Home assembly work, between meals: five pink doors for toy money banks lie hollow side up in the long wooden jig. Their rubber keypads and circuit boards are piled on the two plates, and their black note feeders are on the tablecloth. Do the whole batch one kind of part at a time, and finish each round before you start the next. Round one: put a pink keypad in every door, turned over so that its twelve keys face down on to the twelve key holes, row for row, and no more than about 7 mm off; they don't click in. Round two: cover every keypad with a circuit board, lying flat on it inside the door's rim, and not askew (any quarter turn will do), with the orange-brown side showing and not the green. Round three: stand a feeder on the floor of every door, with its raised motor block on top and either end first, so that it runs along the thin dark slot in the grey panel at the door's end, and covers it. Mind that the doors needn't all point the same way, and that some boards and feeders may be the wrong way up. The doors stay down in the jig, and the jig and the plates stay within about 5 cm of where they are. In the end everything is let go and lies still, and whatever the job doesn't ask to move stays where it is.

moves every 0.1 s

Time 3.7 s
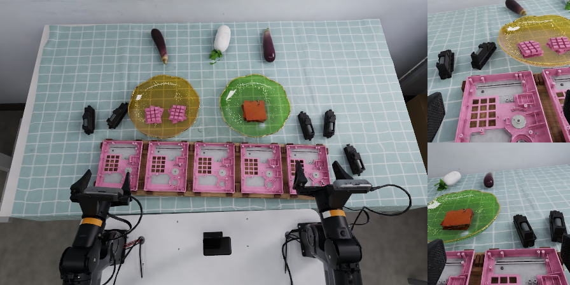C570 R572677297497527596600508500100 L428684291503537593600506495100

L500498502498499499500
L499495504495499499500
L500490514488498497495
L501484523483497495495
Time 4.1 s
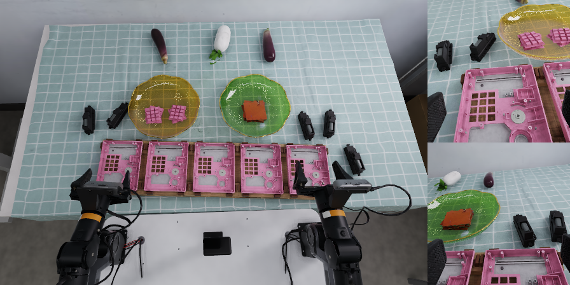C570 R572677297497527596600508500100 L428684293502548588600504496097

L504487540479495494492
L508493552475495494492
L517504563474494494492
L524513568474495495492
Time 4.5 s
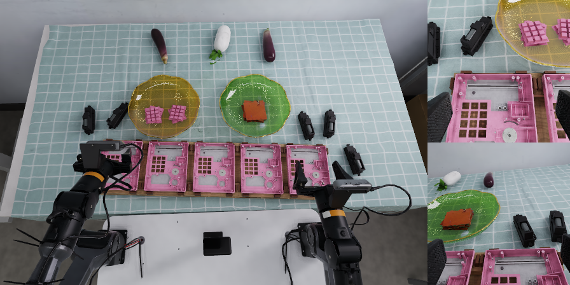C570 R572677297497527596600508500100 L431683310501572570600497501085

L529520568476494496492
L532525566477494498492
L534529561480492500492
L534529559482491501495
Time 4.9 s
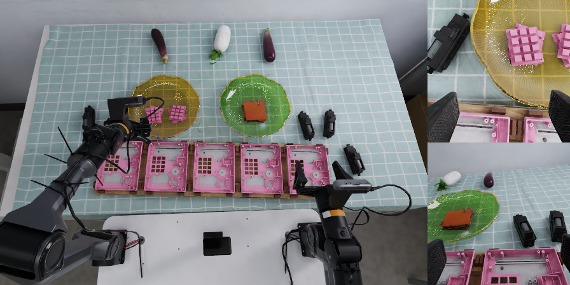C570 R572677297497527596600508500100 L441691333499587549599496509074

L529529548486491502492
L524529538489492502493
L516524524493494501500
L511519515496496501500
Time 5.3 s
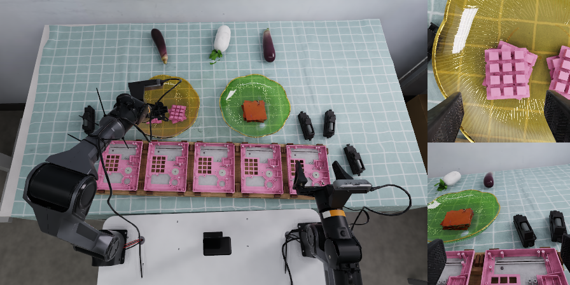C570 R572677297497527596600508500100 L448701345494592538598499518067

L506510506
L504504502
L502500501
L502499501
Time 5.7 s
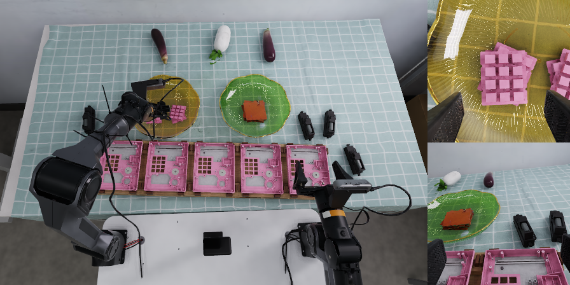C570 R572677297497527596600508500100 L449703346493593537598499519067

hold
hold
hold
hold
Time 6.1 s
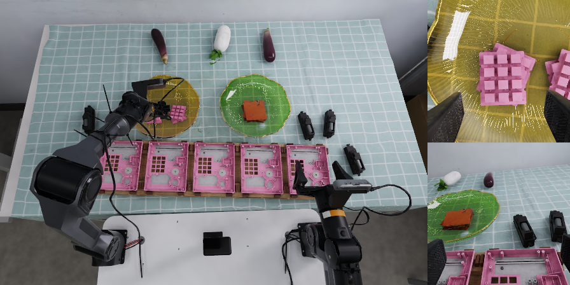C570 R572677297497527596600508500100 L449703347493593537598500519067

hold
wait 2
L498505503
L497509506500499500500
L496516510
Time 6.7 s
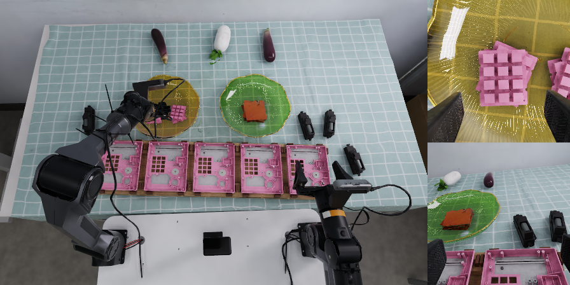C570 R572677297497527596600508500100 L449704347493593536598501519067

L497520515501498499500
L497519515501497499500
L497516514501497499500
L497510511
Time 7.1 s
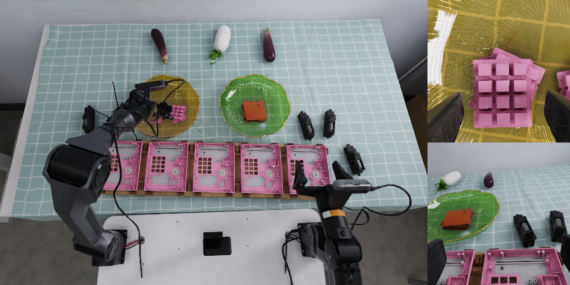C570 R572677297497527596600508500100 L449711350492594534598501521067

L498507509
L498503506
L498500505
L498499504
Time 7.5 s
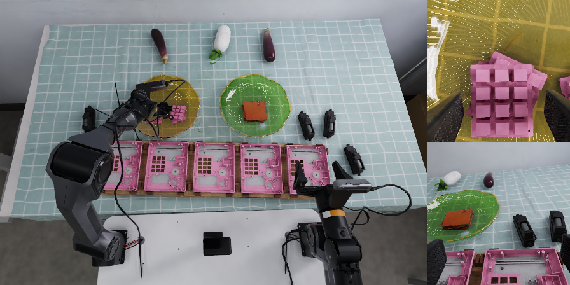C570 R572677297497527596600508500100 L449713351492594534598501521067

L498499504
L498499504
L497499504
L498499503502500500495
L499500502501500500495
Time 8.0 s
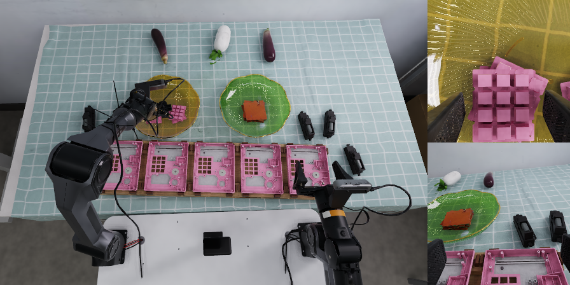C570 R572677297497527596600508500100 L448713352492593535598500522065

L500500500500500500492
L500501499500500500492
L499501499500500500492
L499501499500500500492
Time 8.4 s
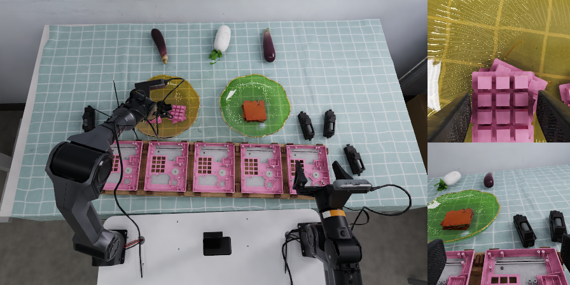C570 R572677297497527596600508500100 L448713352492593536598500522054

L499501499500500500492
L500501498499500500492
L500501498499500500495
L500501499500500500495
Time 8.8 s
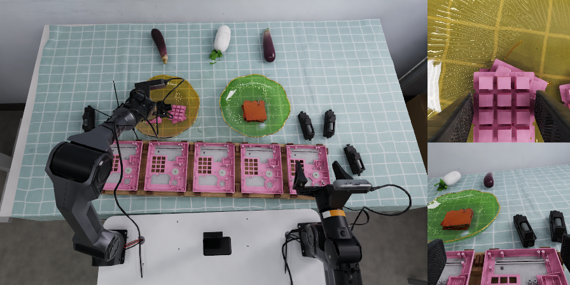C570 R572677297497527596600508500100 L448713352492593536598500522051

L500501499500500500506
hold
R496495500499498501500 L499495498
R492491500497496502500 L499489497
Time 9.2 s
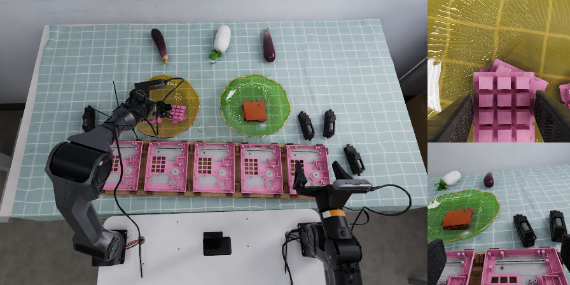C570 R572677297497527596600508500100 L448713352492593536598500522051

R482477500495492505500 L502475495499500499500
R472464501494488507500 L504462494499499497500
R457450499495481509495 L517450486500498490500
R447443498496476510495 L528444477500497484500
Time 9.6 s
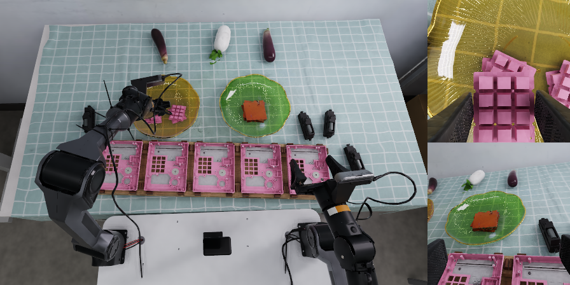C570 R564667297484532593598516512098 L449704350494594535597497523051

R438441492497471511494 L538441466500497476500
R434441488499468511500 L545440459499497472500
R435443486499467511500 L548441453498498469500
R437444486499467511500 L548442451497499468500
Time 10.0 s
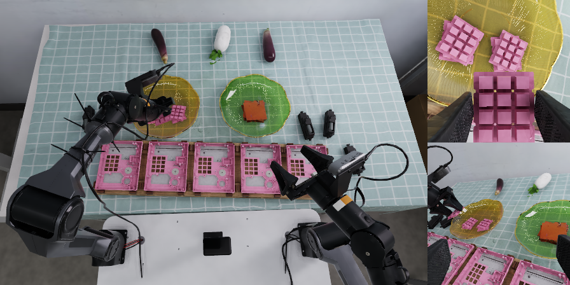C570 R541645293444529578582531548092 L463682337523590536589466530051

R442448487500469510500 L546441450497500467500
R462462492501476507500 L533459465498501478500
R462460492502474508500 L532458465498501477500
R456451487505468511495 L534453459497502474500
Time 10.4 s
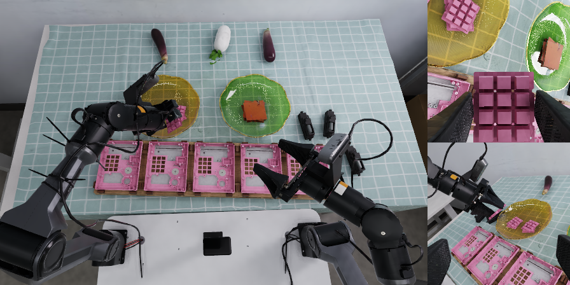C570 R527632291422524558563539567091 L473667325546581536575443532051

R450440482508464515495 L540442451496503468500
R455446479509468514495 L541437448496504465500
R459454477508472513500 L540435446496505464500
R468469482506480509500 L538435445496507464500
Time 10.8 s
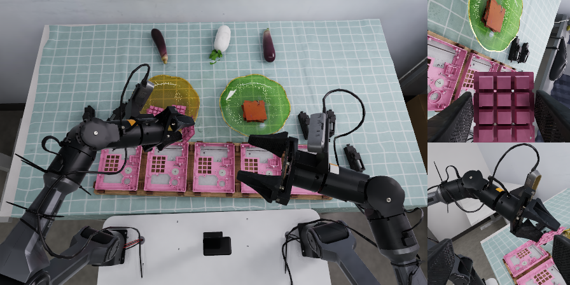C570 R512616284405507529529541587085 L485648310574559533549420535051

R475479488504487506500 L537433445495508464500
R486489496503494503500 L533433447495509464500
R494493500 L529432448495509465500
R498495501 L521439453495509469500
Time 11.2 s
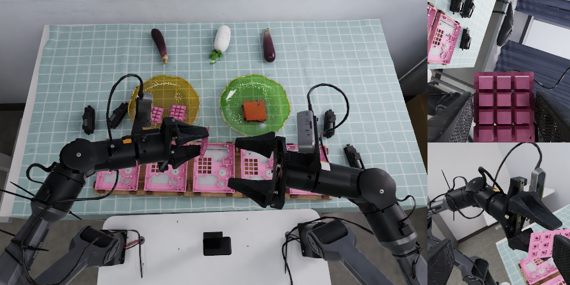C570 R508613281402504521521540589085 L496628295593528525518409538051

R499495502 L515445459495508472500
R499496502 L509459471497506480500
R499496502 L505470479498504486500
R499497501 L503481488500503492500
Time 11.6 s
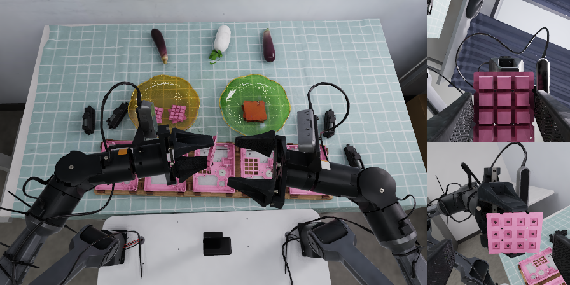C570 R508613282402503521520539590085 L499617287598509519501409541051

R499498501 L501488492501502495500
L501492495501501497500
L501493495502501498500
L501493495502502498500
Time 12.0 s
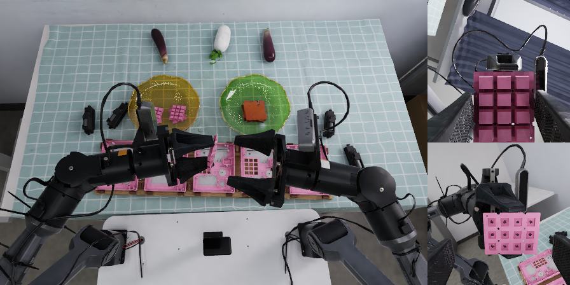C570 R508612282402503521520539590085 L499616286598508519499409542051

L501493495502502498500
L500493495
L500495497
L500496497
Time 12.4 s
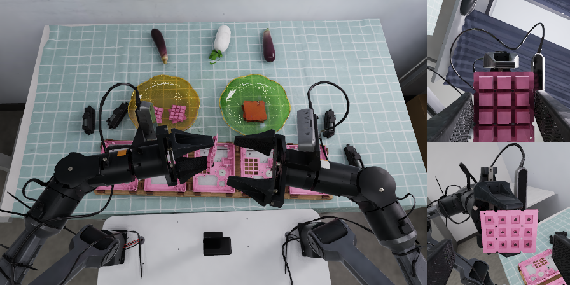C570 R508612282402503521520539590085 L499615286598507519498409541051

L501497498
L501498498
L500498498
hold
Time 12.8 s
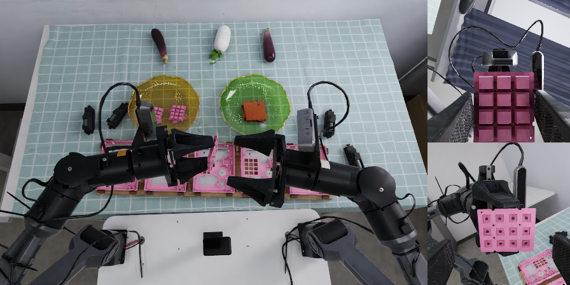C570 R508612282402503521520539590085 L499614285598506518498409540051

hold
hold
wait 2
R495501502499502501500
R489503504499503503500
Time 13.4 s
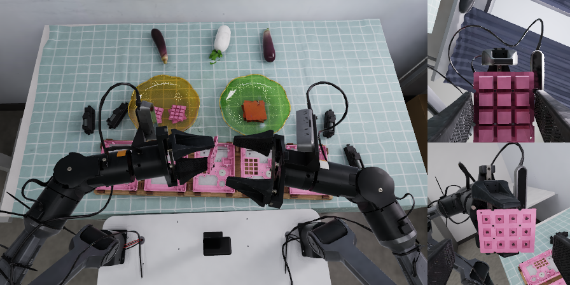C570 R507612282402503521520539590085 L499614285598506518498408540051

R483504507499504503500
R481507509499505503500
R483507509499504502500
R486505508
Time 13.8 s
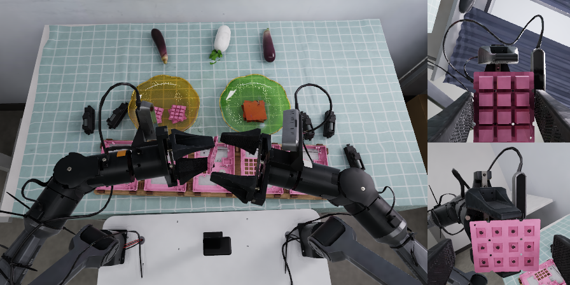C570 R501612284403498525523540589085 L499614285598506518498409541051

R491504505499501500495
R496503502500500499495
R499501500500500500492
R500500499500500500492
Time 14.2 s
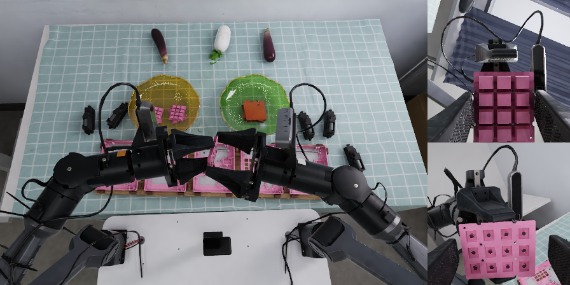C570 R499613286404499526523541588076 L499614285598506518498409541051

R500500499501500500492
R500500499501500500492
R500500499500500500492
R500501499500500500492
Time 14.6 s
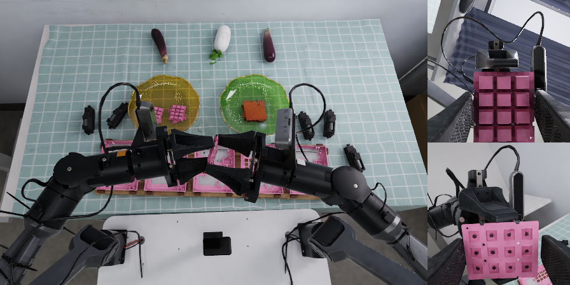C570 R499613285403498526523541588065 L499614285598506518498409541051

R501501500500500500492
R501501501500500499492
R500501501500500499492
R501501501500500500495
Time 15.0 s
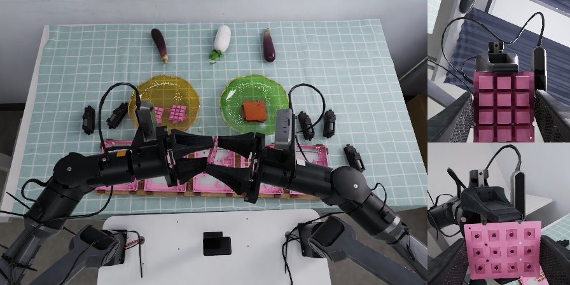C570 R499613285403498525523541588060 L499614285598506518498409541051

R501501501500500500495 L500500500500500500518
R501501501500500499506 L500499500500500500518
R506501501 L494500500500500500510
R510501499 L488500499
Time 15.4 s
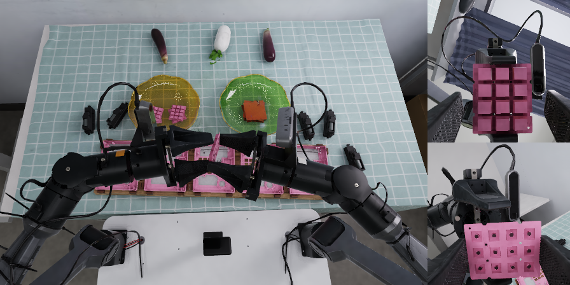C570 R499614286404499527524541588060 L499614285598506518498408540068

R515514502501499495500 L482511506500499506500
R518527504503499489500 L480523512501498511500
R521548506506498479500 L481544527502497522500
R522563508507498471500 L482559539503496530500
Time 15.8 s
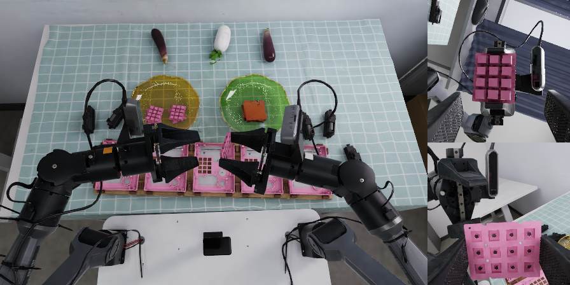C570 R506624290405513528531533589060 L491620289596518521509408538068

R526571508506496466500 L479568550504496536500
R530573509505496465500 L474572555504495538500
R535571509503494465500 L469572555504497538500
R539570510502494465500 L467571554503498538500
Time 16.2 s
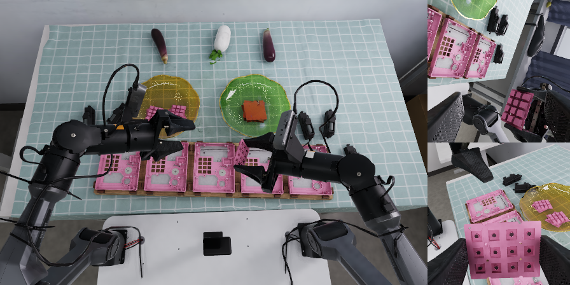C570 R516646294416547527537513592060 L484643305580555524545419537068

R544567510501492465500 L465569555504500537500
R548565509500491465500 L465568555504501536500
R553563507498490465500 L463567554505503536500
R557560506497490466500 L462566553505504536500
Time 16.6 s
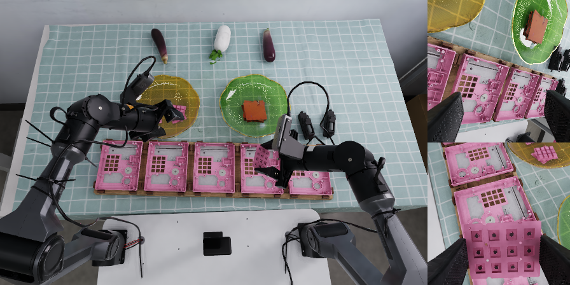C570 R529666298435573522532500595060 L474662320557579524571439535068

R561557507496490467500 L461565552504505535500
R563555507495490468500 L460565552504505535500
R565552506494489469500 L460564551503506534500
R566549505494488470500 L460563550503507533500
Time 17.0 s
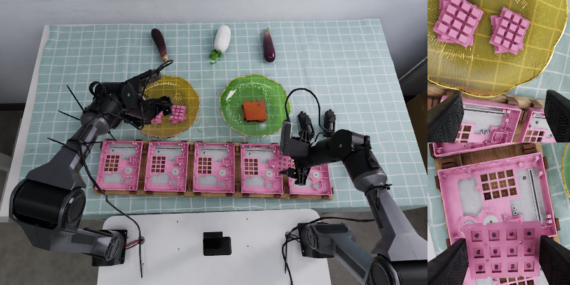C570 R552687300468594509519497598060 L459687337520595522593474527068

R558542506495489475500 L464556544503507528500
R550538504495489479500 L469551538503507524500
R533529503497492486500 L480539526502505516500
R520522501498495492500 L488529517502504511500
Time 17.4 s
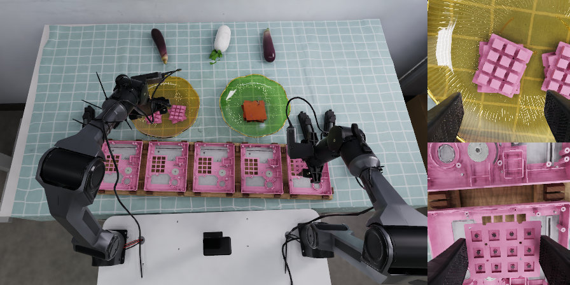C570 R567698302489599502508499600060 L449703347498598521598498520068

R509513501500497496500 L495516509502502506500
R504507500 L499508506502501503500
R501504500 L501504504
R501503499 L501504503
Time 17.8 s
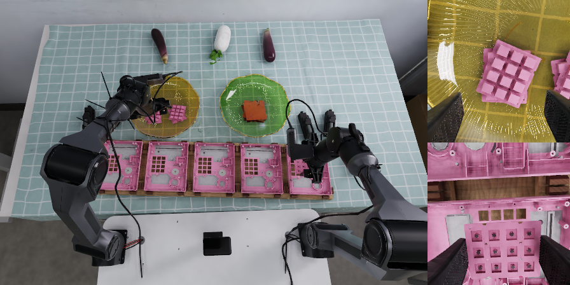C570 R568700302491600502507499600060 L449705348495598522598500520068

R500503499 L501504503
R500502499 L501504503
L501503502
L501502501
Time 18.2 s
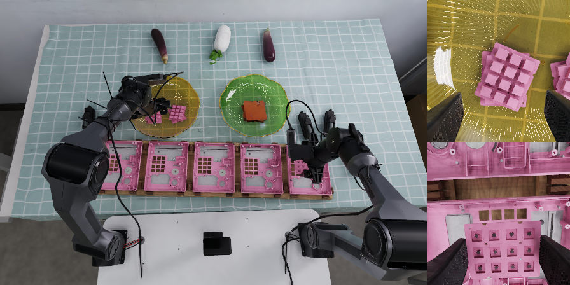C570 R568701302491600502507499600060 L449706349495597522598501519068

hold
hold
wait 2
R499505500 L498501501501503500500
R499509501499500501500 L497502502502505499500
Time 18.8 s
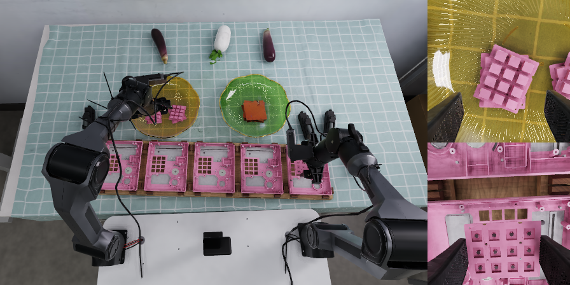C570 R568702302492600502507499600060 L449706349495597524598501518068

R499515502 L498506504504512499500
R499518502 L499509505506518499500
R499518502500501501500 L499512507508523499500
R498517502 L499513508509526499500
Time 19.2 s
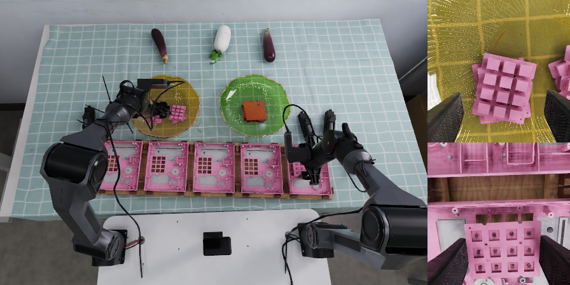C570 R569708302492600500505500600060 L449710351501596530600500496068

R496512502 L499510508508522499500
R494508502 L499509507507516499500
R494503501 L500508506504508499500
R495501501 L499508504502503499500
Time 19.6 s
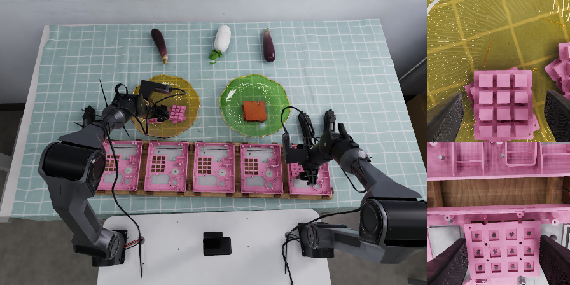C570 R568710302492600501505500600060 L450713353508593536598500478068

R496500500 L498505502
R497500500 L497503500
R497500500 L497502499
R497500500 L497501499
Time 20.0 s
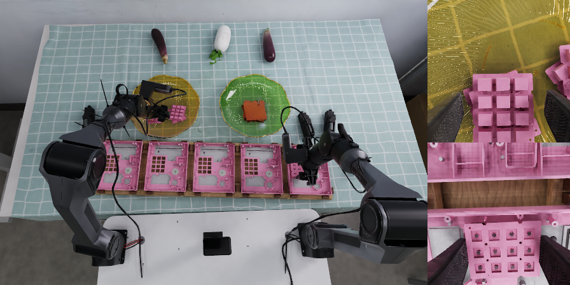C570 R568710302492600501505500600060 L450714353509593536597500477068

R498500500 L497501499
L497501499
L498502499499499500495
L499501499499500500495
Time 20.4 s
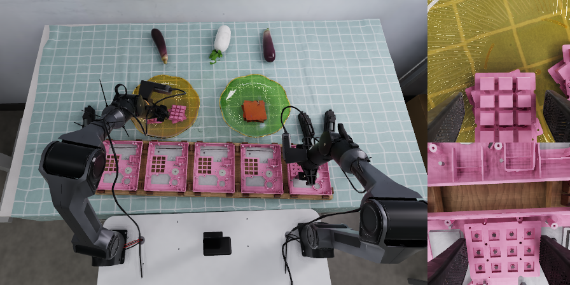C570 R567710302491600501507500600060 L449714353509593536598499478065

L499501499499500500492
L499500500500500500492
L500500499500500500492
L501501499500500500492
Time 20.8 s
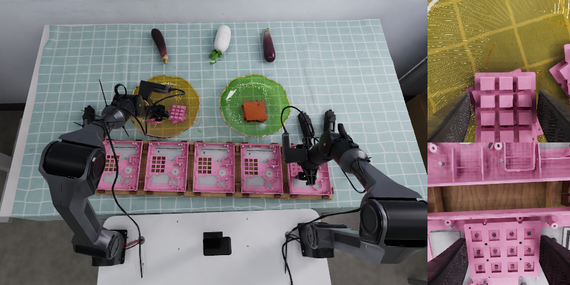C570 R567710302491600501507500600060 L449714353509593536598499478054

L501501499500500500492
L501500500500500500492
L500500500500500500492
L500500500500500500495
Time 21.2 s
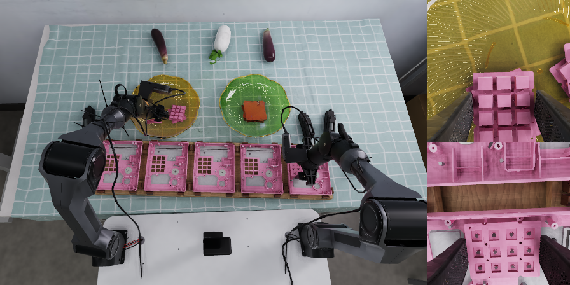C570 R567710302491600501507500600060 L449714353509593536598499478051

R500499500500500500515 L500494499500500500506
R500499500500500500515 L500488499
R500493500499500500509 L504474496499500499500
R500487500 L508461494499499497500
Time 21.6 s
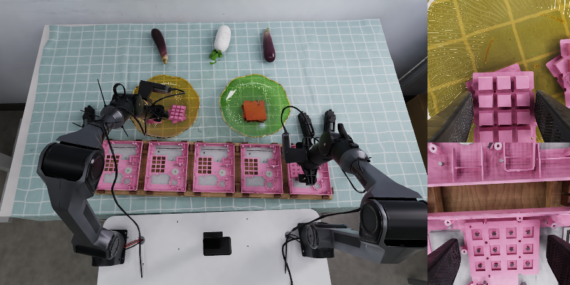C570 R567710302491600500507500600075 L449711352509594534598498479051

R496474501500500501500 L517448486499496490500
R492463501501501503500 L525443476499492484500
R472455500503504510500 L536440465498490477500
R454452498505508517500 L541440456496488473500
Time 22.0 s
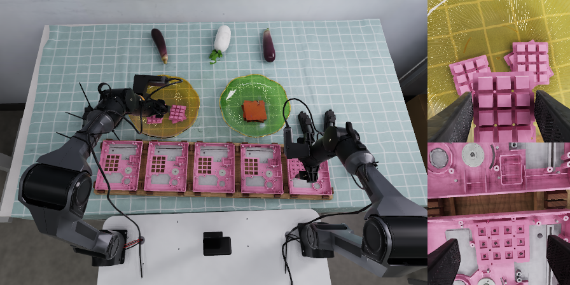C570 R562699302485599503510499599075 L457693345522591535597481487051

R438449495506510525500 L543441451495489470500
R431447494505510529500 L544441450494490468500
R431443492505509531500 L543440449493491467500
R432439491504508532500 L542439448493491467500
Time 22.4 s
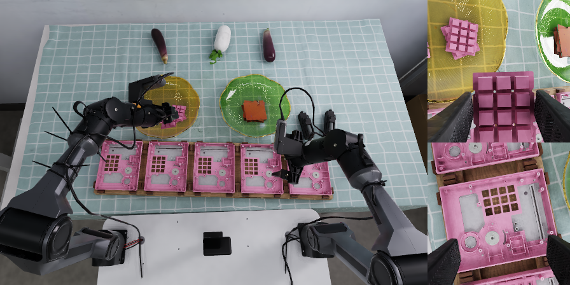C570 R541683300456589511522499597075 L470674330548580536586449501051

R436434489503507533509 L540438447492493466500
R440431487502507534509 L538438447491494465500
R445426483501506534500 L536437446490496465500
R449423480500504535500 L535437444489497465500
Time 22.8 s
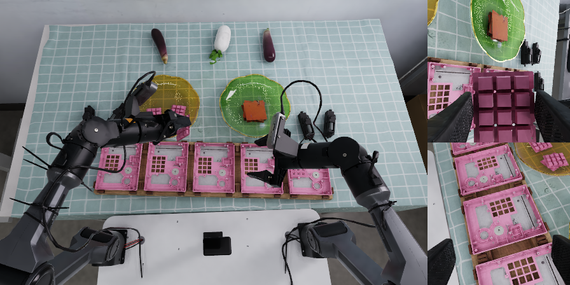C570 R523662296428567518531508595083 L482653314572560535560421514051

R456419477499503535500 L533435444489499464500
R461417476499502535500 L531434443488501463500
R468414473498500536500 L526433445488503464500
R474413472497499536500 L522433446487504464500
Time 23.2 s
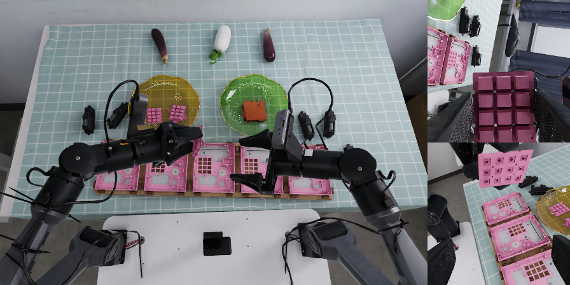C570 R512640290410540518529521593083 L491635299588535532529407523051

R480418473497498533500 L515440452488505468500
R484425475497498530500 L509447459489505472500
R488446484498499521500 L504461472492503480500
R490463491499499514500 L502473480494502487500
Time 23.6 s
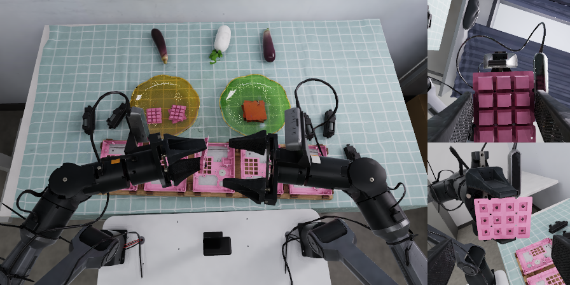C570 R506618283402510515518535592083 L495618286596509526500406534051

R494479496501500507500 L501484489497501493500
R497486497502500504500 L500491494499501496500
R500491498 L500494496
R500492498 L500495496
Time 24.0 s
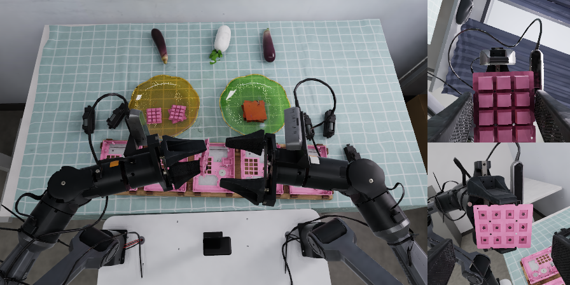C570 R504615282401505515516537592083 L496616284597505525495407537051

R500492498 L500495496
R500493498 L499495496
R500494499 L499496497
R501496499 L500497497
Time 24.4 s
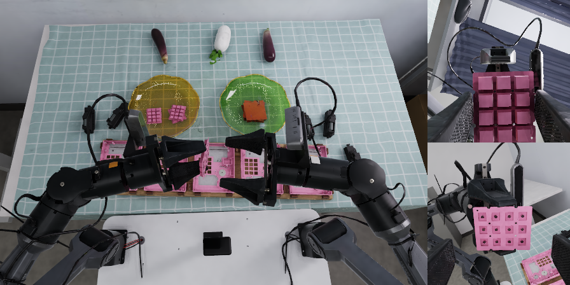C570 R504613282401504515515536592083 L495615284597504525494407536051

R501497499 L500498499
hold
hold
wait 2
R494501500500501502500
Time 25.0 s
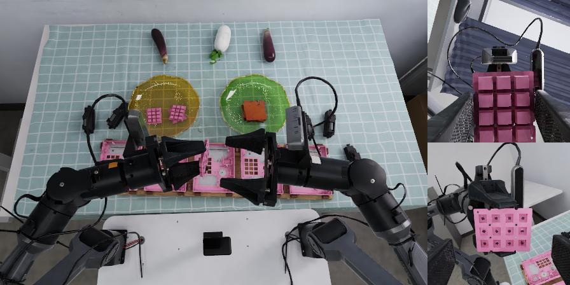C570 R504613281401504515515535592083 L495615284597503525494407536051

R488503501499503503500
R482505504498504504500
R480507507497505504500
R482507508498504502500
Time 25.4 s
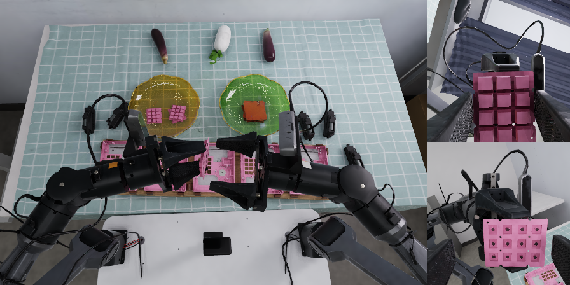C570 R499611280402497517515535592083 L495615284597503525494407536051

R483507509498503500500
R488509508498502498495
R493507505498501498495
R496505503499500499492
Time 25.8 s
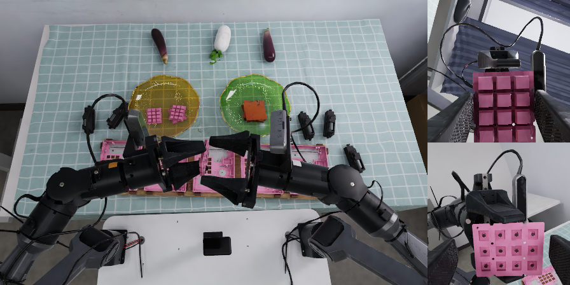C570 R496612282402497520518536592078 L495615284597503525494407536051

R497504503499500499492
R497505502499500499492
R497505502498500499492
R497504502499500499492
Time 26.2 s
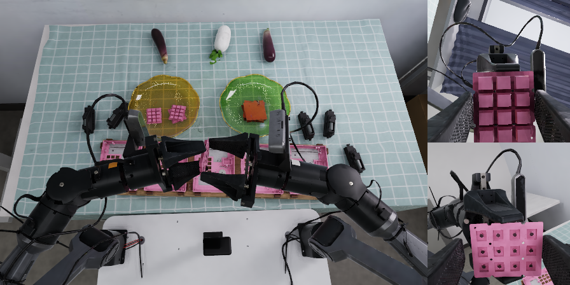C570 R496613282402498520518537591065 L495615283597503525494407536051

R498503501499500499492
R499502500499500500492
R500500499500499500492
R500501499500499500492
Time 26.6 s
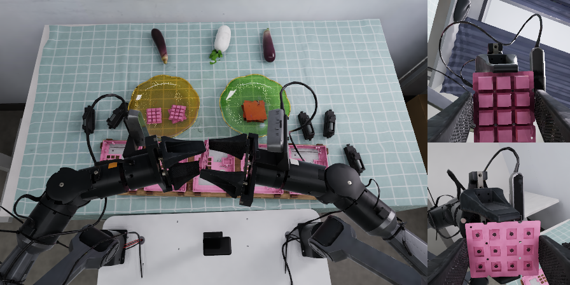C570 R496613283402498521518537591060 L495615283597503525494407536051

R500501499500499500495
R499501499500499500506 L500500500500500500518
R499500499 L500499500500500500518
R506500500 L494500499500500500510
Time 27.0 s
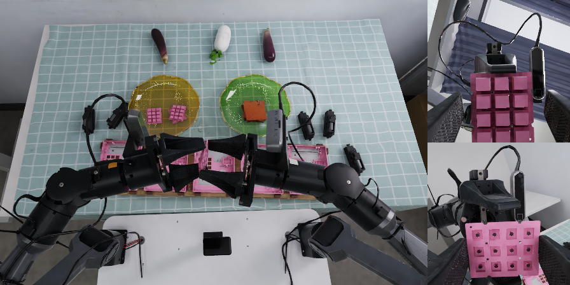C570 R495613283402498519517537591060 L495614283597503525494407535067

R513500502 L488501498
R516517507501500492500 L483512505500499506500
R516534510502500485500 L481524511500498512500
R516553511504499475500 L482544527501496523500
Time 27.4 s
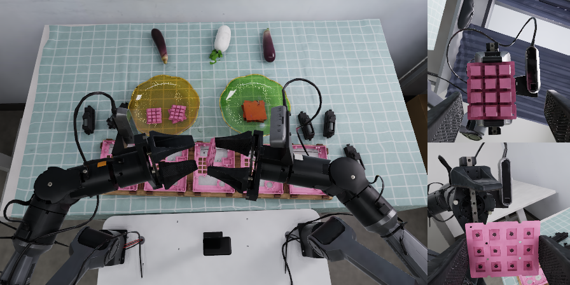C570 R499619286402507519520534592060 L490617286596509528499406533068

R515567513504498468500 L484557539503494531500
R517574516503497464500 L482566549503494536500
R520577518502497462500 L478570553503494539500
R524573519502496462500 L474570556504495539500
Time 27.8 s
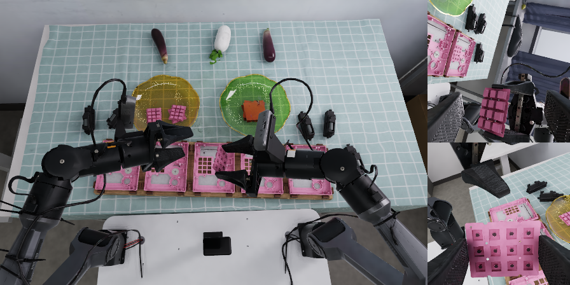C570 R503643289411544515526520595060 L485636299584543532533411531068

R527569519503495463500 L471570556505496539500
R530567519502494463500 L469569556505498539500
R532565519502493464500 L467569555504499539500
R534564520502493464500 L465567555505501538500
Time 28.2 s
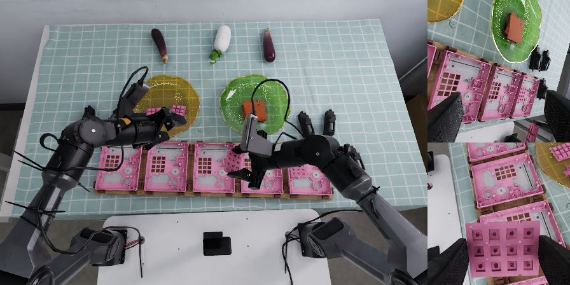C570 R511664294432573509523510597060 L477656315562570535564429530068

R535563521502493464500 L464567554504502537500
R537562522502492464500 L463566554504504536500
R537561522501491465500 L462565553504505536500
R533554521502491470500 L461564552504506535500
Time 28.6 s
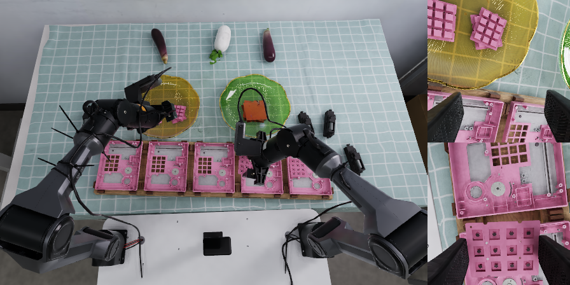C570 R522686298467594501514504599060 L465679331531589534588460524068

R529547519502492475500 L460563551503507534500
R519534516503495484500 L463556545503506529500
R511525512503497490500 L467551539502506525500
R505513509503499495500 L477538526502504517500
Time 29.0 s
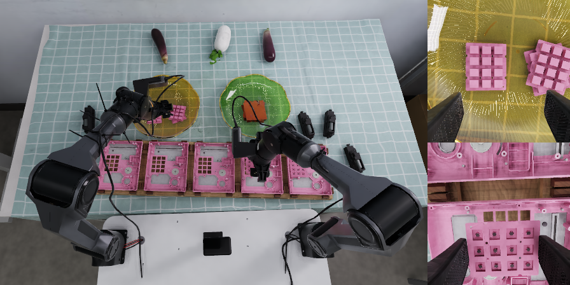C570 R530701302490599499506502600060 L453701346501594533599494514068

R502507505503499498500 L485529517502503511500
R501503504 L492516509502501505500
R501501504 L495508505
R501501504 L497504502
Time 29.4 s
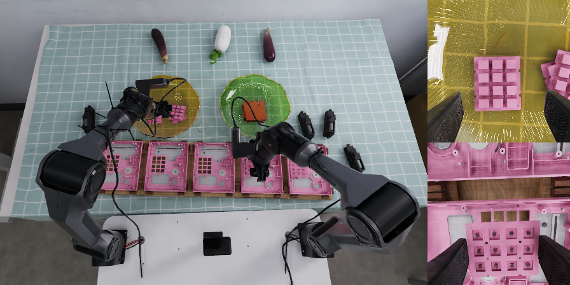C570 R530701303491600499506502600060 L451706349496594535599499512068

R501501503 L496504501
R501501503 L496504500
L496504500
L497504500
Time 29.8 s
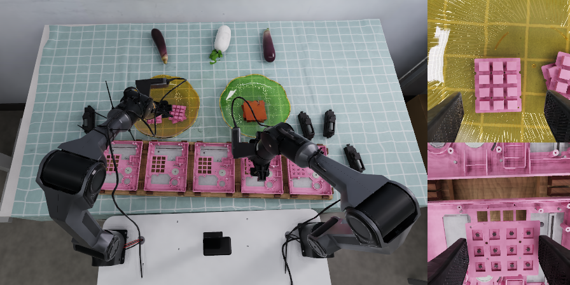C570 R530702303491600501505500600060 L450706349496594535599500512068

L498504499
L498503499
hold
hold
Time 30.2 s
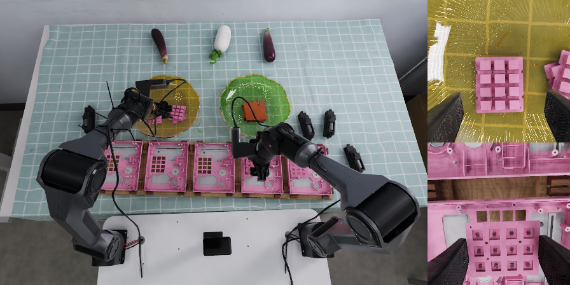C570 R530702304491600501506500600060 L450707349495594535599500512068

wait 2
R500505500 L499504502
R500511501500501501500 L499508503
R500518501 L497514506501500500500
R499522500 L496518508
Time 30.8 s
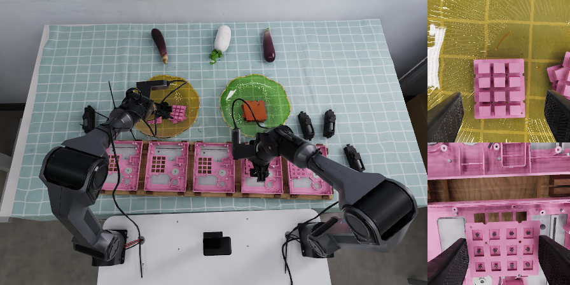C570 R530704304491600502506499600060 L450709350496594535599500512068

R496519499 L496517507
R494514499 L497514506502499500500
R495507499 L498510505
R496504499 L499507505
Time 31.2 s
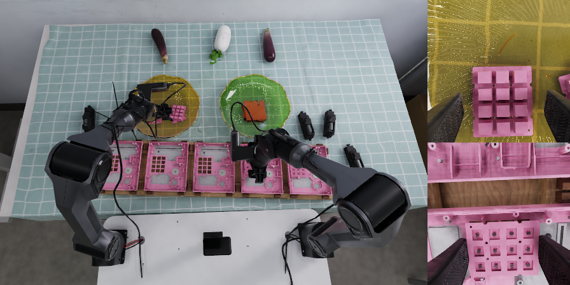C570 R530709304491600502506498600060 L449715352495593536599500512068

R497502498 L499503503
R498502498 L499501502
R498502498
R498502499
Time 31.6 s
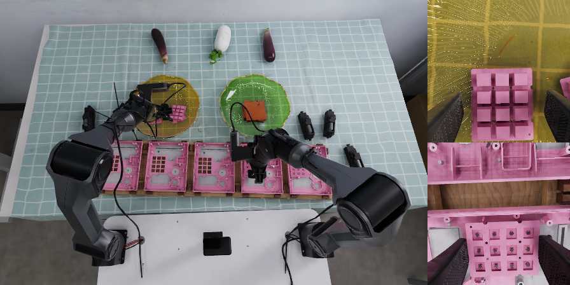C570 R530709304491600502506499600060 L449715352495593537599500512068

R498502499
hold
L499500501500500500495
L499500501500500500495
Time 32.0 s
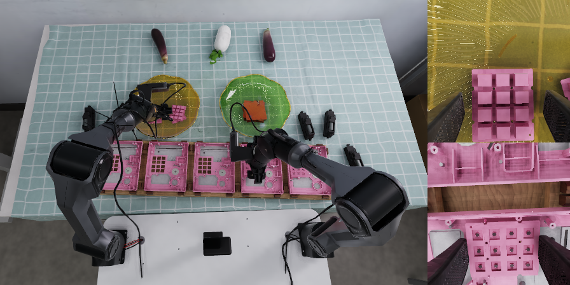C570 R529710303491600501507500600060 L449715352495593537599500513066

L500500501500500500492
L501500501500500500492
L501500501500500500492
L501499501500500500492
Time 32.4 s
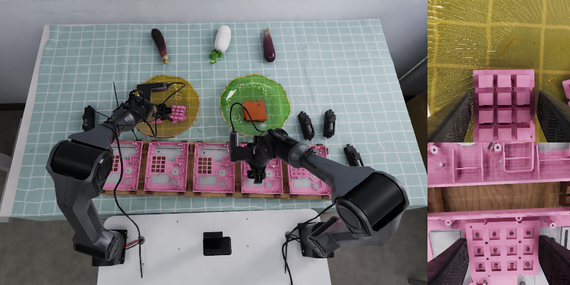C570 R529710303491600501507500600060 L448716352495593537599500513055

L501499500500500500492
L501499500500500500492
L501499500500500500492
L500499500500500500495
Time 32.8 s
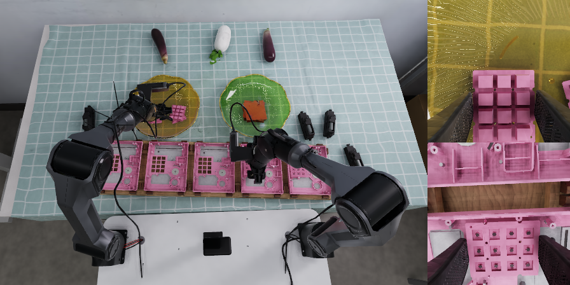C570 R529710303491600501507500600060 L449716352495593537599500513051

R500499500501500501516 L500493499500500500506
R500498500501500501516 L500488498
R501492500500499500508 L502474496499500498500
R502486499 L505460495500499497500
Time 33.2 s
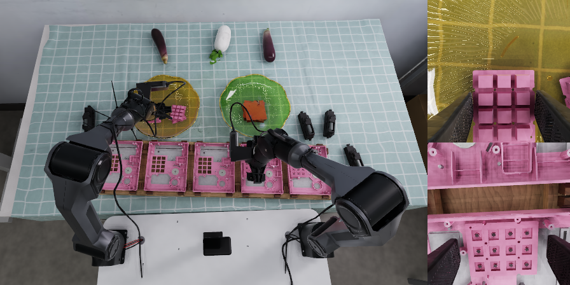C570 R529710304490600502507499600075 L448714352495593536599501513051

R501470498500501502500 L517449484500498490500
R499457498500502505500 L527445473499496484500
R490443493501507514500 L537443462498495476500
R484434488501511523500 L544444454497495472500
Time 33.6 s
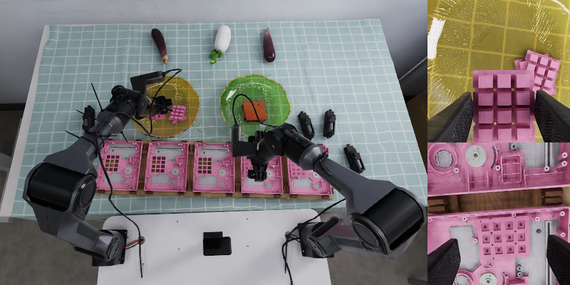C570 R527696303481598503511499599075 L457693345510592537596482519051

R478428483501512530500 L545445449496496470500
R475426480500512534500 L545444448496497469500
R475424479500512535500 L544443447495498467500
R476424478499511536500 L543442447495499467500
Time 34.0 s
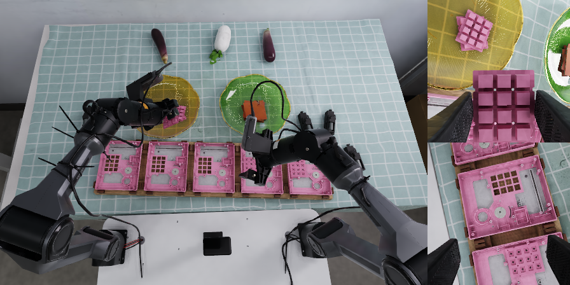C570 R519672297447585508526507596075 L471673330539584536583450526051

R478424478499510537509 L542442446494500466500
R479424478499509537509 L540441445494501466500
R482425477499508537505 L539440445493502465500
R484425476498507537500 L538439445493503464500
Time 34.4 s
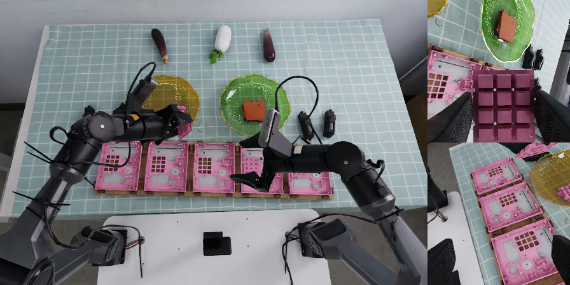C570 R512647291419556516532520593084 L483653315568565534558424530051

R487424477498505537500 L536438444493505464500
R490423479499505538500 L534437444493506464500
R493429480498503535500 L530436445492507464500
R495435481498502532500 L527435447491507464500
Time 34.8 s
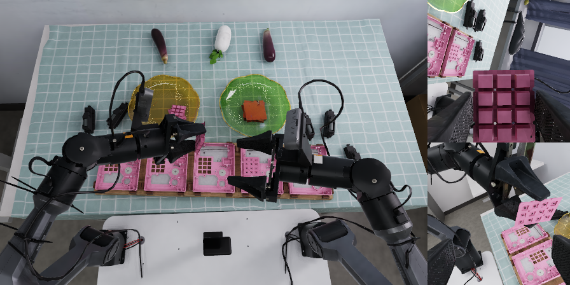C570 R509623284404520520525535590084 L494632299590535527526409533051

R495454489499502523500 L520442453491507469500
R494470495499502515500 L514449459492507473500
R496485497500501507500 L507463472494505480500
R499493498 L504475481495503486500
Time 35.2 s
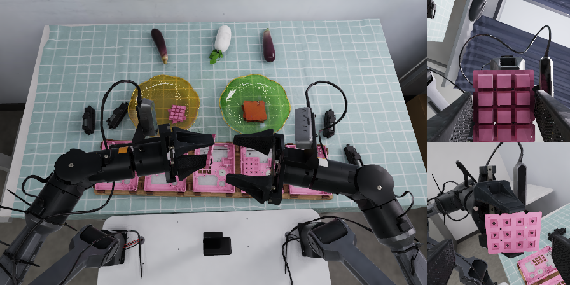C570 R507613283402505521521540589084 L499618288597512519504408539051

R501497498 L501486490497502492500
R501497497 L500493494499501496500
R501497497 L500497496
R501498497 L500498497
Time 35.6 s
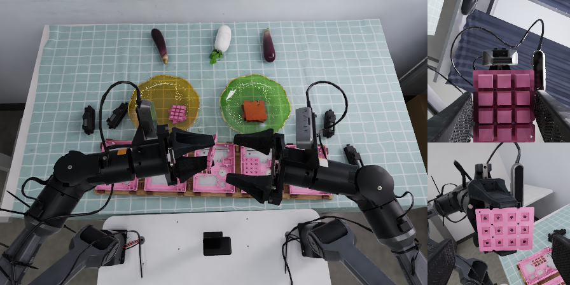C570 R507613283402504522522540589084 L499615286598507518499409540051

R500498498 L500498496
L500498496
L500498497
hold
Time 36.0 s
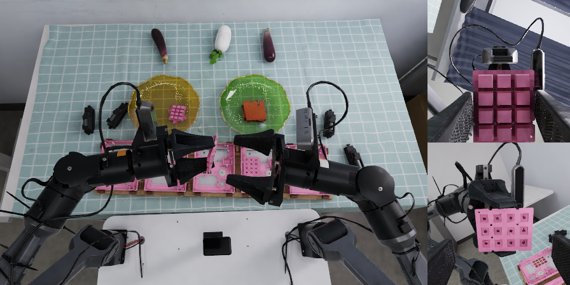C570 R507613283402504521521540589084 L499614285598506518499409541051

hold
hold
hold
R494501501500501502500
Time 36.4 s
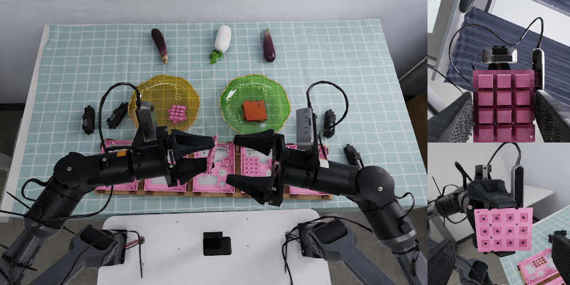C570 R507613283402503521521539589084 L499614285598506518498409540051

R488503503500502504500
R483504506500503505500
R481504508499504505500
R482503509499503503500
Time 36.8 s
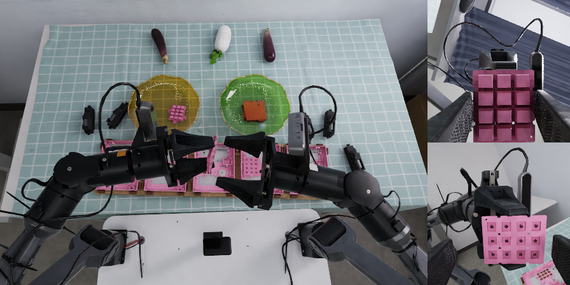C570 R502612282403496523520539590084 L499614285598506518498409540051

R484504510
R489504508499501499495
R493503504500500499495
R496501503500500500492
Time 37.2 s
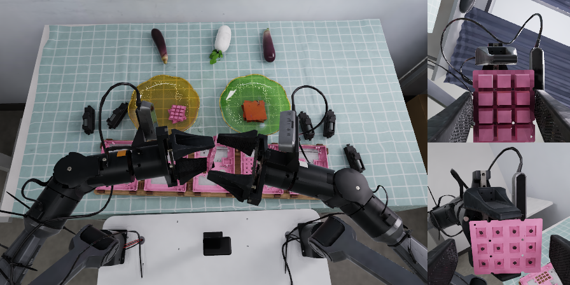C570 R500613284403496526522540589078 L499614285598506518498409540051

R497500502500500500492
R497501502499500499492
R497502502499500499492
R498501502499500499492
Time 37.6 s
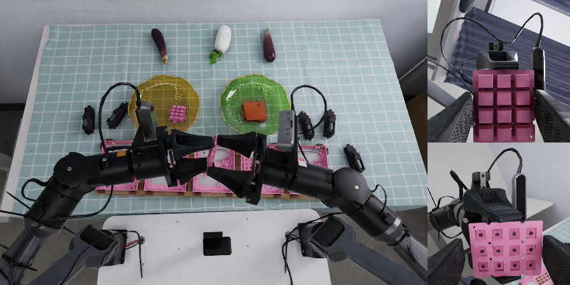C570 R499613284404496526522540589066 L499614285598506518498409540051

R499501501500500499492
R499500500500500500492
R500500499500499500492
R500500499500499500492
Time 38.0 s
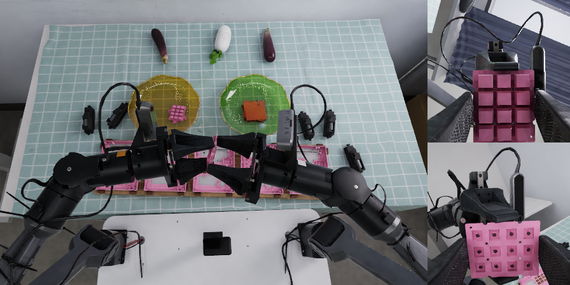C570 R499613285404496526523540589060 L499614285598506518498408540051

R500500499500499500495
R499500498500499500506 L500500500499500500517
L500500500499500500517
L494500499500500500510
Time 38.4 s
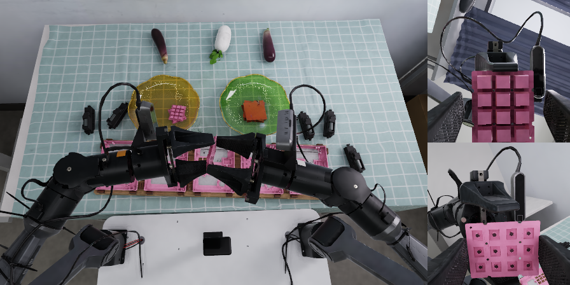C570 R499613285403497526522541589060 L499614285598506518498409540067

L488500499
R507500501 L483508505501499505500
R513500502 L482516508502500510500
R511514506500499493500 L486535523505500520500
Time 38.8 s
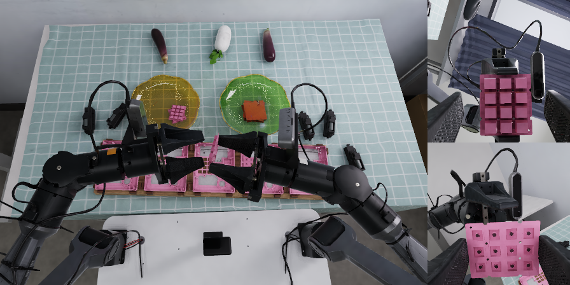C570 R500613285403497525522541589060 L494616287598509520500408539067

R505529510501497485500 L490549536508501528500
R496547512501495475500 L490559547510501534500
R490558514502493469500 L487563553511501536500
R489566518501492465500 L484564553511503537500
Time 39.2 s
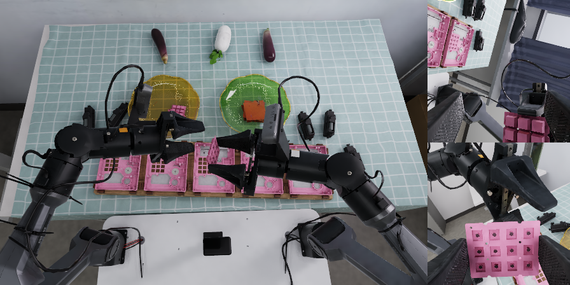C570 R499628289405524519526532591060 L491635301588543520536412530067

R491568519502491464500 L483564553511505537500
R492567518501490464500 L481564554511506536500
R494567517502490464500 L480564555512507536500
R495566517502490464500 L478563556512508536500
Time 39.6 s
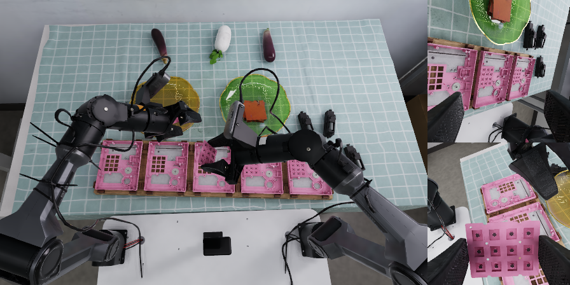C570 R495652295421561507525520595060 L485657318566573520570431518067

R496566518502490465500 L477562556511509536500
R497567518503490465500 L476562556510510535500
R498567518503489465500 L475561555510511535500
R498567516503489465500 L475561554509512534500
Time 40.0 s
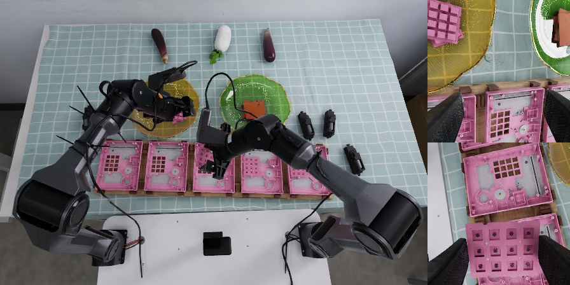C570 R493675300453588500517509598060 L478679335536591521593463503067

R498566516503489465500 L475559554509513533500
R499560513503491470500 L477553547508512529500
R500554511504492474500 L480547540507510525500
R499539508503495484500 L487534528505507517500
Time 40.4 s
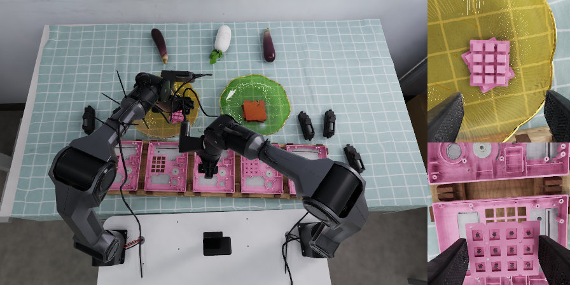C570 R492697304486599498508503600060 L471698347509597522599493488067

R498527506503497491500 L491525519504505510500
R498513504503499497500 L495512511503502505500
R497504502 L498504507502501502500
R496499502 L498501505
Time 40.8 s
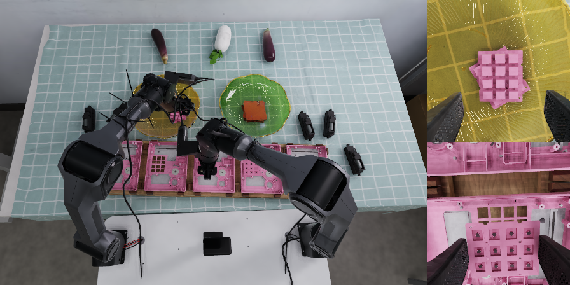C570 R493702305493600499507501600060 L470702350505597524599498485067

R496499502 L498501504
R496499502 L499500504
R496499502 L499500504
R497499501 L499500503
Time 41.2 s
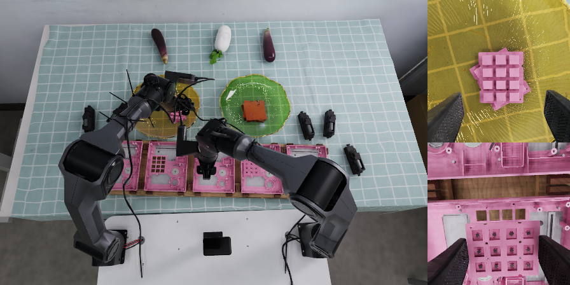C570 R492702305492600500507500600060 L470702350505597524599499485067

L499500502
hold
hold
hold
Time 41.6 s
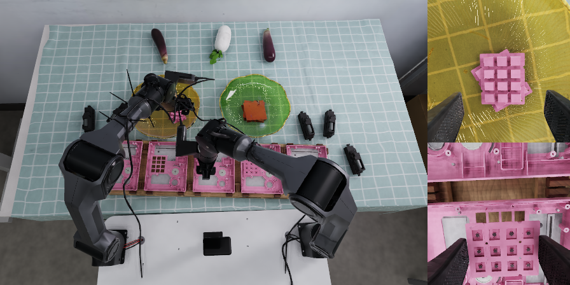C570 R492702305491600501506500600060 L469702351504597524599499485067

hold
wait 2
R499505499 L499505502498499501500
R499511499 L497511503496499501500
R499518499500500501500 L497520504492499501500
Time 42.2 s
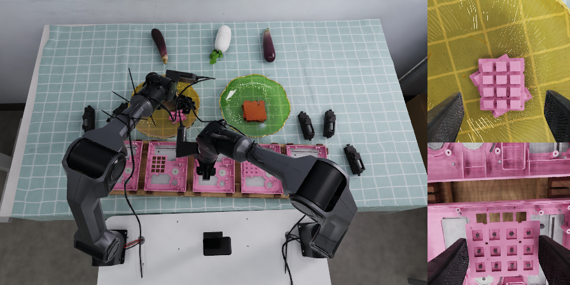C570 R492703305490600501506499600060 L470704352504597523599500485067

R499523499 L498526504489499501500
R498521499 L498525503490499501500
R496517499 L498522501491500501500
R497511499 L499516499494500500500
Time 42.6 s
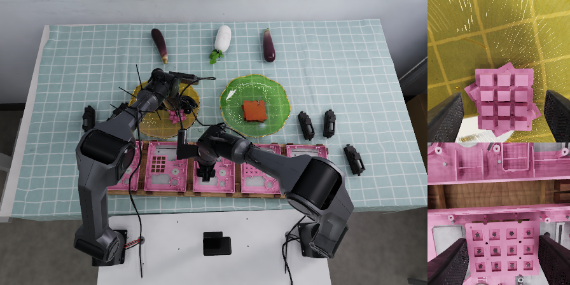C570 R491708305490599502507499600060 L470712354502599516599500485067

R498508499 L499511499497500499500
R499506499 L499506498
R500505499 L499503499
R500505499 L498502498
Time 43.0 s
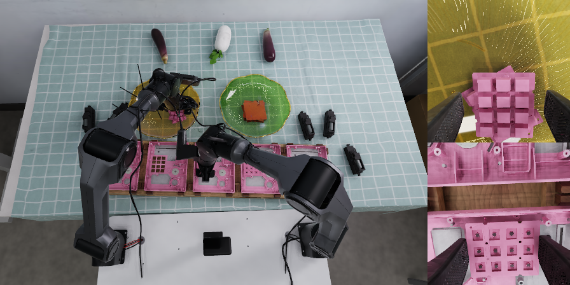C570 R491708305490599502506498600060 L470714355503599514599500485067

R500505499 L498502498
R500504499 L498502497
R499502500 L498502497
R499501500 L499502498498499500495
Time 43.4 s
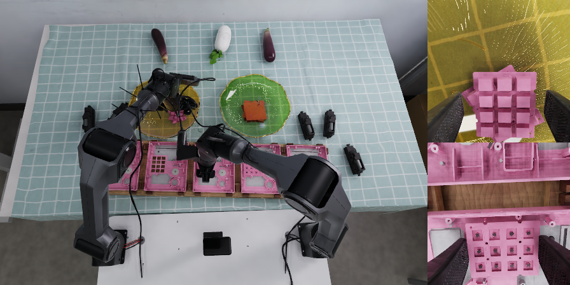C570 R491710305491600501506499600060 L470714355503599514599499485066

L499502498499499500495
L499501499499500500492
L500500499499500500492
L500500499500500500492
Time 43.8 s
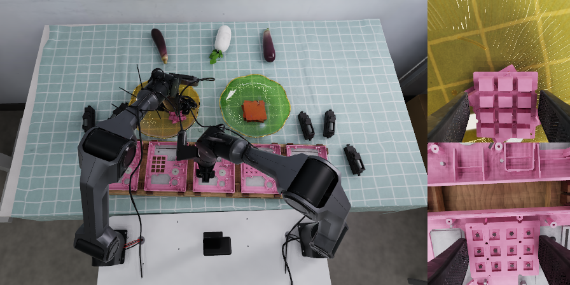C570 R491710304491600501507500600060 L469714354503599513599499486056

L500500499500500501492
L500500499500500500492
L500500499500500500492
L500500499500500501495
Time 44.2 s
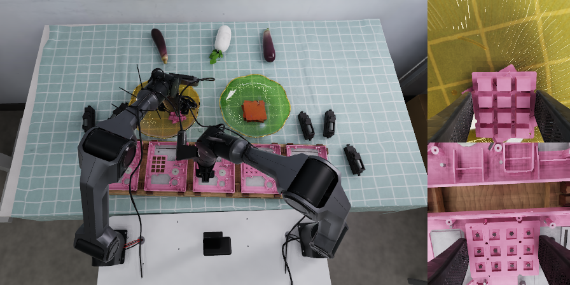C570 R491710305491600501507499600060 L469714354503599513599499486051

L500500499500500500495
R500499500501500501515 L499493499500500500506
R500499500501500500515 L499486499
R500499500500500500509 L500469497501501499500
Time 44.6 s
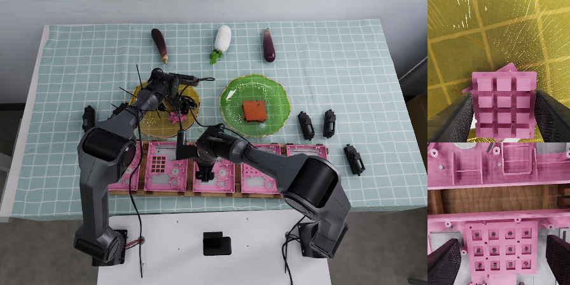C570 R491710305490599502507499600074 L469714354503599513599499486051

L502454497502503497500
L505435495508507491500
L507424491513510485500
R502493499 L508417483518513481500
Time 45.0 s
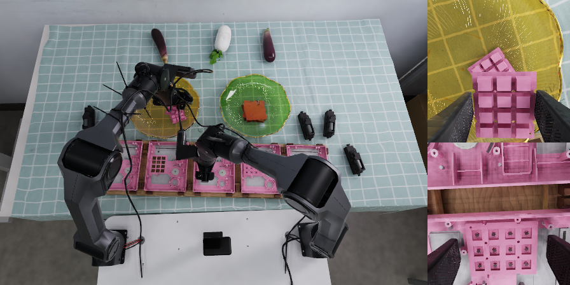C570 R491710305490599502507499600075 L470693350514597519597491478051

R503487498 L509415478522515478500
R502473500499502501500 L510415474525516478500
R501461502499504503500 L510414473527515478500
R497449501496513510500 L510415470529513478500
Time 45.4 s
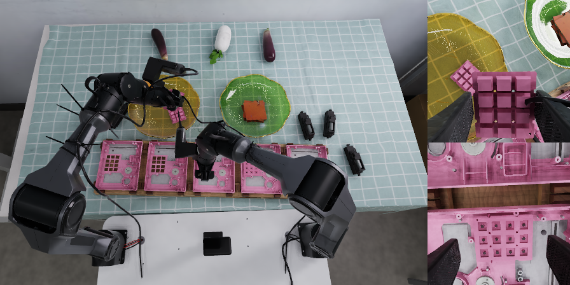C570 R490702304488599501508500600075 L473666340541583538587476457051

R495441501492521517500 L510415468530512479500
R493436500488528522500 L509415466531511479500
R492433499486530525500 L508415465532510479500
R491431499484531527509 L507416463533508480500
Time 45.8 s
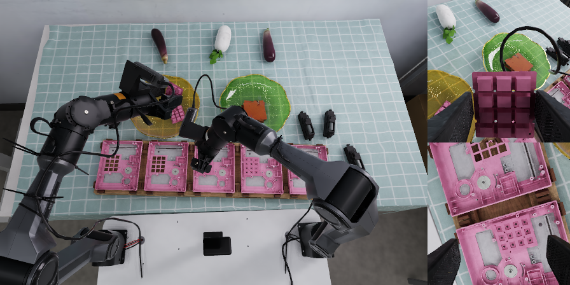C570 R489684305469595496531514594075 L476643330561559552576474440051

R491431498482530527509 L507417461534507480500
R492430499481528528505 L505418459534506480500
R493430499480526528500 L503419458533505480500
R495437499481522525500 L502428462529503482500
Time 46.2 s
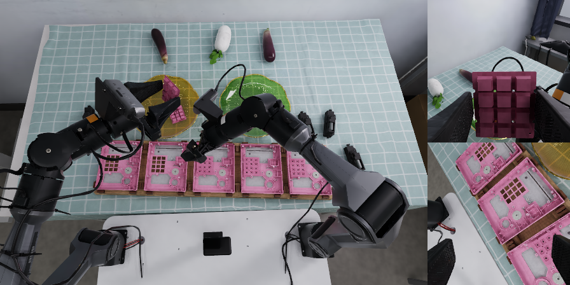C570 R486660305437578493552548571084 L479614314576518562564487425051

R497444499482519522500 L500438465525502484500
R499459500487513516500 L498456476518501488500
R500471500491509511500 L498469483512501491500
R501483500495505506500 L499483491506500495500
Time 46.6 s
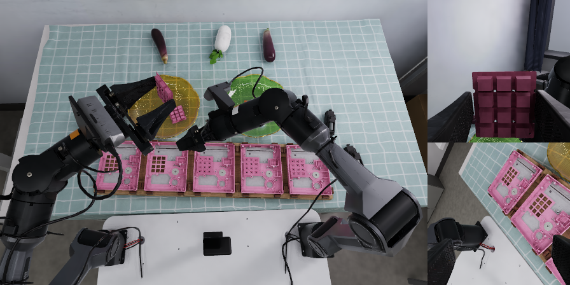C570 R485648305424565493552566555084 L479601306579496562562495421051

R501490500497503503500 L499491496503500497500
R501494500 L499495499
R502495501 L499496499
R502495501 L499496499
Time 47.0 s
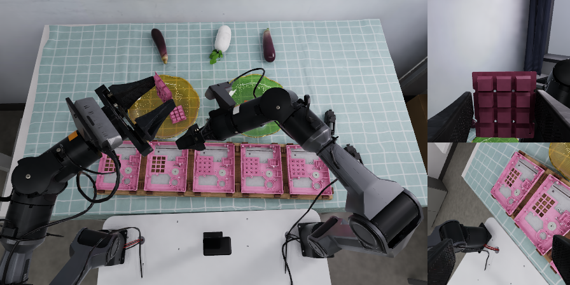C570 R485647305424564493552567553084 L479600306578495562562495421051

R502495501 L500496499
R501495500 L500497499
R500496500 L500498499
L499498500
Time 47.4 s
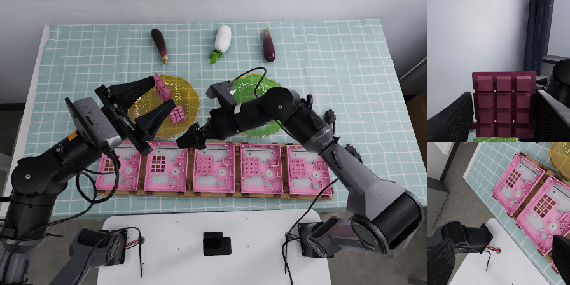C570 R485646305423564494552568552084 L479599306579494562561494421051

hold
hold
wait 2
R500496500499501502500
R501491500498503504500
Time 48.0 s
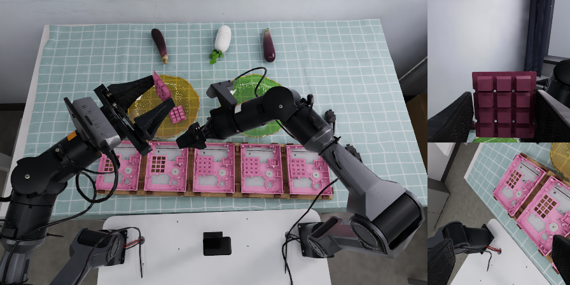C570 R485645305423563494552568552084 L479599306578494562562494421051

R502479500493506510500
R502470500489509514500
R504457500483513519500
R505449499479514523500
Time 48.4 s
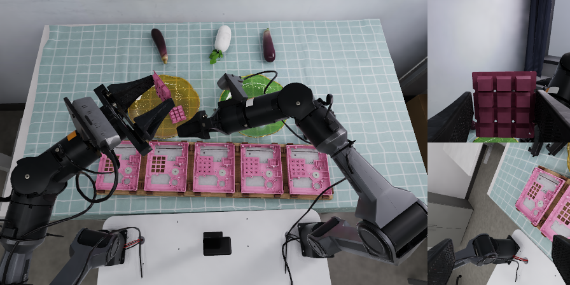C570 R487633306412548497544582537084 L478599306578494562562494422051

R507442500477514526500
R508440501476513528500
R510442502475511528500
R511444503476509527500
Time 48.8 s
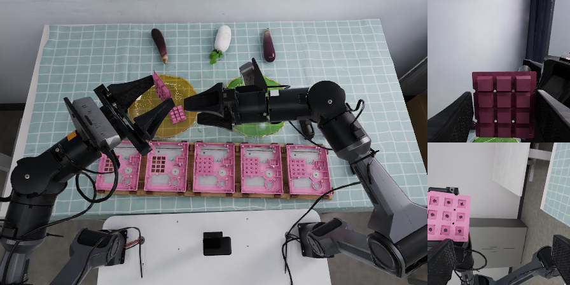C570 R490612307402518503519598508084 L478599306578494562562494422051

R507454503480507522500
R504463503484504518500
R495478503489502511500
R489488504494502505500
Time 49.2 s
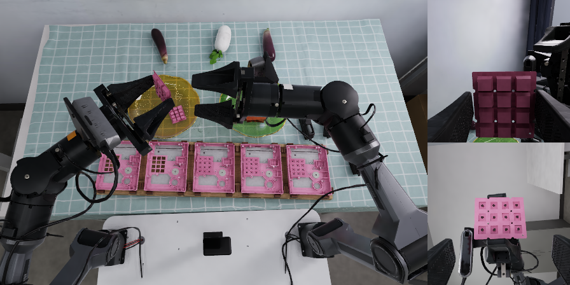C570 R491601307400501505501600492084 L478599306578494562562494422051

R486494504497501502500
R484498504
R488503506
R492506506
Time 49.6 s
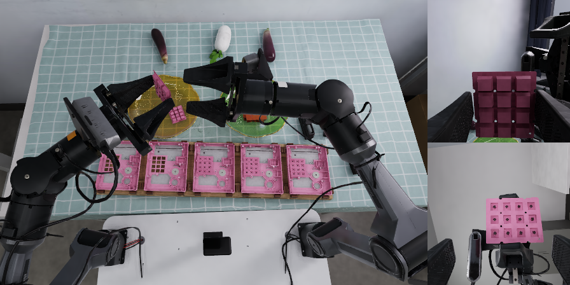C570 R488597307400498506498600491084 L478599306578494562562494422051

R495507505
R495507505
R495507505
R495507505
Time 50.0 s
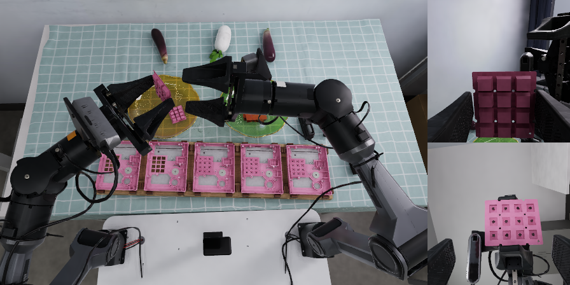C570 R487598307400499506498599490084 L478599306578494562562494422051

R496506504
R498504502
R499502501
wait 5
R494502501499502501500
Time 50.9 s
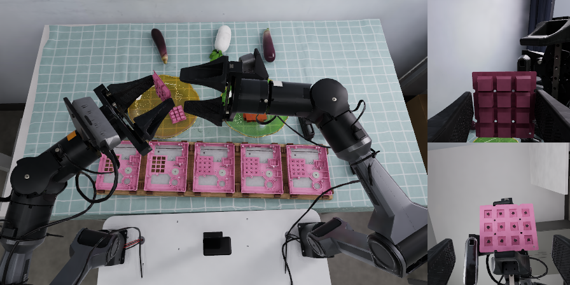C570 R486599308400499506499599489084 L478599306578494562562494422051

R488504502497503502500
R483505504497504502500
R480505506496504502500
R482504506497502502500
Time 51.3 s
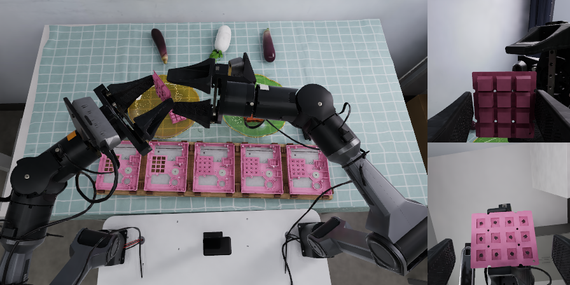C570 R481601309400499510497599486084 L478599306578494562562494422051

R485502504
R491498502499501501495
R496495500500501501495
R499495500500500502492
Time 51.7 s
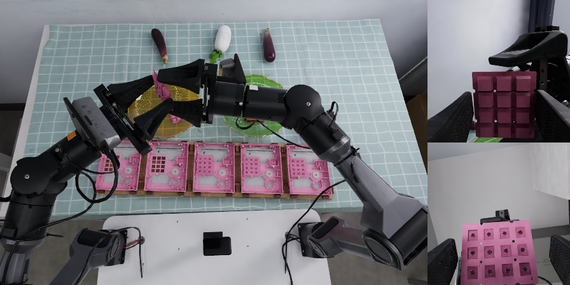C570 R477601310401499511497599485078 L478599306578494562562494422051

R500497500500500501492
R500497500500500501492
R500497499500500501492
R500497499500500501492
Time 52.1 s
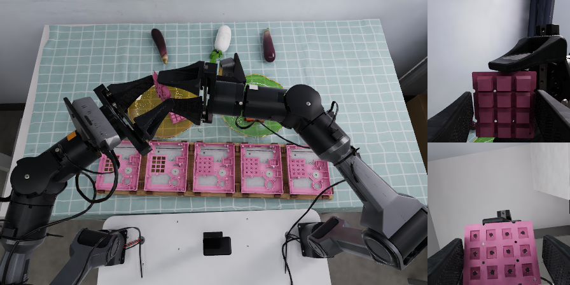C570 R477601310401498511496599485066 L478599306578494562562494421051

R500499499500500501492
R500500499500500500492
R500501499500500499492
R500502499500500499492
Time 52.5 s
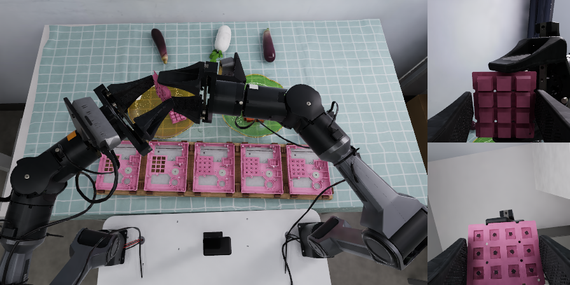C570 R477600310401497511495599485060 L479599306578494562562495421051

R500502500500500500495
R500502500500500500495 L500500500500500500517
R500502500500500499506 L500499500500500500517
R506501504 L500499500500500500510
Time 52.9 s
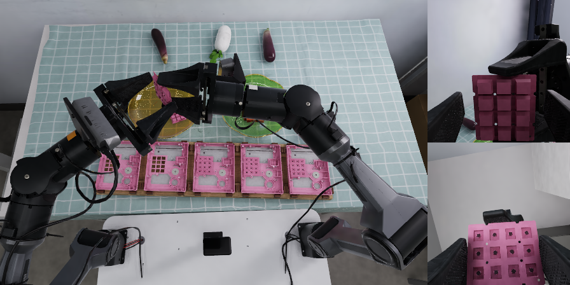C570 R477601310401498511496599485060 L479599306578493562562495421067

R511499508
R508511509506498496500
R503524509512497491500
R489548504522494484500
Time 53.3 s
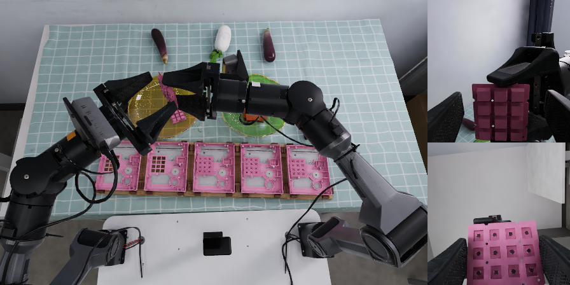C570 R479603312401501510500600490060 L479598306578493562562495421067

R478566501530492478500
R473578499534489476500 L495501496
R472582497536487475500 L490502492
R475582498537486476500 L487514497493500502500
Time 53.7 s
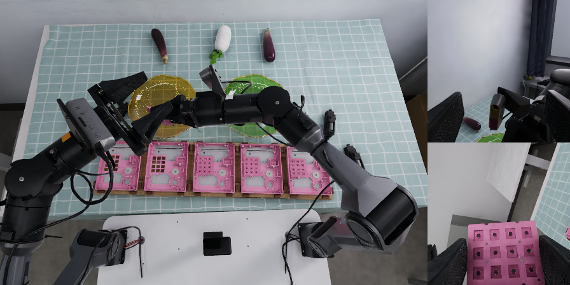C570 R471626311403523502523594526060 L477598306577493563563496422067

R476581500538485477500 L488526503486499504500
R478581500537483478500 L492546519474497507500
R479582500537481478500 L495560533466495510500
R481582499536480479500 L495568542462492511500
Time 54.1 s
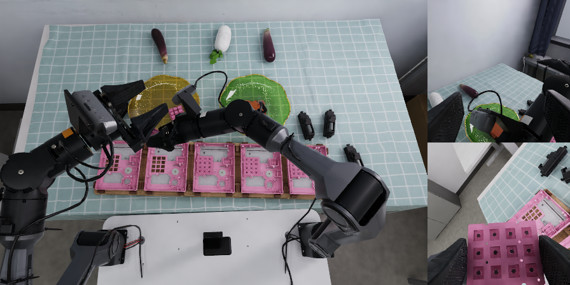C570 R463653309412547499534566567060 L473608309576511564565483426067

R482581499536478480500 L495571544461490512500
R484580500535477481500 L495572543462488512500
R485580500534476481500 L495572543463486512500
R487570501530479485500 L495575542464484513500
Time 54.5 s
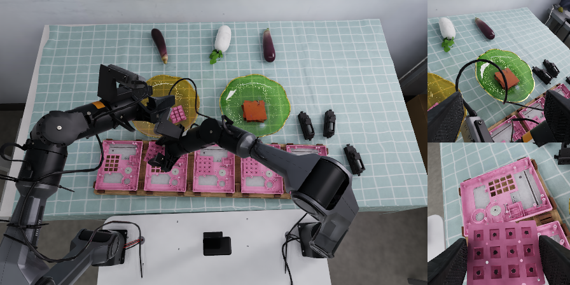C570 R456685306427568498520524595060 L472635325563553557578461450067

R489560502526481488500 L496575540466483514500
R492541503518487493500 L497577538468481515500
R495528503511492496500 L497578536469479516500
R497513504506497499500 L498580534471477517500
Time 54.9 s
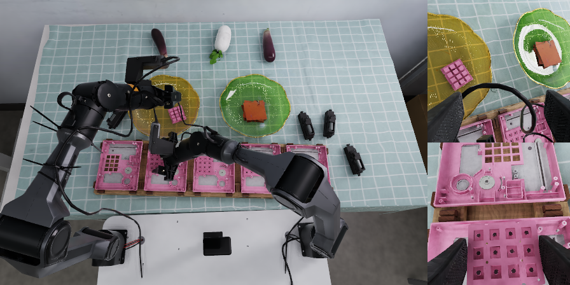C570 R454700305434575501505504600060 L471661338541581542591463484067

R498504504 L498580533472475518500
R498499503 L498581530475474519500
R499499502 L498582528477473520500
L498575521482476519500
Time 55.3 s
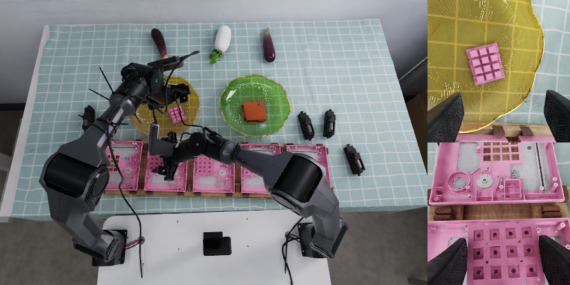C570 R454700305434575502505502600060 L470688349513597522596483520067

L498567515487478517500
L498548509493485512500
L499533507497491508500
L500516504499496504500
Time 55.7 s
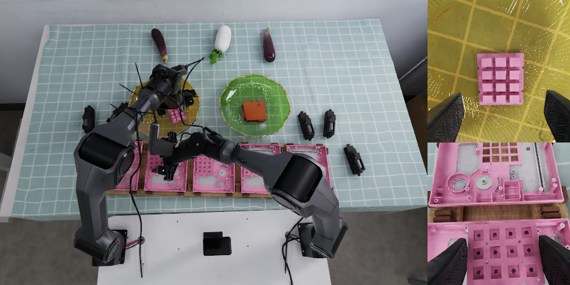C570 R454700306433574502505502600060 L470705352497599513593498537067

L501506502
hold
hold
hold
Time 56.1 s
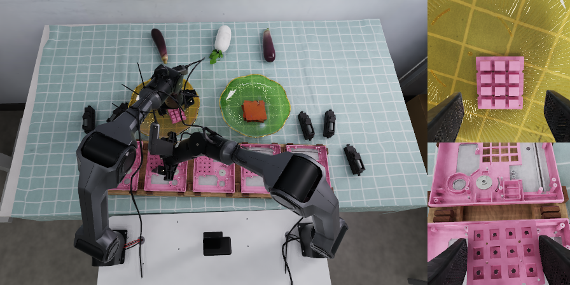C570 R454700306433574502505502600060 L470706353497599513593498538067

hold
hold
hold
hold
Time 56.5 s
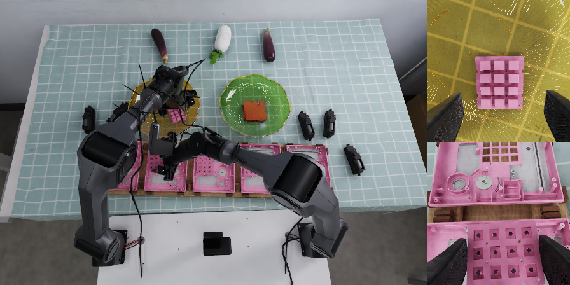C570 R454700306433574502505502600060 L470706353496599514593499537067

hold
R500506500500501500500 L498505500
R500512500 L497510501
R500519500500502499500 L496518502
R501525499 L496523503499501500500
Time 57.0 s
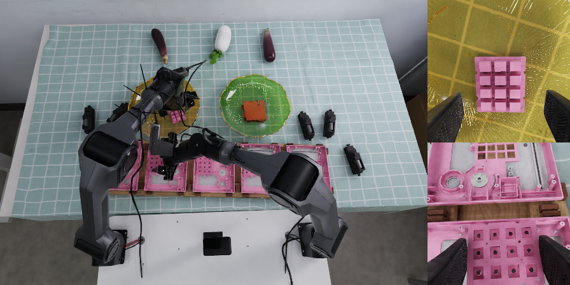C570 R453704306433574504507501600060 L470709353495599513593499537067

R500521498 L497522503
R498515498 L497518503
R498507498 L497513503
R499503498 L497510503
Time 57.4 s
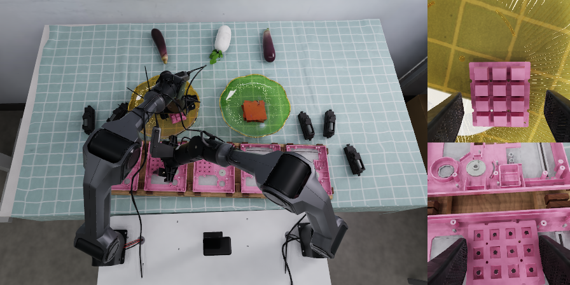C570 R453709306434575504508502600060 L470714353495599512593500537067

L496507503
L496505502
L496503501
L497502501
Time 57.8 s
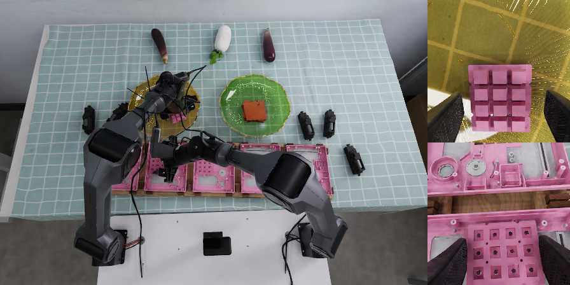C570 R453709306434575504508502600060 L470715353495599512593500537067

L497502501
L497502501
L498502501500500499495
L499501501500500499495
L500500500500500500492
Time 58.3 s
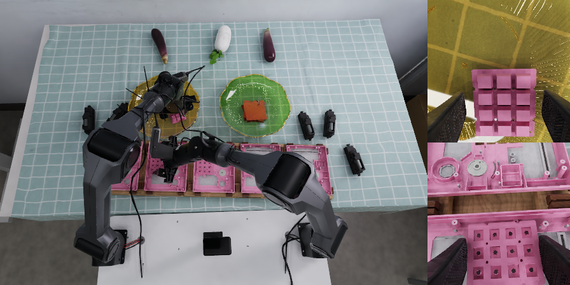C570 R453709306434575504508502600060 L469716354495599513593500536063

L501500500500500500492
L501501499500500500492
L501500499499500500492
L501500500500500500492
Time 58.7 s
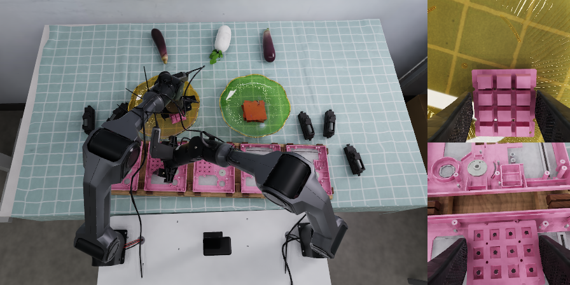C570 R453709306434575504508502600060 L469716354495599513593500536052

L501500500500500500492
L501500500500499500495
L500500500500500500495
R500499500500501501515 L500493500499500500506
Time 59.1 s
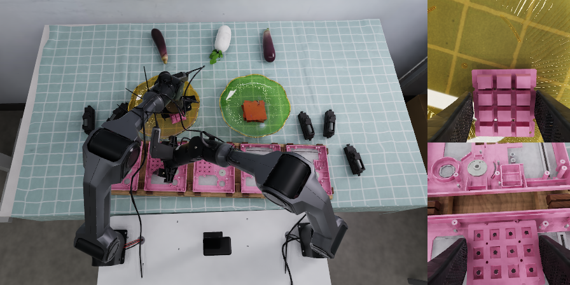C570 R453709306434575504508502600063 L469716354495599513593500536051

R500499500500501501515 L500487499
R501500500500500500509 L501472498500501499500
R502501499 L501460497501503498500
R502501499 L506442493507510492500
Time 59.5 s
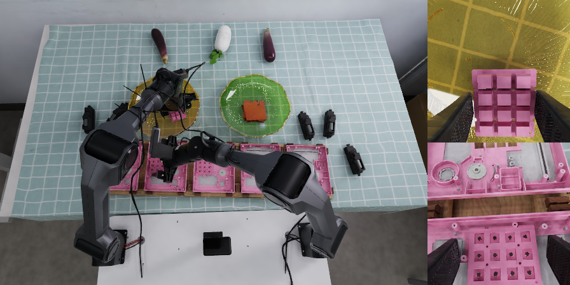C570 R453708306433574504508502600075 L469708353497599513594498534051

L509431490512515487500
L510425483517521483500
L512424479520524482500
L513424475524525482500
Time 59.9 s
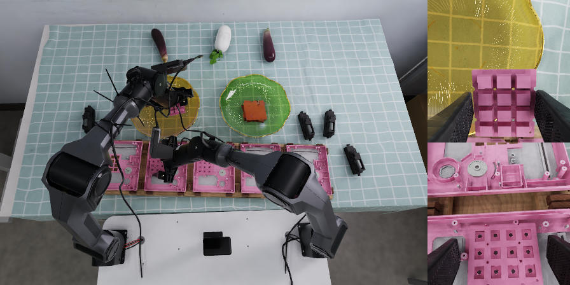C570 R453709306434575504508502600075 L472688348516596525597480515051

L514424473526525482500
R500492499 L514425471528523483500
R500486499 L514425470529522483500
R502471502498502501500 L513426468531520484500
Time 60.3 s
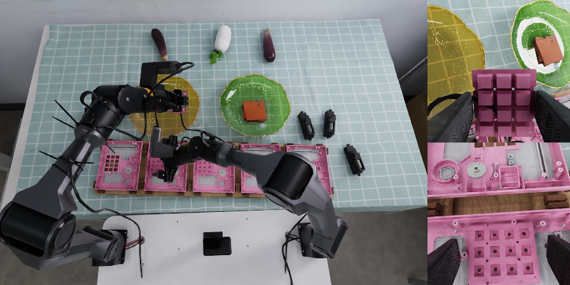C570 R454707306434575504509502600075 L477661336546577544589461475051

R504459506496504503500 L512426467533518484500
R513443511488513508500 L513427464534516485500
R522432519481521512500 L513427462534515485500
R531426524474528516500 L512428460535513486500
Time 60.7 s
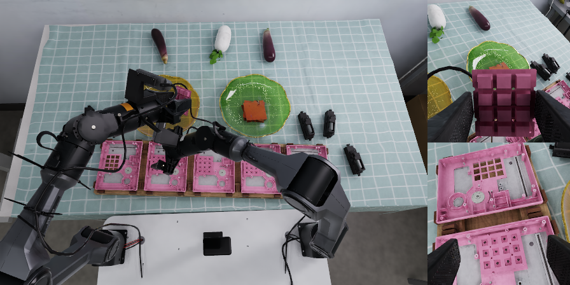C570 R458688310429570505522516596075 L482638324567549556574462444051

R536426524470530518500 L511428458535512486500
R538426520468529520509 L509429458535510486500
R538426516467527521509 L508430456534509486500
R537426510467525522500 L505439460530507487500
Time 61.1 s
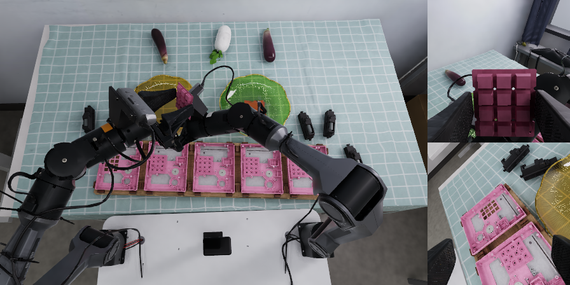C570 R469666317419558509543548576083 L485618312578519560562476426051

R537426505467523523500 L501448464525505488500
R536426497467519524500 L499463474518503491500
R536426491467517525500 L499474482512502494500
R535427483468513525500 L499486490506501497500
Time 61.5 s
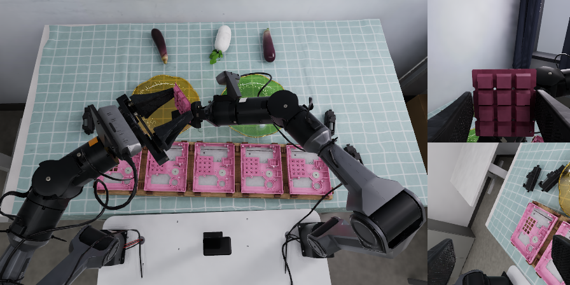C570 R482642319409540513542581541083 L486604303582497557557490418051

R534427478469511526500 L499493495503500498500
R532428471470507526500 L499496497
R531428467470505527500 L499497497
R524437468475502524500 L499498497
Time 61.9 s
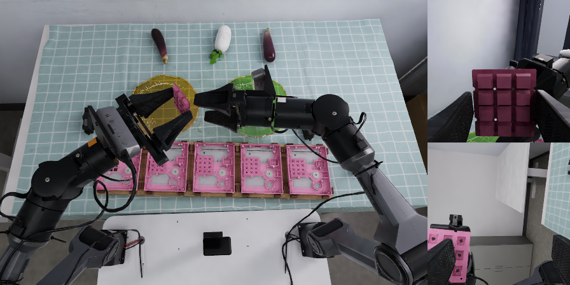C570 R495616309402516514516599503083 L486603302582495557557491418051

R518445471479500520500 L499498497
R506461482486500514500 L499498497
R497474491490500509500 L500499498
R491483498496500505500
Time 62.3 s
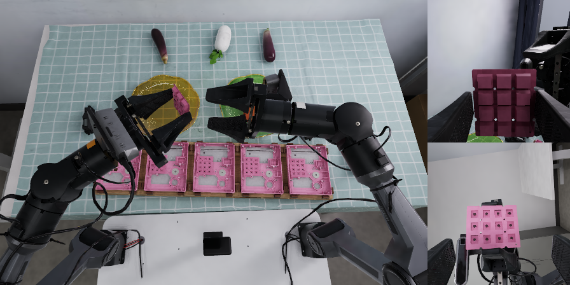C570 R497605303401505513503599486083 L486602301582494557556490418051

R488486500499500503500
R491490503
R495495505
R497499506
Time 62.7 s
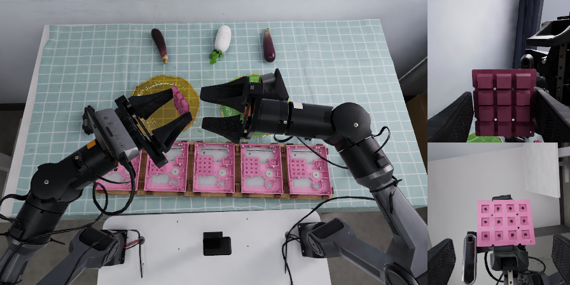C570 R495602302401503512501599486083 L486602301582494557556490418051

R498499506
R498499506
R498499505
R498499504
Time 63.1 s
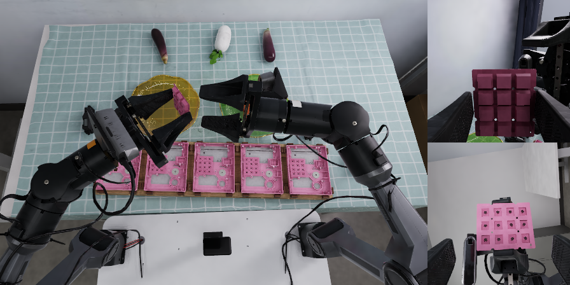C570 R495602303401503513501599486083 L486602301582494557556490418051

R499499502
hold
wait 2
R494501502498501502500
R488503503497502504500
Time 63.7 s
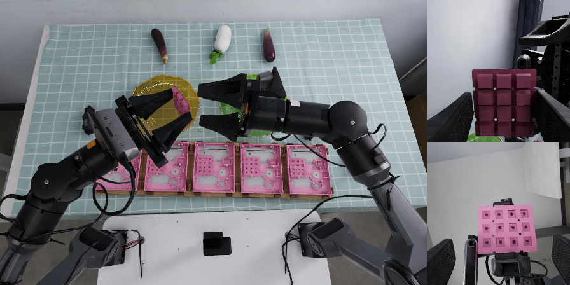C570 R493602303401502513500599485083 L486602301582494557556490418051

R483505505496503504500
R481507506496503504500
R483506506497503502500
R485504505
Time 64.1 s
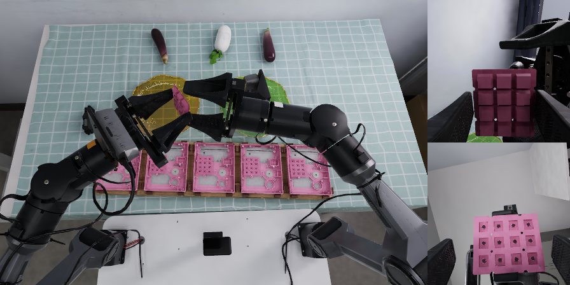C570 R487603304401498516495598481083 L486602301582494557556490418051

R491504503499501500495
R496501501500500500495
R499500500501500500492
R500499499501500500492
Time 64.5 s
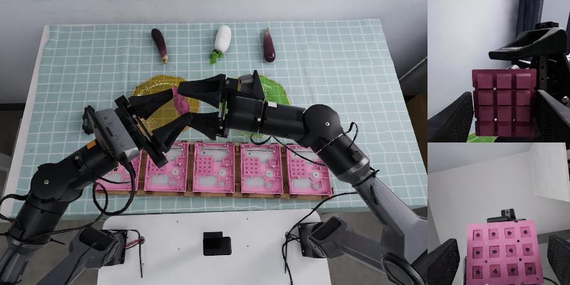C570 R485604305401498517495598481075 L486602301582494557556490418051

R500500499500500500492
R500500499500500500492
R500500499500500500492
R500500499500500500492
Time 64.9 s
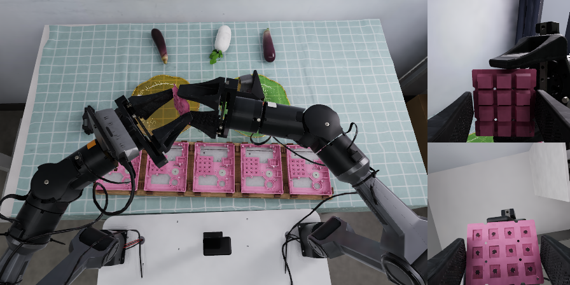C570 R485604305401498517495598481062 L486602301582494557556490418051

R500500500500500500492
R500500499500499500492
R500500499500500500495
R500500500500500500495
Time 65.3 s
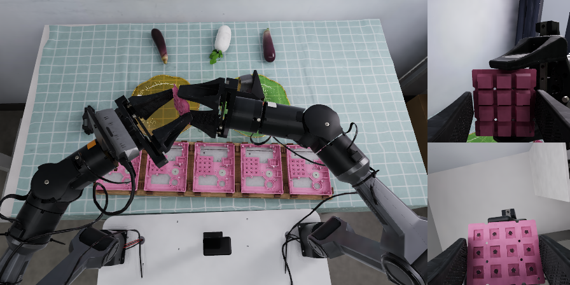C570 R485604305401498517495598481060 L486602301582494557556490418051

R501500501500500500506 L500499500500500500517
L500499500500500500517
L495500497500500500510
L490501494
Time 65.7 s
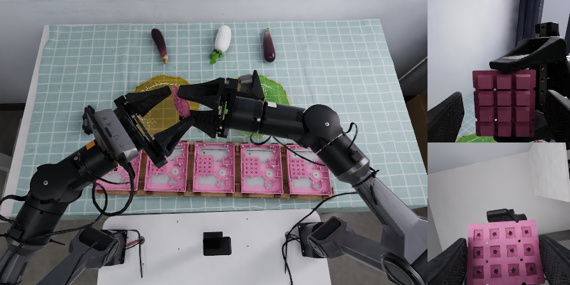C570 R485604305401498517495598481060 L485602301581493558557491418067

L479510496497497502500
L472520499493494504500
R505500503 L462537511486487507500
R510499507 L456550521480481509500
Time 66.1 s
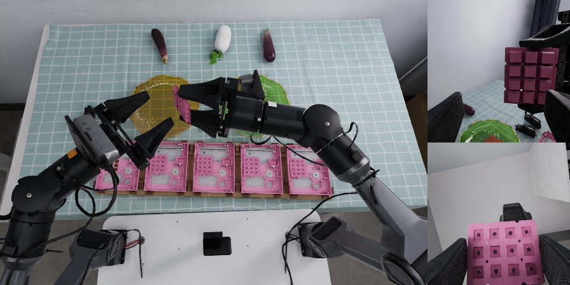C570 R485604305402498517495598481060 L476606301576498564564488424067

R500510509506497494500 L450557525476477509500
R487521510512495489500 L446559524476475509500
R466540510521491482500 L442558520476474508500
R451554510527489477500 L440557516476473508500
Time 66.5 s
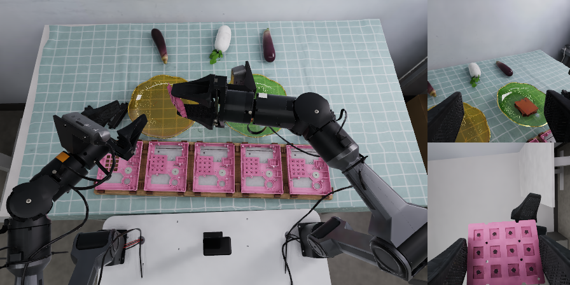C570 R480611310401508512508600495060 L456625309552525582586479453067

R442562506531487476500 L438555509476472507500
R441564505533486476500 L436554504477472507500
R443564507534486478500 L434552497478471506500
R445564507534486480500 L433551491478470506500
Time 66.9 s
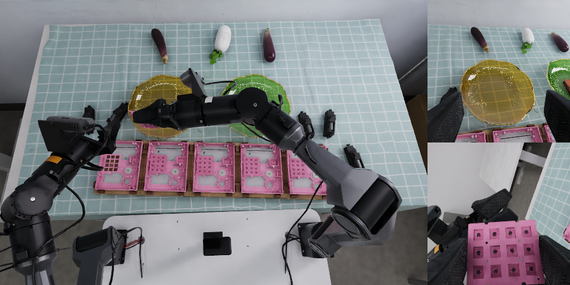C570 R460632310405531501530590533060 L436641311522549585597478488067

R446565507534485481500 L431549484480469506500
R447565506534484482500 L430547480481468506500
R449566504535484484500 L430546475483467506500
R450567503535483485500 L430544471483466506500
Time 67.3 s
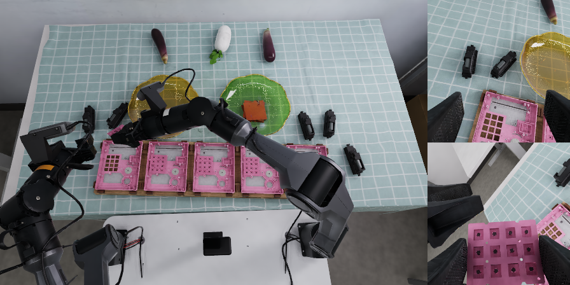C570 R441655310413549497534565568060 L414657304490566574595486526067

R451567502535482486500 L430541467485466506500
R453568502535481487500 L431537465486466507500
R456568501535481488500 L441532467488471506500
R457568500535481489500 L449527469490475505500
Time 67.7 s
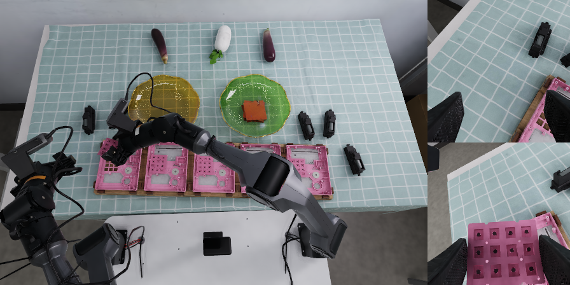C570 R425680309422563498522530593060 L394668293462574555581498559067

R464561499531483491500 L464519476493482504500
R471554499527485493500 L475513483495487503500
R481538500519490496500 L485508491497493502500
R488525502513494499500 L491505495498496501500
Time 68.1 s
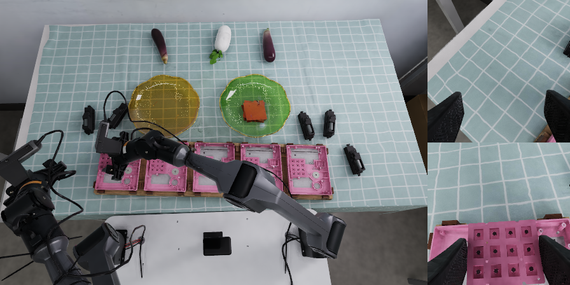C570 R417699306428569501507505600060 L387672289454575546573503568067

R493509503507498501500 L494504497
R496499505505500502500 L495503498
R497493504503501502500 L496503499
R498493504503501502500 L496503499
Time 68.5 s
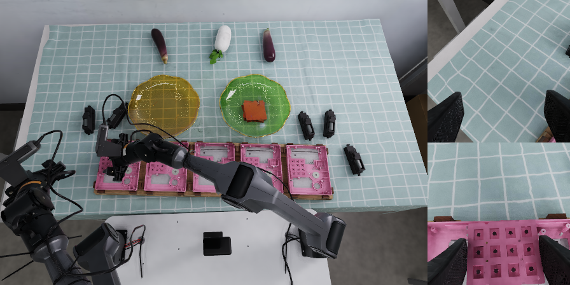C570 R416702306428569503505501600060 L387672288453576546572503569067

R498493504 L497502499
R498493504 L498502499
R499494503
R499495502
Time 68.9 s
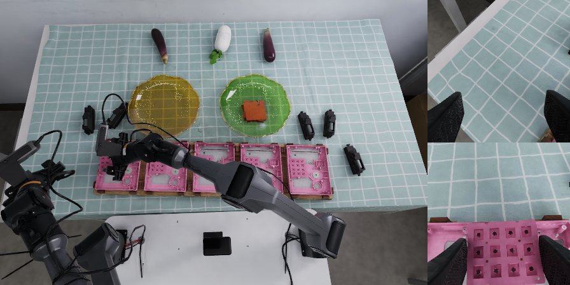C570 R416702307427569504505499600060 L386673288453576545572504569067

R499495501
R499496500
R500496500
R500497500
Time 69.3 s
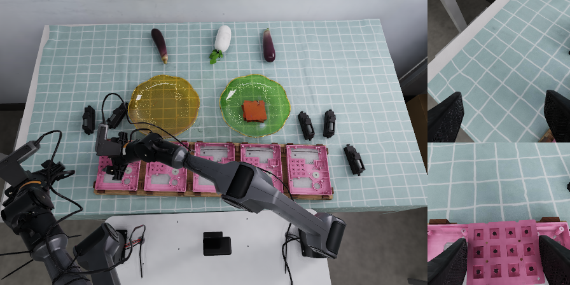C570 R415701307427568505505499600060 L386673288453576545572504570067

hold
hold
hold
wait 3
R502507499498501496500
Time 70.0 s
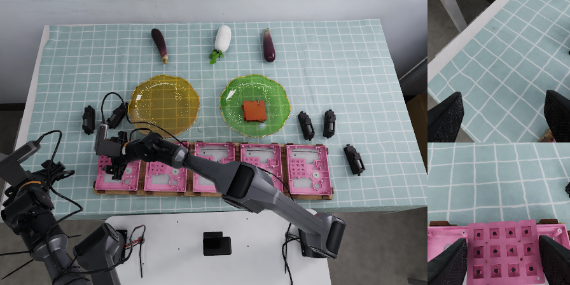C570 R415700307427568505506499600060 L386673288453576545572504570067

R503513498496502492500
R503520497495502490500
R504529495495501489500
R502529495497500492500
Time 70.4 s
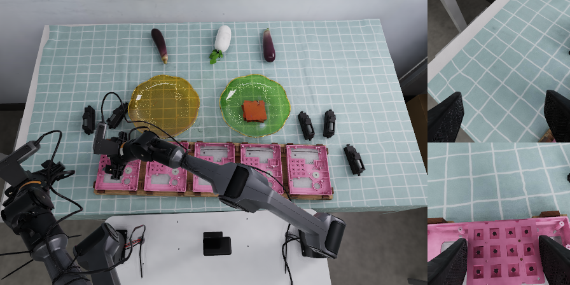C570 R415703307431572505508501600060 L386673288453576545572504570067

R500524496498500495500
R500515497499500497500
R500509498
R501506498
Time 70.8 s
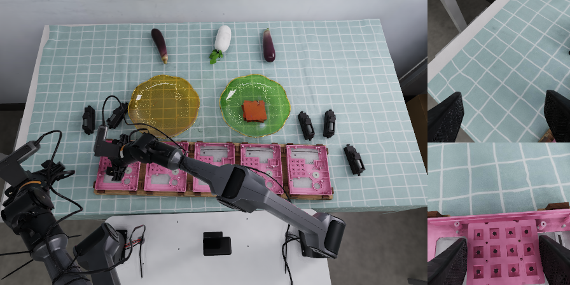C570 R415707307434575504509502600060 L386673288453576545572504570067

R501507498
R501507497
R501507497
R501506498499499498515
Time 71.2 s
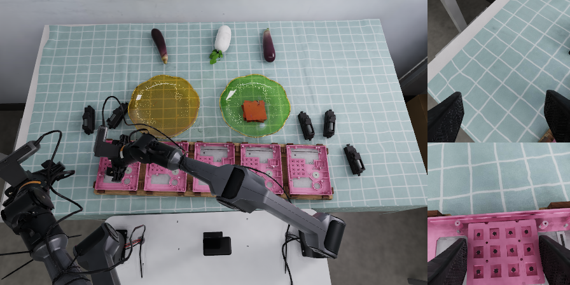C570 R415708307434575504509502600063 L386673288453576545572504570067

R501504499499499499515
R501495500500500500509
R500488500
R503477505502501503500
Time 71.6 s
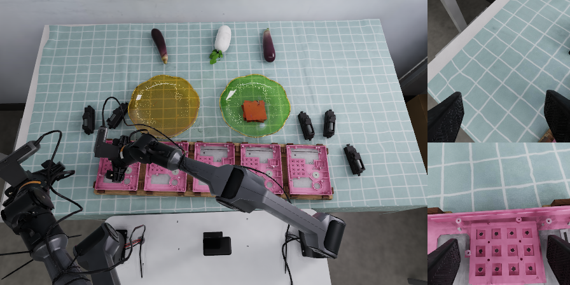C570 R416708306435576503508503600075 L386673288453576545572504570067

R506465510503501505500
R525467520504499501500
R541473529503498497500
R560483540503498492500
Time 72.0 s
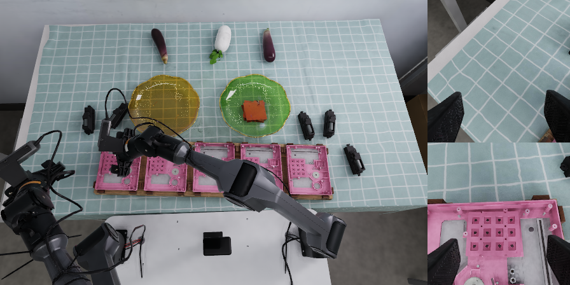C570 R424700311436577504506500600075 L386673288453576545572504570067

R570490544502498489500
R576494540502497487507
R577495536502497487507
R577496533502497488500
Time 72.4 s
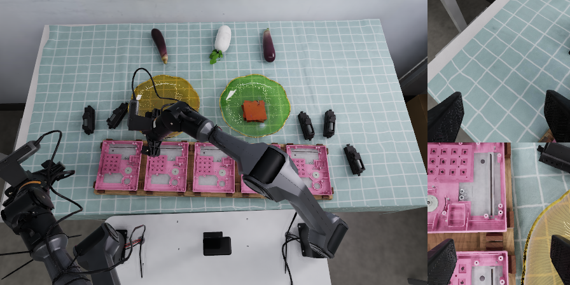C570 R448698324448585504504497600081 L386673288453576545572504570067

R578496533502496488500
R579497532503496489500
R581498530503497489500
R581498528503497489500
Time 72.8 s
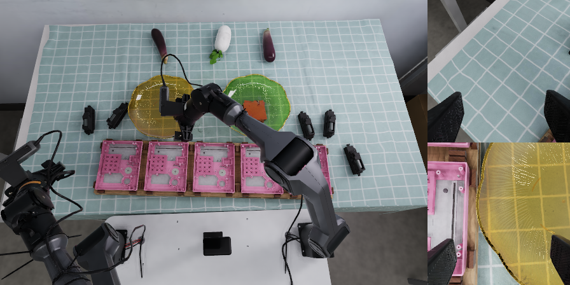C570 R473697335458591505501495600081 L386673288453576545572504570067

R581498526502497489500
R582498524502497490500
R583498522502497490500
R583499521503497490508
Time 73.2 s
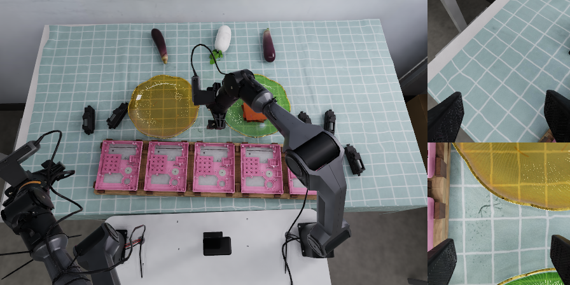C570 R495697343467594507499493600081 L386673288453576545572504570067

R583499520503497490508
R583499518503497491500
R582499517503497491500
R571501513503498492500
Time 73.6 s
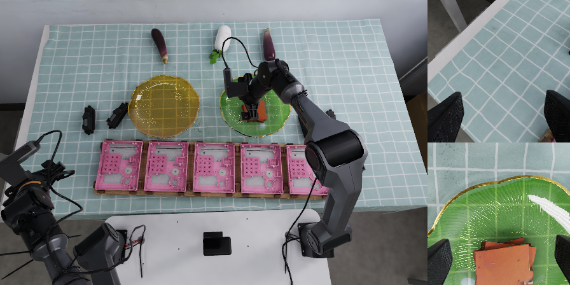C570 R524697352477597511496488599089 L386673288453576545572504570067

R560503510503498493500
R540507505501498496500
R526510502500498497500
R513507500
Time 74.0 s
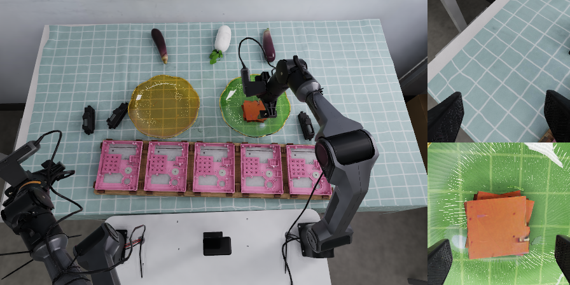C570 R537699354482598511494487599089 L386673288453576545572504570067

R507504500
R505503500
R504503500
R504502500
R504502500
R504502500
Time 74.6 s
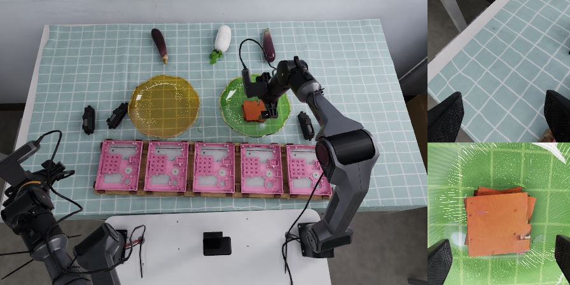C570 R538699354482598511493487599089 L386673288453576545572504570067

R503501500
hold
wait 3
R497505500498500500500
R494510499495499499500
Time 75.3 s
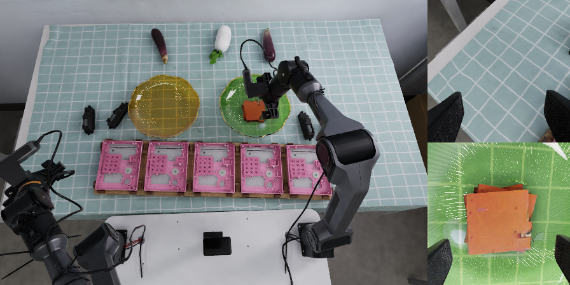C570 R538700354482598511493487599089 L386673288453576545572504570067

R492518500492499498500
R491524501489499497500
R492523499489500497500
R492520498491500497500
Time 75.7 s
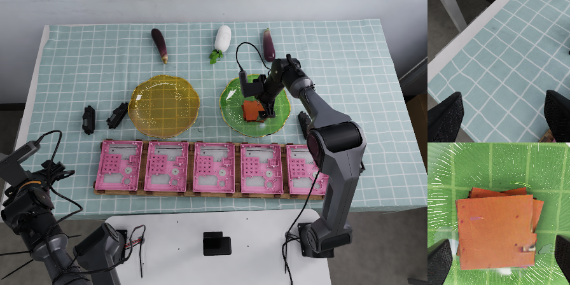C570 R537707356485599503492496600089 L386673288453576545572504570067

R494514498495500498500
R494510499
R495506499
R495503499
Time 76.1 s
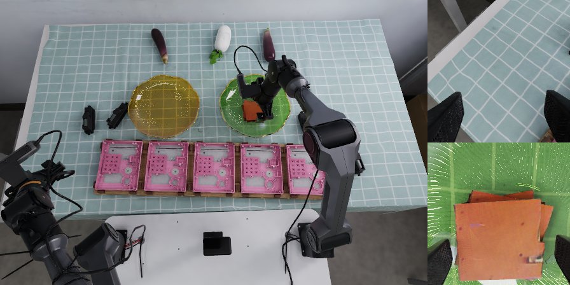C570 R537711355486599499492499600089 L386673288453576545572504570067

R496501499
R496501499
R496501499
R496501499
R496501499499500500495
R497501500500500501495
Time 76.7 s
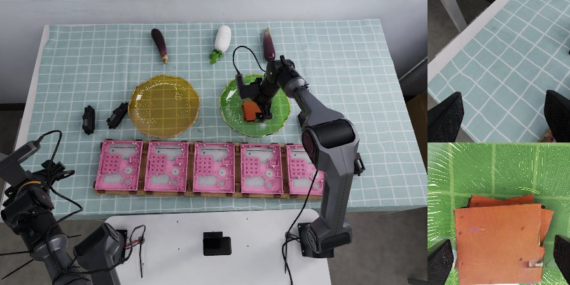C570 R536711355486599499492499600086 L386673288453576545572504570067

R498500500500500501492
R499500500500500500492
R500500500500500500492
R500500500500500500492
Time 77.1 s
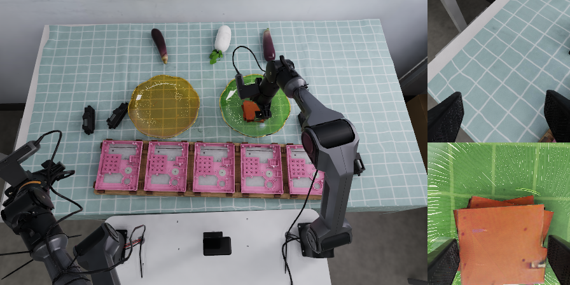C570 R536711355486599499492500600076 L386673288453576545572504570067

R500500500500500500492
R500500500500500500492
R500501500500500500492
R500501500500500500492
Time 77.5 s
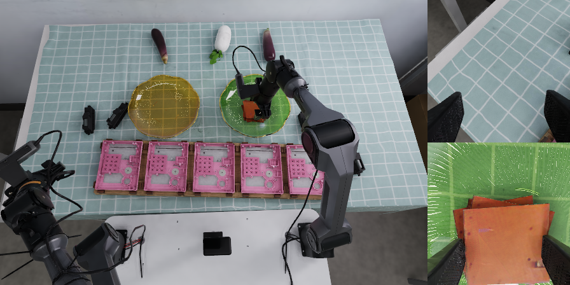C570 R536711355486599500492499600064 L386673288453576545572504570067

R500501499500500500493
hold
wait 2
R500499499
R500498499
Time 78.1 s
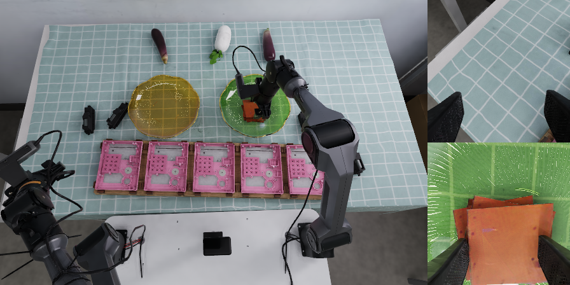C570 R536711355486599500492499600060 L386673288453576545572504570067

R500498499499500500530
R500499500500500500530
R500499500500500500516
hold
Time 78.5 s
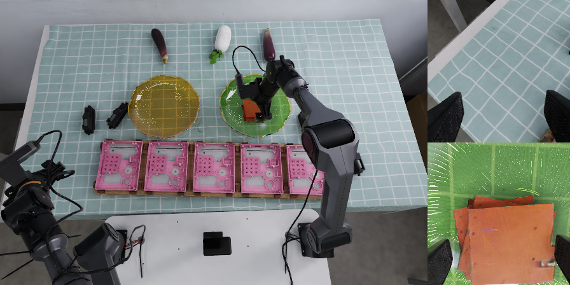C570 R536711355486599499492499600089 L386673288453576545572504570067

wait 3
R502498502
R504498504499500500500
R503498506
R502499507
R502501506
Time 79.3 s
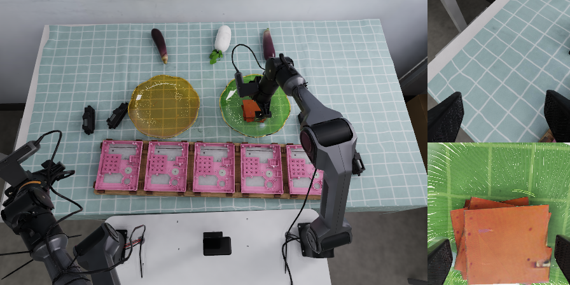C570 R535710356486599498491500600089 L386673288453576545572504570067

R502502505
R501503503500500500500
R500503502
hold
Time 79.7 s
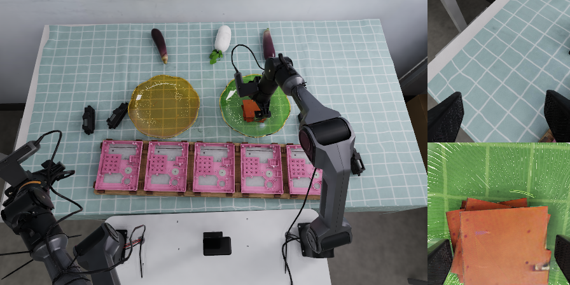C570 R535711357486599498491501600089 L386673288453576545572504570067

hold
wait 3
R500499501501499500495
R500499501501499500495
R500500501501499500492
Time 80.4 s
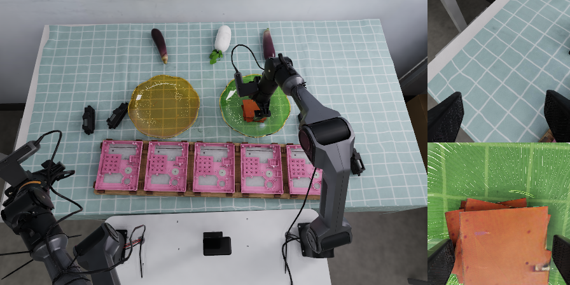C570 R535712357486599498491501600083 L386673288453576545572504570067

R500500500501499500492
R500500500500499500492
R500500499500499500492
R500500499500500500492
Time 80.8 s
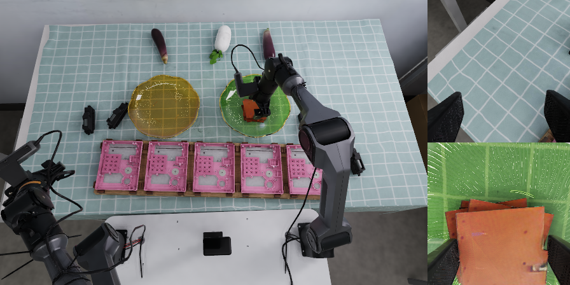C570 R535712357486599498490501600075 L386673288453576545572504570067

R500500500500500500492
R500500499500500500495
R500500499500500500506
hold
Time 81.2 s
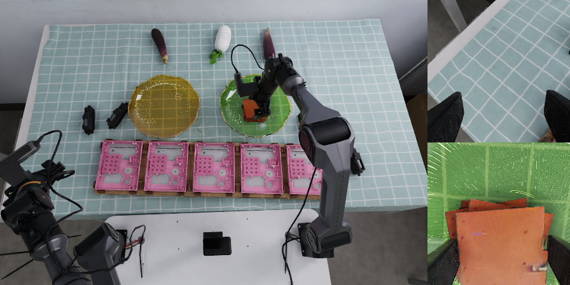C570 R535712357486599498490501600075 L386673288453576545572504570067

hold
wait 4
R501493501502500501500
R503486502504501502500
R497475498508501503500
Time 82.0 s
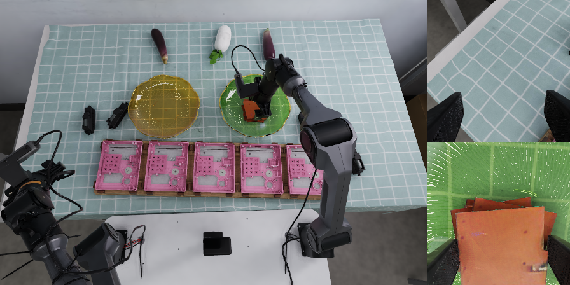C570 R535710356486599499490500599075 L386673288453576545572504570067

R490465496511502504500
R475467482509503503500
R461474468504505502500
R448483452499506501500
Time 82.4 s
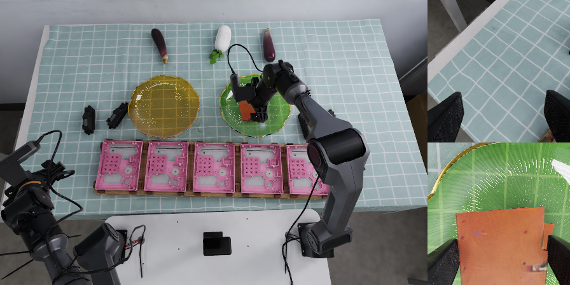C570 R530702350484598507491492599075 L386673288453576545572504570067

R444489444497507500500
R445491440497508499500
R446492439497509500500
R448492438497509500500
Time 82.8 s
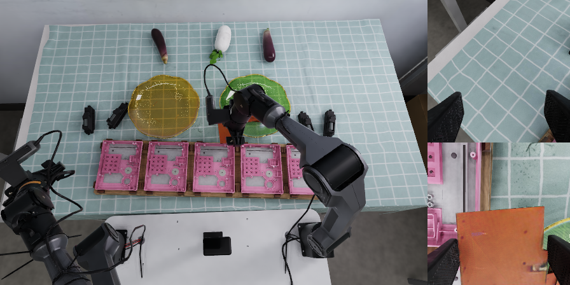C570 R512699329486599502497497600075 L386673288453576545572504570067

R449492437498509501500
R456495445499508501500
R463498453499507501500
R475503470500505501500
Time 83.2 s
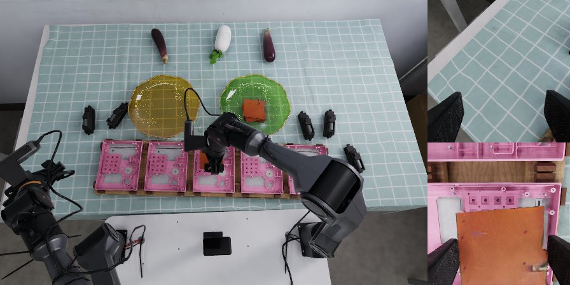C570 R496699306487599500503501600075 L386673288453576545572504570067

R485506484500504501500
R493504495501503501500
R496501500501502501500
R497500502
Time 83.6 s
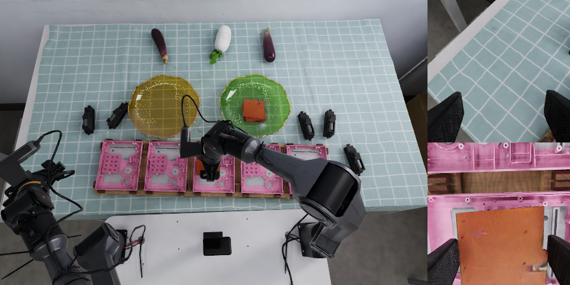C570 R494700303487599500505501600075 L386673288453576545572504570067

R498499503
R498499503
R498499503
R498499503
R498499502
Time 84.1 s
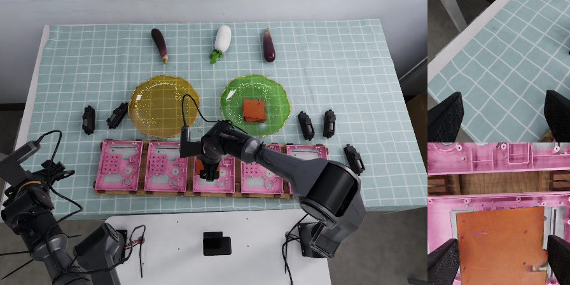C570 R494700303487599500506500600075 L386673288453576545572504570067

R499499502
R499499501
R498499501
hold
hold
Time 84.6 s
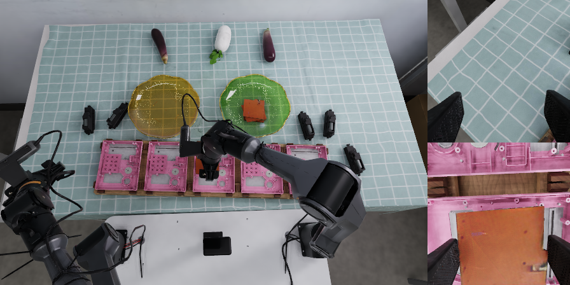C570 R493700304487599501506500600075 L386673288453576545572504570067

hold
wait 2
R502505501500501500500
R504509503
R505516503501501500500
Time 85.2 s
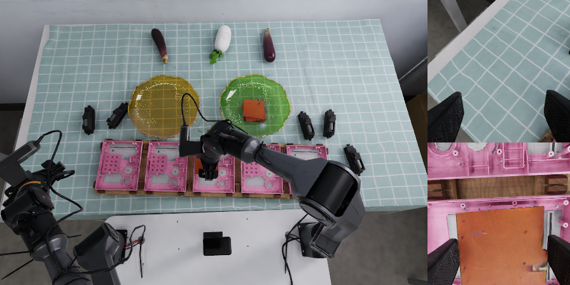C570 R493700304486599502507499600075 L386673288453576545572504570067

R506522501
R506523501
R505521501
R502514500
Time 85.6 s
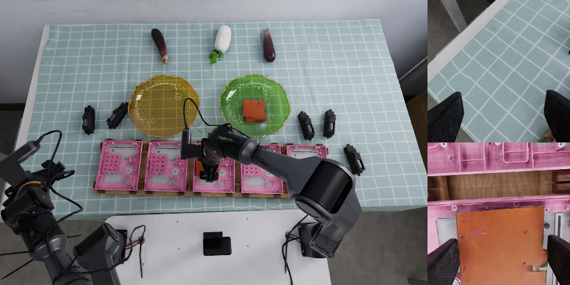C570 R493707304486599503507498600075 L386673288453576545572504570067

R499509499
R498506498
R498504497
R498502498
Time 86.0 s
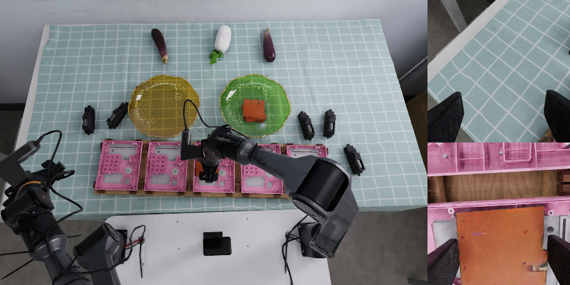C570 R493708304486599502508499600075 L386673288453576545572504570067

hold
hold
hold
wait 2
R500500500500500500515 L504501502498503500500
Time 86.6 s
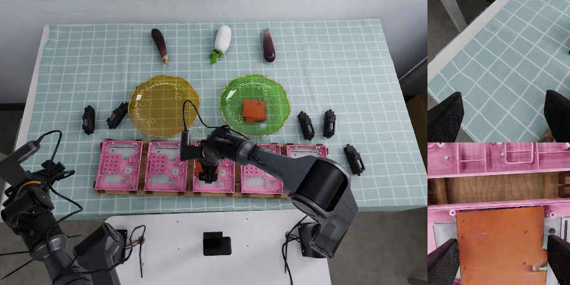C570 R493709304486599502508499600078 L386673288453576545572504569067

R500499500500500500515 L508502504497506500500
R500493501500500500509 L517505508493513499500
R500487500 L525509511489519499500
R505477504 L536511514484528500508
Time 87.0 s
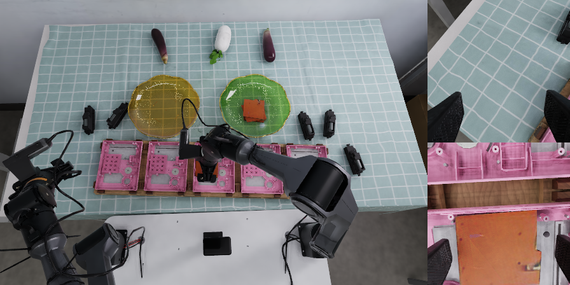C570 R492707305485599503507498600090 L392675291460580545581508558069

R510468509500501500500 L544511516481534501508
R524472527499502500500 L550512516480539503500
R538480545499503501500 L554512515479541503500
R551489558499503502500 L558512514480542503500
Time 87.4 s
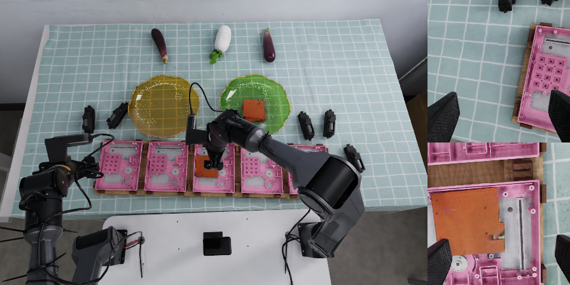C570 R499699315485599504510498599090 L409680296478589540597517515075

R555494561499503503500 L560511513481543503500
R557498561499502504500 L566511512482544504507
R558501559499502504500 L570512510482544504507
R559502557500502505500 L575513507483544504500
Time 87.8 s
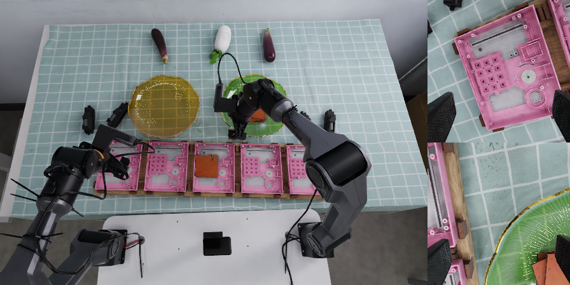C570 R517698338481598507515496599090 L430684301493596527591518462081

R559502554500502506500 L577513505484544504500
R553504546500501506500 L579513503486544504500
R546506538500500506500 L580513500487543504500
R530509523500499504500 L581514497489541503500
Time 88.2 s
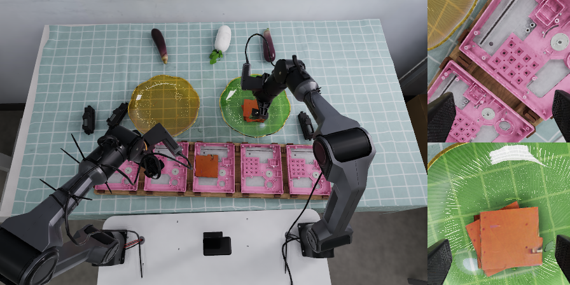C570 R534700355476597509518495598090 L456690304499599514560512421081

R518510513500499503500 L581514496489540503500
R508507504 L579514493491539503508
R502503500 L578515491491538503508
L566516489493532502500
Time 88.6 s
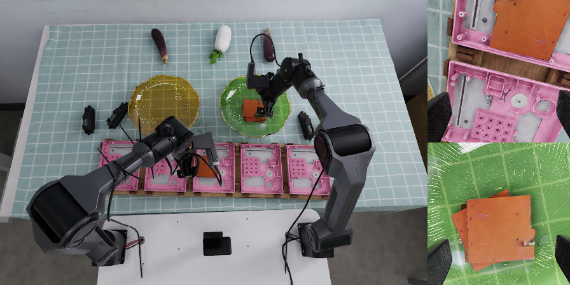C570 R537703357475596508517496598090 L482696304500600505520505402088

L555517488494527501500
L536515490496518500500
L523513492497512500500
L512506495498506500500
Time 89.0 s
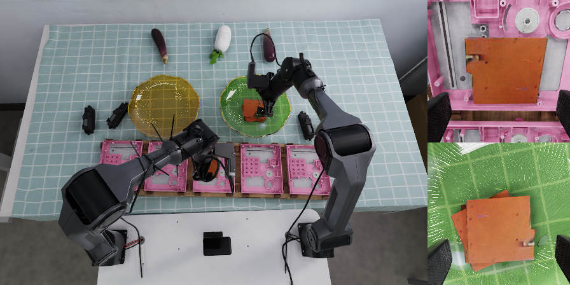C570 R537703357474596508517496598090 L492702302499600500500501400088

L508501496499503499500
L506498497
L505497497
L504497497
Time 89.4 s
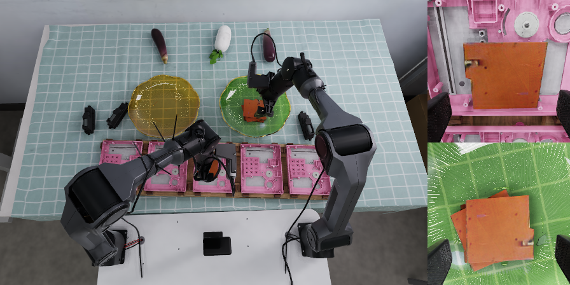C570 R537702357473596508517496598090 L493702302499600500500500400088

L504497497
L503497497
L502498498
L501498499
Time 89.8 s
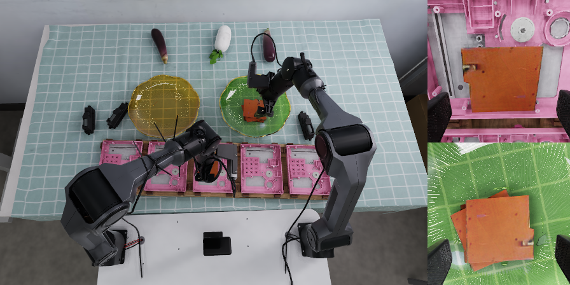C570 R537702357473596508517496598090 L494702302500600500499500400088

hold
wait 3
R498504500 L500504500
R496509499498500500500 L500508500
R494516499496500499500 L501516499
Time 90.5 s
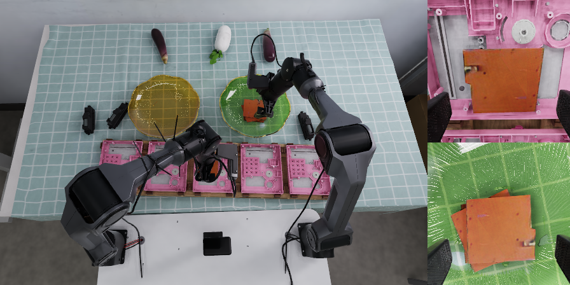C570 R537703357473596508517497598090 L494702302500600500499500400088

R492522499494500499500 L501523499499499501500
R492520501496500499500 L501524498
R492515503 L500521498
R492510503 L499516498
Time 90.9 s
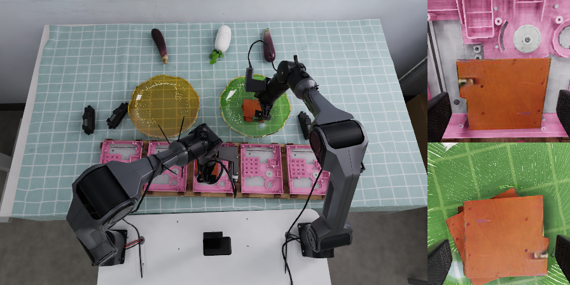C570 R537710356474597502518502598090 L495707302500600500498500400088

R493507503 L498514499
R494503503 L498510499
R495502503 L498508498
R495501502 L497506498
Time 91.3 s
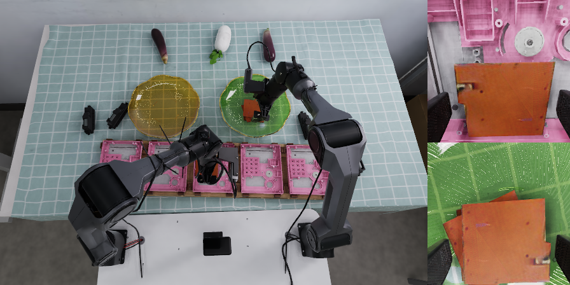C570 R536712357474597502517502598090 L496709302500600500498500400088

R496501502 L497506498
R496501502 L497506498
R496501502 L497506498
R496501502500500500495 L498505499499499501495
R497501502500500500495 L499504499499499500495
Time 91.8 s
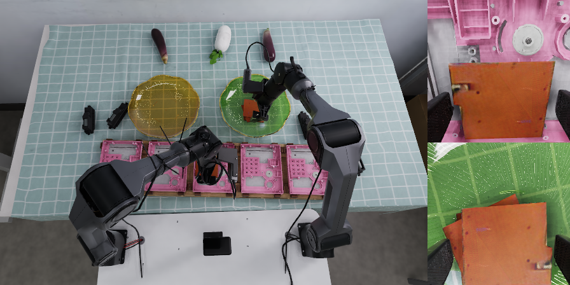C570 R535712357474597502517502598088 L495710302500600500498500400087

R499500502500500500492 L499502500500499500492
R500499501500500500492 L499501500500500500492
R500499500500500500492 L499500501500500500492
R500499500500500500492 L499500501500500500492
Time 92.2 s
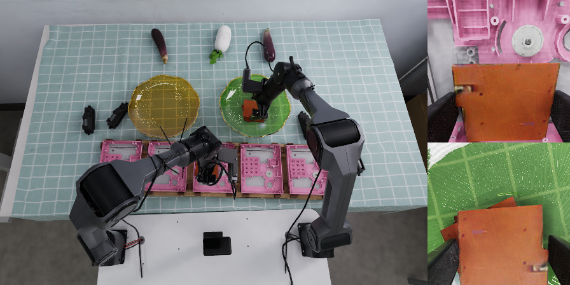C570 R535712357474597503518502598076 L495711301500600499499499400076

R500500500500500500492 L499500501500500500492
R500500500500500500492 L500500500500500500495
R500500500500500500495 L500500500500500500495
R502493500501500500495 L500495500500500500506
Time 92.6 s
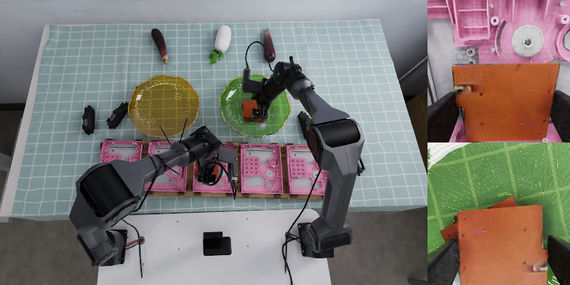C570 R535712357474597503518502598075 L495711301500600499499499400076

R504486500501500500506 L501490500
R501474494 L502484500
R497464488503499500500 L504477501
R495465467502498500500 L499469503
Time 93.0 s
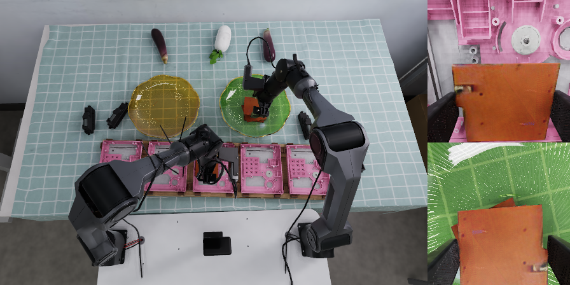C570 R535707357474596504518500598075 L495708301499600499499499400076

R494473447501497499500 L493463504
R493483428499496499500 L470470508500501500500
R492488421500495499500 L449479511499501500500
R494491418501495499500 L430489511498502500500
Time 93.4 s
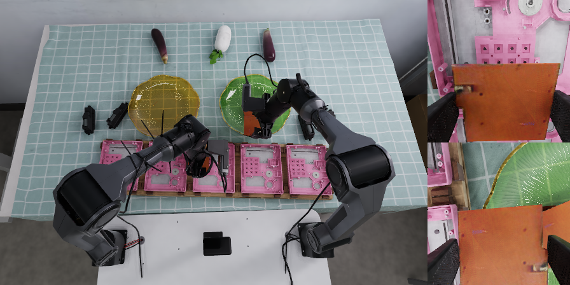C570 R532698331475597501513502599075 L485699304500600499500499400076

R494493418502495500500 L422494509498503500500
R496498428502496501500 L421495507
R497502439502497501500 L422496507
R498505460 L422497505502502500500
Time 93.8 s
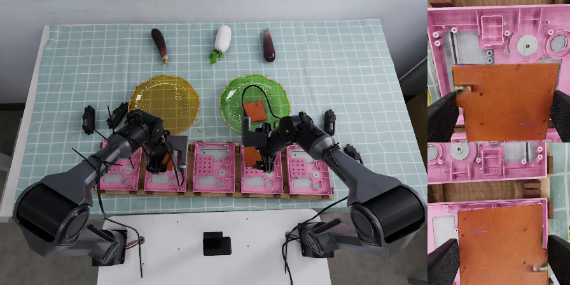C570 R531697309475597501507501600075 L461698305500600495499495400076

R499508476502499501500 L422498503502502500500
R499505489 L423498501503501500500
R500502496 L423499500504501501500
L434501498504501501500
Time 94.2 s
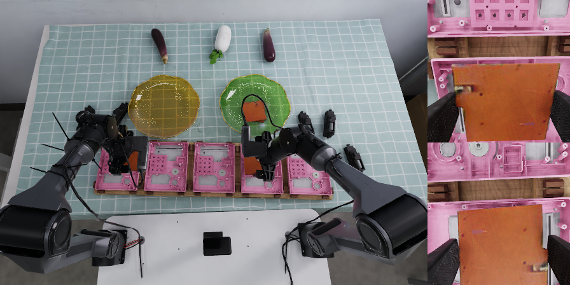C570 R531699303475597501506500600075 L434698305500600496500496400076

L444503497504502501500
L463506498503502501500
L477507499502502501500
L490504500
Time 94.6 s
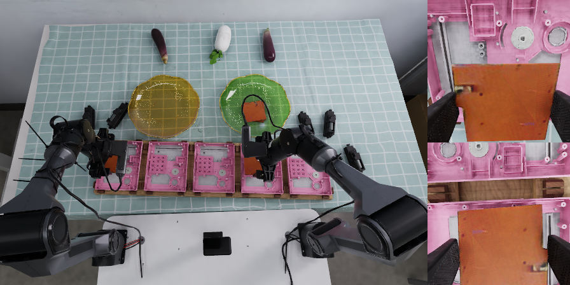C570 R531699303474597502507500600075 L420701304500600500500500400076

L495502500
L498501500
hold
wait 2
R502505500 L501504500
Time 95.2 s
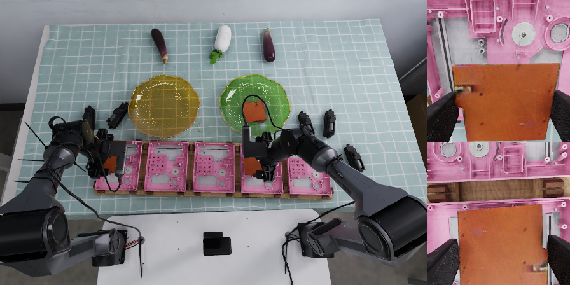C570 R531699303474597502506499600075 L419701304500600500499500400076

R504510501500501500500 L503508501
R505516501 L505514501501500500500
R507520501 L506518502
R505521500 L505518502
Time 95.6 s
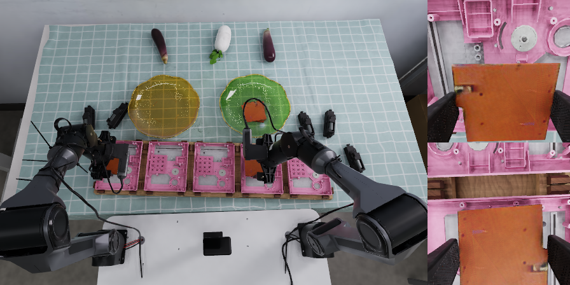C570 R532702303474596503506498600075 L420705304500600500499500400076

R502520500499500499500 L504517502
R499515501 L501511502
R497511501 L498507501
R496507500 L496503501
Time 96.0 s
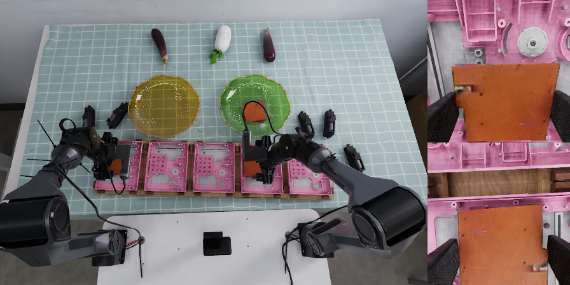C570 R532707303474596504507498600075 L419709304499600501499501400076

R495505499 L495502500
R496504499 L497501500
R498504500
R499503501
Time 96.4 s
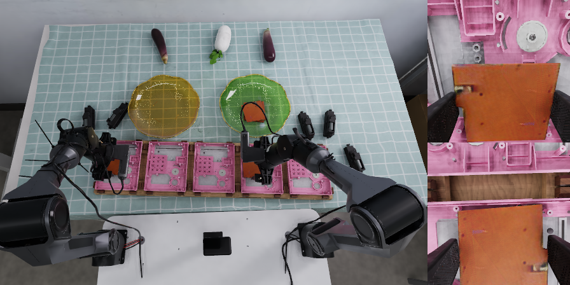C570 R531707303474596503505498600075 L418709304500600501499501400076

R499503501
R499503501
R499503501
R499501501500501499515 L500500500500499500515
R499499501500501499515 L501499500500499500515
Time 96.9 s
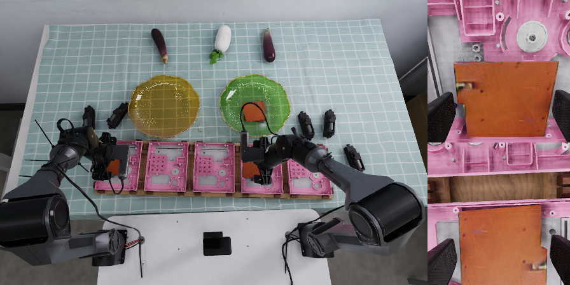C570 R531708303474597503507499600085 L418710304500600501499501400085

R500493501500500500509 L500493500500499500508
R501488500 L500486500
R503478503 L500474500501497500500
R505469507500499498500 L499463500503493500500
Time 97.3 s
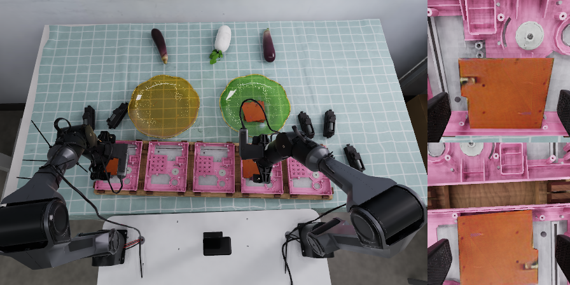C570 R530704304474596503507498600090 L419705304500600502501502400089

R508473530500499496500 L496463499507480500500
R511482550501498495500 L493466498512468499500
R515493567501496494500 L490470498515458498500
R517500574501494494500 L489473496516453496500
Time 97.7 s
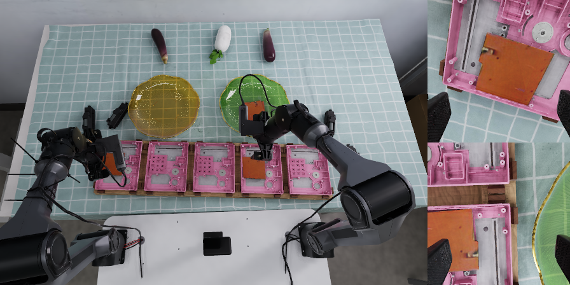C570 R530698319476597505506496600090 L417696304499599512529512405089

R519503576501493494500 L488475496518452494500
R520504575501493494500 L487475496519451493500
R519507565501494494500 L487475497520452492500
R517508554502494495500 L487474497521452490500
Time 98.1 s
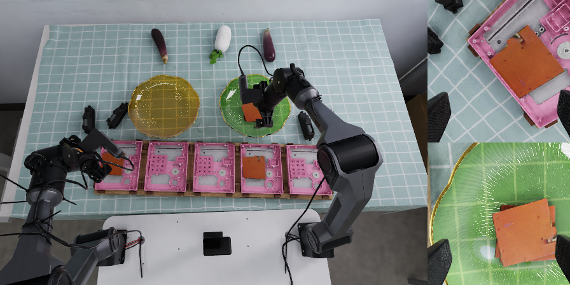C570 R534700348481598507500492600090 L414688302493595531579524444089

R514510534501495496500 L485474497522454489500
R511511521501497497500 L484474496523454488500
R509507508 L484474495523456487500
R507503503 L484474495524457487500
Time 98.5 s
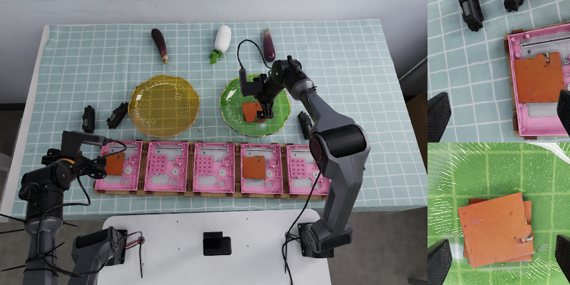C570 R536704355483598508497492600090 L410680301484587547598520497089

R507500501 L485477496521464488500
R507499500 L486480497519469489500
R507499500 L490485498514479493500
R507499499 L493488499511485495500
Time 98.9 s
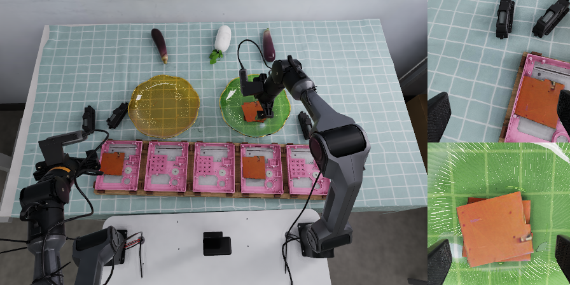C570 R536704355483598508497491600090 L407676300477580556595506531089

R505499499 L495491500507492498500
R503499500 L496493500505496500500
L497495501503499501500
L498495501
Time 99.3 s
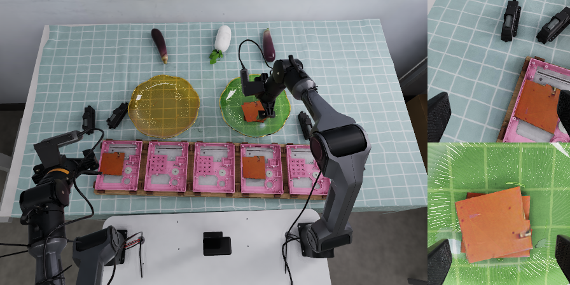C570 R537704356484598508497491600090 L406675300475578557593503536089

L499495501
L499495502
L499496502
L500497501
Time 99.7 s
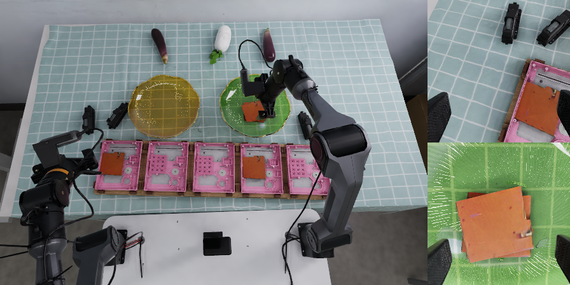C570 R537704355484598508496492600090 L406674300475577558593503536089

L500498500
hold
hold
hold
R498503498498497500500
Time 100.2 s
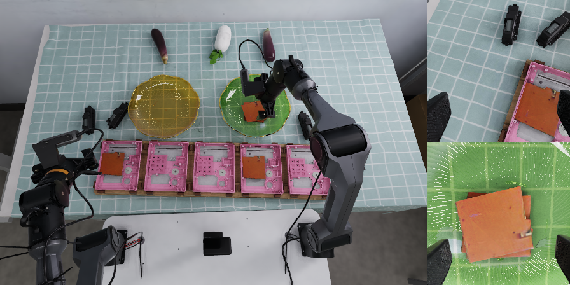C570 R537704356484598508496492600090 L406674300474577558593504536089

R496507496496494499500
R494515495494490498500
R493524494492488497500
R493525494492489498500
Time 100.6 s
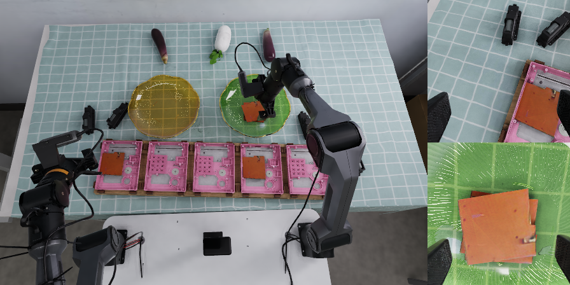C570 R537707355485599501487497599090 L406674300474577558593504536089

R493522495494491498500
R494516496497494499500
R494513498499497499500
R495510498
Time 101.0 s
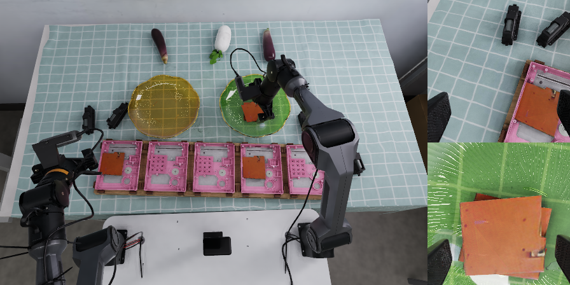C570 R536711354486599497482500598090 L406674300474577558593504536089

R495508499
R496507498
R496507498
R496506498
R496506498
R496506498499499500495
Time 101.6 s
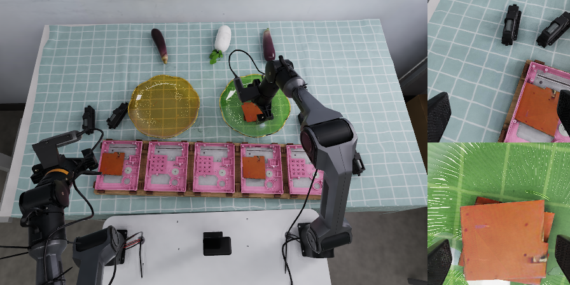C570 R536712354486599497481501598090 L406674300474577558593504536089

R498505499499500501495
R499503499499500501492
R500501499500500500492
R499500499500500500492
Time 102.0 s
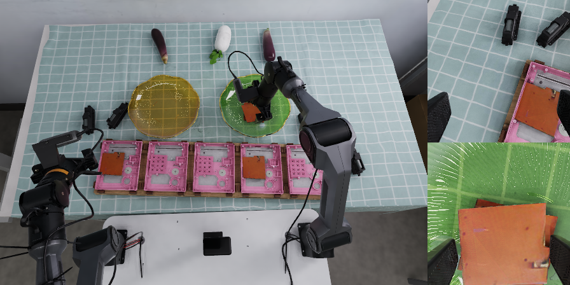C570 R535713354487599496481501598079 L406674300474577558593504536089

R500500500500500500492
R500499500500500500492
R500499500500500500492
R501492501502500501495
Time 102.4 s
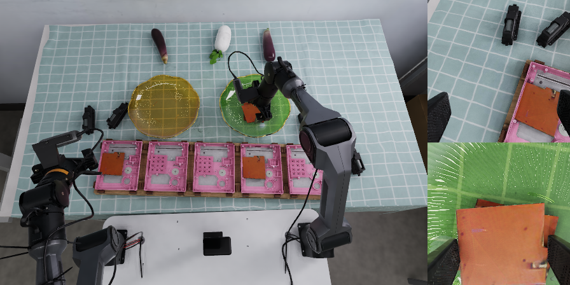C570 R535714354487599496481502598075 L406674300474577558593504536089

R502486501503501502495
R497475498506501502506
R490464495509501503500
R475465482507504503500
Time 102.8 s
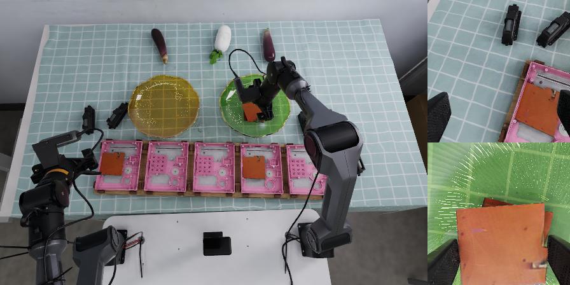C570 R535709352486599500481497598075 L406674300474577558593504536089

R462471469504506502500
R450480455500509501500
R445485446498511500500
R445488442498512499500
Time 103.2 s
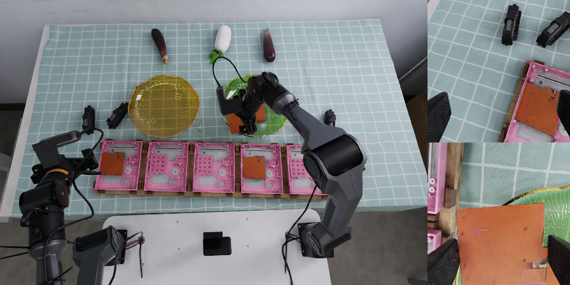C570 R518701336485599501489497599075 L406674300474577558593504536089

R446488441498512499500
R448489441499512500500
R449489440499512501500
R457492447500511502500
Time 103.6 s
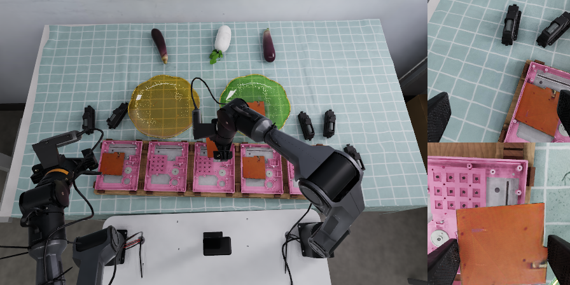C570 R501699314487599500499500600075 L406674300474577558593504536089

R464496455501509502500
R477501471501507502500
R487504485501505501500
R494502496501504501500
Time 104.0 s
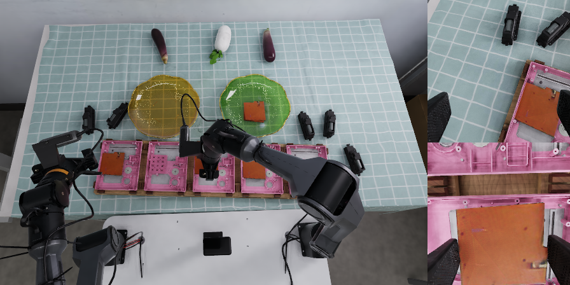C570 R493700304487599500505501600075 L406674300474577558593504536089

R497499501502502501500
R499499502
R500499502
R499498502
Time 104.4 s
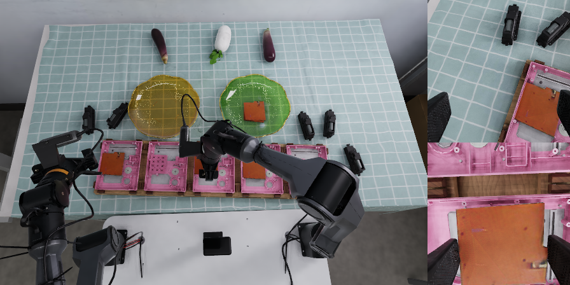C570 R493700304487599501506500600075 L406674300474577558593504536089

R499497502
R499497502
R499498501
R499498501
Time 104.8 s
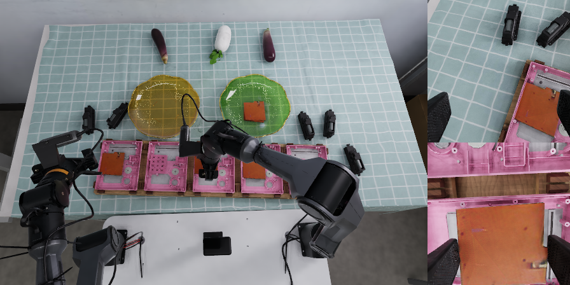C570 R493700304487599501507499600075 L406674300474577558593504536089

R499498501
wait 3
R503503501
R506507502
R508514500
R509519499
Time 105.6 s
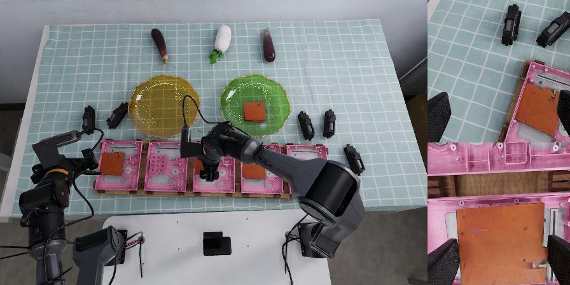C570 R494702304486599502507499600075 L406674300474577558593504536089

R507520501
R505519502
R500514501
R498512500
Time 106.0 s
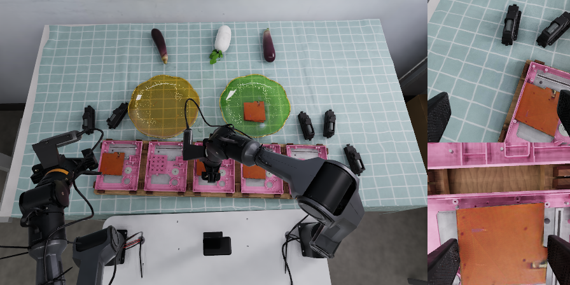C570 R495706304485599503506497600075 L406674300474577558593504536089

R497510498
R497508498498500498500
R497506499
R498505499
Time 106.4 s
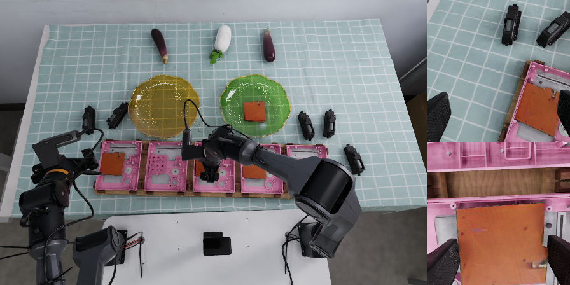C570 R494707304486599503506498600075 L406674300474577558593504536089

R500505498
R501505498
R501505498
R500504498
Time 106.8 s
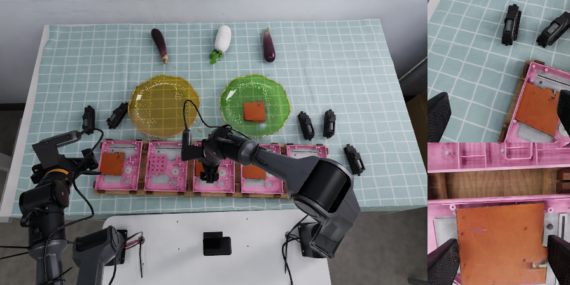C570 R494708304486599503506498600075 L406674300474577558593504536089

R500502499499500499515
R500500499499500499515
R500493500500500500509
R501487500
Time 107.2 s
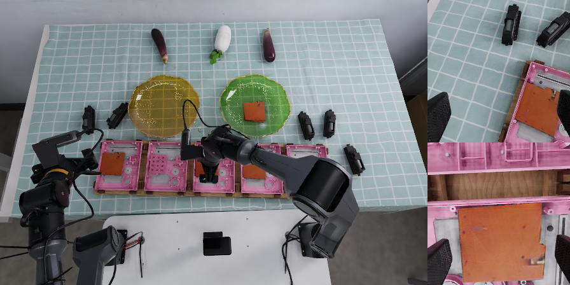C570 R493708304487599502507499600090 L406674300474577558593504536089

R504477505
R506467510
R520472528500500502500
R534481546
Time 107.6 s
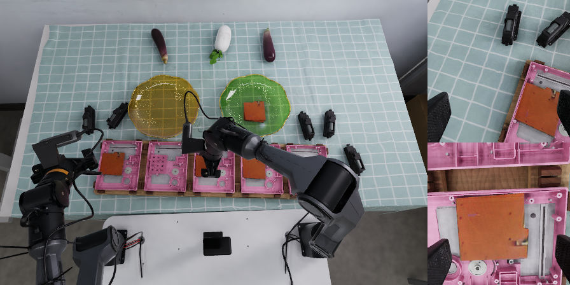C570 R497700309487599501507500600090 L406674300474577558593504536089

R547492559500498503500
R552496563500497504500
R555502563500496505500
R557504561501496505500
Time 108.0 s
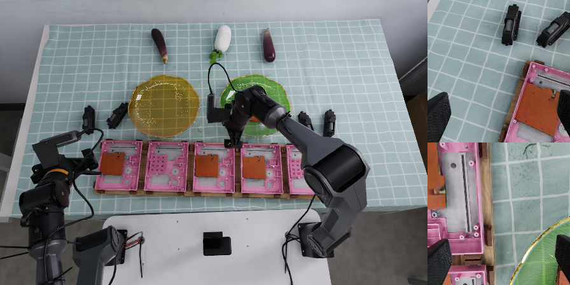C570 R513699331483598502506499600090 L406674300474577558593504536089

R558505559502496506500
R558505557502496507500
R552506548502496506500
R545508540503497506500
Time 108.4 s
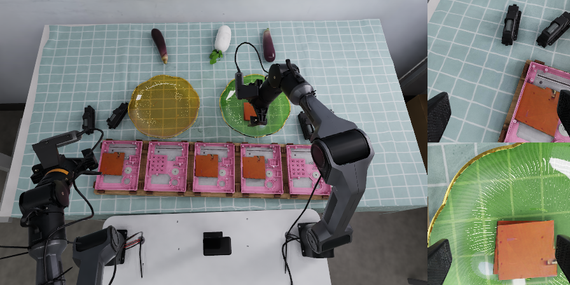C570 R531701349476597503503497600090 L406674300474577558593504536089

R530510526503497504500
R518511517502498503500
R508507509
R504502505
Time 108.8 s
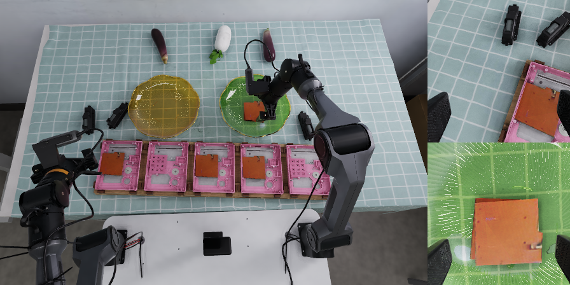C570 R537705354474596503501497600090 L406674300474577558593504536089

R502499503
R502499503
R502499503
R502499503
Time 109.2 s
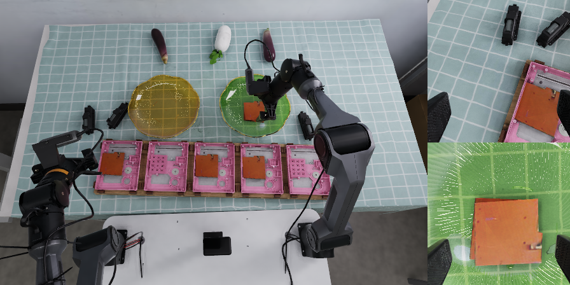C570 R537705354473596503501497600090 L406674300474577558593504536090

R502499503
R501499503
R501499502
hold
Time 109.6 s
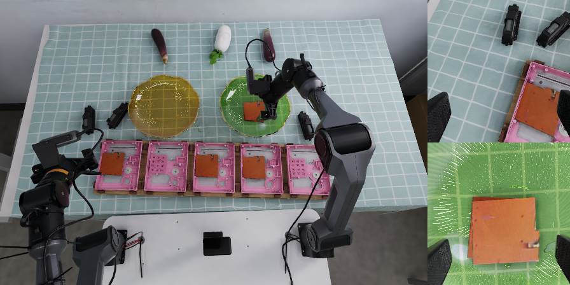C570 R538705355473596504501497600090 L406674300474577558593504536090

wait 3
R498505500499500500500
R496509499498499499500
R495516501496499499500
R494521502495500499500
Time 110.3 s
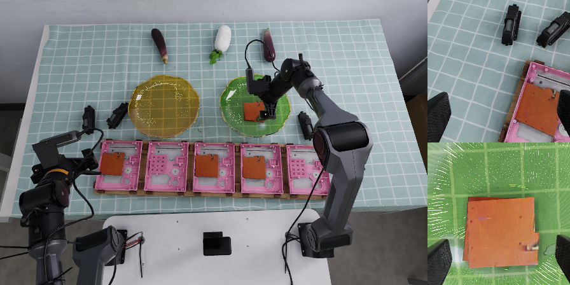C570 R538707355473596503501497600090 L406674300474577558593504536090

R494520501495500499500
R494517501497500499500
R494512499
R494509498
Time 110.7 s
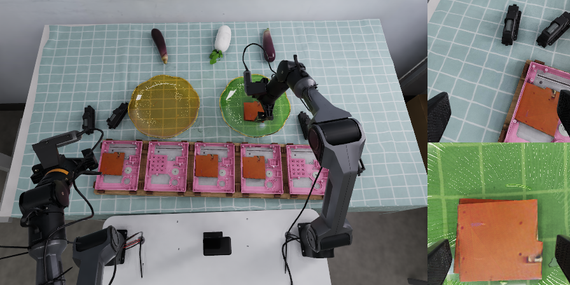C570 R537712357473596500501501600090 L406674300474577558593504536090

R495506498
R496504497
R496503496
R496503496
R496503496
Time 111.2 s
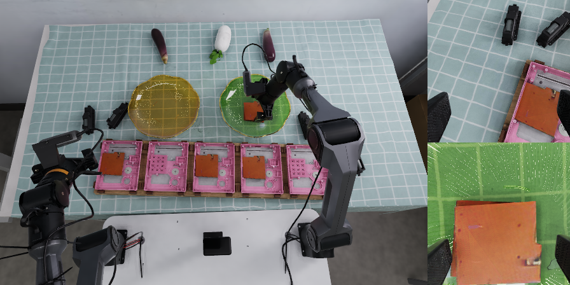C570 R536713357474596500501500600090 L406674300474577558593504536090

R496503496
R497503496498500500495
R499503497498500500495
R500502498499500500492
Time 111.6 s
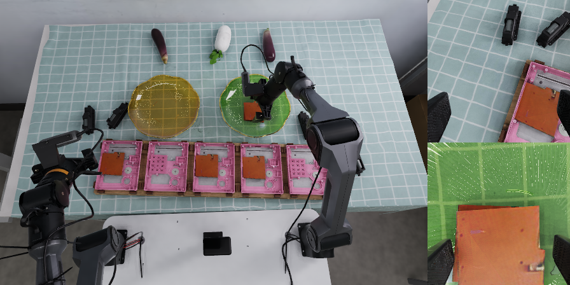C570 R536714356474596499501501600084 L406674300474577558593504536090

R500501499499500500492
R500500499500500500492
R500500499500500500492
R500500500500500500492
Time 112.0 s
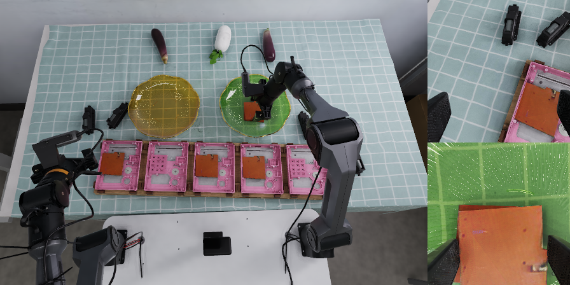C570 R536714356474596499501501600075 L406674300474577558593504536090

R500500499500500500492
R500500499500500500495
R500500500500500500495
R502493499500500500506
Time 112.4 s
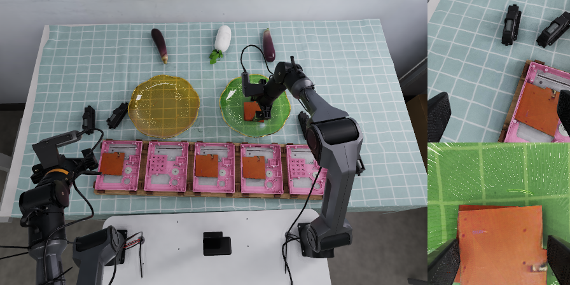C570 R536714356474596499501501600075 L406674300474577558593504536090

R503486499501501501500
R496475498503500501500
R488464496505500502500
R468464490504500501500
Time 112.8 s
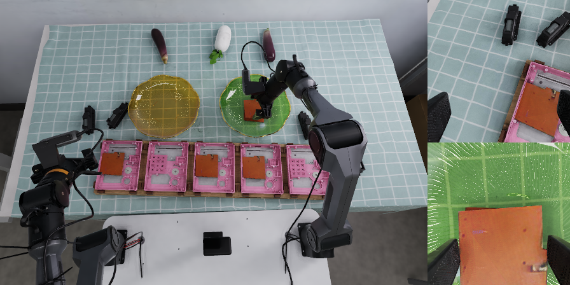C570 R534708356473596502502498600075 L406674300474577558593504536090

R451469482
R435480473498500499500
R428487468496500498500
R426491466497501498500
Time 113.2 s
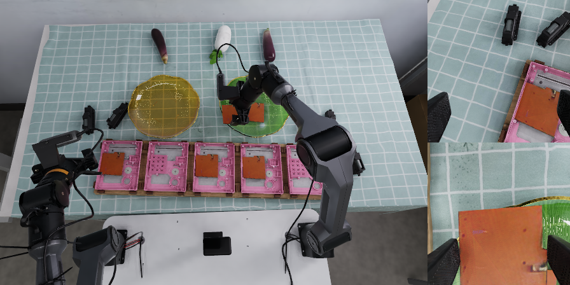C570 R515703347473596500501500600075 L406674300474577558593504536090

R425493467
R427495464499503499500
R429496462500503499500
R432493458500503500500
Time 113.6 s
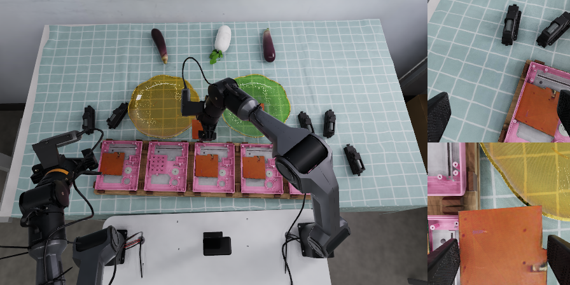C570 R490701333475597498503503600075 L406674300474577558593504536090

R434490455500503500500
R435488454501504502500
R435487453502504503500
R445490458503504503500
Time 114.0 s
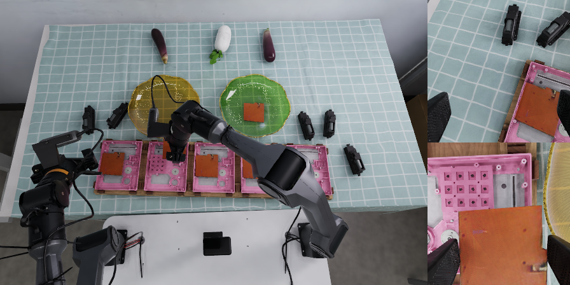C570 R465699313474596498506503600075 L406674300474577558593504536090

R454494464503504503500
R470500478502503502500
R481503491502502503500
R490502501503502502500
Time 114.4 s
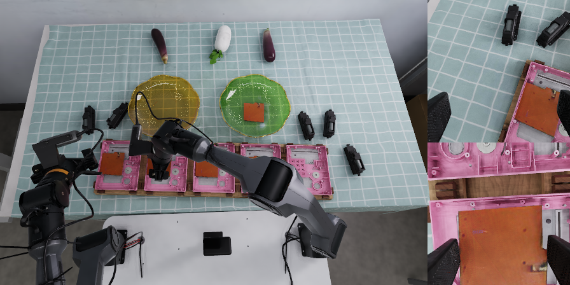C570 R456700303473596499508503600075 L406674300474577558593504536090

R494499505503501502500
R497498505
R497498505
R497498505
R497498505
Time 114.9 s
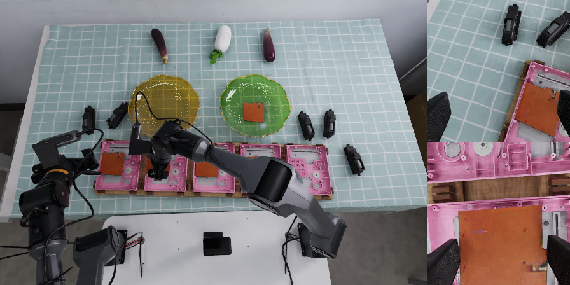C570 R456700304473596500509502600075 L406674300474577558593504536090

R497497504
R498497504
R498497503
R499498502
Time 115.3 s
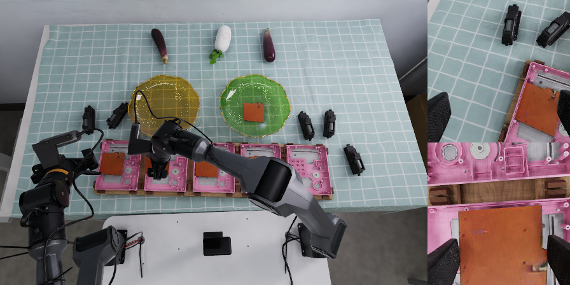C570 R455700305472596501509501600075 L406674300474577558593504536090

hold
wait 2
R502504502
R505508504500500499500
R506515503500499498500
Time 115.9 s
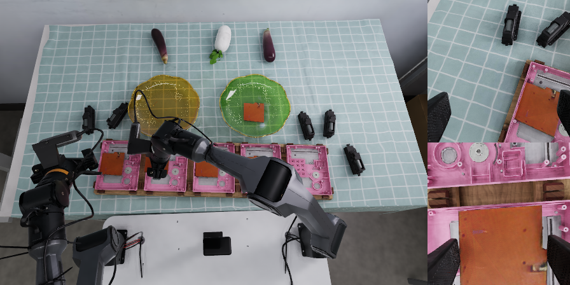C570 R454700305471596502509501600075 L406674300474577558593504536090

R509521502500498496500
R508522502500498497500
R506521502
R502515501
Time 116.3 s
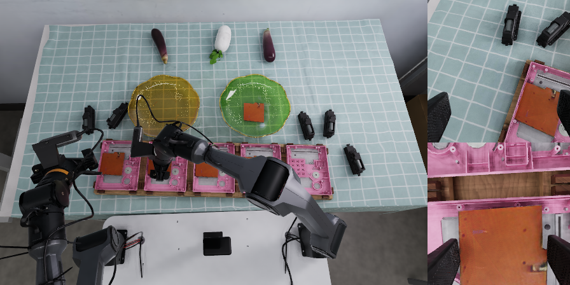C570 R456706305473596502507500600075 L406674300474577558593504536090

R500510499499499498500
R499506499
R497503499
R499502498
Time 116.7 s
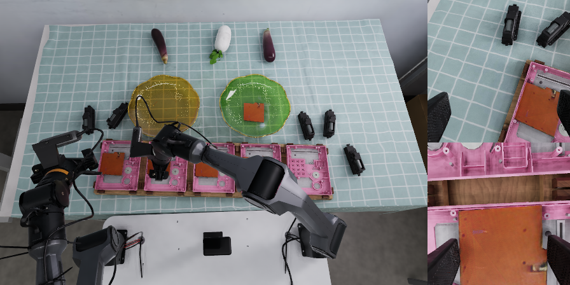C570 R454708306473596502507500600075 L406674300474577558593504536090

R502501498
R503501498
R503501498
R503501498
R503501498
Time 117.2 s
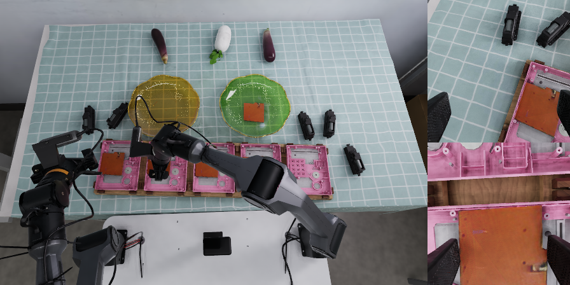C570 R454708306474596501507500600075 L406674300474577558593504536090

R502501498499500499515
R501500499500500499515
R501493500500500500509
R500487500
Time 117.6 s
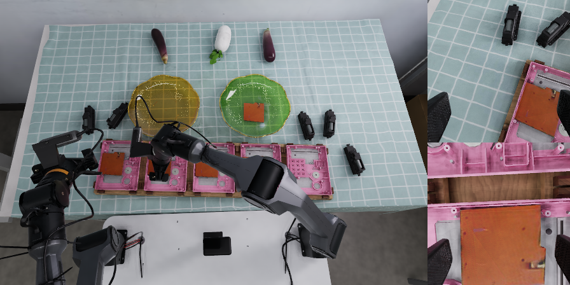C570 R455707305475597501507501600090 L406674300474577558593504536090

R504477504501500502500
R508468508501501503500
R526472521501501501500
R545481535500501499500
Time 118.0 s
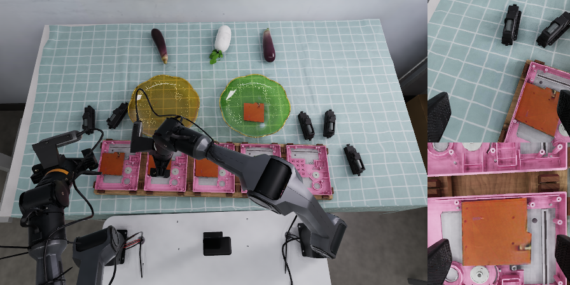C570 R459700309474596502507500600090 L406674300474577558593504536090

R562492545500501496500
R570499547499501495500
R572501545499501496500
R572501544499501496500
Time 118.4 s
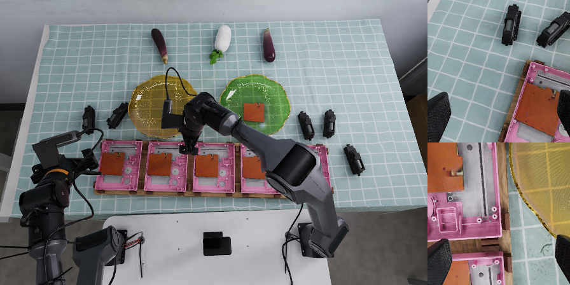C570 R478700323479598502509500600090 L406674300474577558593504536090

R573502541499501497500
R574502539500501497500
R575502537
R575502536501500498500
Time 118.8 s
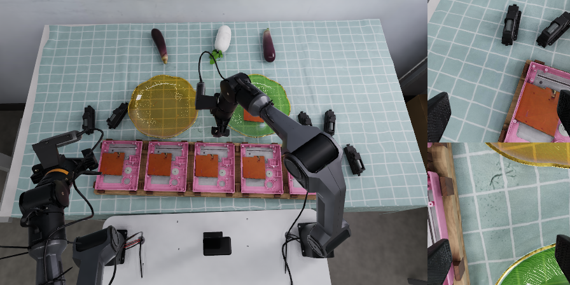C570 R505701340483599503511499599090 L406674300474577558593504536090

R575503535501501498500
R575504534502501499500
R566506528502501499500
R558509522502500499500
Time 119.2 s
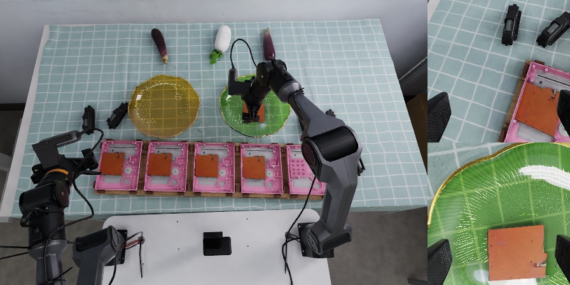C570 R529702352485599505513497599090 L406674300474577558593504536090

R538512513
R523514508
R510512503
R504508500
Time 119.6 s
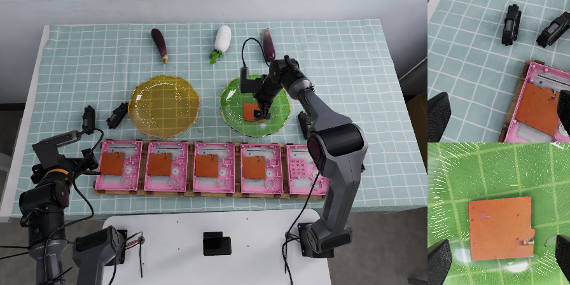C570 R536705355485599506512496599090 L406674300474577558593504536090

R502505500
R502504500
R502504500
R502504500
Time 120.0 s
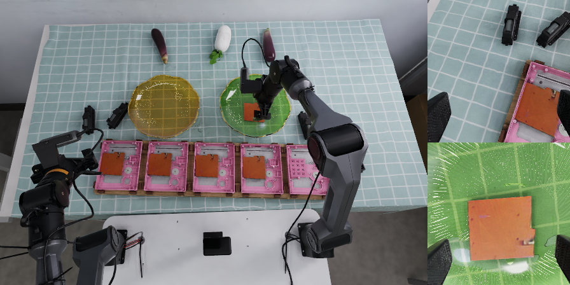C570 R536705355486599506512496599090 L406674300474577558593504536090

R501503500
R500502499
hold
hold
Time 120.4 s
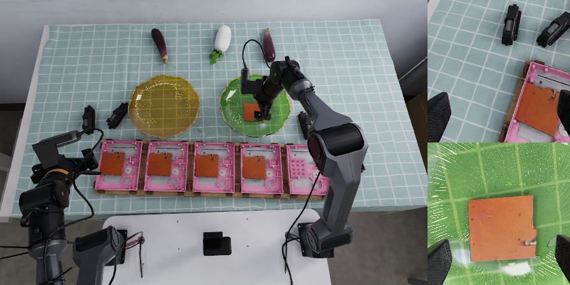C570 R536706355485599505512497599090 L406674300474577558593504536090

hold
hold
R499504500
R497508500498500500500
R496515501496500499500
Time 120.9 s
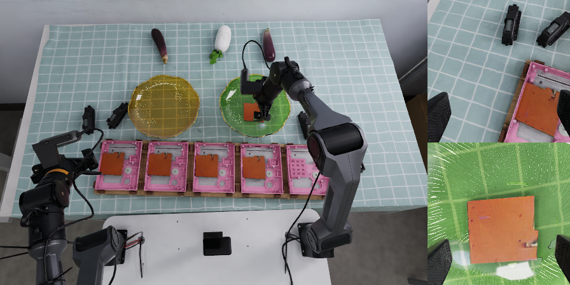C570 R536708355485599505512497599090 L406674300474577558593504536090

R496520502495500499500
R495517502496500499500
R495513503
R495509502
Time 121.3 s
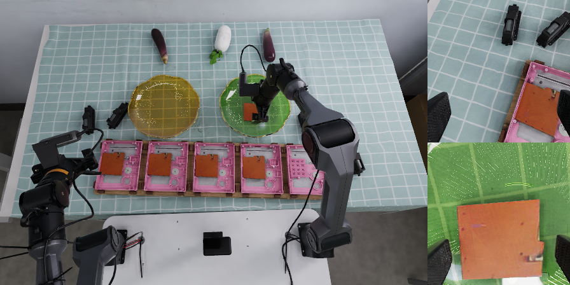C570 R536714356486599501513501599090 L406674300474577558593504536090

R495506501
R495503500
R496501500
R496500500
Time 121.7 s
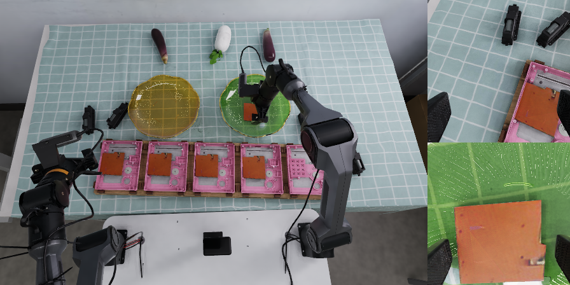C570 R536715356486599500513501599090 L406674300474577558593504536090

R496500499
R496500499
R496500499
R497500499500500500495
R497501500500500500495
R499500500500500500492
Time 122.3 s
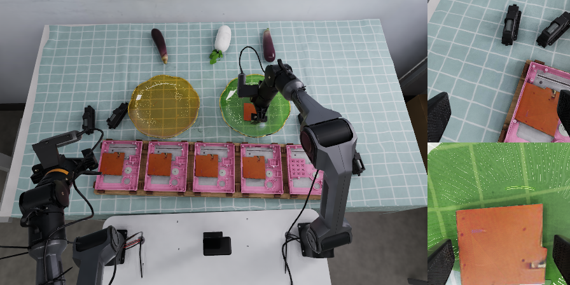C570 R535715356486599500512501599084 L406674300474577558593504536090

R499500500500500500492
R500500501500500500492
R500500501500500500492
R500499501500500500492
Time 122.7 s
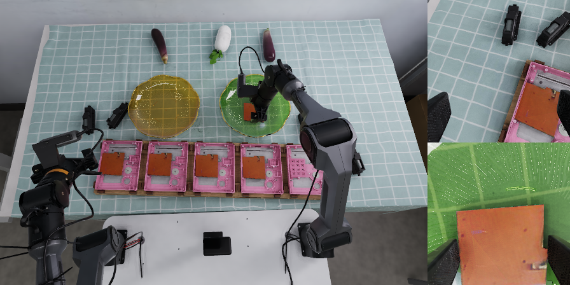C570 R535715356486599500512501599075 L406674300474577558593504536090

R500499501500500500492
R500493500501500500495
R500487499502499500495
R504474496503500501506
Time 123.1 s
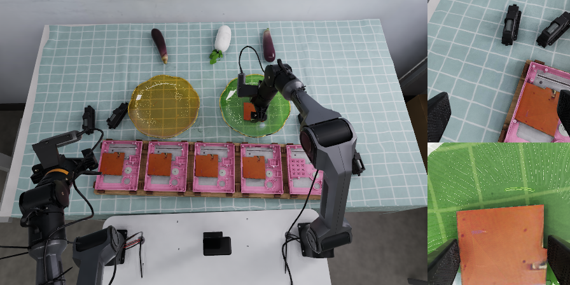C570 R535714356486599501512501599075 L406674300474577558593504536090

R508462493505500502500
R519459477504499501500
R528463463502498501500
R540474447500497500500
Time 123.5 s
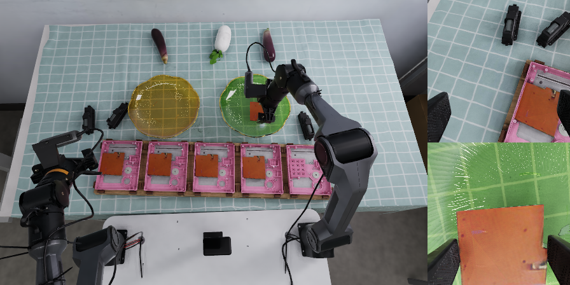C570 R540702348484599504512497599075 L406674300474577558593504536090

R545483438499496499500
R547489432498496499500
R546492432499497499500
R544493431500497499500
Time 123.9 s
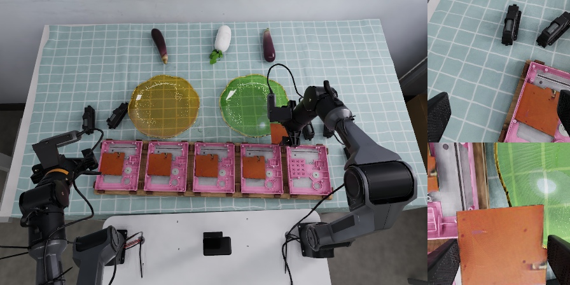C570 R556698325485599500509501600075 L406674300474577558593504536090

R542493430500497499500
R536498439501497499500
R530502448502498498500
R520507465
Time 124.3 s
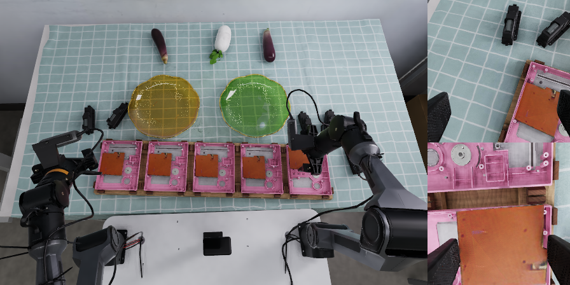C570 R567698305485599501508501600075 L406674300474577558593504536090

R513509479
R508507491
R506503496
R504500497
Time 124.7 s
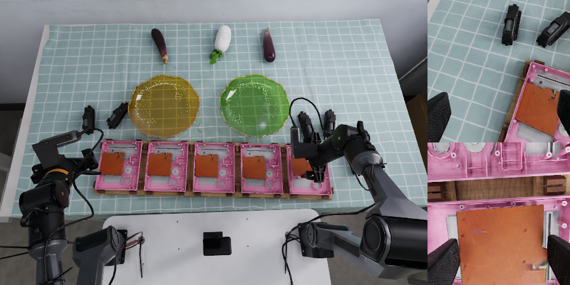C570 R568700302486599501508500600075 L406674300474577558593504536090

R503500497
R503500497
R503500497
R503500498
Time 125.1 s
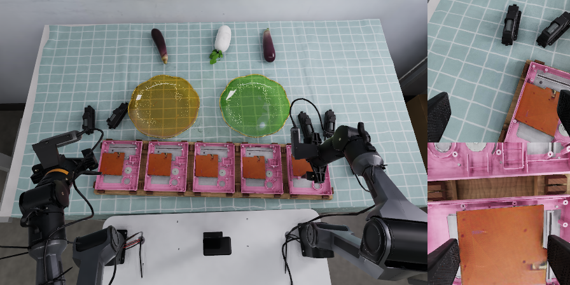C570 R569699302486599502507499600075 L406674300474577558593504536090

R502500499
hold
hold
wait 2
R502505500
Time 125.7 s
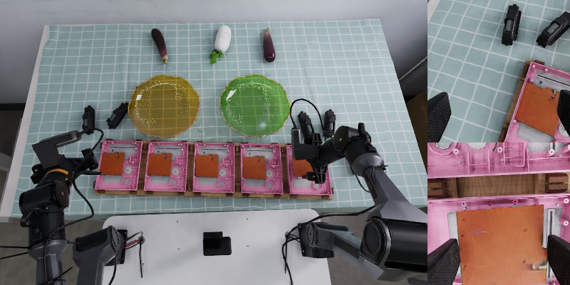C570 R569700302486599502507499600075 L406674300474577558593504536090

R504509500
R505515500
R506519500499500501500
R504520499
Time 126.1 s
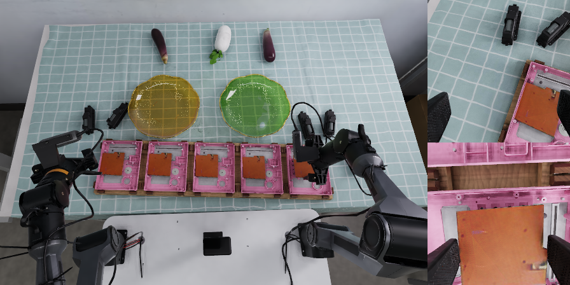C570 R572704302487599503506498600075 L406674300474577558593504536090

R501519500
R496514500
R493510500
R491506500
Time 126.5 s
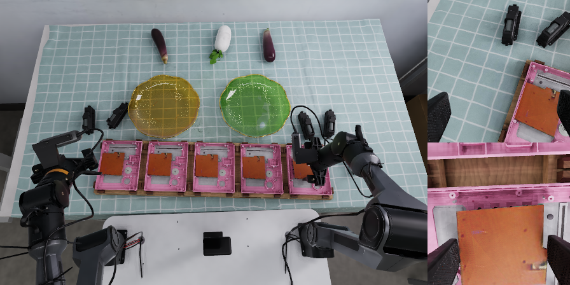C570 R572707302487599503506497600075 L406674300474577558593504536090

R490504500
R491504500
R493503499498502501500
R495503499498502501500
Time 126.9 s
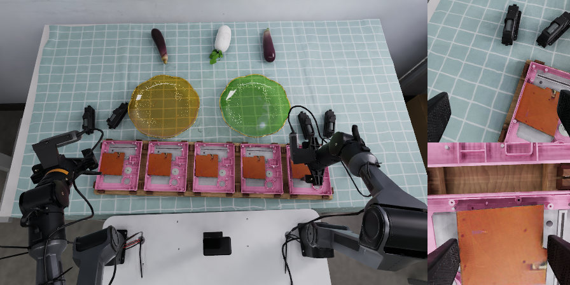C570 R570708302487599504506497600075 L406674300474577558593504536090

R496503499498501502500
R496503499
R496503499
R497502499498501501515 L501502506498498497500
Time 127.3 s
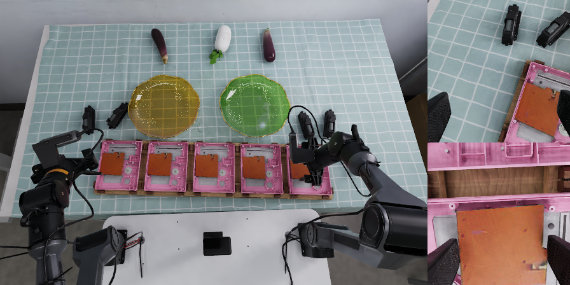C570 R570708302486599502507498600078 L406674300474577558593503536090

R498500499499501500515 L502504511496497495500
R499494500499500500509 L505509527492491489500
R500488500 L506515540487485485500
R504477501500502500500 L511524557483476481495
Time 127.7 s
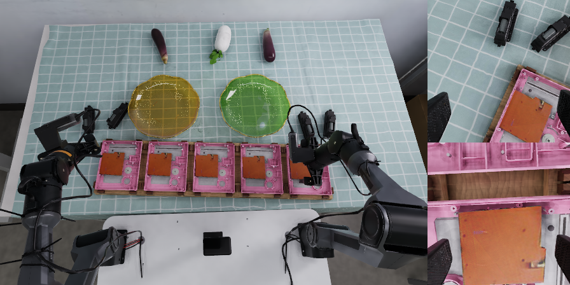C570 R569707302486599502507499600090 L407676310479585548589496546089

R508468501500505499500 L516530567480470480495
R523471503498518497495 L521537571480465483492
R539478503496531496495 L525541569481463486494
R552486504495542495492 L524541558484466491500
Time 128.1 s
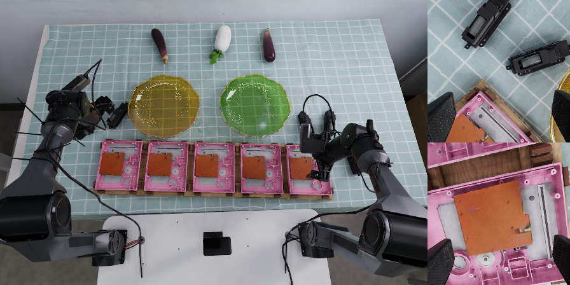C570 R576699304488599502529501596084 L413688336484596522564493576080

R559490504494548495492 L522539547487469493500
R562494503494550495492 L515532530491478496500
R564495502495551495492 L510526518494486498500
R564495500496551495492 L506515506496493500500
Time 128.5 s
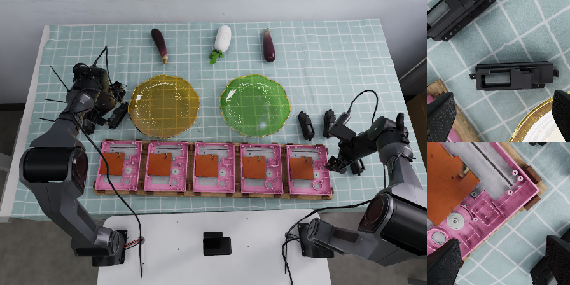C570 R596698307494600502576503565072 L417699347485598510544498590080

R564495499496551495492 L504508501498497500500
R556497498498544495492 L502503498
R549500498499538496492 L501502498
R534504498499525497492 L501502498
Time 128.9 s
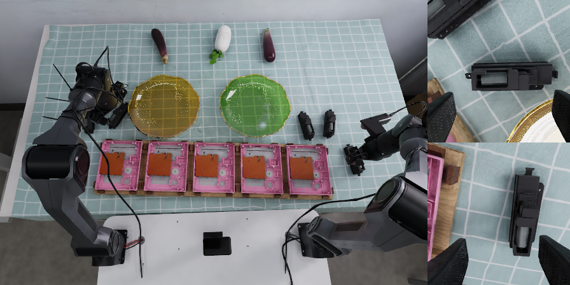C570 R613698308498600501598502522059 L418699348485598509543498590080

R523506498499516497492 L501502498
R514504499500507497492 L501502498
R510501500500503497492 L501502498
R508499499500502498492
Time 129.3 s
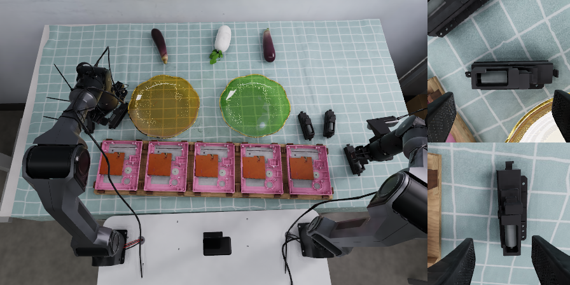C570 R616700308499600500599501513047 L418700348485598509543498590080

R507498499500501498495
R506498499
R506498499
R506498500
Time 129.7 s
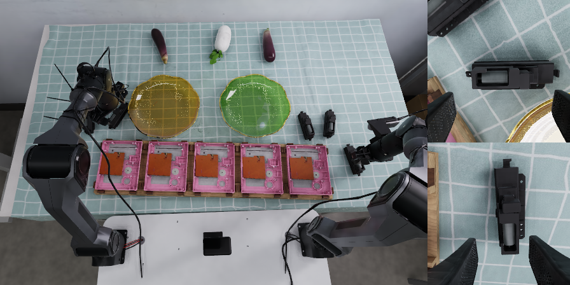C570 R617700307500600500599500513044 L418700348485598509543499590080

R504498500
R502498501
hold
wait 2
R501504500 L497505500
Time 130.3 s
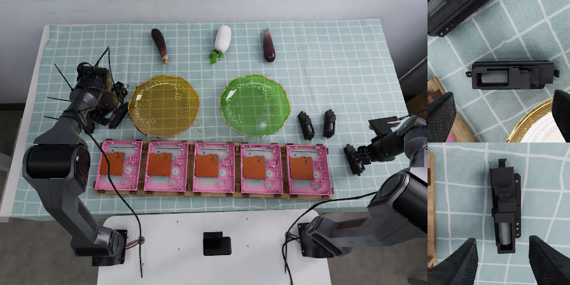C570 R618699307501600500599499512044 L418700348485598509543499590080

R501509501 L494509500
R502517501 L491515502
R502524499 L489520505
R500525498 L489520506
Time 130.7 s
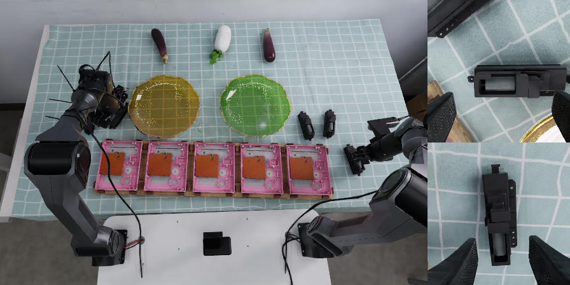C570 R619703309502600501599498512044 L417704347485599506542501591080

R499523497 L491518506
R498519497499499501495 L493514505501500500495
R498516497499499501495 L494511505501500500495
R498511497499499501492 L495506504501500500492
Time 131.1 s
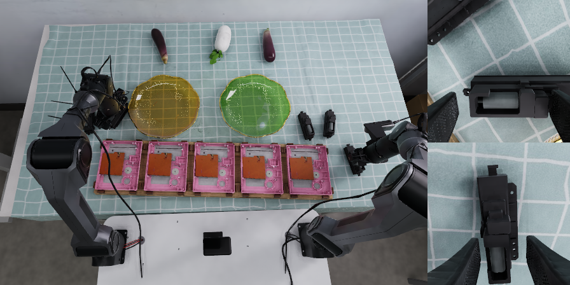C570 R620709309502600501599498512038 L415710347485599506542501591075

R497507497499499502492 L496503503502500500492
R497505496499499502492 L496500503502500500492
R496505496498499502492 L497500503502500500492
R496504496498499501492 L497499503502500500492
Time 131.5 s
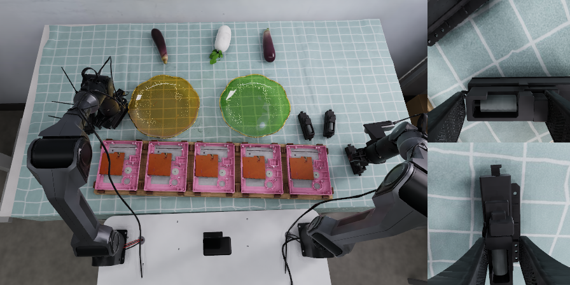C570 R620709309502600501599498512026 L415711347485599506542501591063

R496504497499499501492 L496499503502500500492
R496503497499499501492 L497499502501500500492
R497502498499499501492 L498499502501500500492
R498502499499499501492 L499499501501500500495
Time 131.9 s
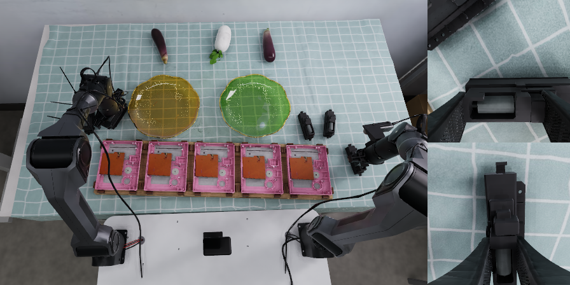C570 R620710308501600501599499512020 L415711348485599507542500591060

R498502499499500501495 L500499501500500500495
R498495499499500501495 L500493501500500500506
R498488499499500501506 L500487500
R497474500500499501500 L501475500
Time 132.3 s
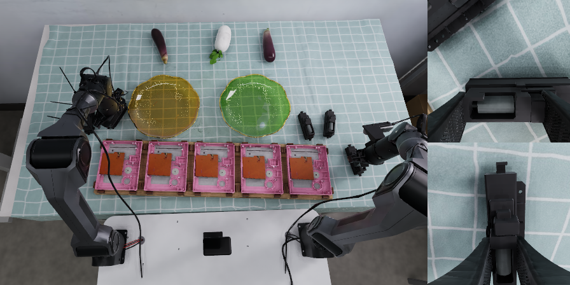C570 R619709307500600499599500512020 L414710348485599507542500591060

R497461502500497500500 L501462500
R489457508502488499500 L513459495500507500500
R481460511502479498500 L524462489499514500500
R465470514502465498500 L544472478498527499500
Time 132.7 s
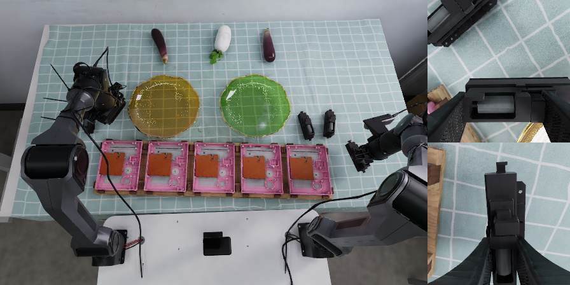C570 R614699309500600499596500527020 L418698347484598509551500586060

R455477516502455499500 L559480470498537499500
R449483516502448499500 L568487460498545499500
R446487513502446499500 L572490457498548499500
R445488512502446499500 L571491457500549498500
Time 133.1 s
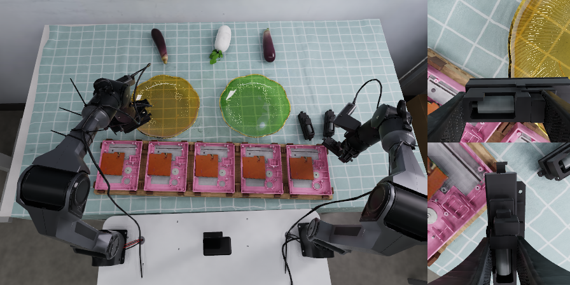C570 R600695313501600501571499571020 L436694335489599511582503557060

R446489512502446499500 L569492457502548498500
R452492510502452499500 L558496462503541498500
R458495509502459499500 L548499468503535498500
R472500506500472500500 L533502479502523498500
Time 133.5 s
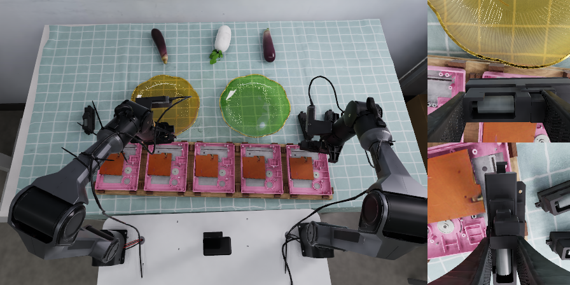C570 R583694315501600502521498598020 L455693322496599516599502511060

R482502504500483500500 L522504487501514498500
R492501503500492500500 L512503494501506498500
R496500502 L508500497501502498500
R498499502 L506498498
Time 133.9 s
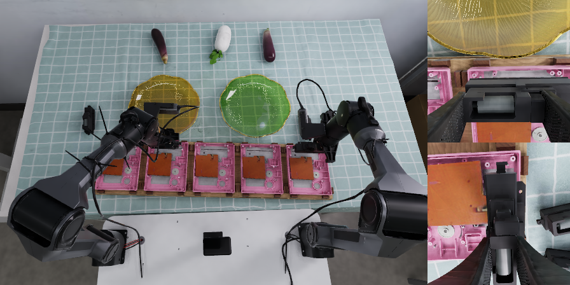C570 R579695315501600500507500600020 L459695319499599517600501499060

R498498502 L506497498
R499498502 L506497499
R499498502 L506497499
R499498502 L505497499
R499498502 L503498500
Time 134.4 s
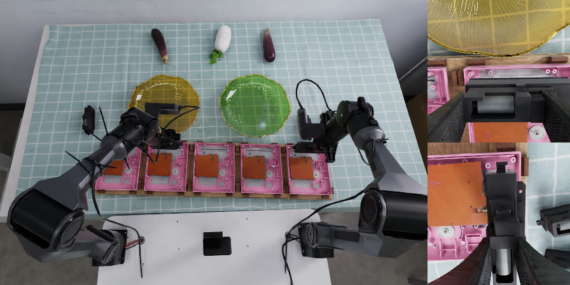C570 R579695315501600500506500600020 L460695318500599517600500498060

R499498502 L502498500
R500498501
R500498501
R500498501
R500499501
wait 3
R499504501 L500506500
R499508501500500501500 L500512500501499500500
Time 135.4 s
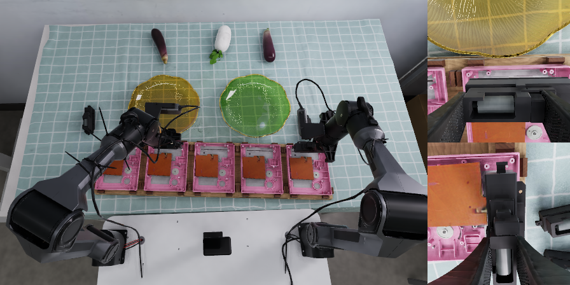C570 R579695316501600501506499600020 L461695319501598518600499499060

R498512501 L499516499
R498516499 L499520498500499501500
R499517497 L498519498
R499516496 L498518498
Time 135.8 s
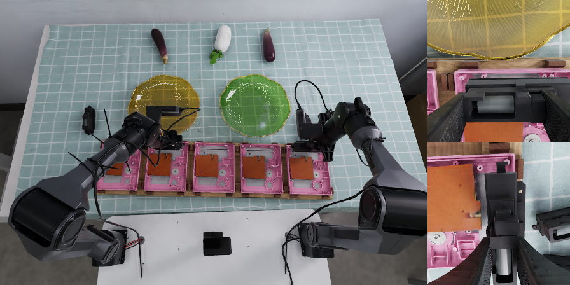C570 R578698317500600502506498600020 L461698319502598519600498501060

R499515496 L496516498
R499514496 L496516498
R499514496 L496515498
R499513496 L496515498
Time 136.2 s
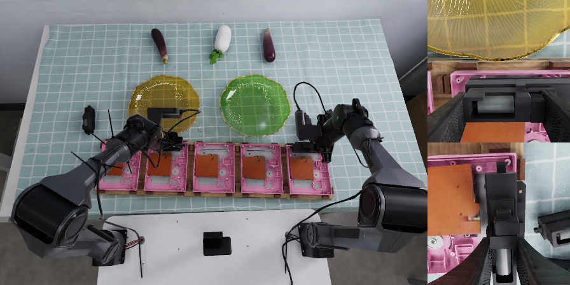C570 R578700317500600502506498600020 L461701319502598520600498501060

R499513496 L496512498
R499512496 L496510498
R499512496 L496508498
R499512496 L496508498
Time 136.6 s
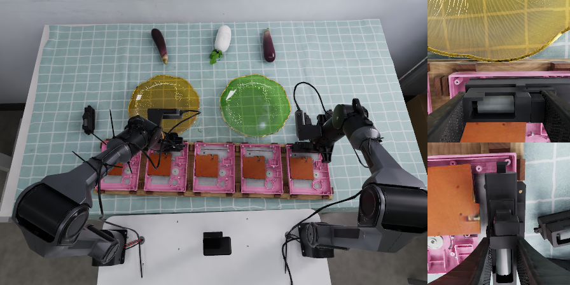C570 R578700317500600503506497600020 L461702319502598520600498501060

R499512496 L496508498
R499512496 L496507498
R499512496 L497506498
R499512496 L498503499
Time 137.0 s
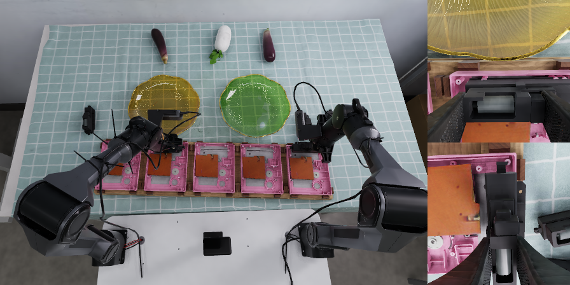C570 R578700317500600503506497600020 L461704318501598519600499500060

R499512496 L499502499
R499512496
R499512496
R499512496
R499512496
R499507495
R499503494
R499499493
R500495493498501501500
R500496493
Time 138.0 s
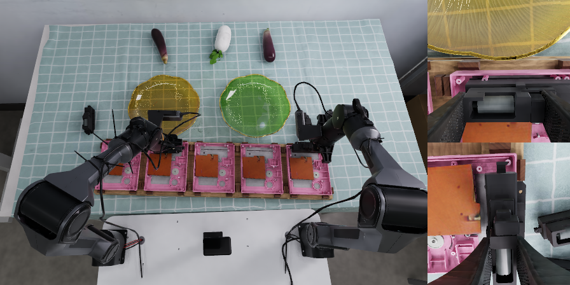C570 R578699316500600502506498600020 L460704318500598519600500500060

R500497495
R500501497
R501504497
R501506497
R501508497
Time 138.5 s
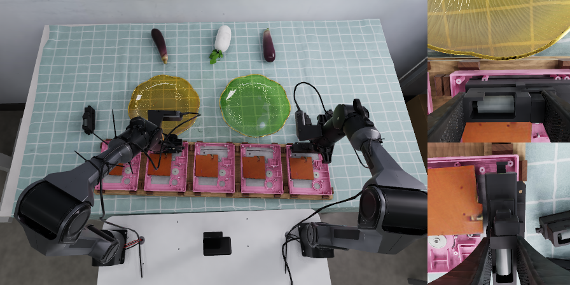C570 R578699316500600502506498600020 L460704318500598519600500500060

R501510496
R501512496
R500512497
R499512497
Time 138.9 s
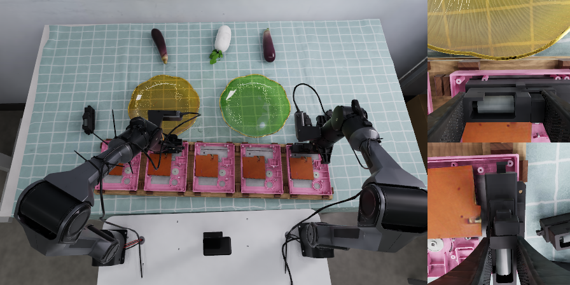C570 R578701316500600503506497600020 L460704318500598519600500500060

R499510497
R499508496
R499506495
R499506495
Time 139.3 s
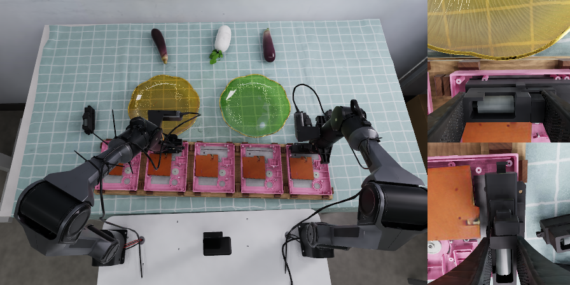C570 R578702316500600503506497600020 L460704318500598519600500500060

R499505495
R499504496
R500503498
hold
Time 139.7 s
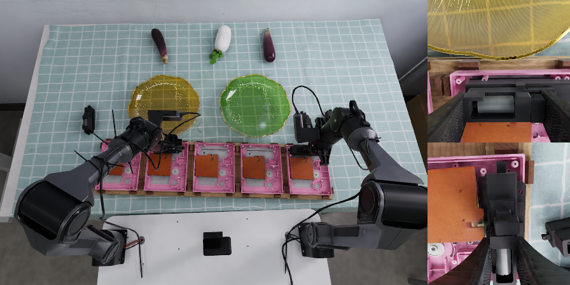C570 R578703315499600501506499600020 L460704318500598519600500500060

hold
hold
hold
R500499500500499500518 L500499500500500500518
R500499500500499500518 L500499500500500500518
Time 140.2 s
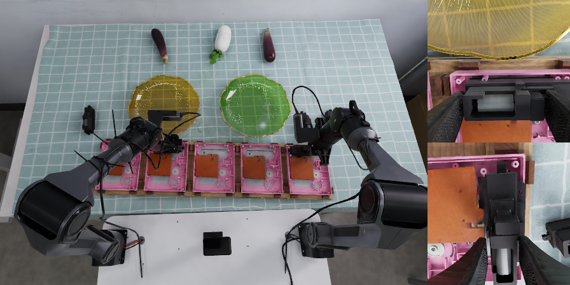C570 R578703315499600501506499600032 L460704318500598519600500500071

R500494499500499500510 L500493500500500500510
R500488499 L500488499
R502480500500500500500 L498480500
R504471502 L496472502500499500500
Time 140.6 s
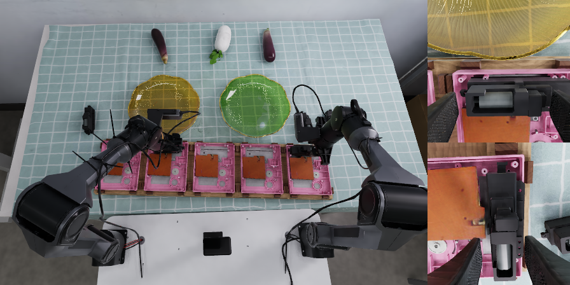C570 R578701315499600501506499600037 L460701318500598519600500500077

R516472515501504499513 L482473509499497501495
R528477527502507499513 L468477516497496502495
R543485540503510498524 L448485523495494502492
R552493547503512498518 L436492528494494501492
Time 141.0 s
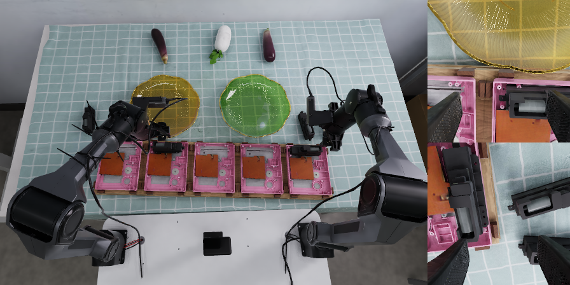C570 R585694324500600504513496599059 L451695323497598517600502505070

R550502544503511498520 L430499528493494501494
R544508538504509498513 L428501528493494500500
R530511524502506499506 L427501526494495499493
R521510516502504499500 L427502524495496499495
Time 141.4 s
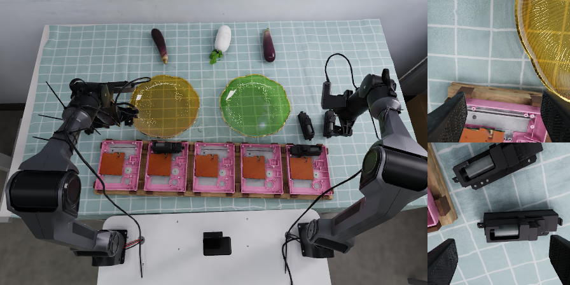C570 R598698337501600506525494597079 L424695335495599510599504514060

R512505509 L427502522496497498492
R508500505 L428503520496497498492
R506497503 L439505515497498498492
R505497503 L449507511498498498492
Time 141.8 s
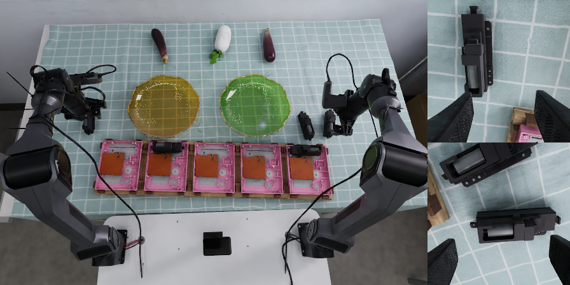C570 R600700338501600506526494596079 L400698341495600507598503518049

R505496503 L467508507499499498493
R505496503 L480508505
R505497502 L491505502
R503498501 L497501501
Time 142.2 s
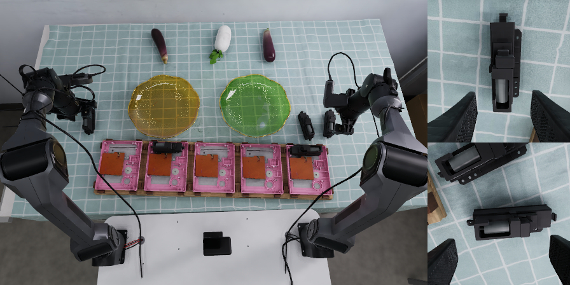C570 R600699339501600507527493596079 L394701342496600505598503518044

hold
L500497501
L500497501
hold
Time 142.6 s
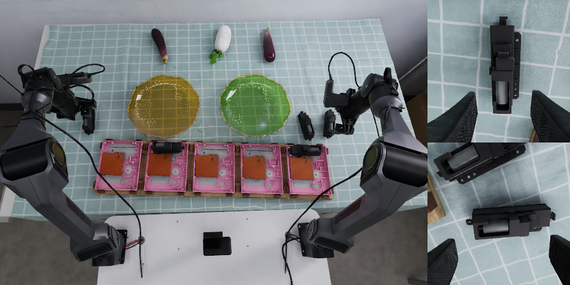C570 R601699339501600507527493596079 L393700343497600506598502518044

hold
hold
hold
hold
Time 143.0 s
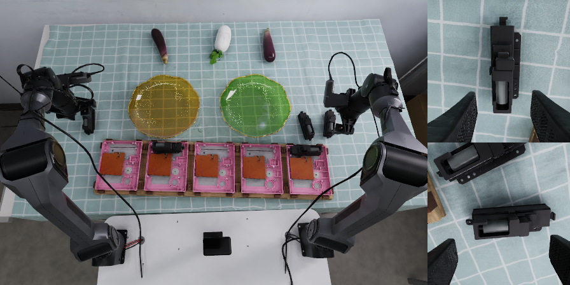C570 R601699339501600507527493596079 L393700343497600506598502518044

R500505500498499500500 L500505499499500499500
R501510500497499501500 L500509499497501499500
R501517500495500501500 L499516500495501498500
R502523500493500502500 L498521502494501498500
R502523501495500501500 L498521502496501499500
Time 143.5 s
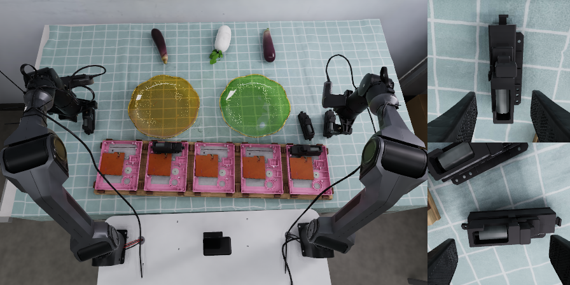C570 R601704340500600503526497596079 L393705343500600501599500517044

R501521501497500501500 L498519502
R501516501499500500495 L499514502500500500495
R500514500499500500495 L499512502500500500495
R499510498499500500492 L500509501500500500492
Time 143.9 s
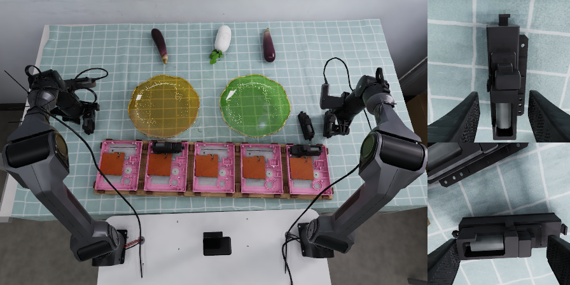C570 R602709341500600502526498596074 L393710343500600499599500517039

R499507496499500500492 L500506500500500500492
R499505496499500500492 L500504500501500500492
R499504496498500500492 L500503500501500500492
R499504497498500501492 L500502500501500501492
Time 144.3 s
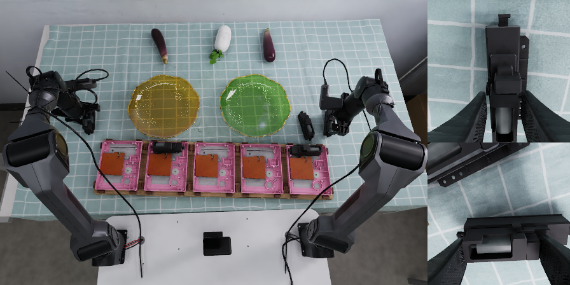C570 R602710341501600502526498596061 L393711343501600499599500517027

R498504497499500501492 L500501500500500501492
R498503497499500501492 L500500500500500500492
R498503497499500501495 L500500500500500500492
R499503497499500500495 L500500500500501500492
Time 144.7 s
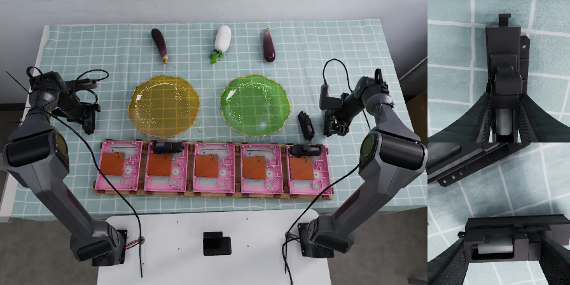C570 R602710341501600502526498596060 L393711343501600499599500517020

R499502497499500500506 L500500500500500500495
R499496497 L500492499501500501495
R498489497500500500500 L500485499502500501506
R496475498502500499500 L501472499503499501500
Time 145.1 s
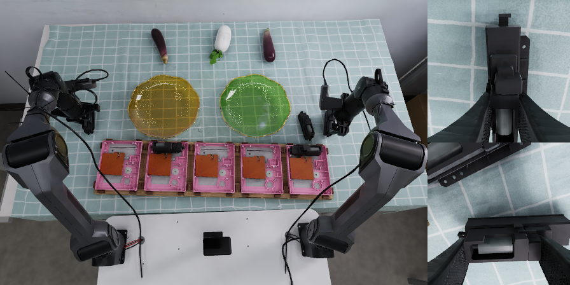C570 R602710341501600502526498596060 L393710343500600500599500517020

R495461500505500499500 L501460499505499502500
R482453500506508499500 L511460494504489501500
R469452499506516499500 L521464489503480500500
R447462495505529501500 L534475480501465499500
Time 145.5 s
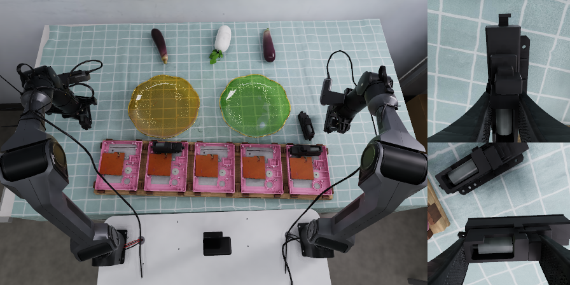C570 R596698339502600506536494593060 L397698342498600506595500531020

R432472489503538503500 L543484472499454497500
R423484486501544504500 L548489467498447497500
R422490485501547504500 L548491466498444497500
R422492481501547504500 L548491465498444497500
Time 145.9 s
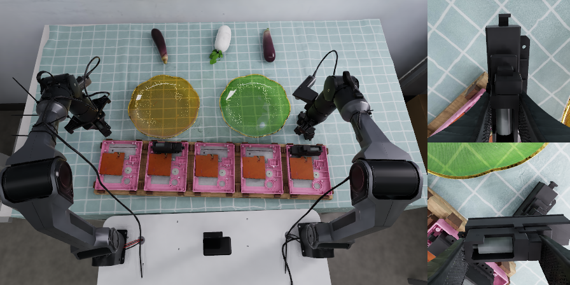C570 R571695334501600503575497567060 L413694333499600502562499578020

R423491477501547504500 L547492464499444497500
R425488474501547504500 L542495467499450497500
R427487472502547505500 L536498471499456498500
R437490473502541505500 L524503481499470498500
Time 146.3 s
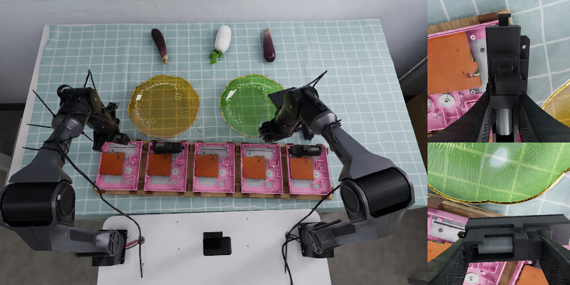C570 R547694325500600502598499522060 L425694322500600500513500599020

R446494476502536505500 L515506488500481499500
R463499484502524504500 L508504496501491499500
R476502491502516503500 L505501499501496500500
R487499499503508502500 L503498500
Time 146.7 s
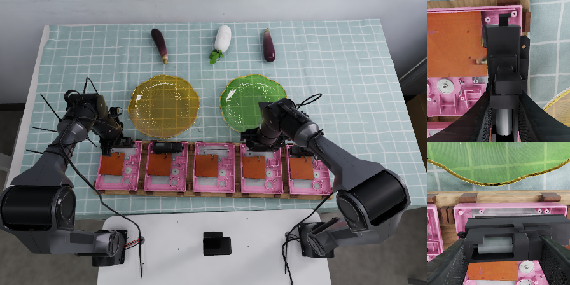C570 R537696318500600501600500496060 L428695320500600499502501600020

R491496502503504502500 L502497500
R494494503503502502500 L502498500
R495494503 L502498500
R495494503 L501498500
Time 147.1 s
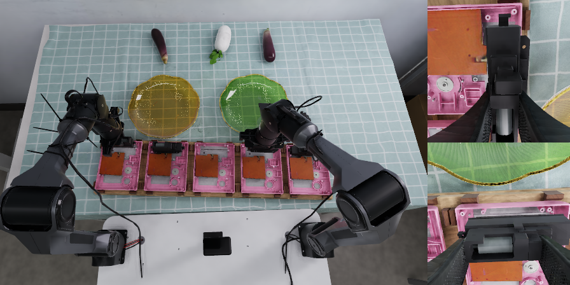C570 R536696318500600501600500493060 L428695320500600500501500600020

R495494504
R496494504
R497494503
R497495503
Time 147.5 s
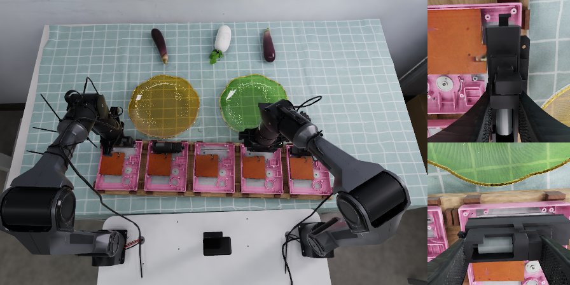C570 R536695318499600502600501493060 L428695320500600500501500600020

R498496503
R499498502
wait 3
R500504498499500499500 L498505500
R500507496498500498500 L496510499501499500500
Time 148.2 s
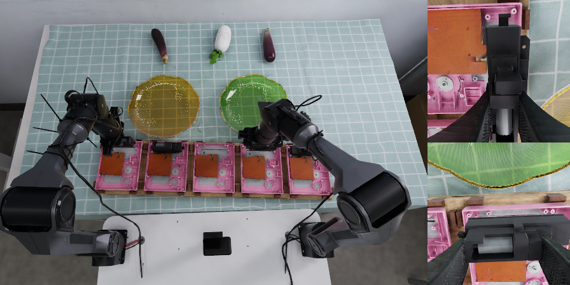C570 R535695319499600503600502493060 L428695320500600500501500600020

R499511495497500498500 L495514498
R500514495497499498500 L495516498
R502516496497499498500 L496514499
R503516495497500498500 L497513500
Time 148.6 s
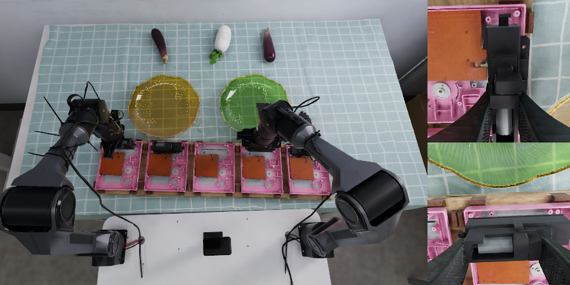C570 R534696318499600503600502493060 L428698320499600502500498600020

R503516495497500498500 L497513500
R503516496497500498500 L497513499
R502516496497500498500 L499513499
R503515496497500498500 L500513499499500500500
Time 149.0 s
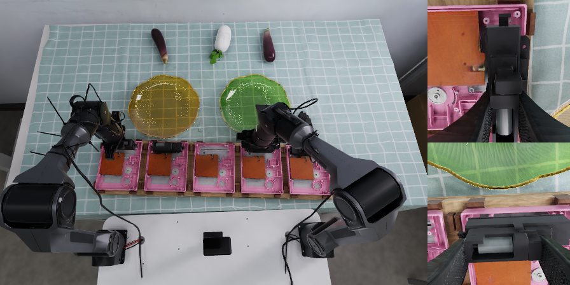C570 R534699318499600503600501493060 L427701320499600502500498600020

R504515497497500498500 L500513500
R505514498498500498500 L499513500
R505512498 L499510500
R504510497 L499507499
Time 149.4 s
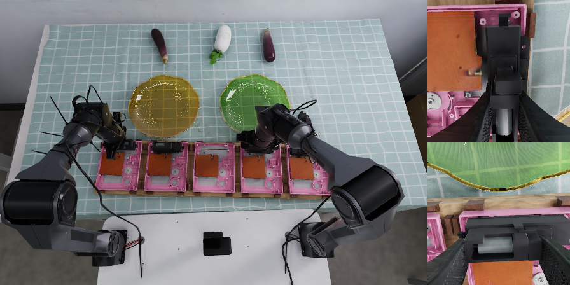C570 R534701318499600503600501493060 L427703321499600503500497600020

R504509497497500498500 L499506498
R504508497497500498500 L499506498
R504508497498500498500 L499506498
R504507497 L499505498
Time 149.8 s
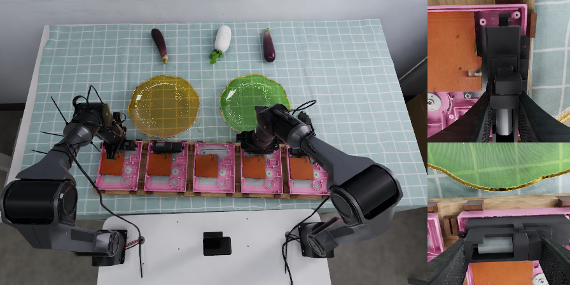C570 R534702318499600502600501493060 L427704321499600502500498600020

R503506497 L500504498
R503504498 L500502499
R502502499
R502501500
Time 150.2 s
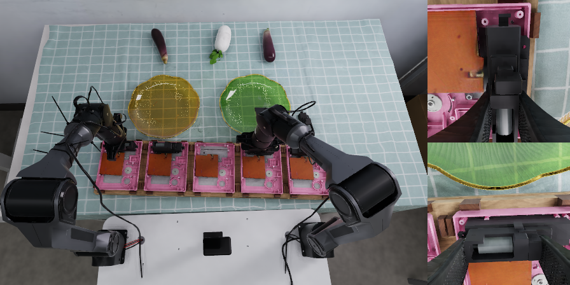C570 R535703318500600501600500493060 L427704320499600501500499600020

hold
hold
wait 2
R500499500500500500518 L500500500500500500518
R500499500500500500518 L500499500500500500518
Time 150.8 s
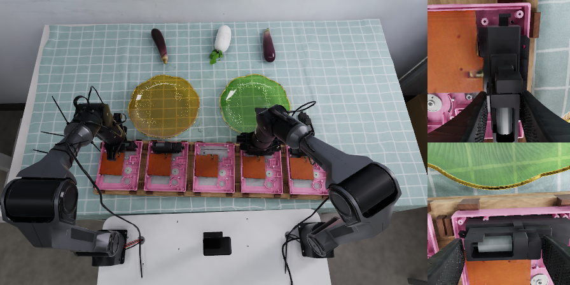C570 R535703318501600501600499493067 L427704320499600501500499600027

R501493500500500500510 L500494499500500500510
R501488499 L500489499
R502478501 L498480499
R503469503503499501500 L497471500501501500500
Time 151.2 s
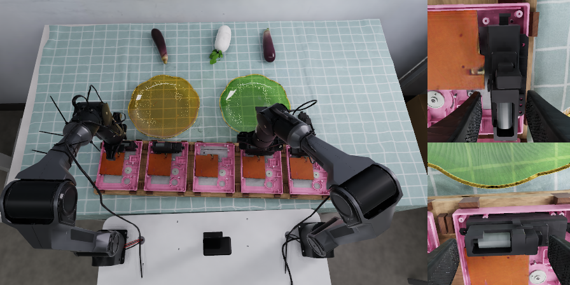C570 R535700318501600501600499493077 L427702320500600501500499600036

R522472512505497502495 L490466495505509502500
R540479519507494502495 L483464490508517505500
R561488526508491501492 L475466485512528509500
R571496528508489501492 L469471480514535513500
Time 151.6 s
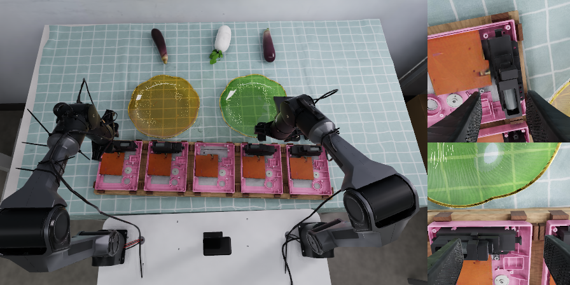C570 R547695323499600506600501495070 L424692318498600510516491598036

R576501528509489500492 L467474478516539517500
R576502528510488500492 L468474480517539519500
R565504524510490499492 L470473481517538522500
R556507520509491499492 L471473482516537524500
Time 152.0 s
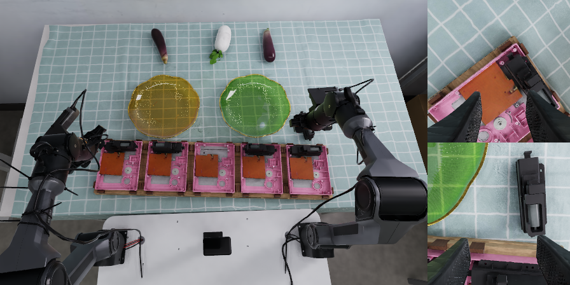C570 R575696334499599516600500507056 L414683309488594532562482576036

R536510513506493500492 L475474482515535526500
R521511508504495500492 L478475482515533527500
R507508505502497501493 L483478485513527525500
R501504503 L487481488511522523500
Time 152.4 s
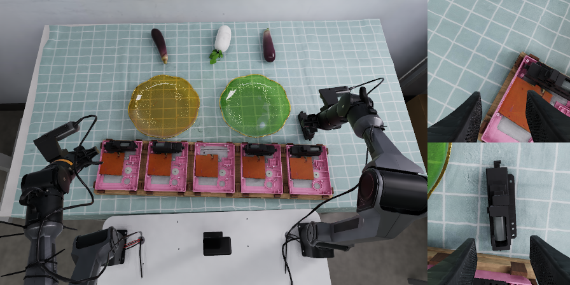C570 R583699336498598520599499511045 L408677302478583551588495546036

R499501502 L492485493508515516500
R498500502 L495488496506510512500
R498500502 L497492499504505506500
R498500502 L498494500503501503500
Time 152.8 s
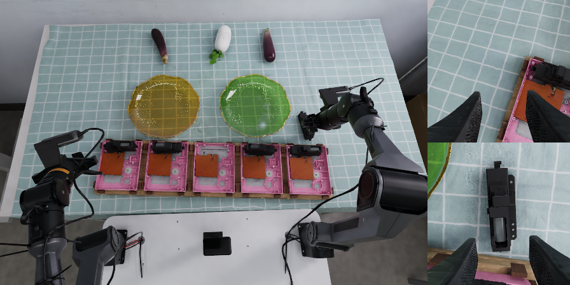C570 R583699336498598520599500512045 L406675300475578557593504536036

R498500501 L498495501503500502500
L499495501
L498496501
L499496501
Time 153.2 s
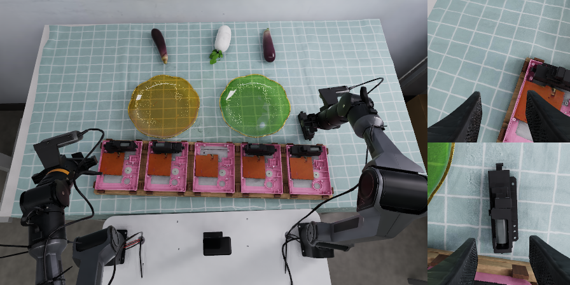C570 R583699336497598520599501512045 L406674300475578558593503536036

L499496501
L499498501
hold
hold
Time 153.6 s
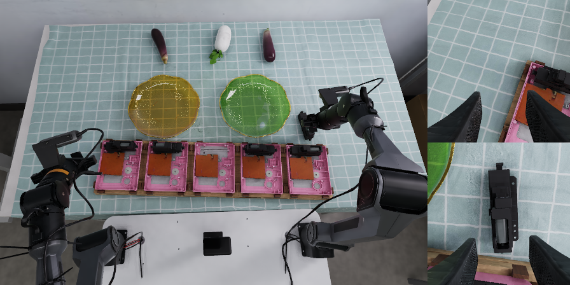C570 R583699336497598520599501512045 L406674300474577559593504537036

hold
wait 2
R499504502
R497509504500499500500
R497517506
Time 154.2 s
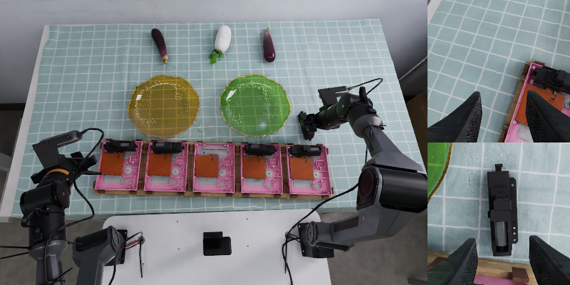C570 R583701337497598521599500512045 L406674300474577559593504536036

R496522507
R497522507
R497519506
R497515505500499500495
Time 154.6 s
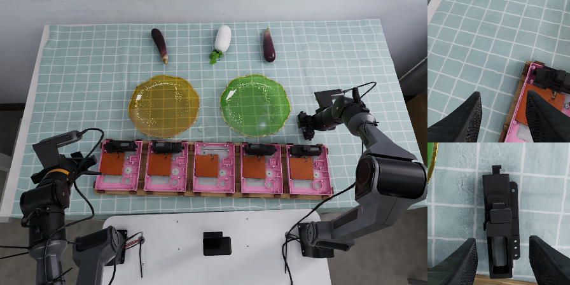C570 R583708339497598520599501511043 L406674300474577559593504536036

R496513504500499500495
R496508503500499500492
R496504501500499500492
R497501500500499500492
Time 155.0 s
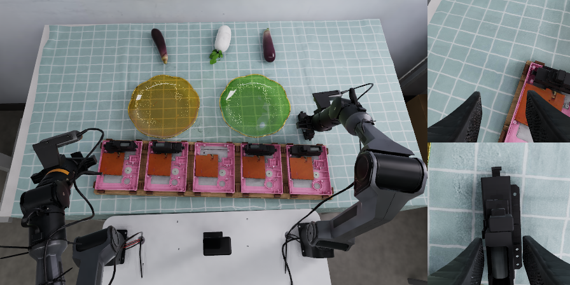C570 R583710339497598520599501511033 L406674300474577559593504536037

R497500500500499500492
R497500500500499500492
R497500501500499500492
R497500501500499500492
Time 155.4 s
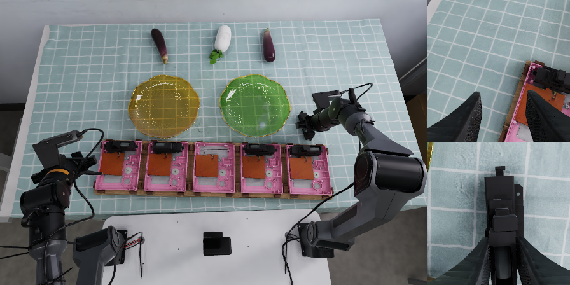C570 R582710339497598520599501512021 L406674300474577559593504536037

R499500500500499500492
R499500500500500500492
R499500500500500500495
R499494500500500500495
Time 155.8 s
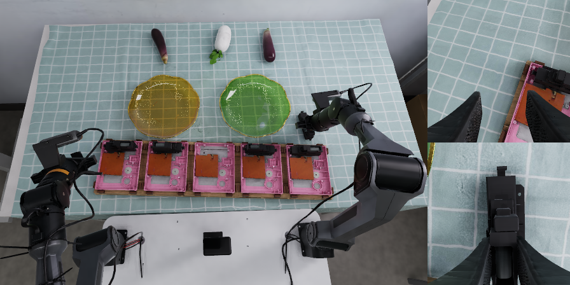C570 R582710339497598520599501512020 L406674300474577559593504536037

R500488499500500500506
R499475499
R499462500
R488457502501494499500
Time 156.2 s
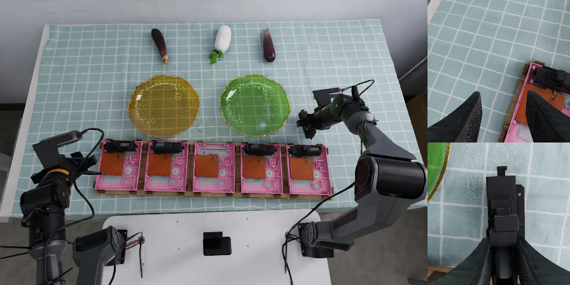C570 R581706339496598519599502513020 L406674300474577559593504536037

R477459502500488499500
R455469498499478499500
R439476494499469498500
R428481490499463499500
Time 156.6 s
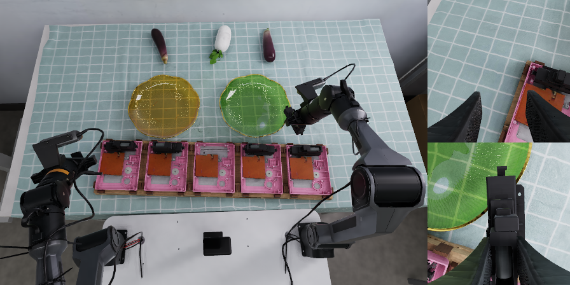C570 R565696338492598516592501539020 L406674300474577559593504536037

R424483489500461499500
R423482489501461500500
R421481490502462501500
R421482488503462501500
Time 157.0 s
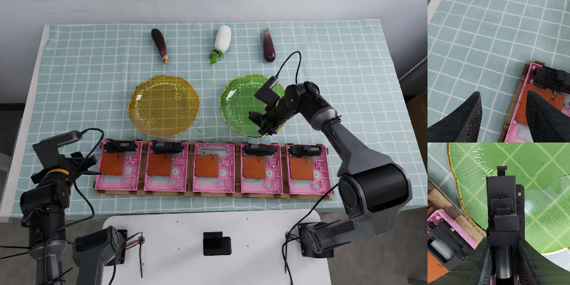C570 R538691334485598512566501575020 L406674300474577559593504536037

R422485486503462501500
R425491478502462500500
R428496472501463500500
R441504469500468500500
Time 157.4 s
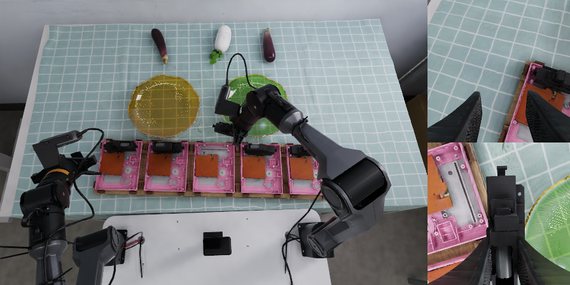C570 R515689327481598508532499595020 L406674300474577559593504536037

R453509470499473500500
R471511479499483500500
R483510489500490501500
R492504497501496501500
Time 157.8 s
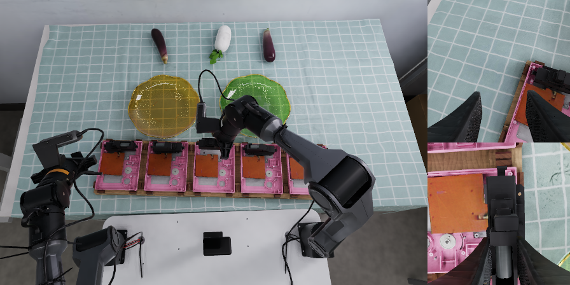C570 R502694318479598501507500600020 L406674300474577559593504536037

R497501500
hold
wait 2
R501504500
R502509500501500500500
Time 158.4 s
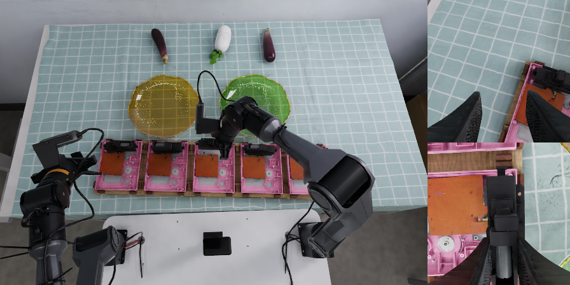C570 R502695318479598502507500600020 L406674300474577559593504536037

R502513499
R501514499502500499500
R500512499
R500510500
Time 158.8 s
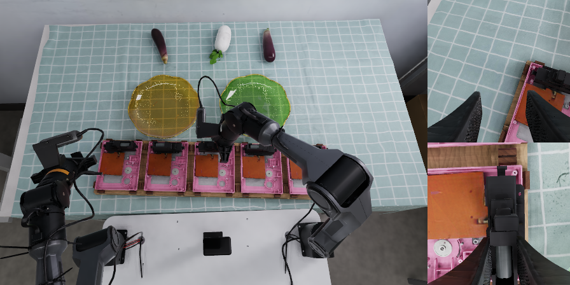C570 R502699317479598503506499600020 L406674300474577559593504536037

R501508501
R501508501
R501508501
R501508502
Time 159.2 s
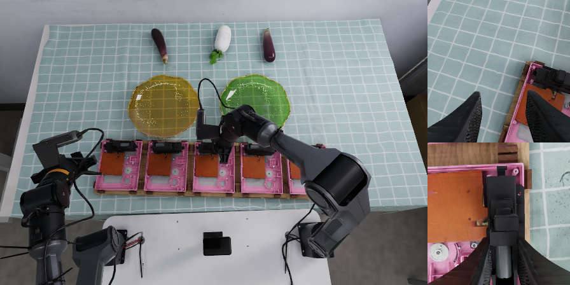C570 R502701317479598503507498600020 L406674300474577559593504536037

R500507502
R500507503
R500505502
R501502501
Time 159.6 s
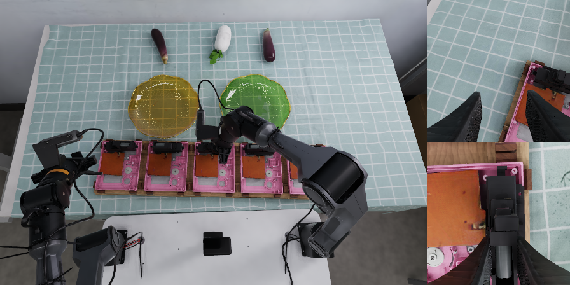C570 R502703317480598503507498600020 L406674300474577559593504536037

hold
hold
hold
R501500501500499500518
R501499501500499500518
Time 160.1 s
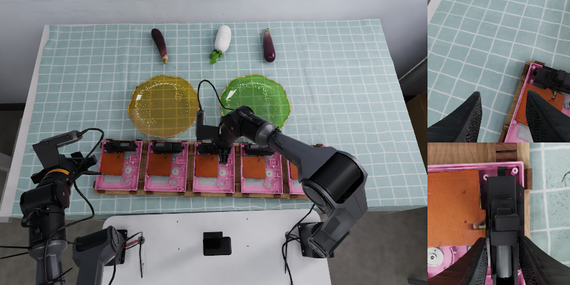C570 R502704317480598503506498600032 L406674300474577559593504536037

R501493500500500500510
R501488500
R504477501499502500500
R507467502500503500500
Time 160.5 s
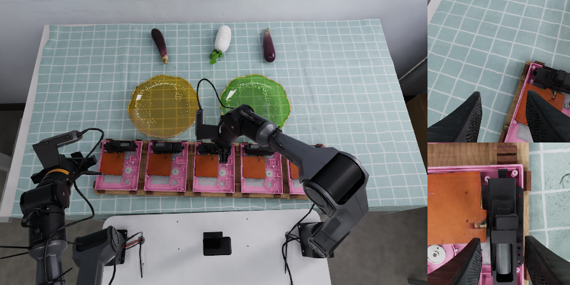C570 R502702317479598503505498600037 L406674300474577559593504536037

R528464501501513500500
R548465502502523500500
R569470500503534501500
R581476498503540502500
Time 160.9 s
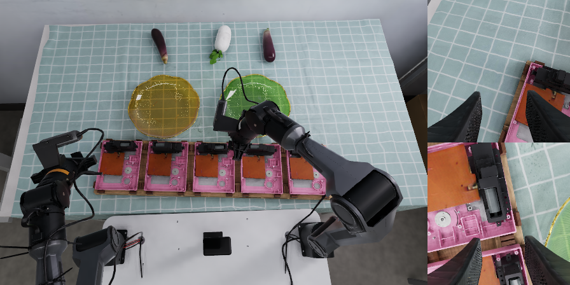C570 R514691317480598509524496597037 L406674300474577559593504536037

R586479495505544503500
R586480495507546504500
R585480492509547504500
R585480490510548505500
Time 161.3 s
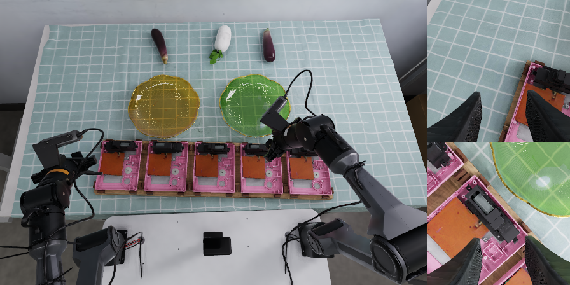C570 R546683315486596526573492568037 L406674300474577559593504536037

R583482487512548505500
R581483485513548505500
R576484483515548505500
R572484482516548505500
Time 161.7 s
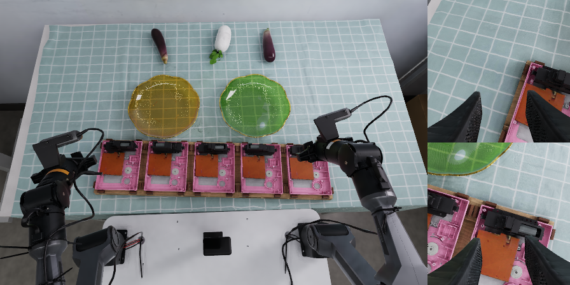C570 R573678311500590543598491519037 L406674300474577559593504536037

R566484481517546505500
R563484480517545504500
R553486482516539503500
R544487483515534503500
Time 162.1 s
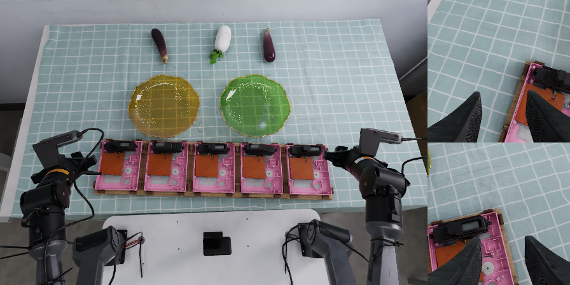C570 R593673305520582554595497470037 L406674300474577559593504536037

R531490488512524502500
R521492491509517501500
R511495496505509501500
R506496499503505501500
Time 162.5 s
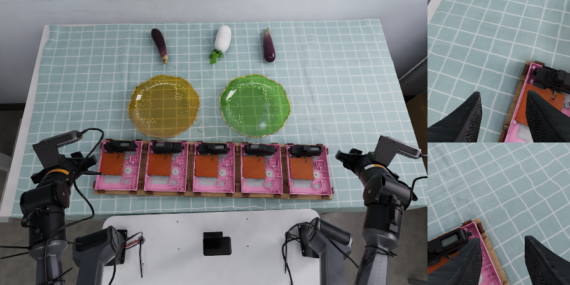C570 R599672302529578555589500454037 L406674300474577559593504536037

R503497500502503500500
R502497500502502500500
R501497501502502500500
R502497500
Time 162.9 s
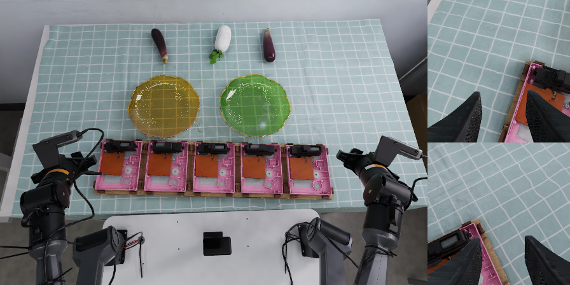C570 R600672302529578555588501452037 L406674300474577559593504536037

R501497500
R501498500
hold
hold
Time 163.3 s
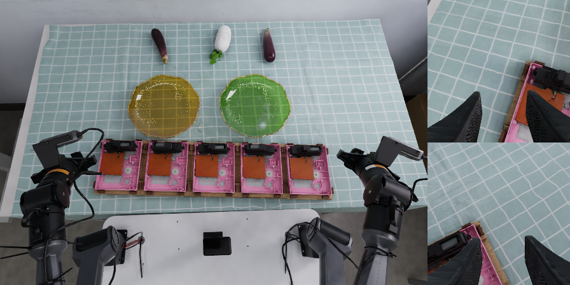C570 R600671302530577556587501452037 L406674300474577559593504536037

hold
hold
hold
hold
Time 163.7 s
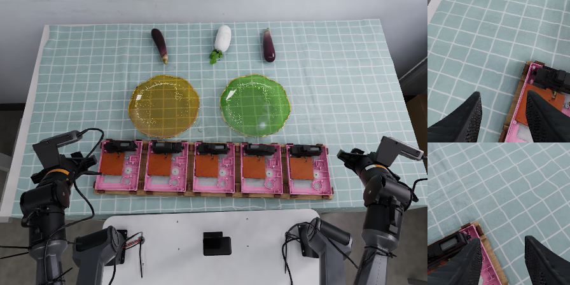C570 R600671302530577556587501452037 L406674300474577559593504536037

hold
hold
hold
hold
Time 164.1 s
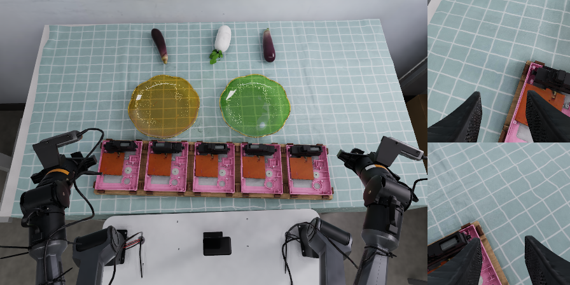C570 R600671302530577556587501452037 L406674300474577559593504536037

hold
hold
hold
hold
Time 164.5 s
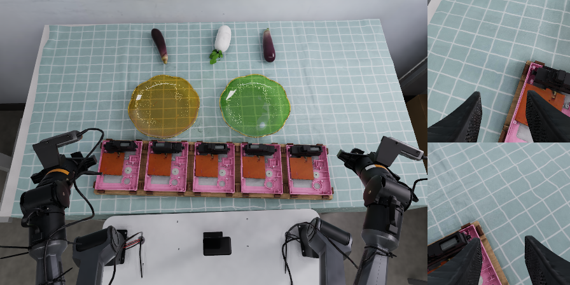C570 R600671302530577556587501452037 L406674300474577559593504536037

done
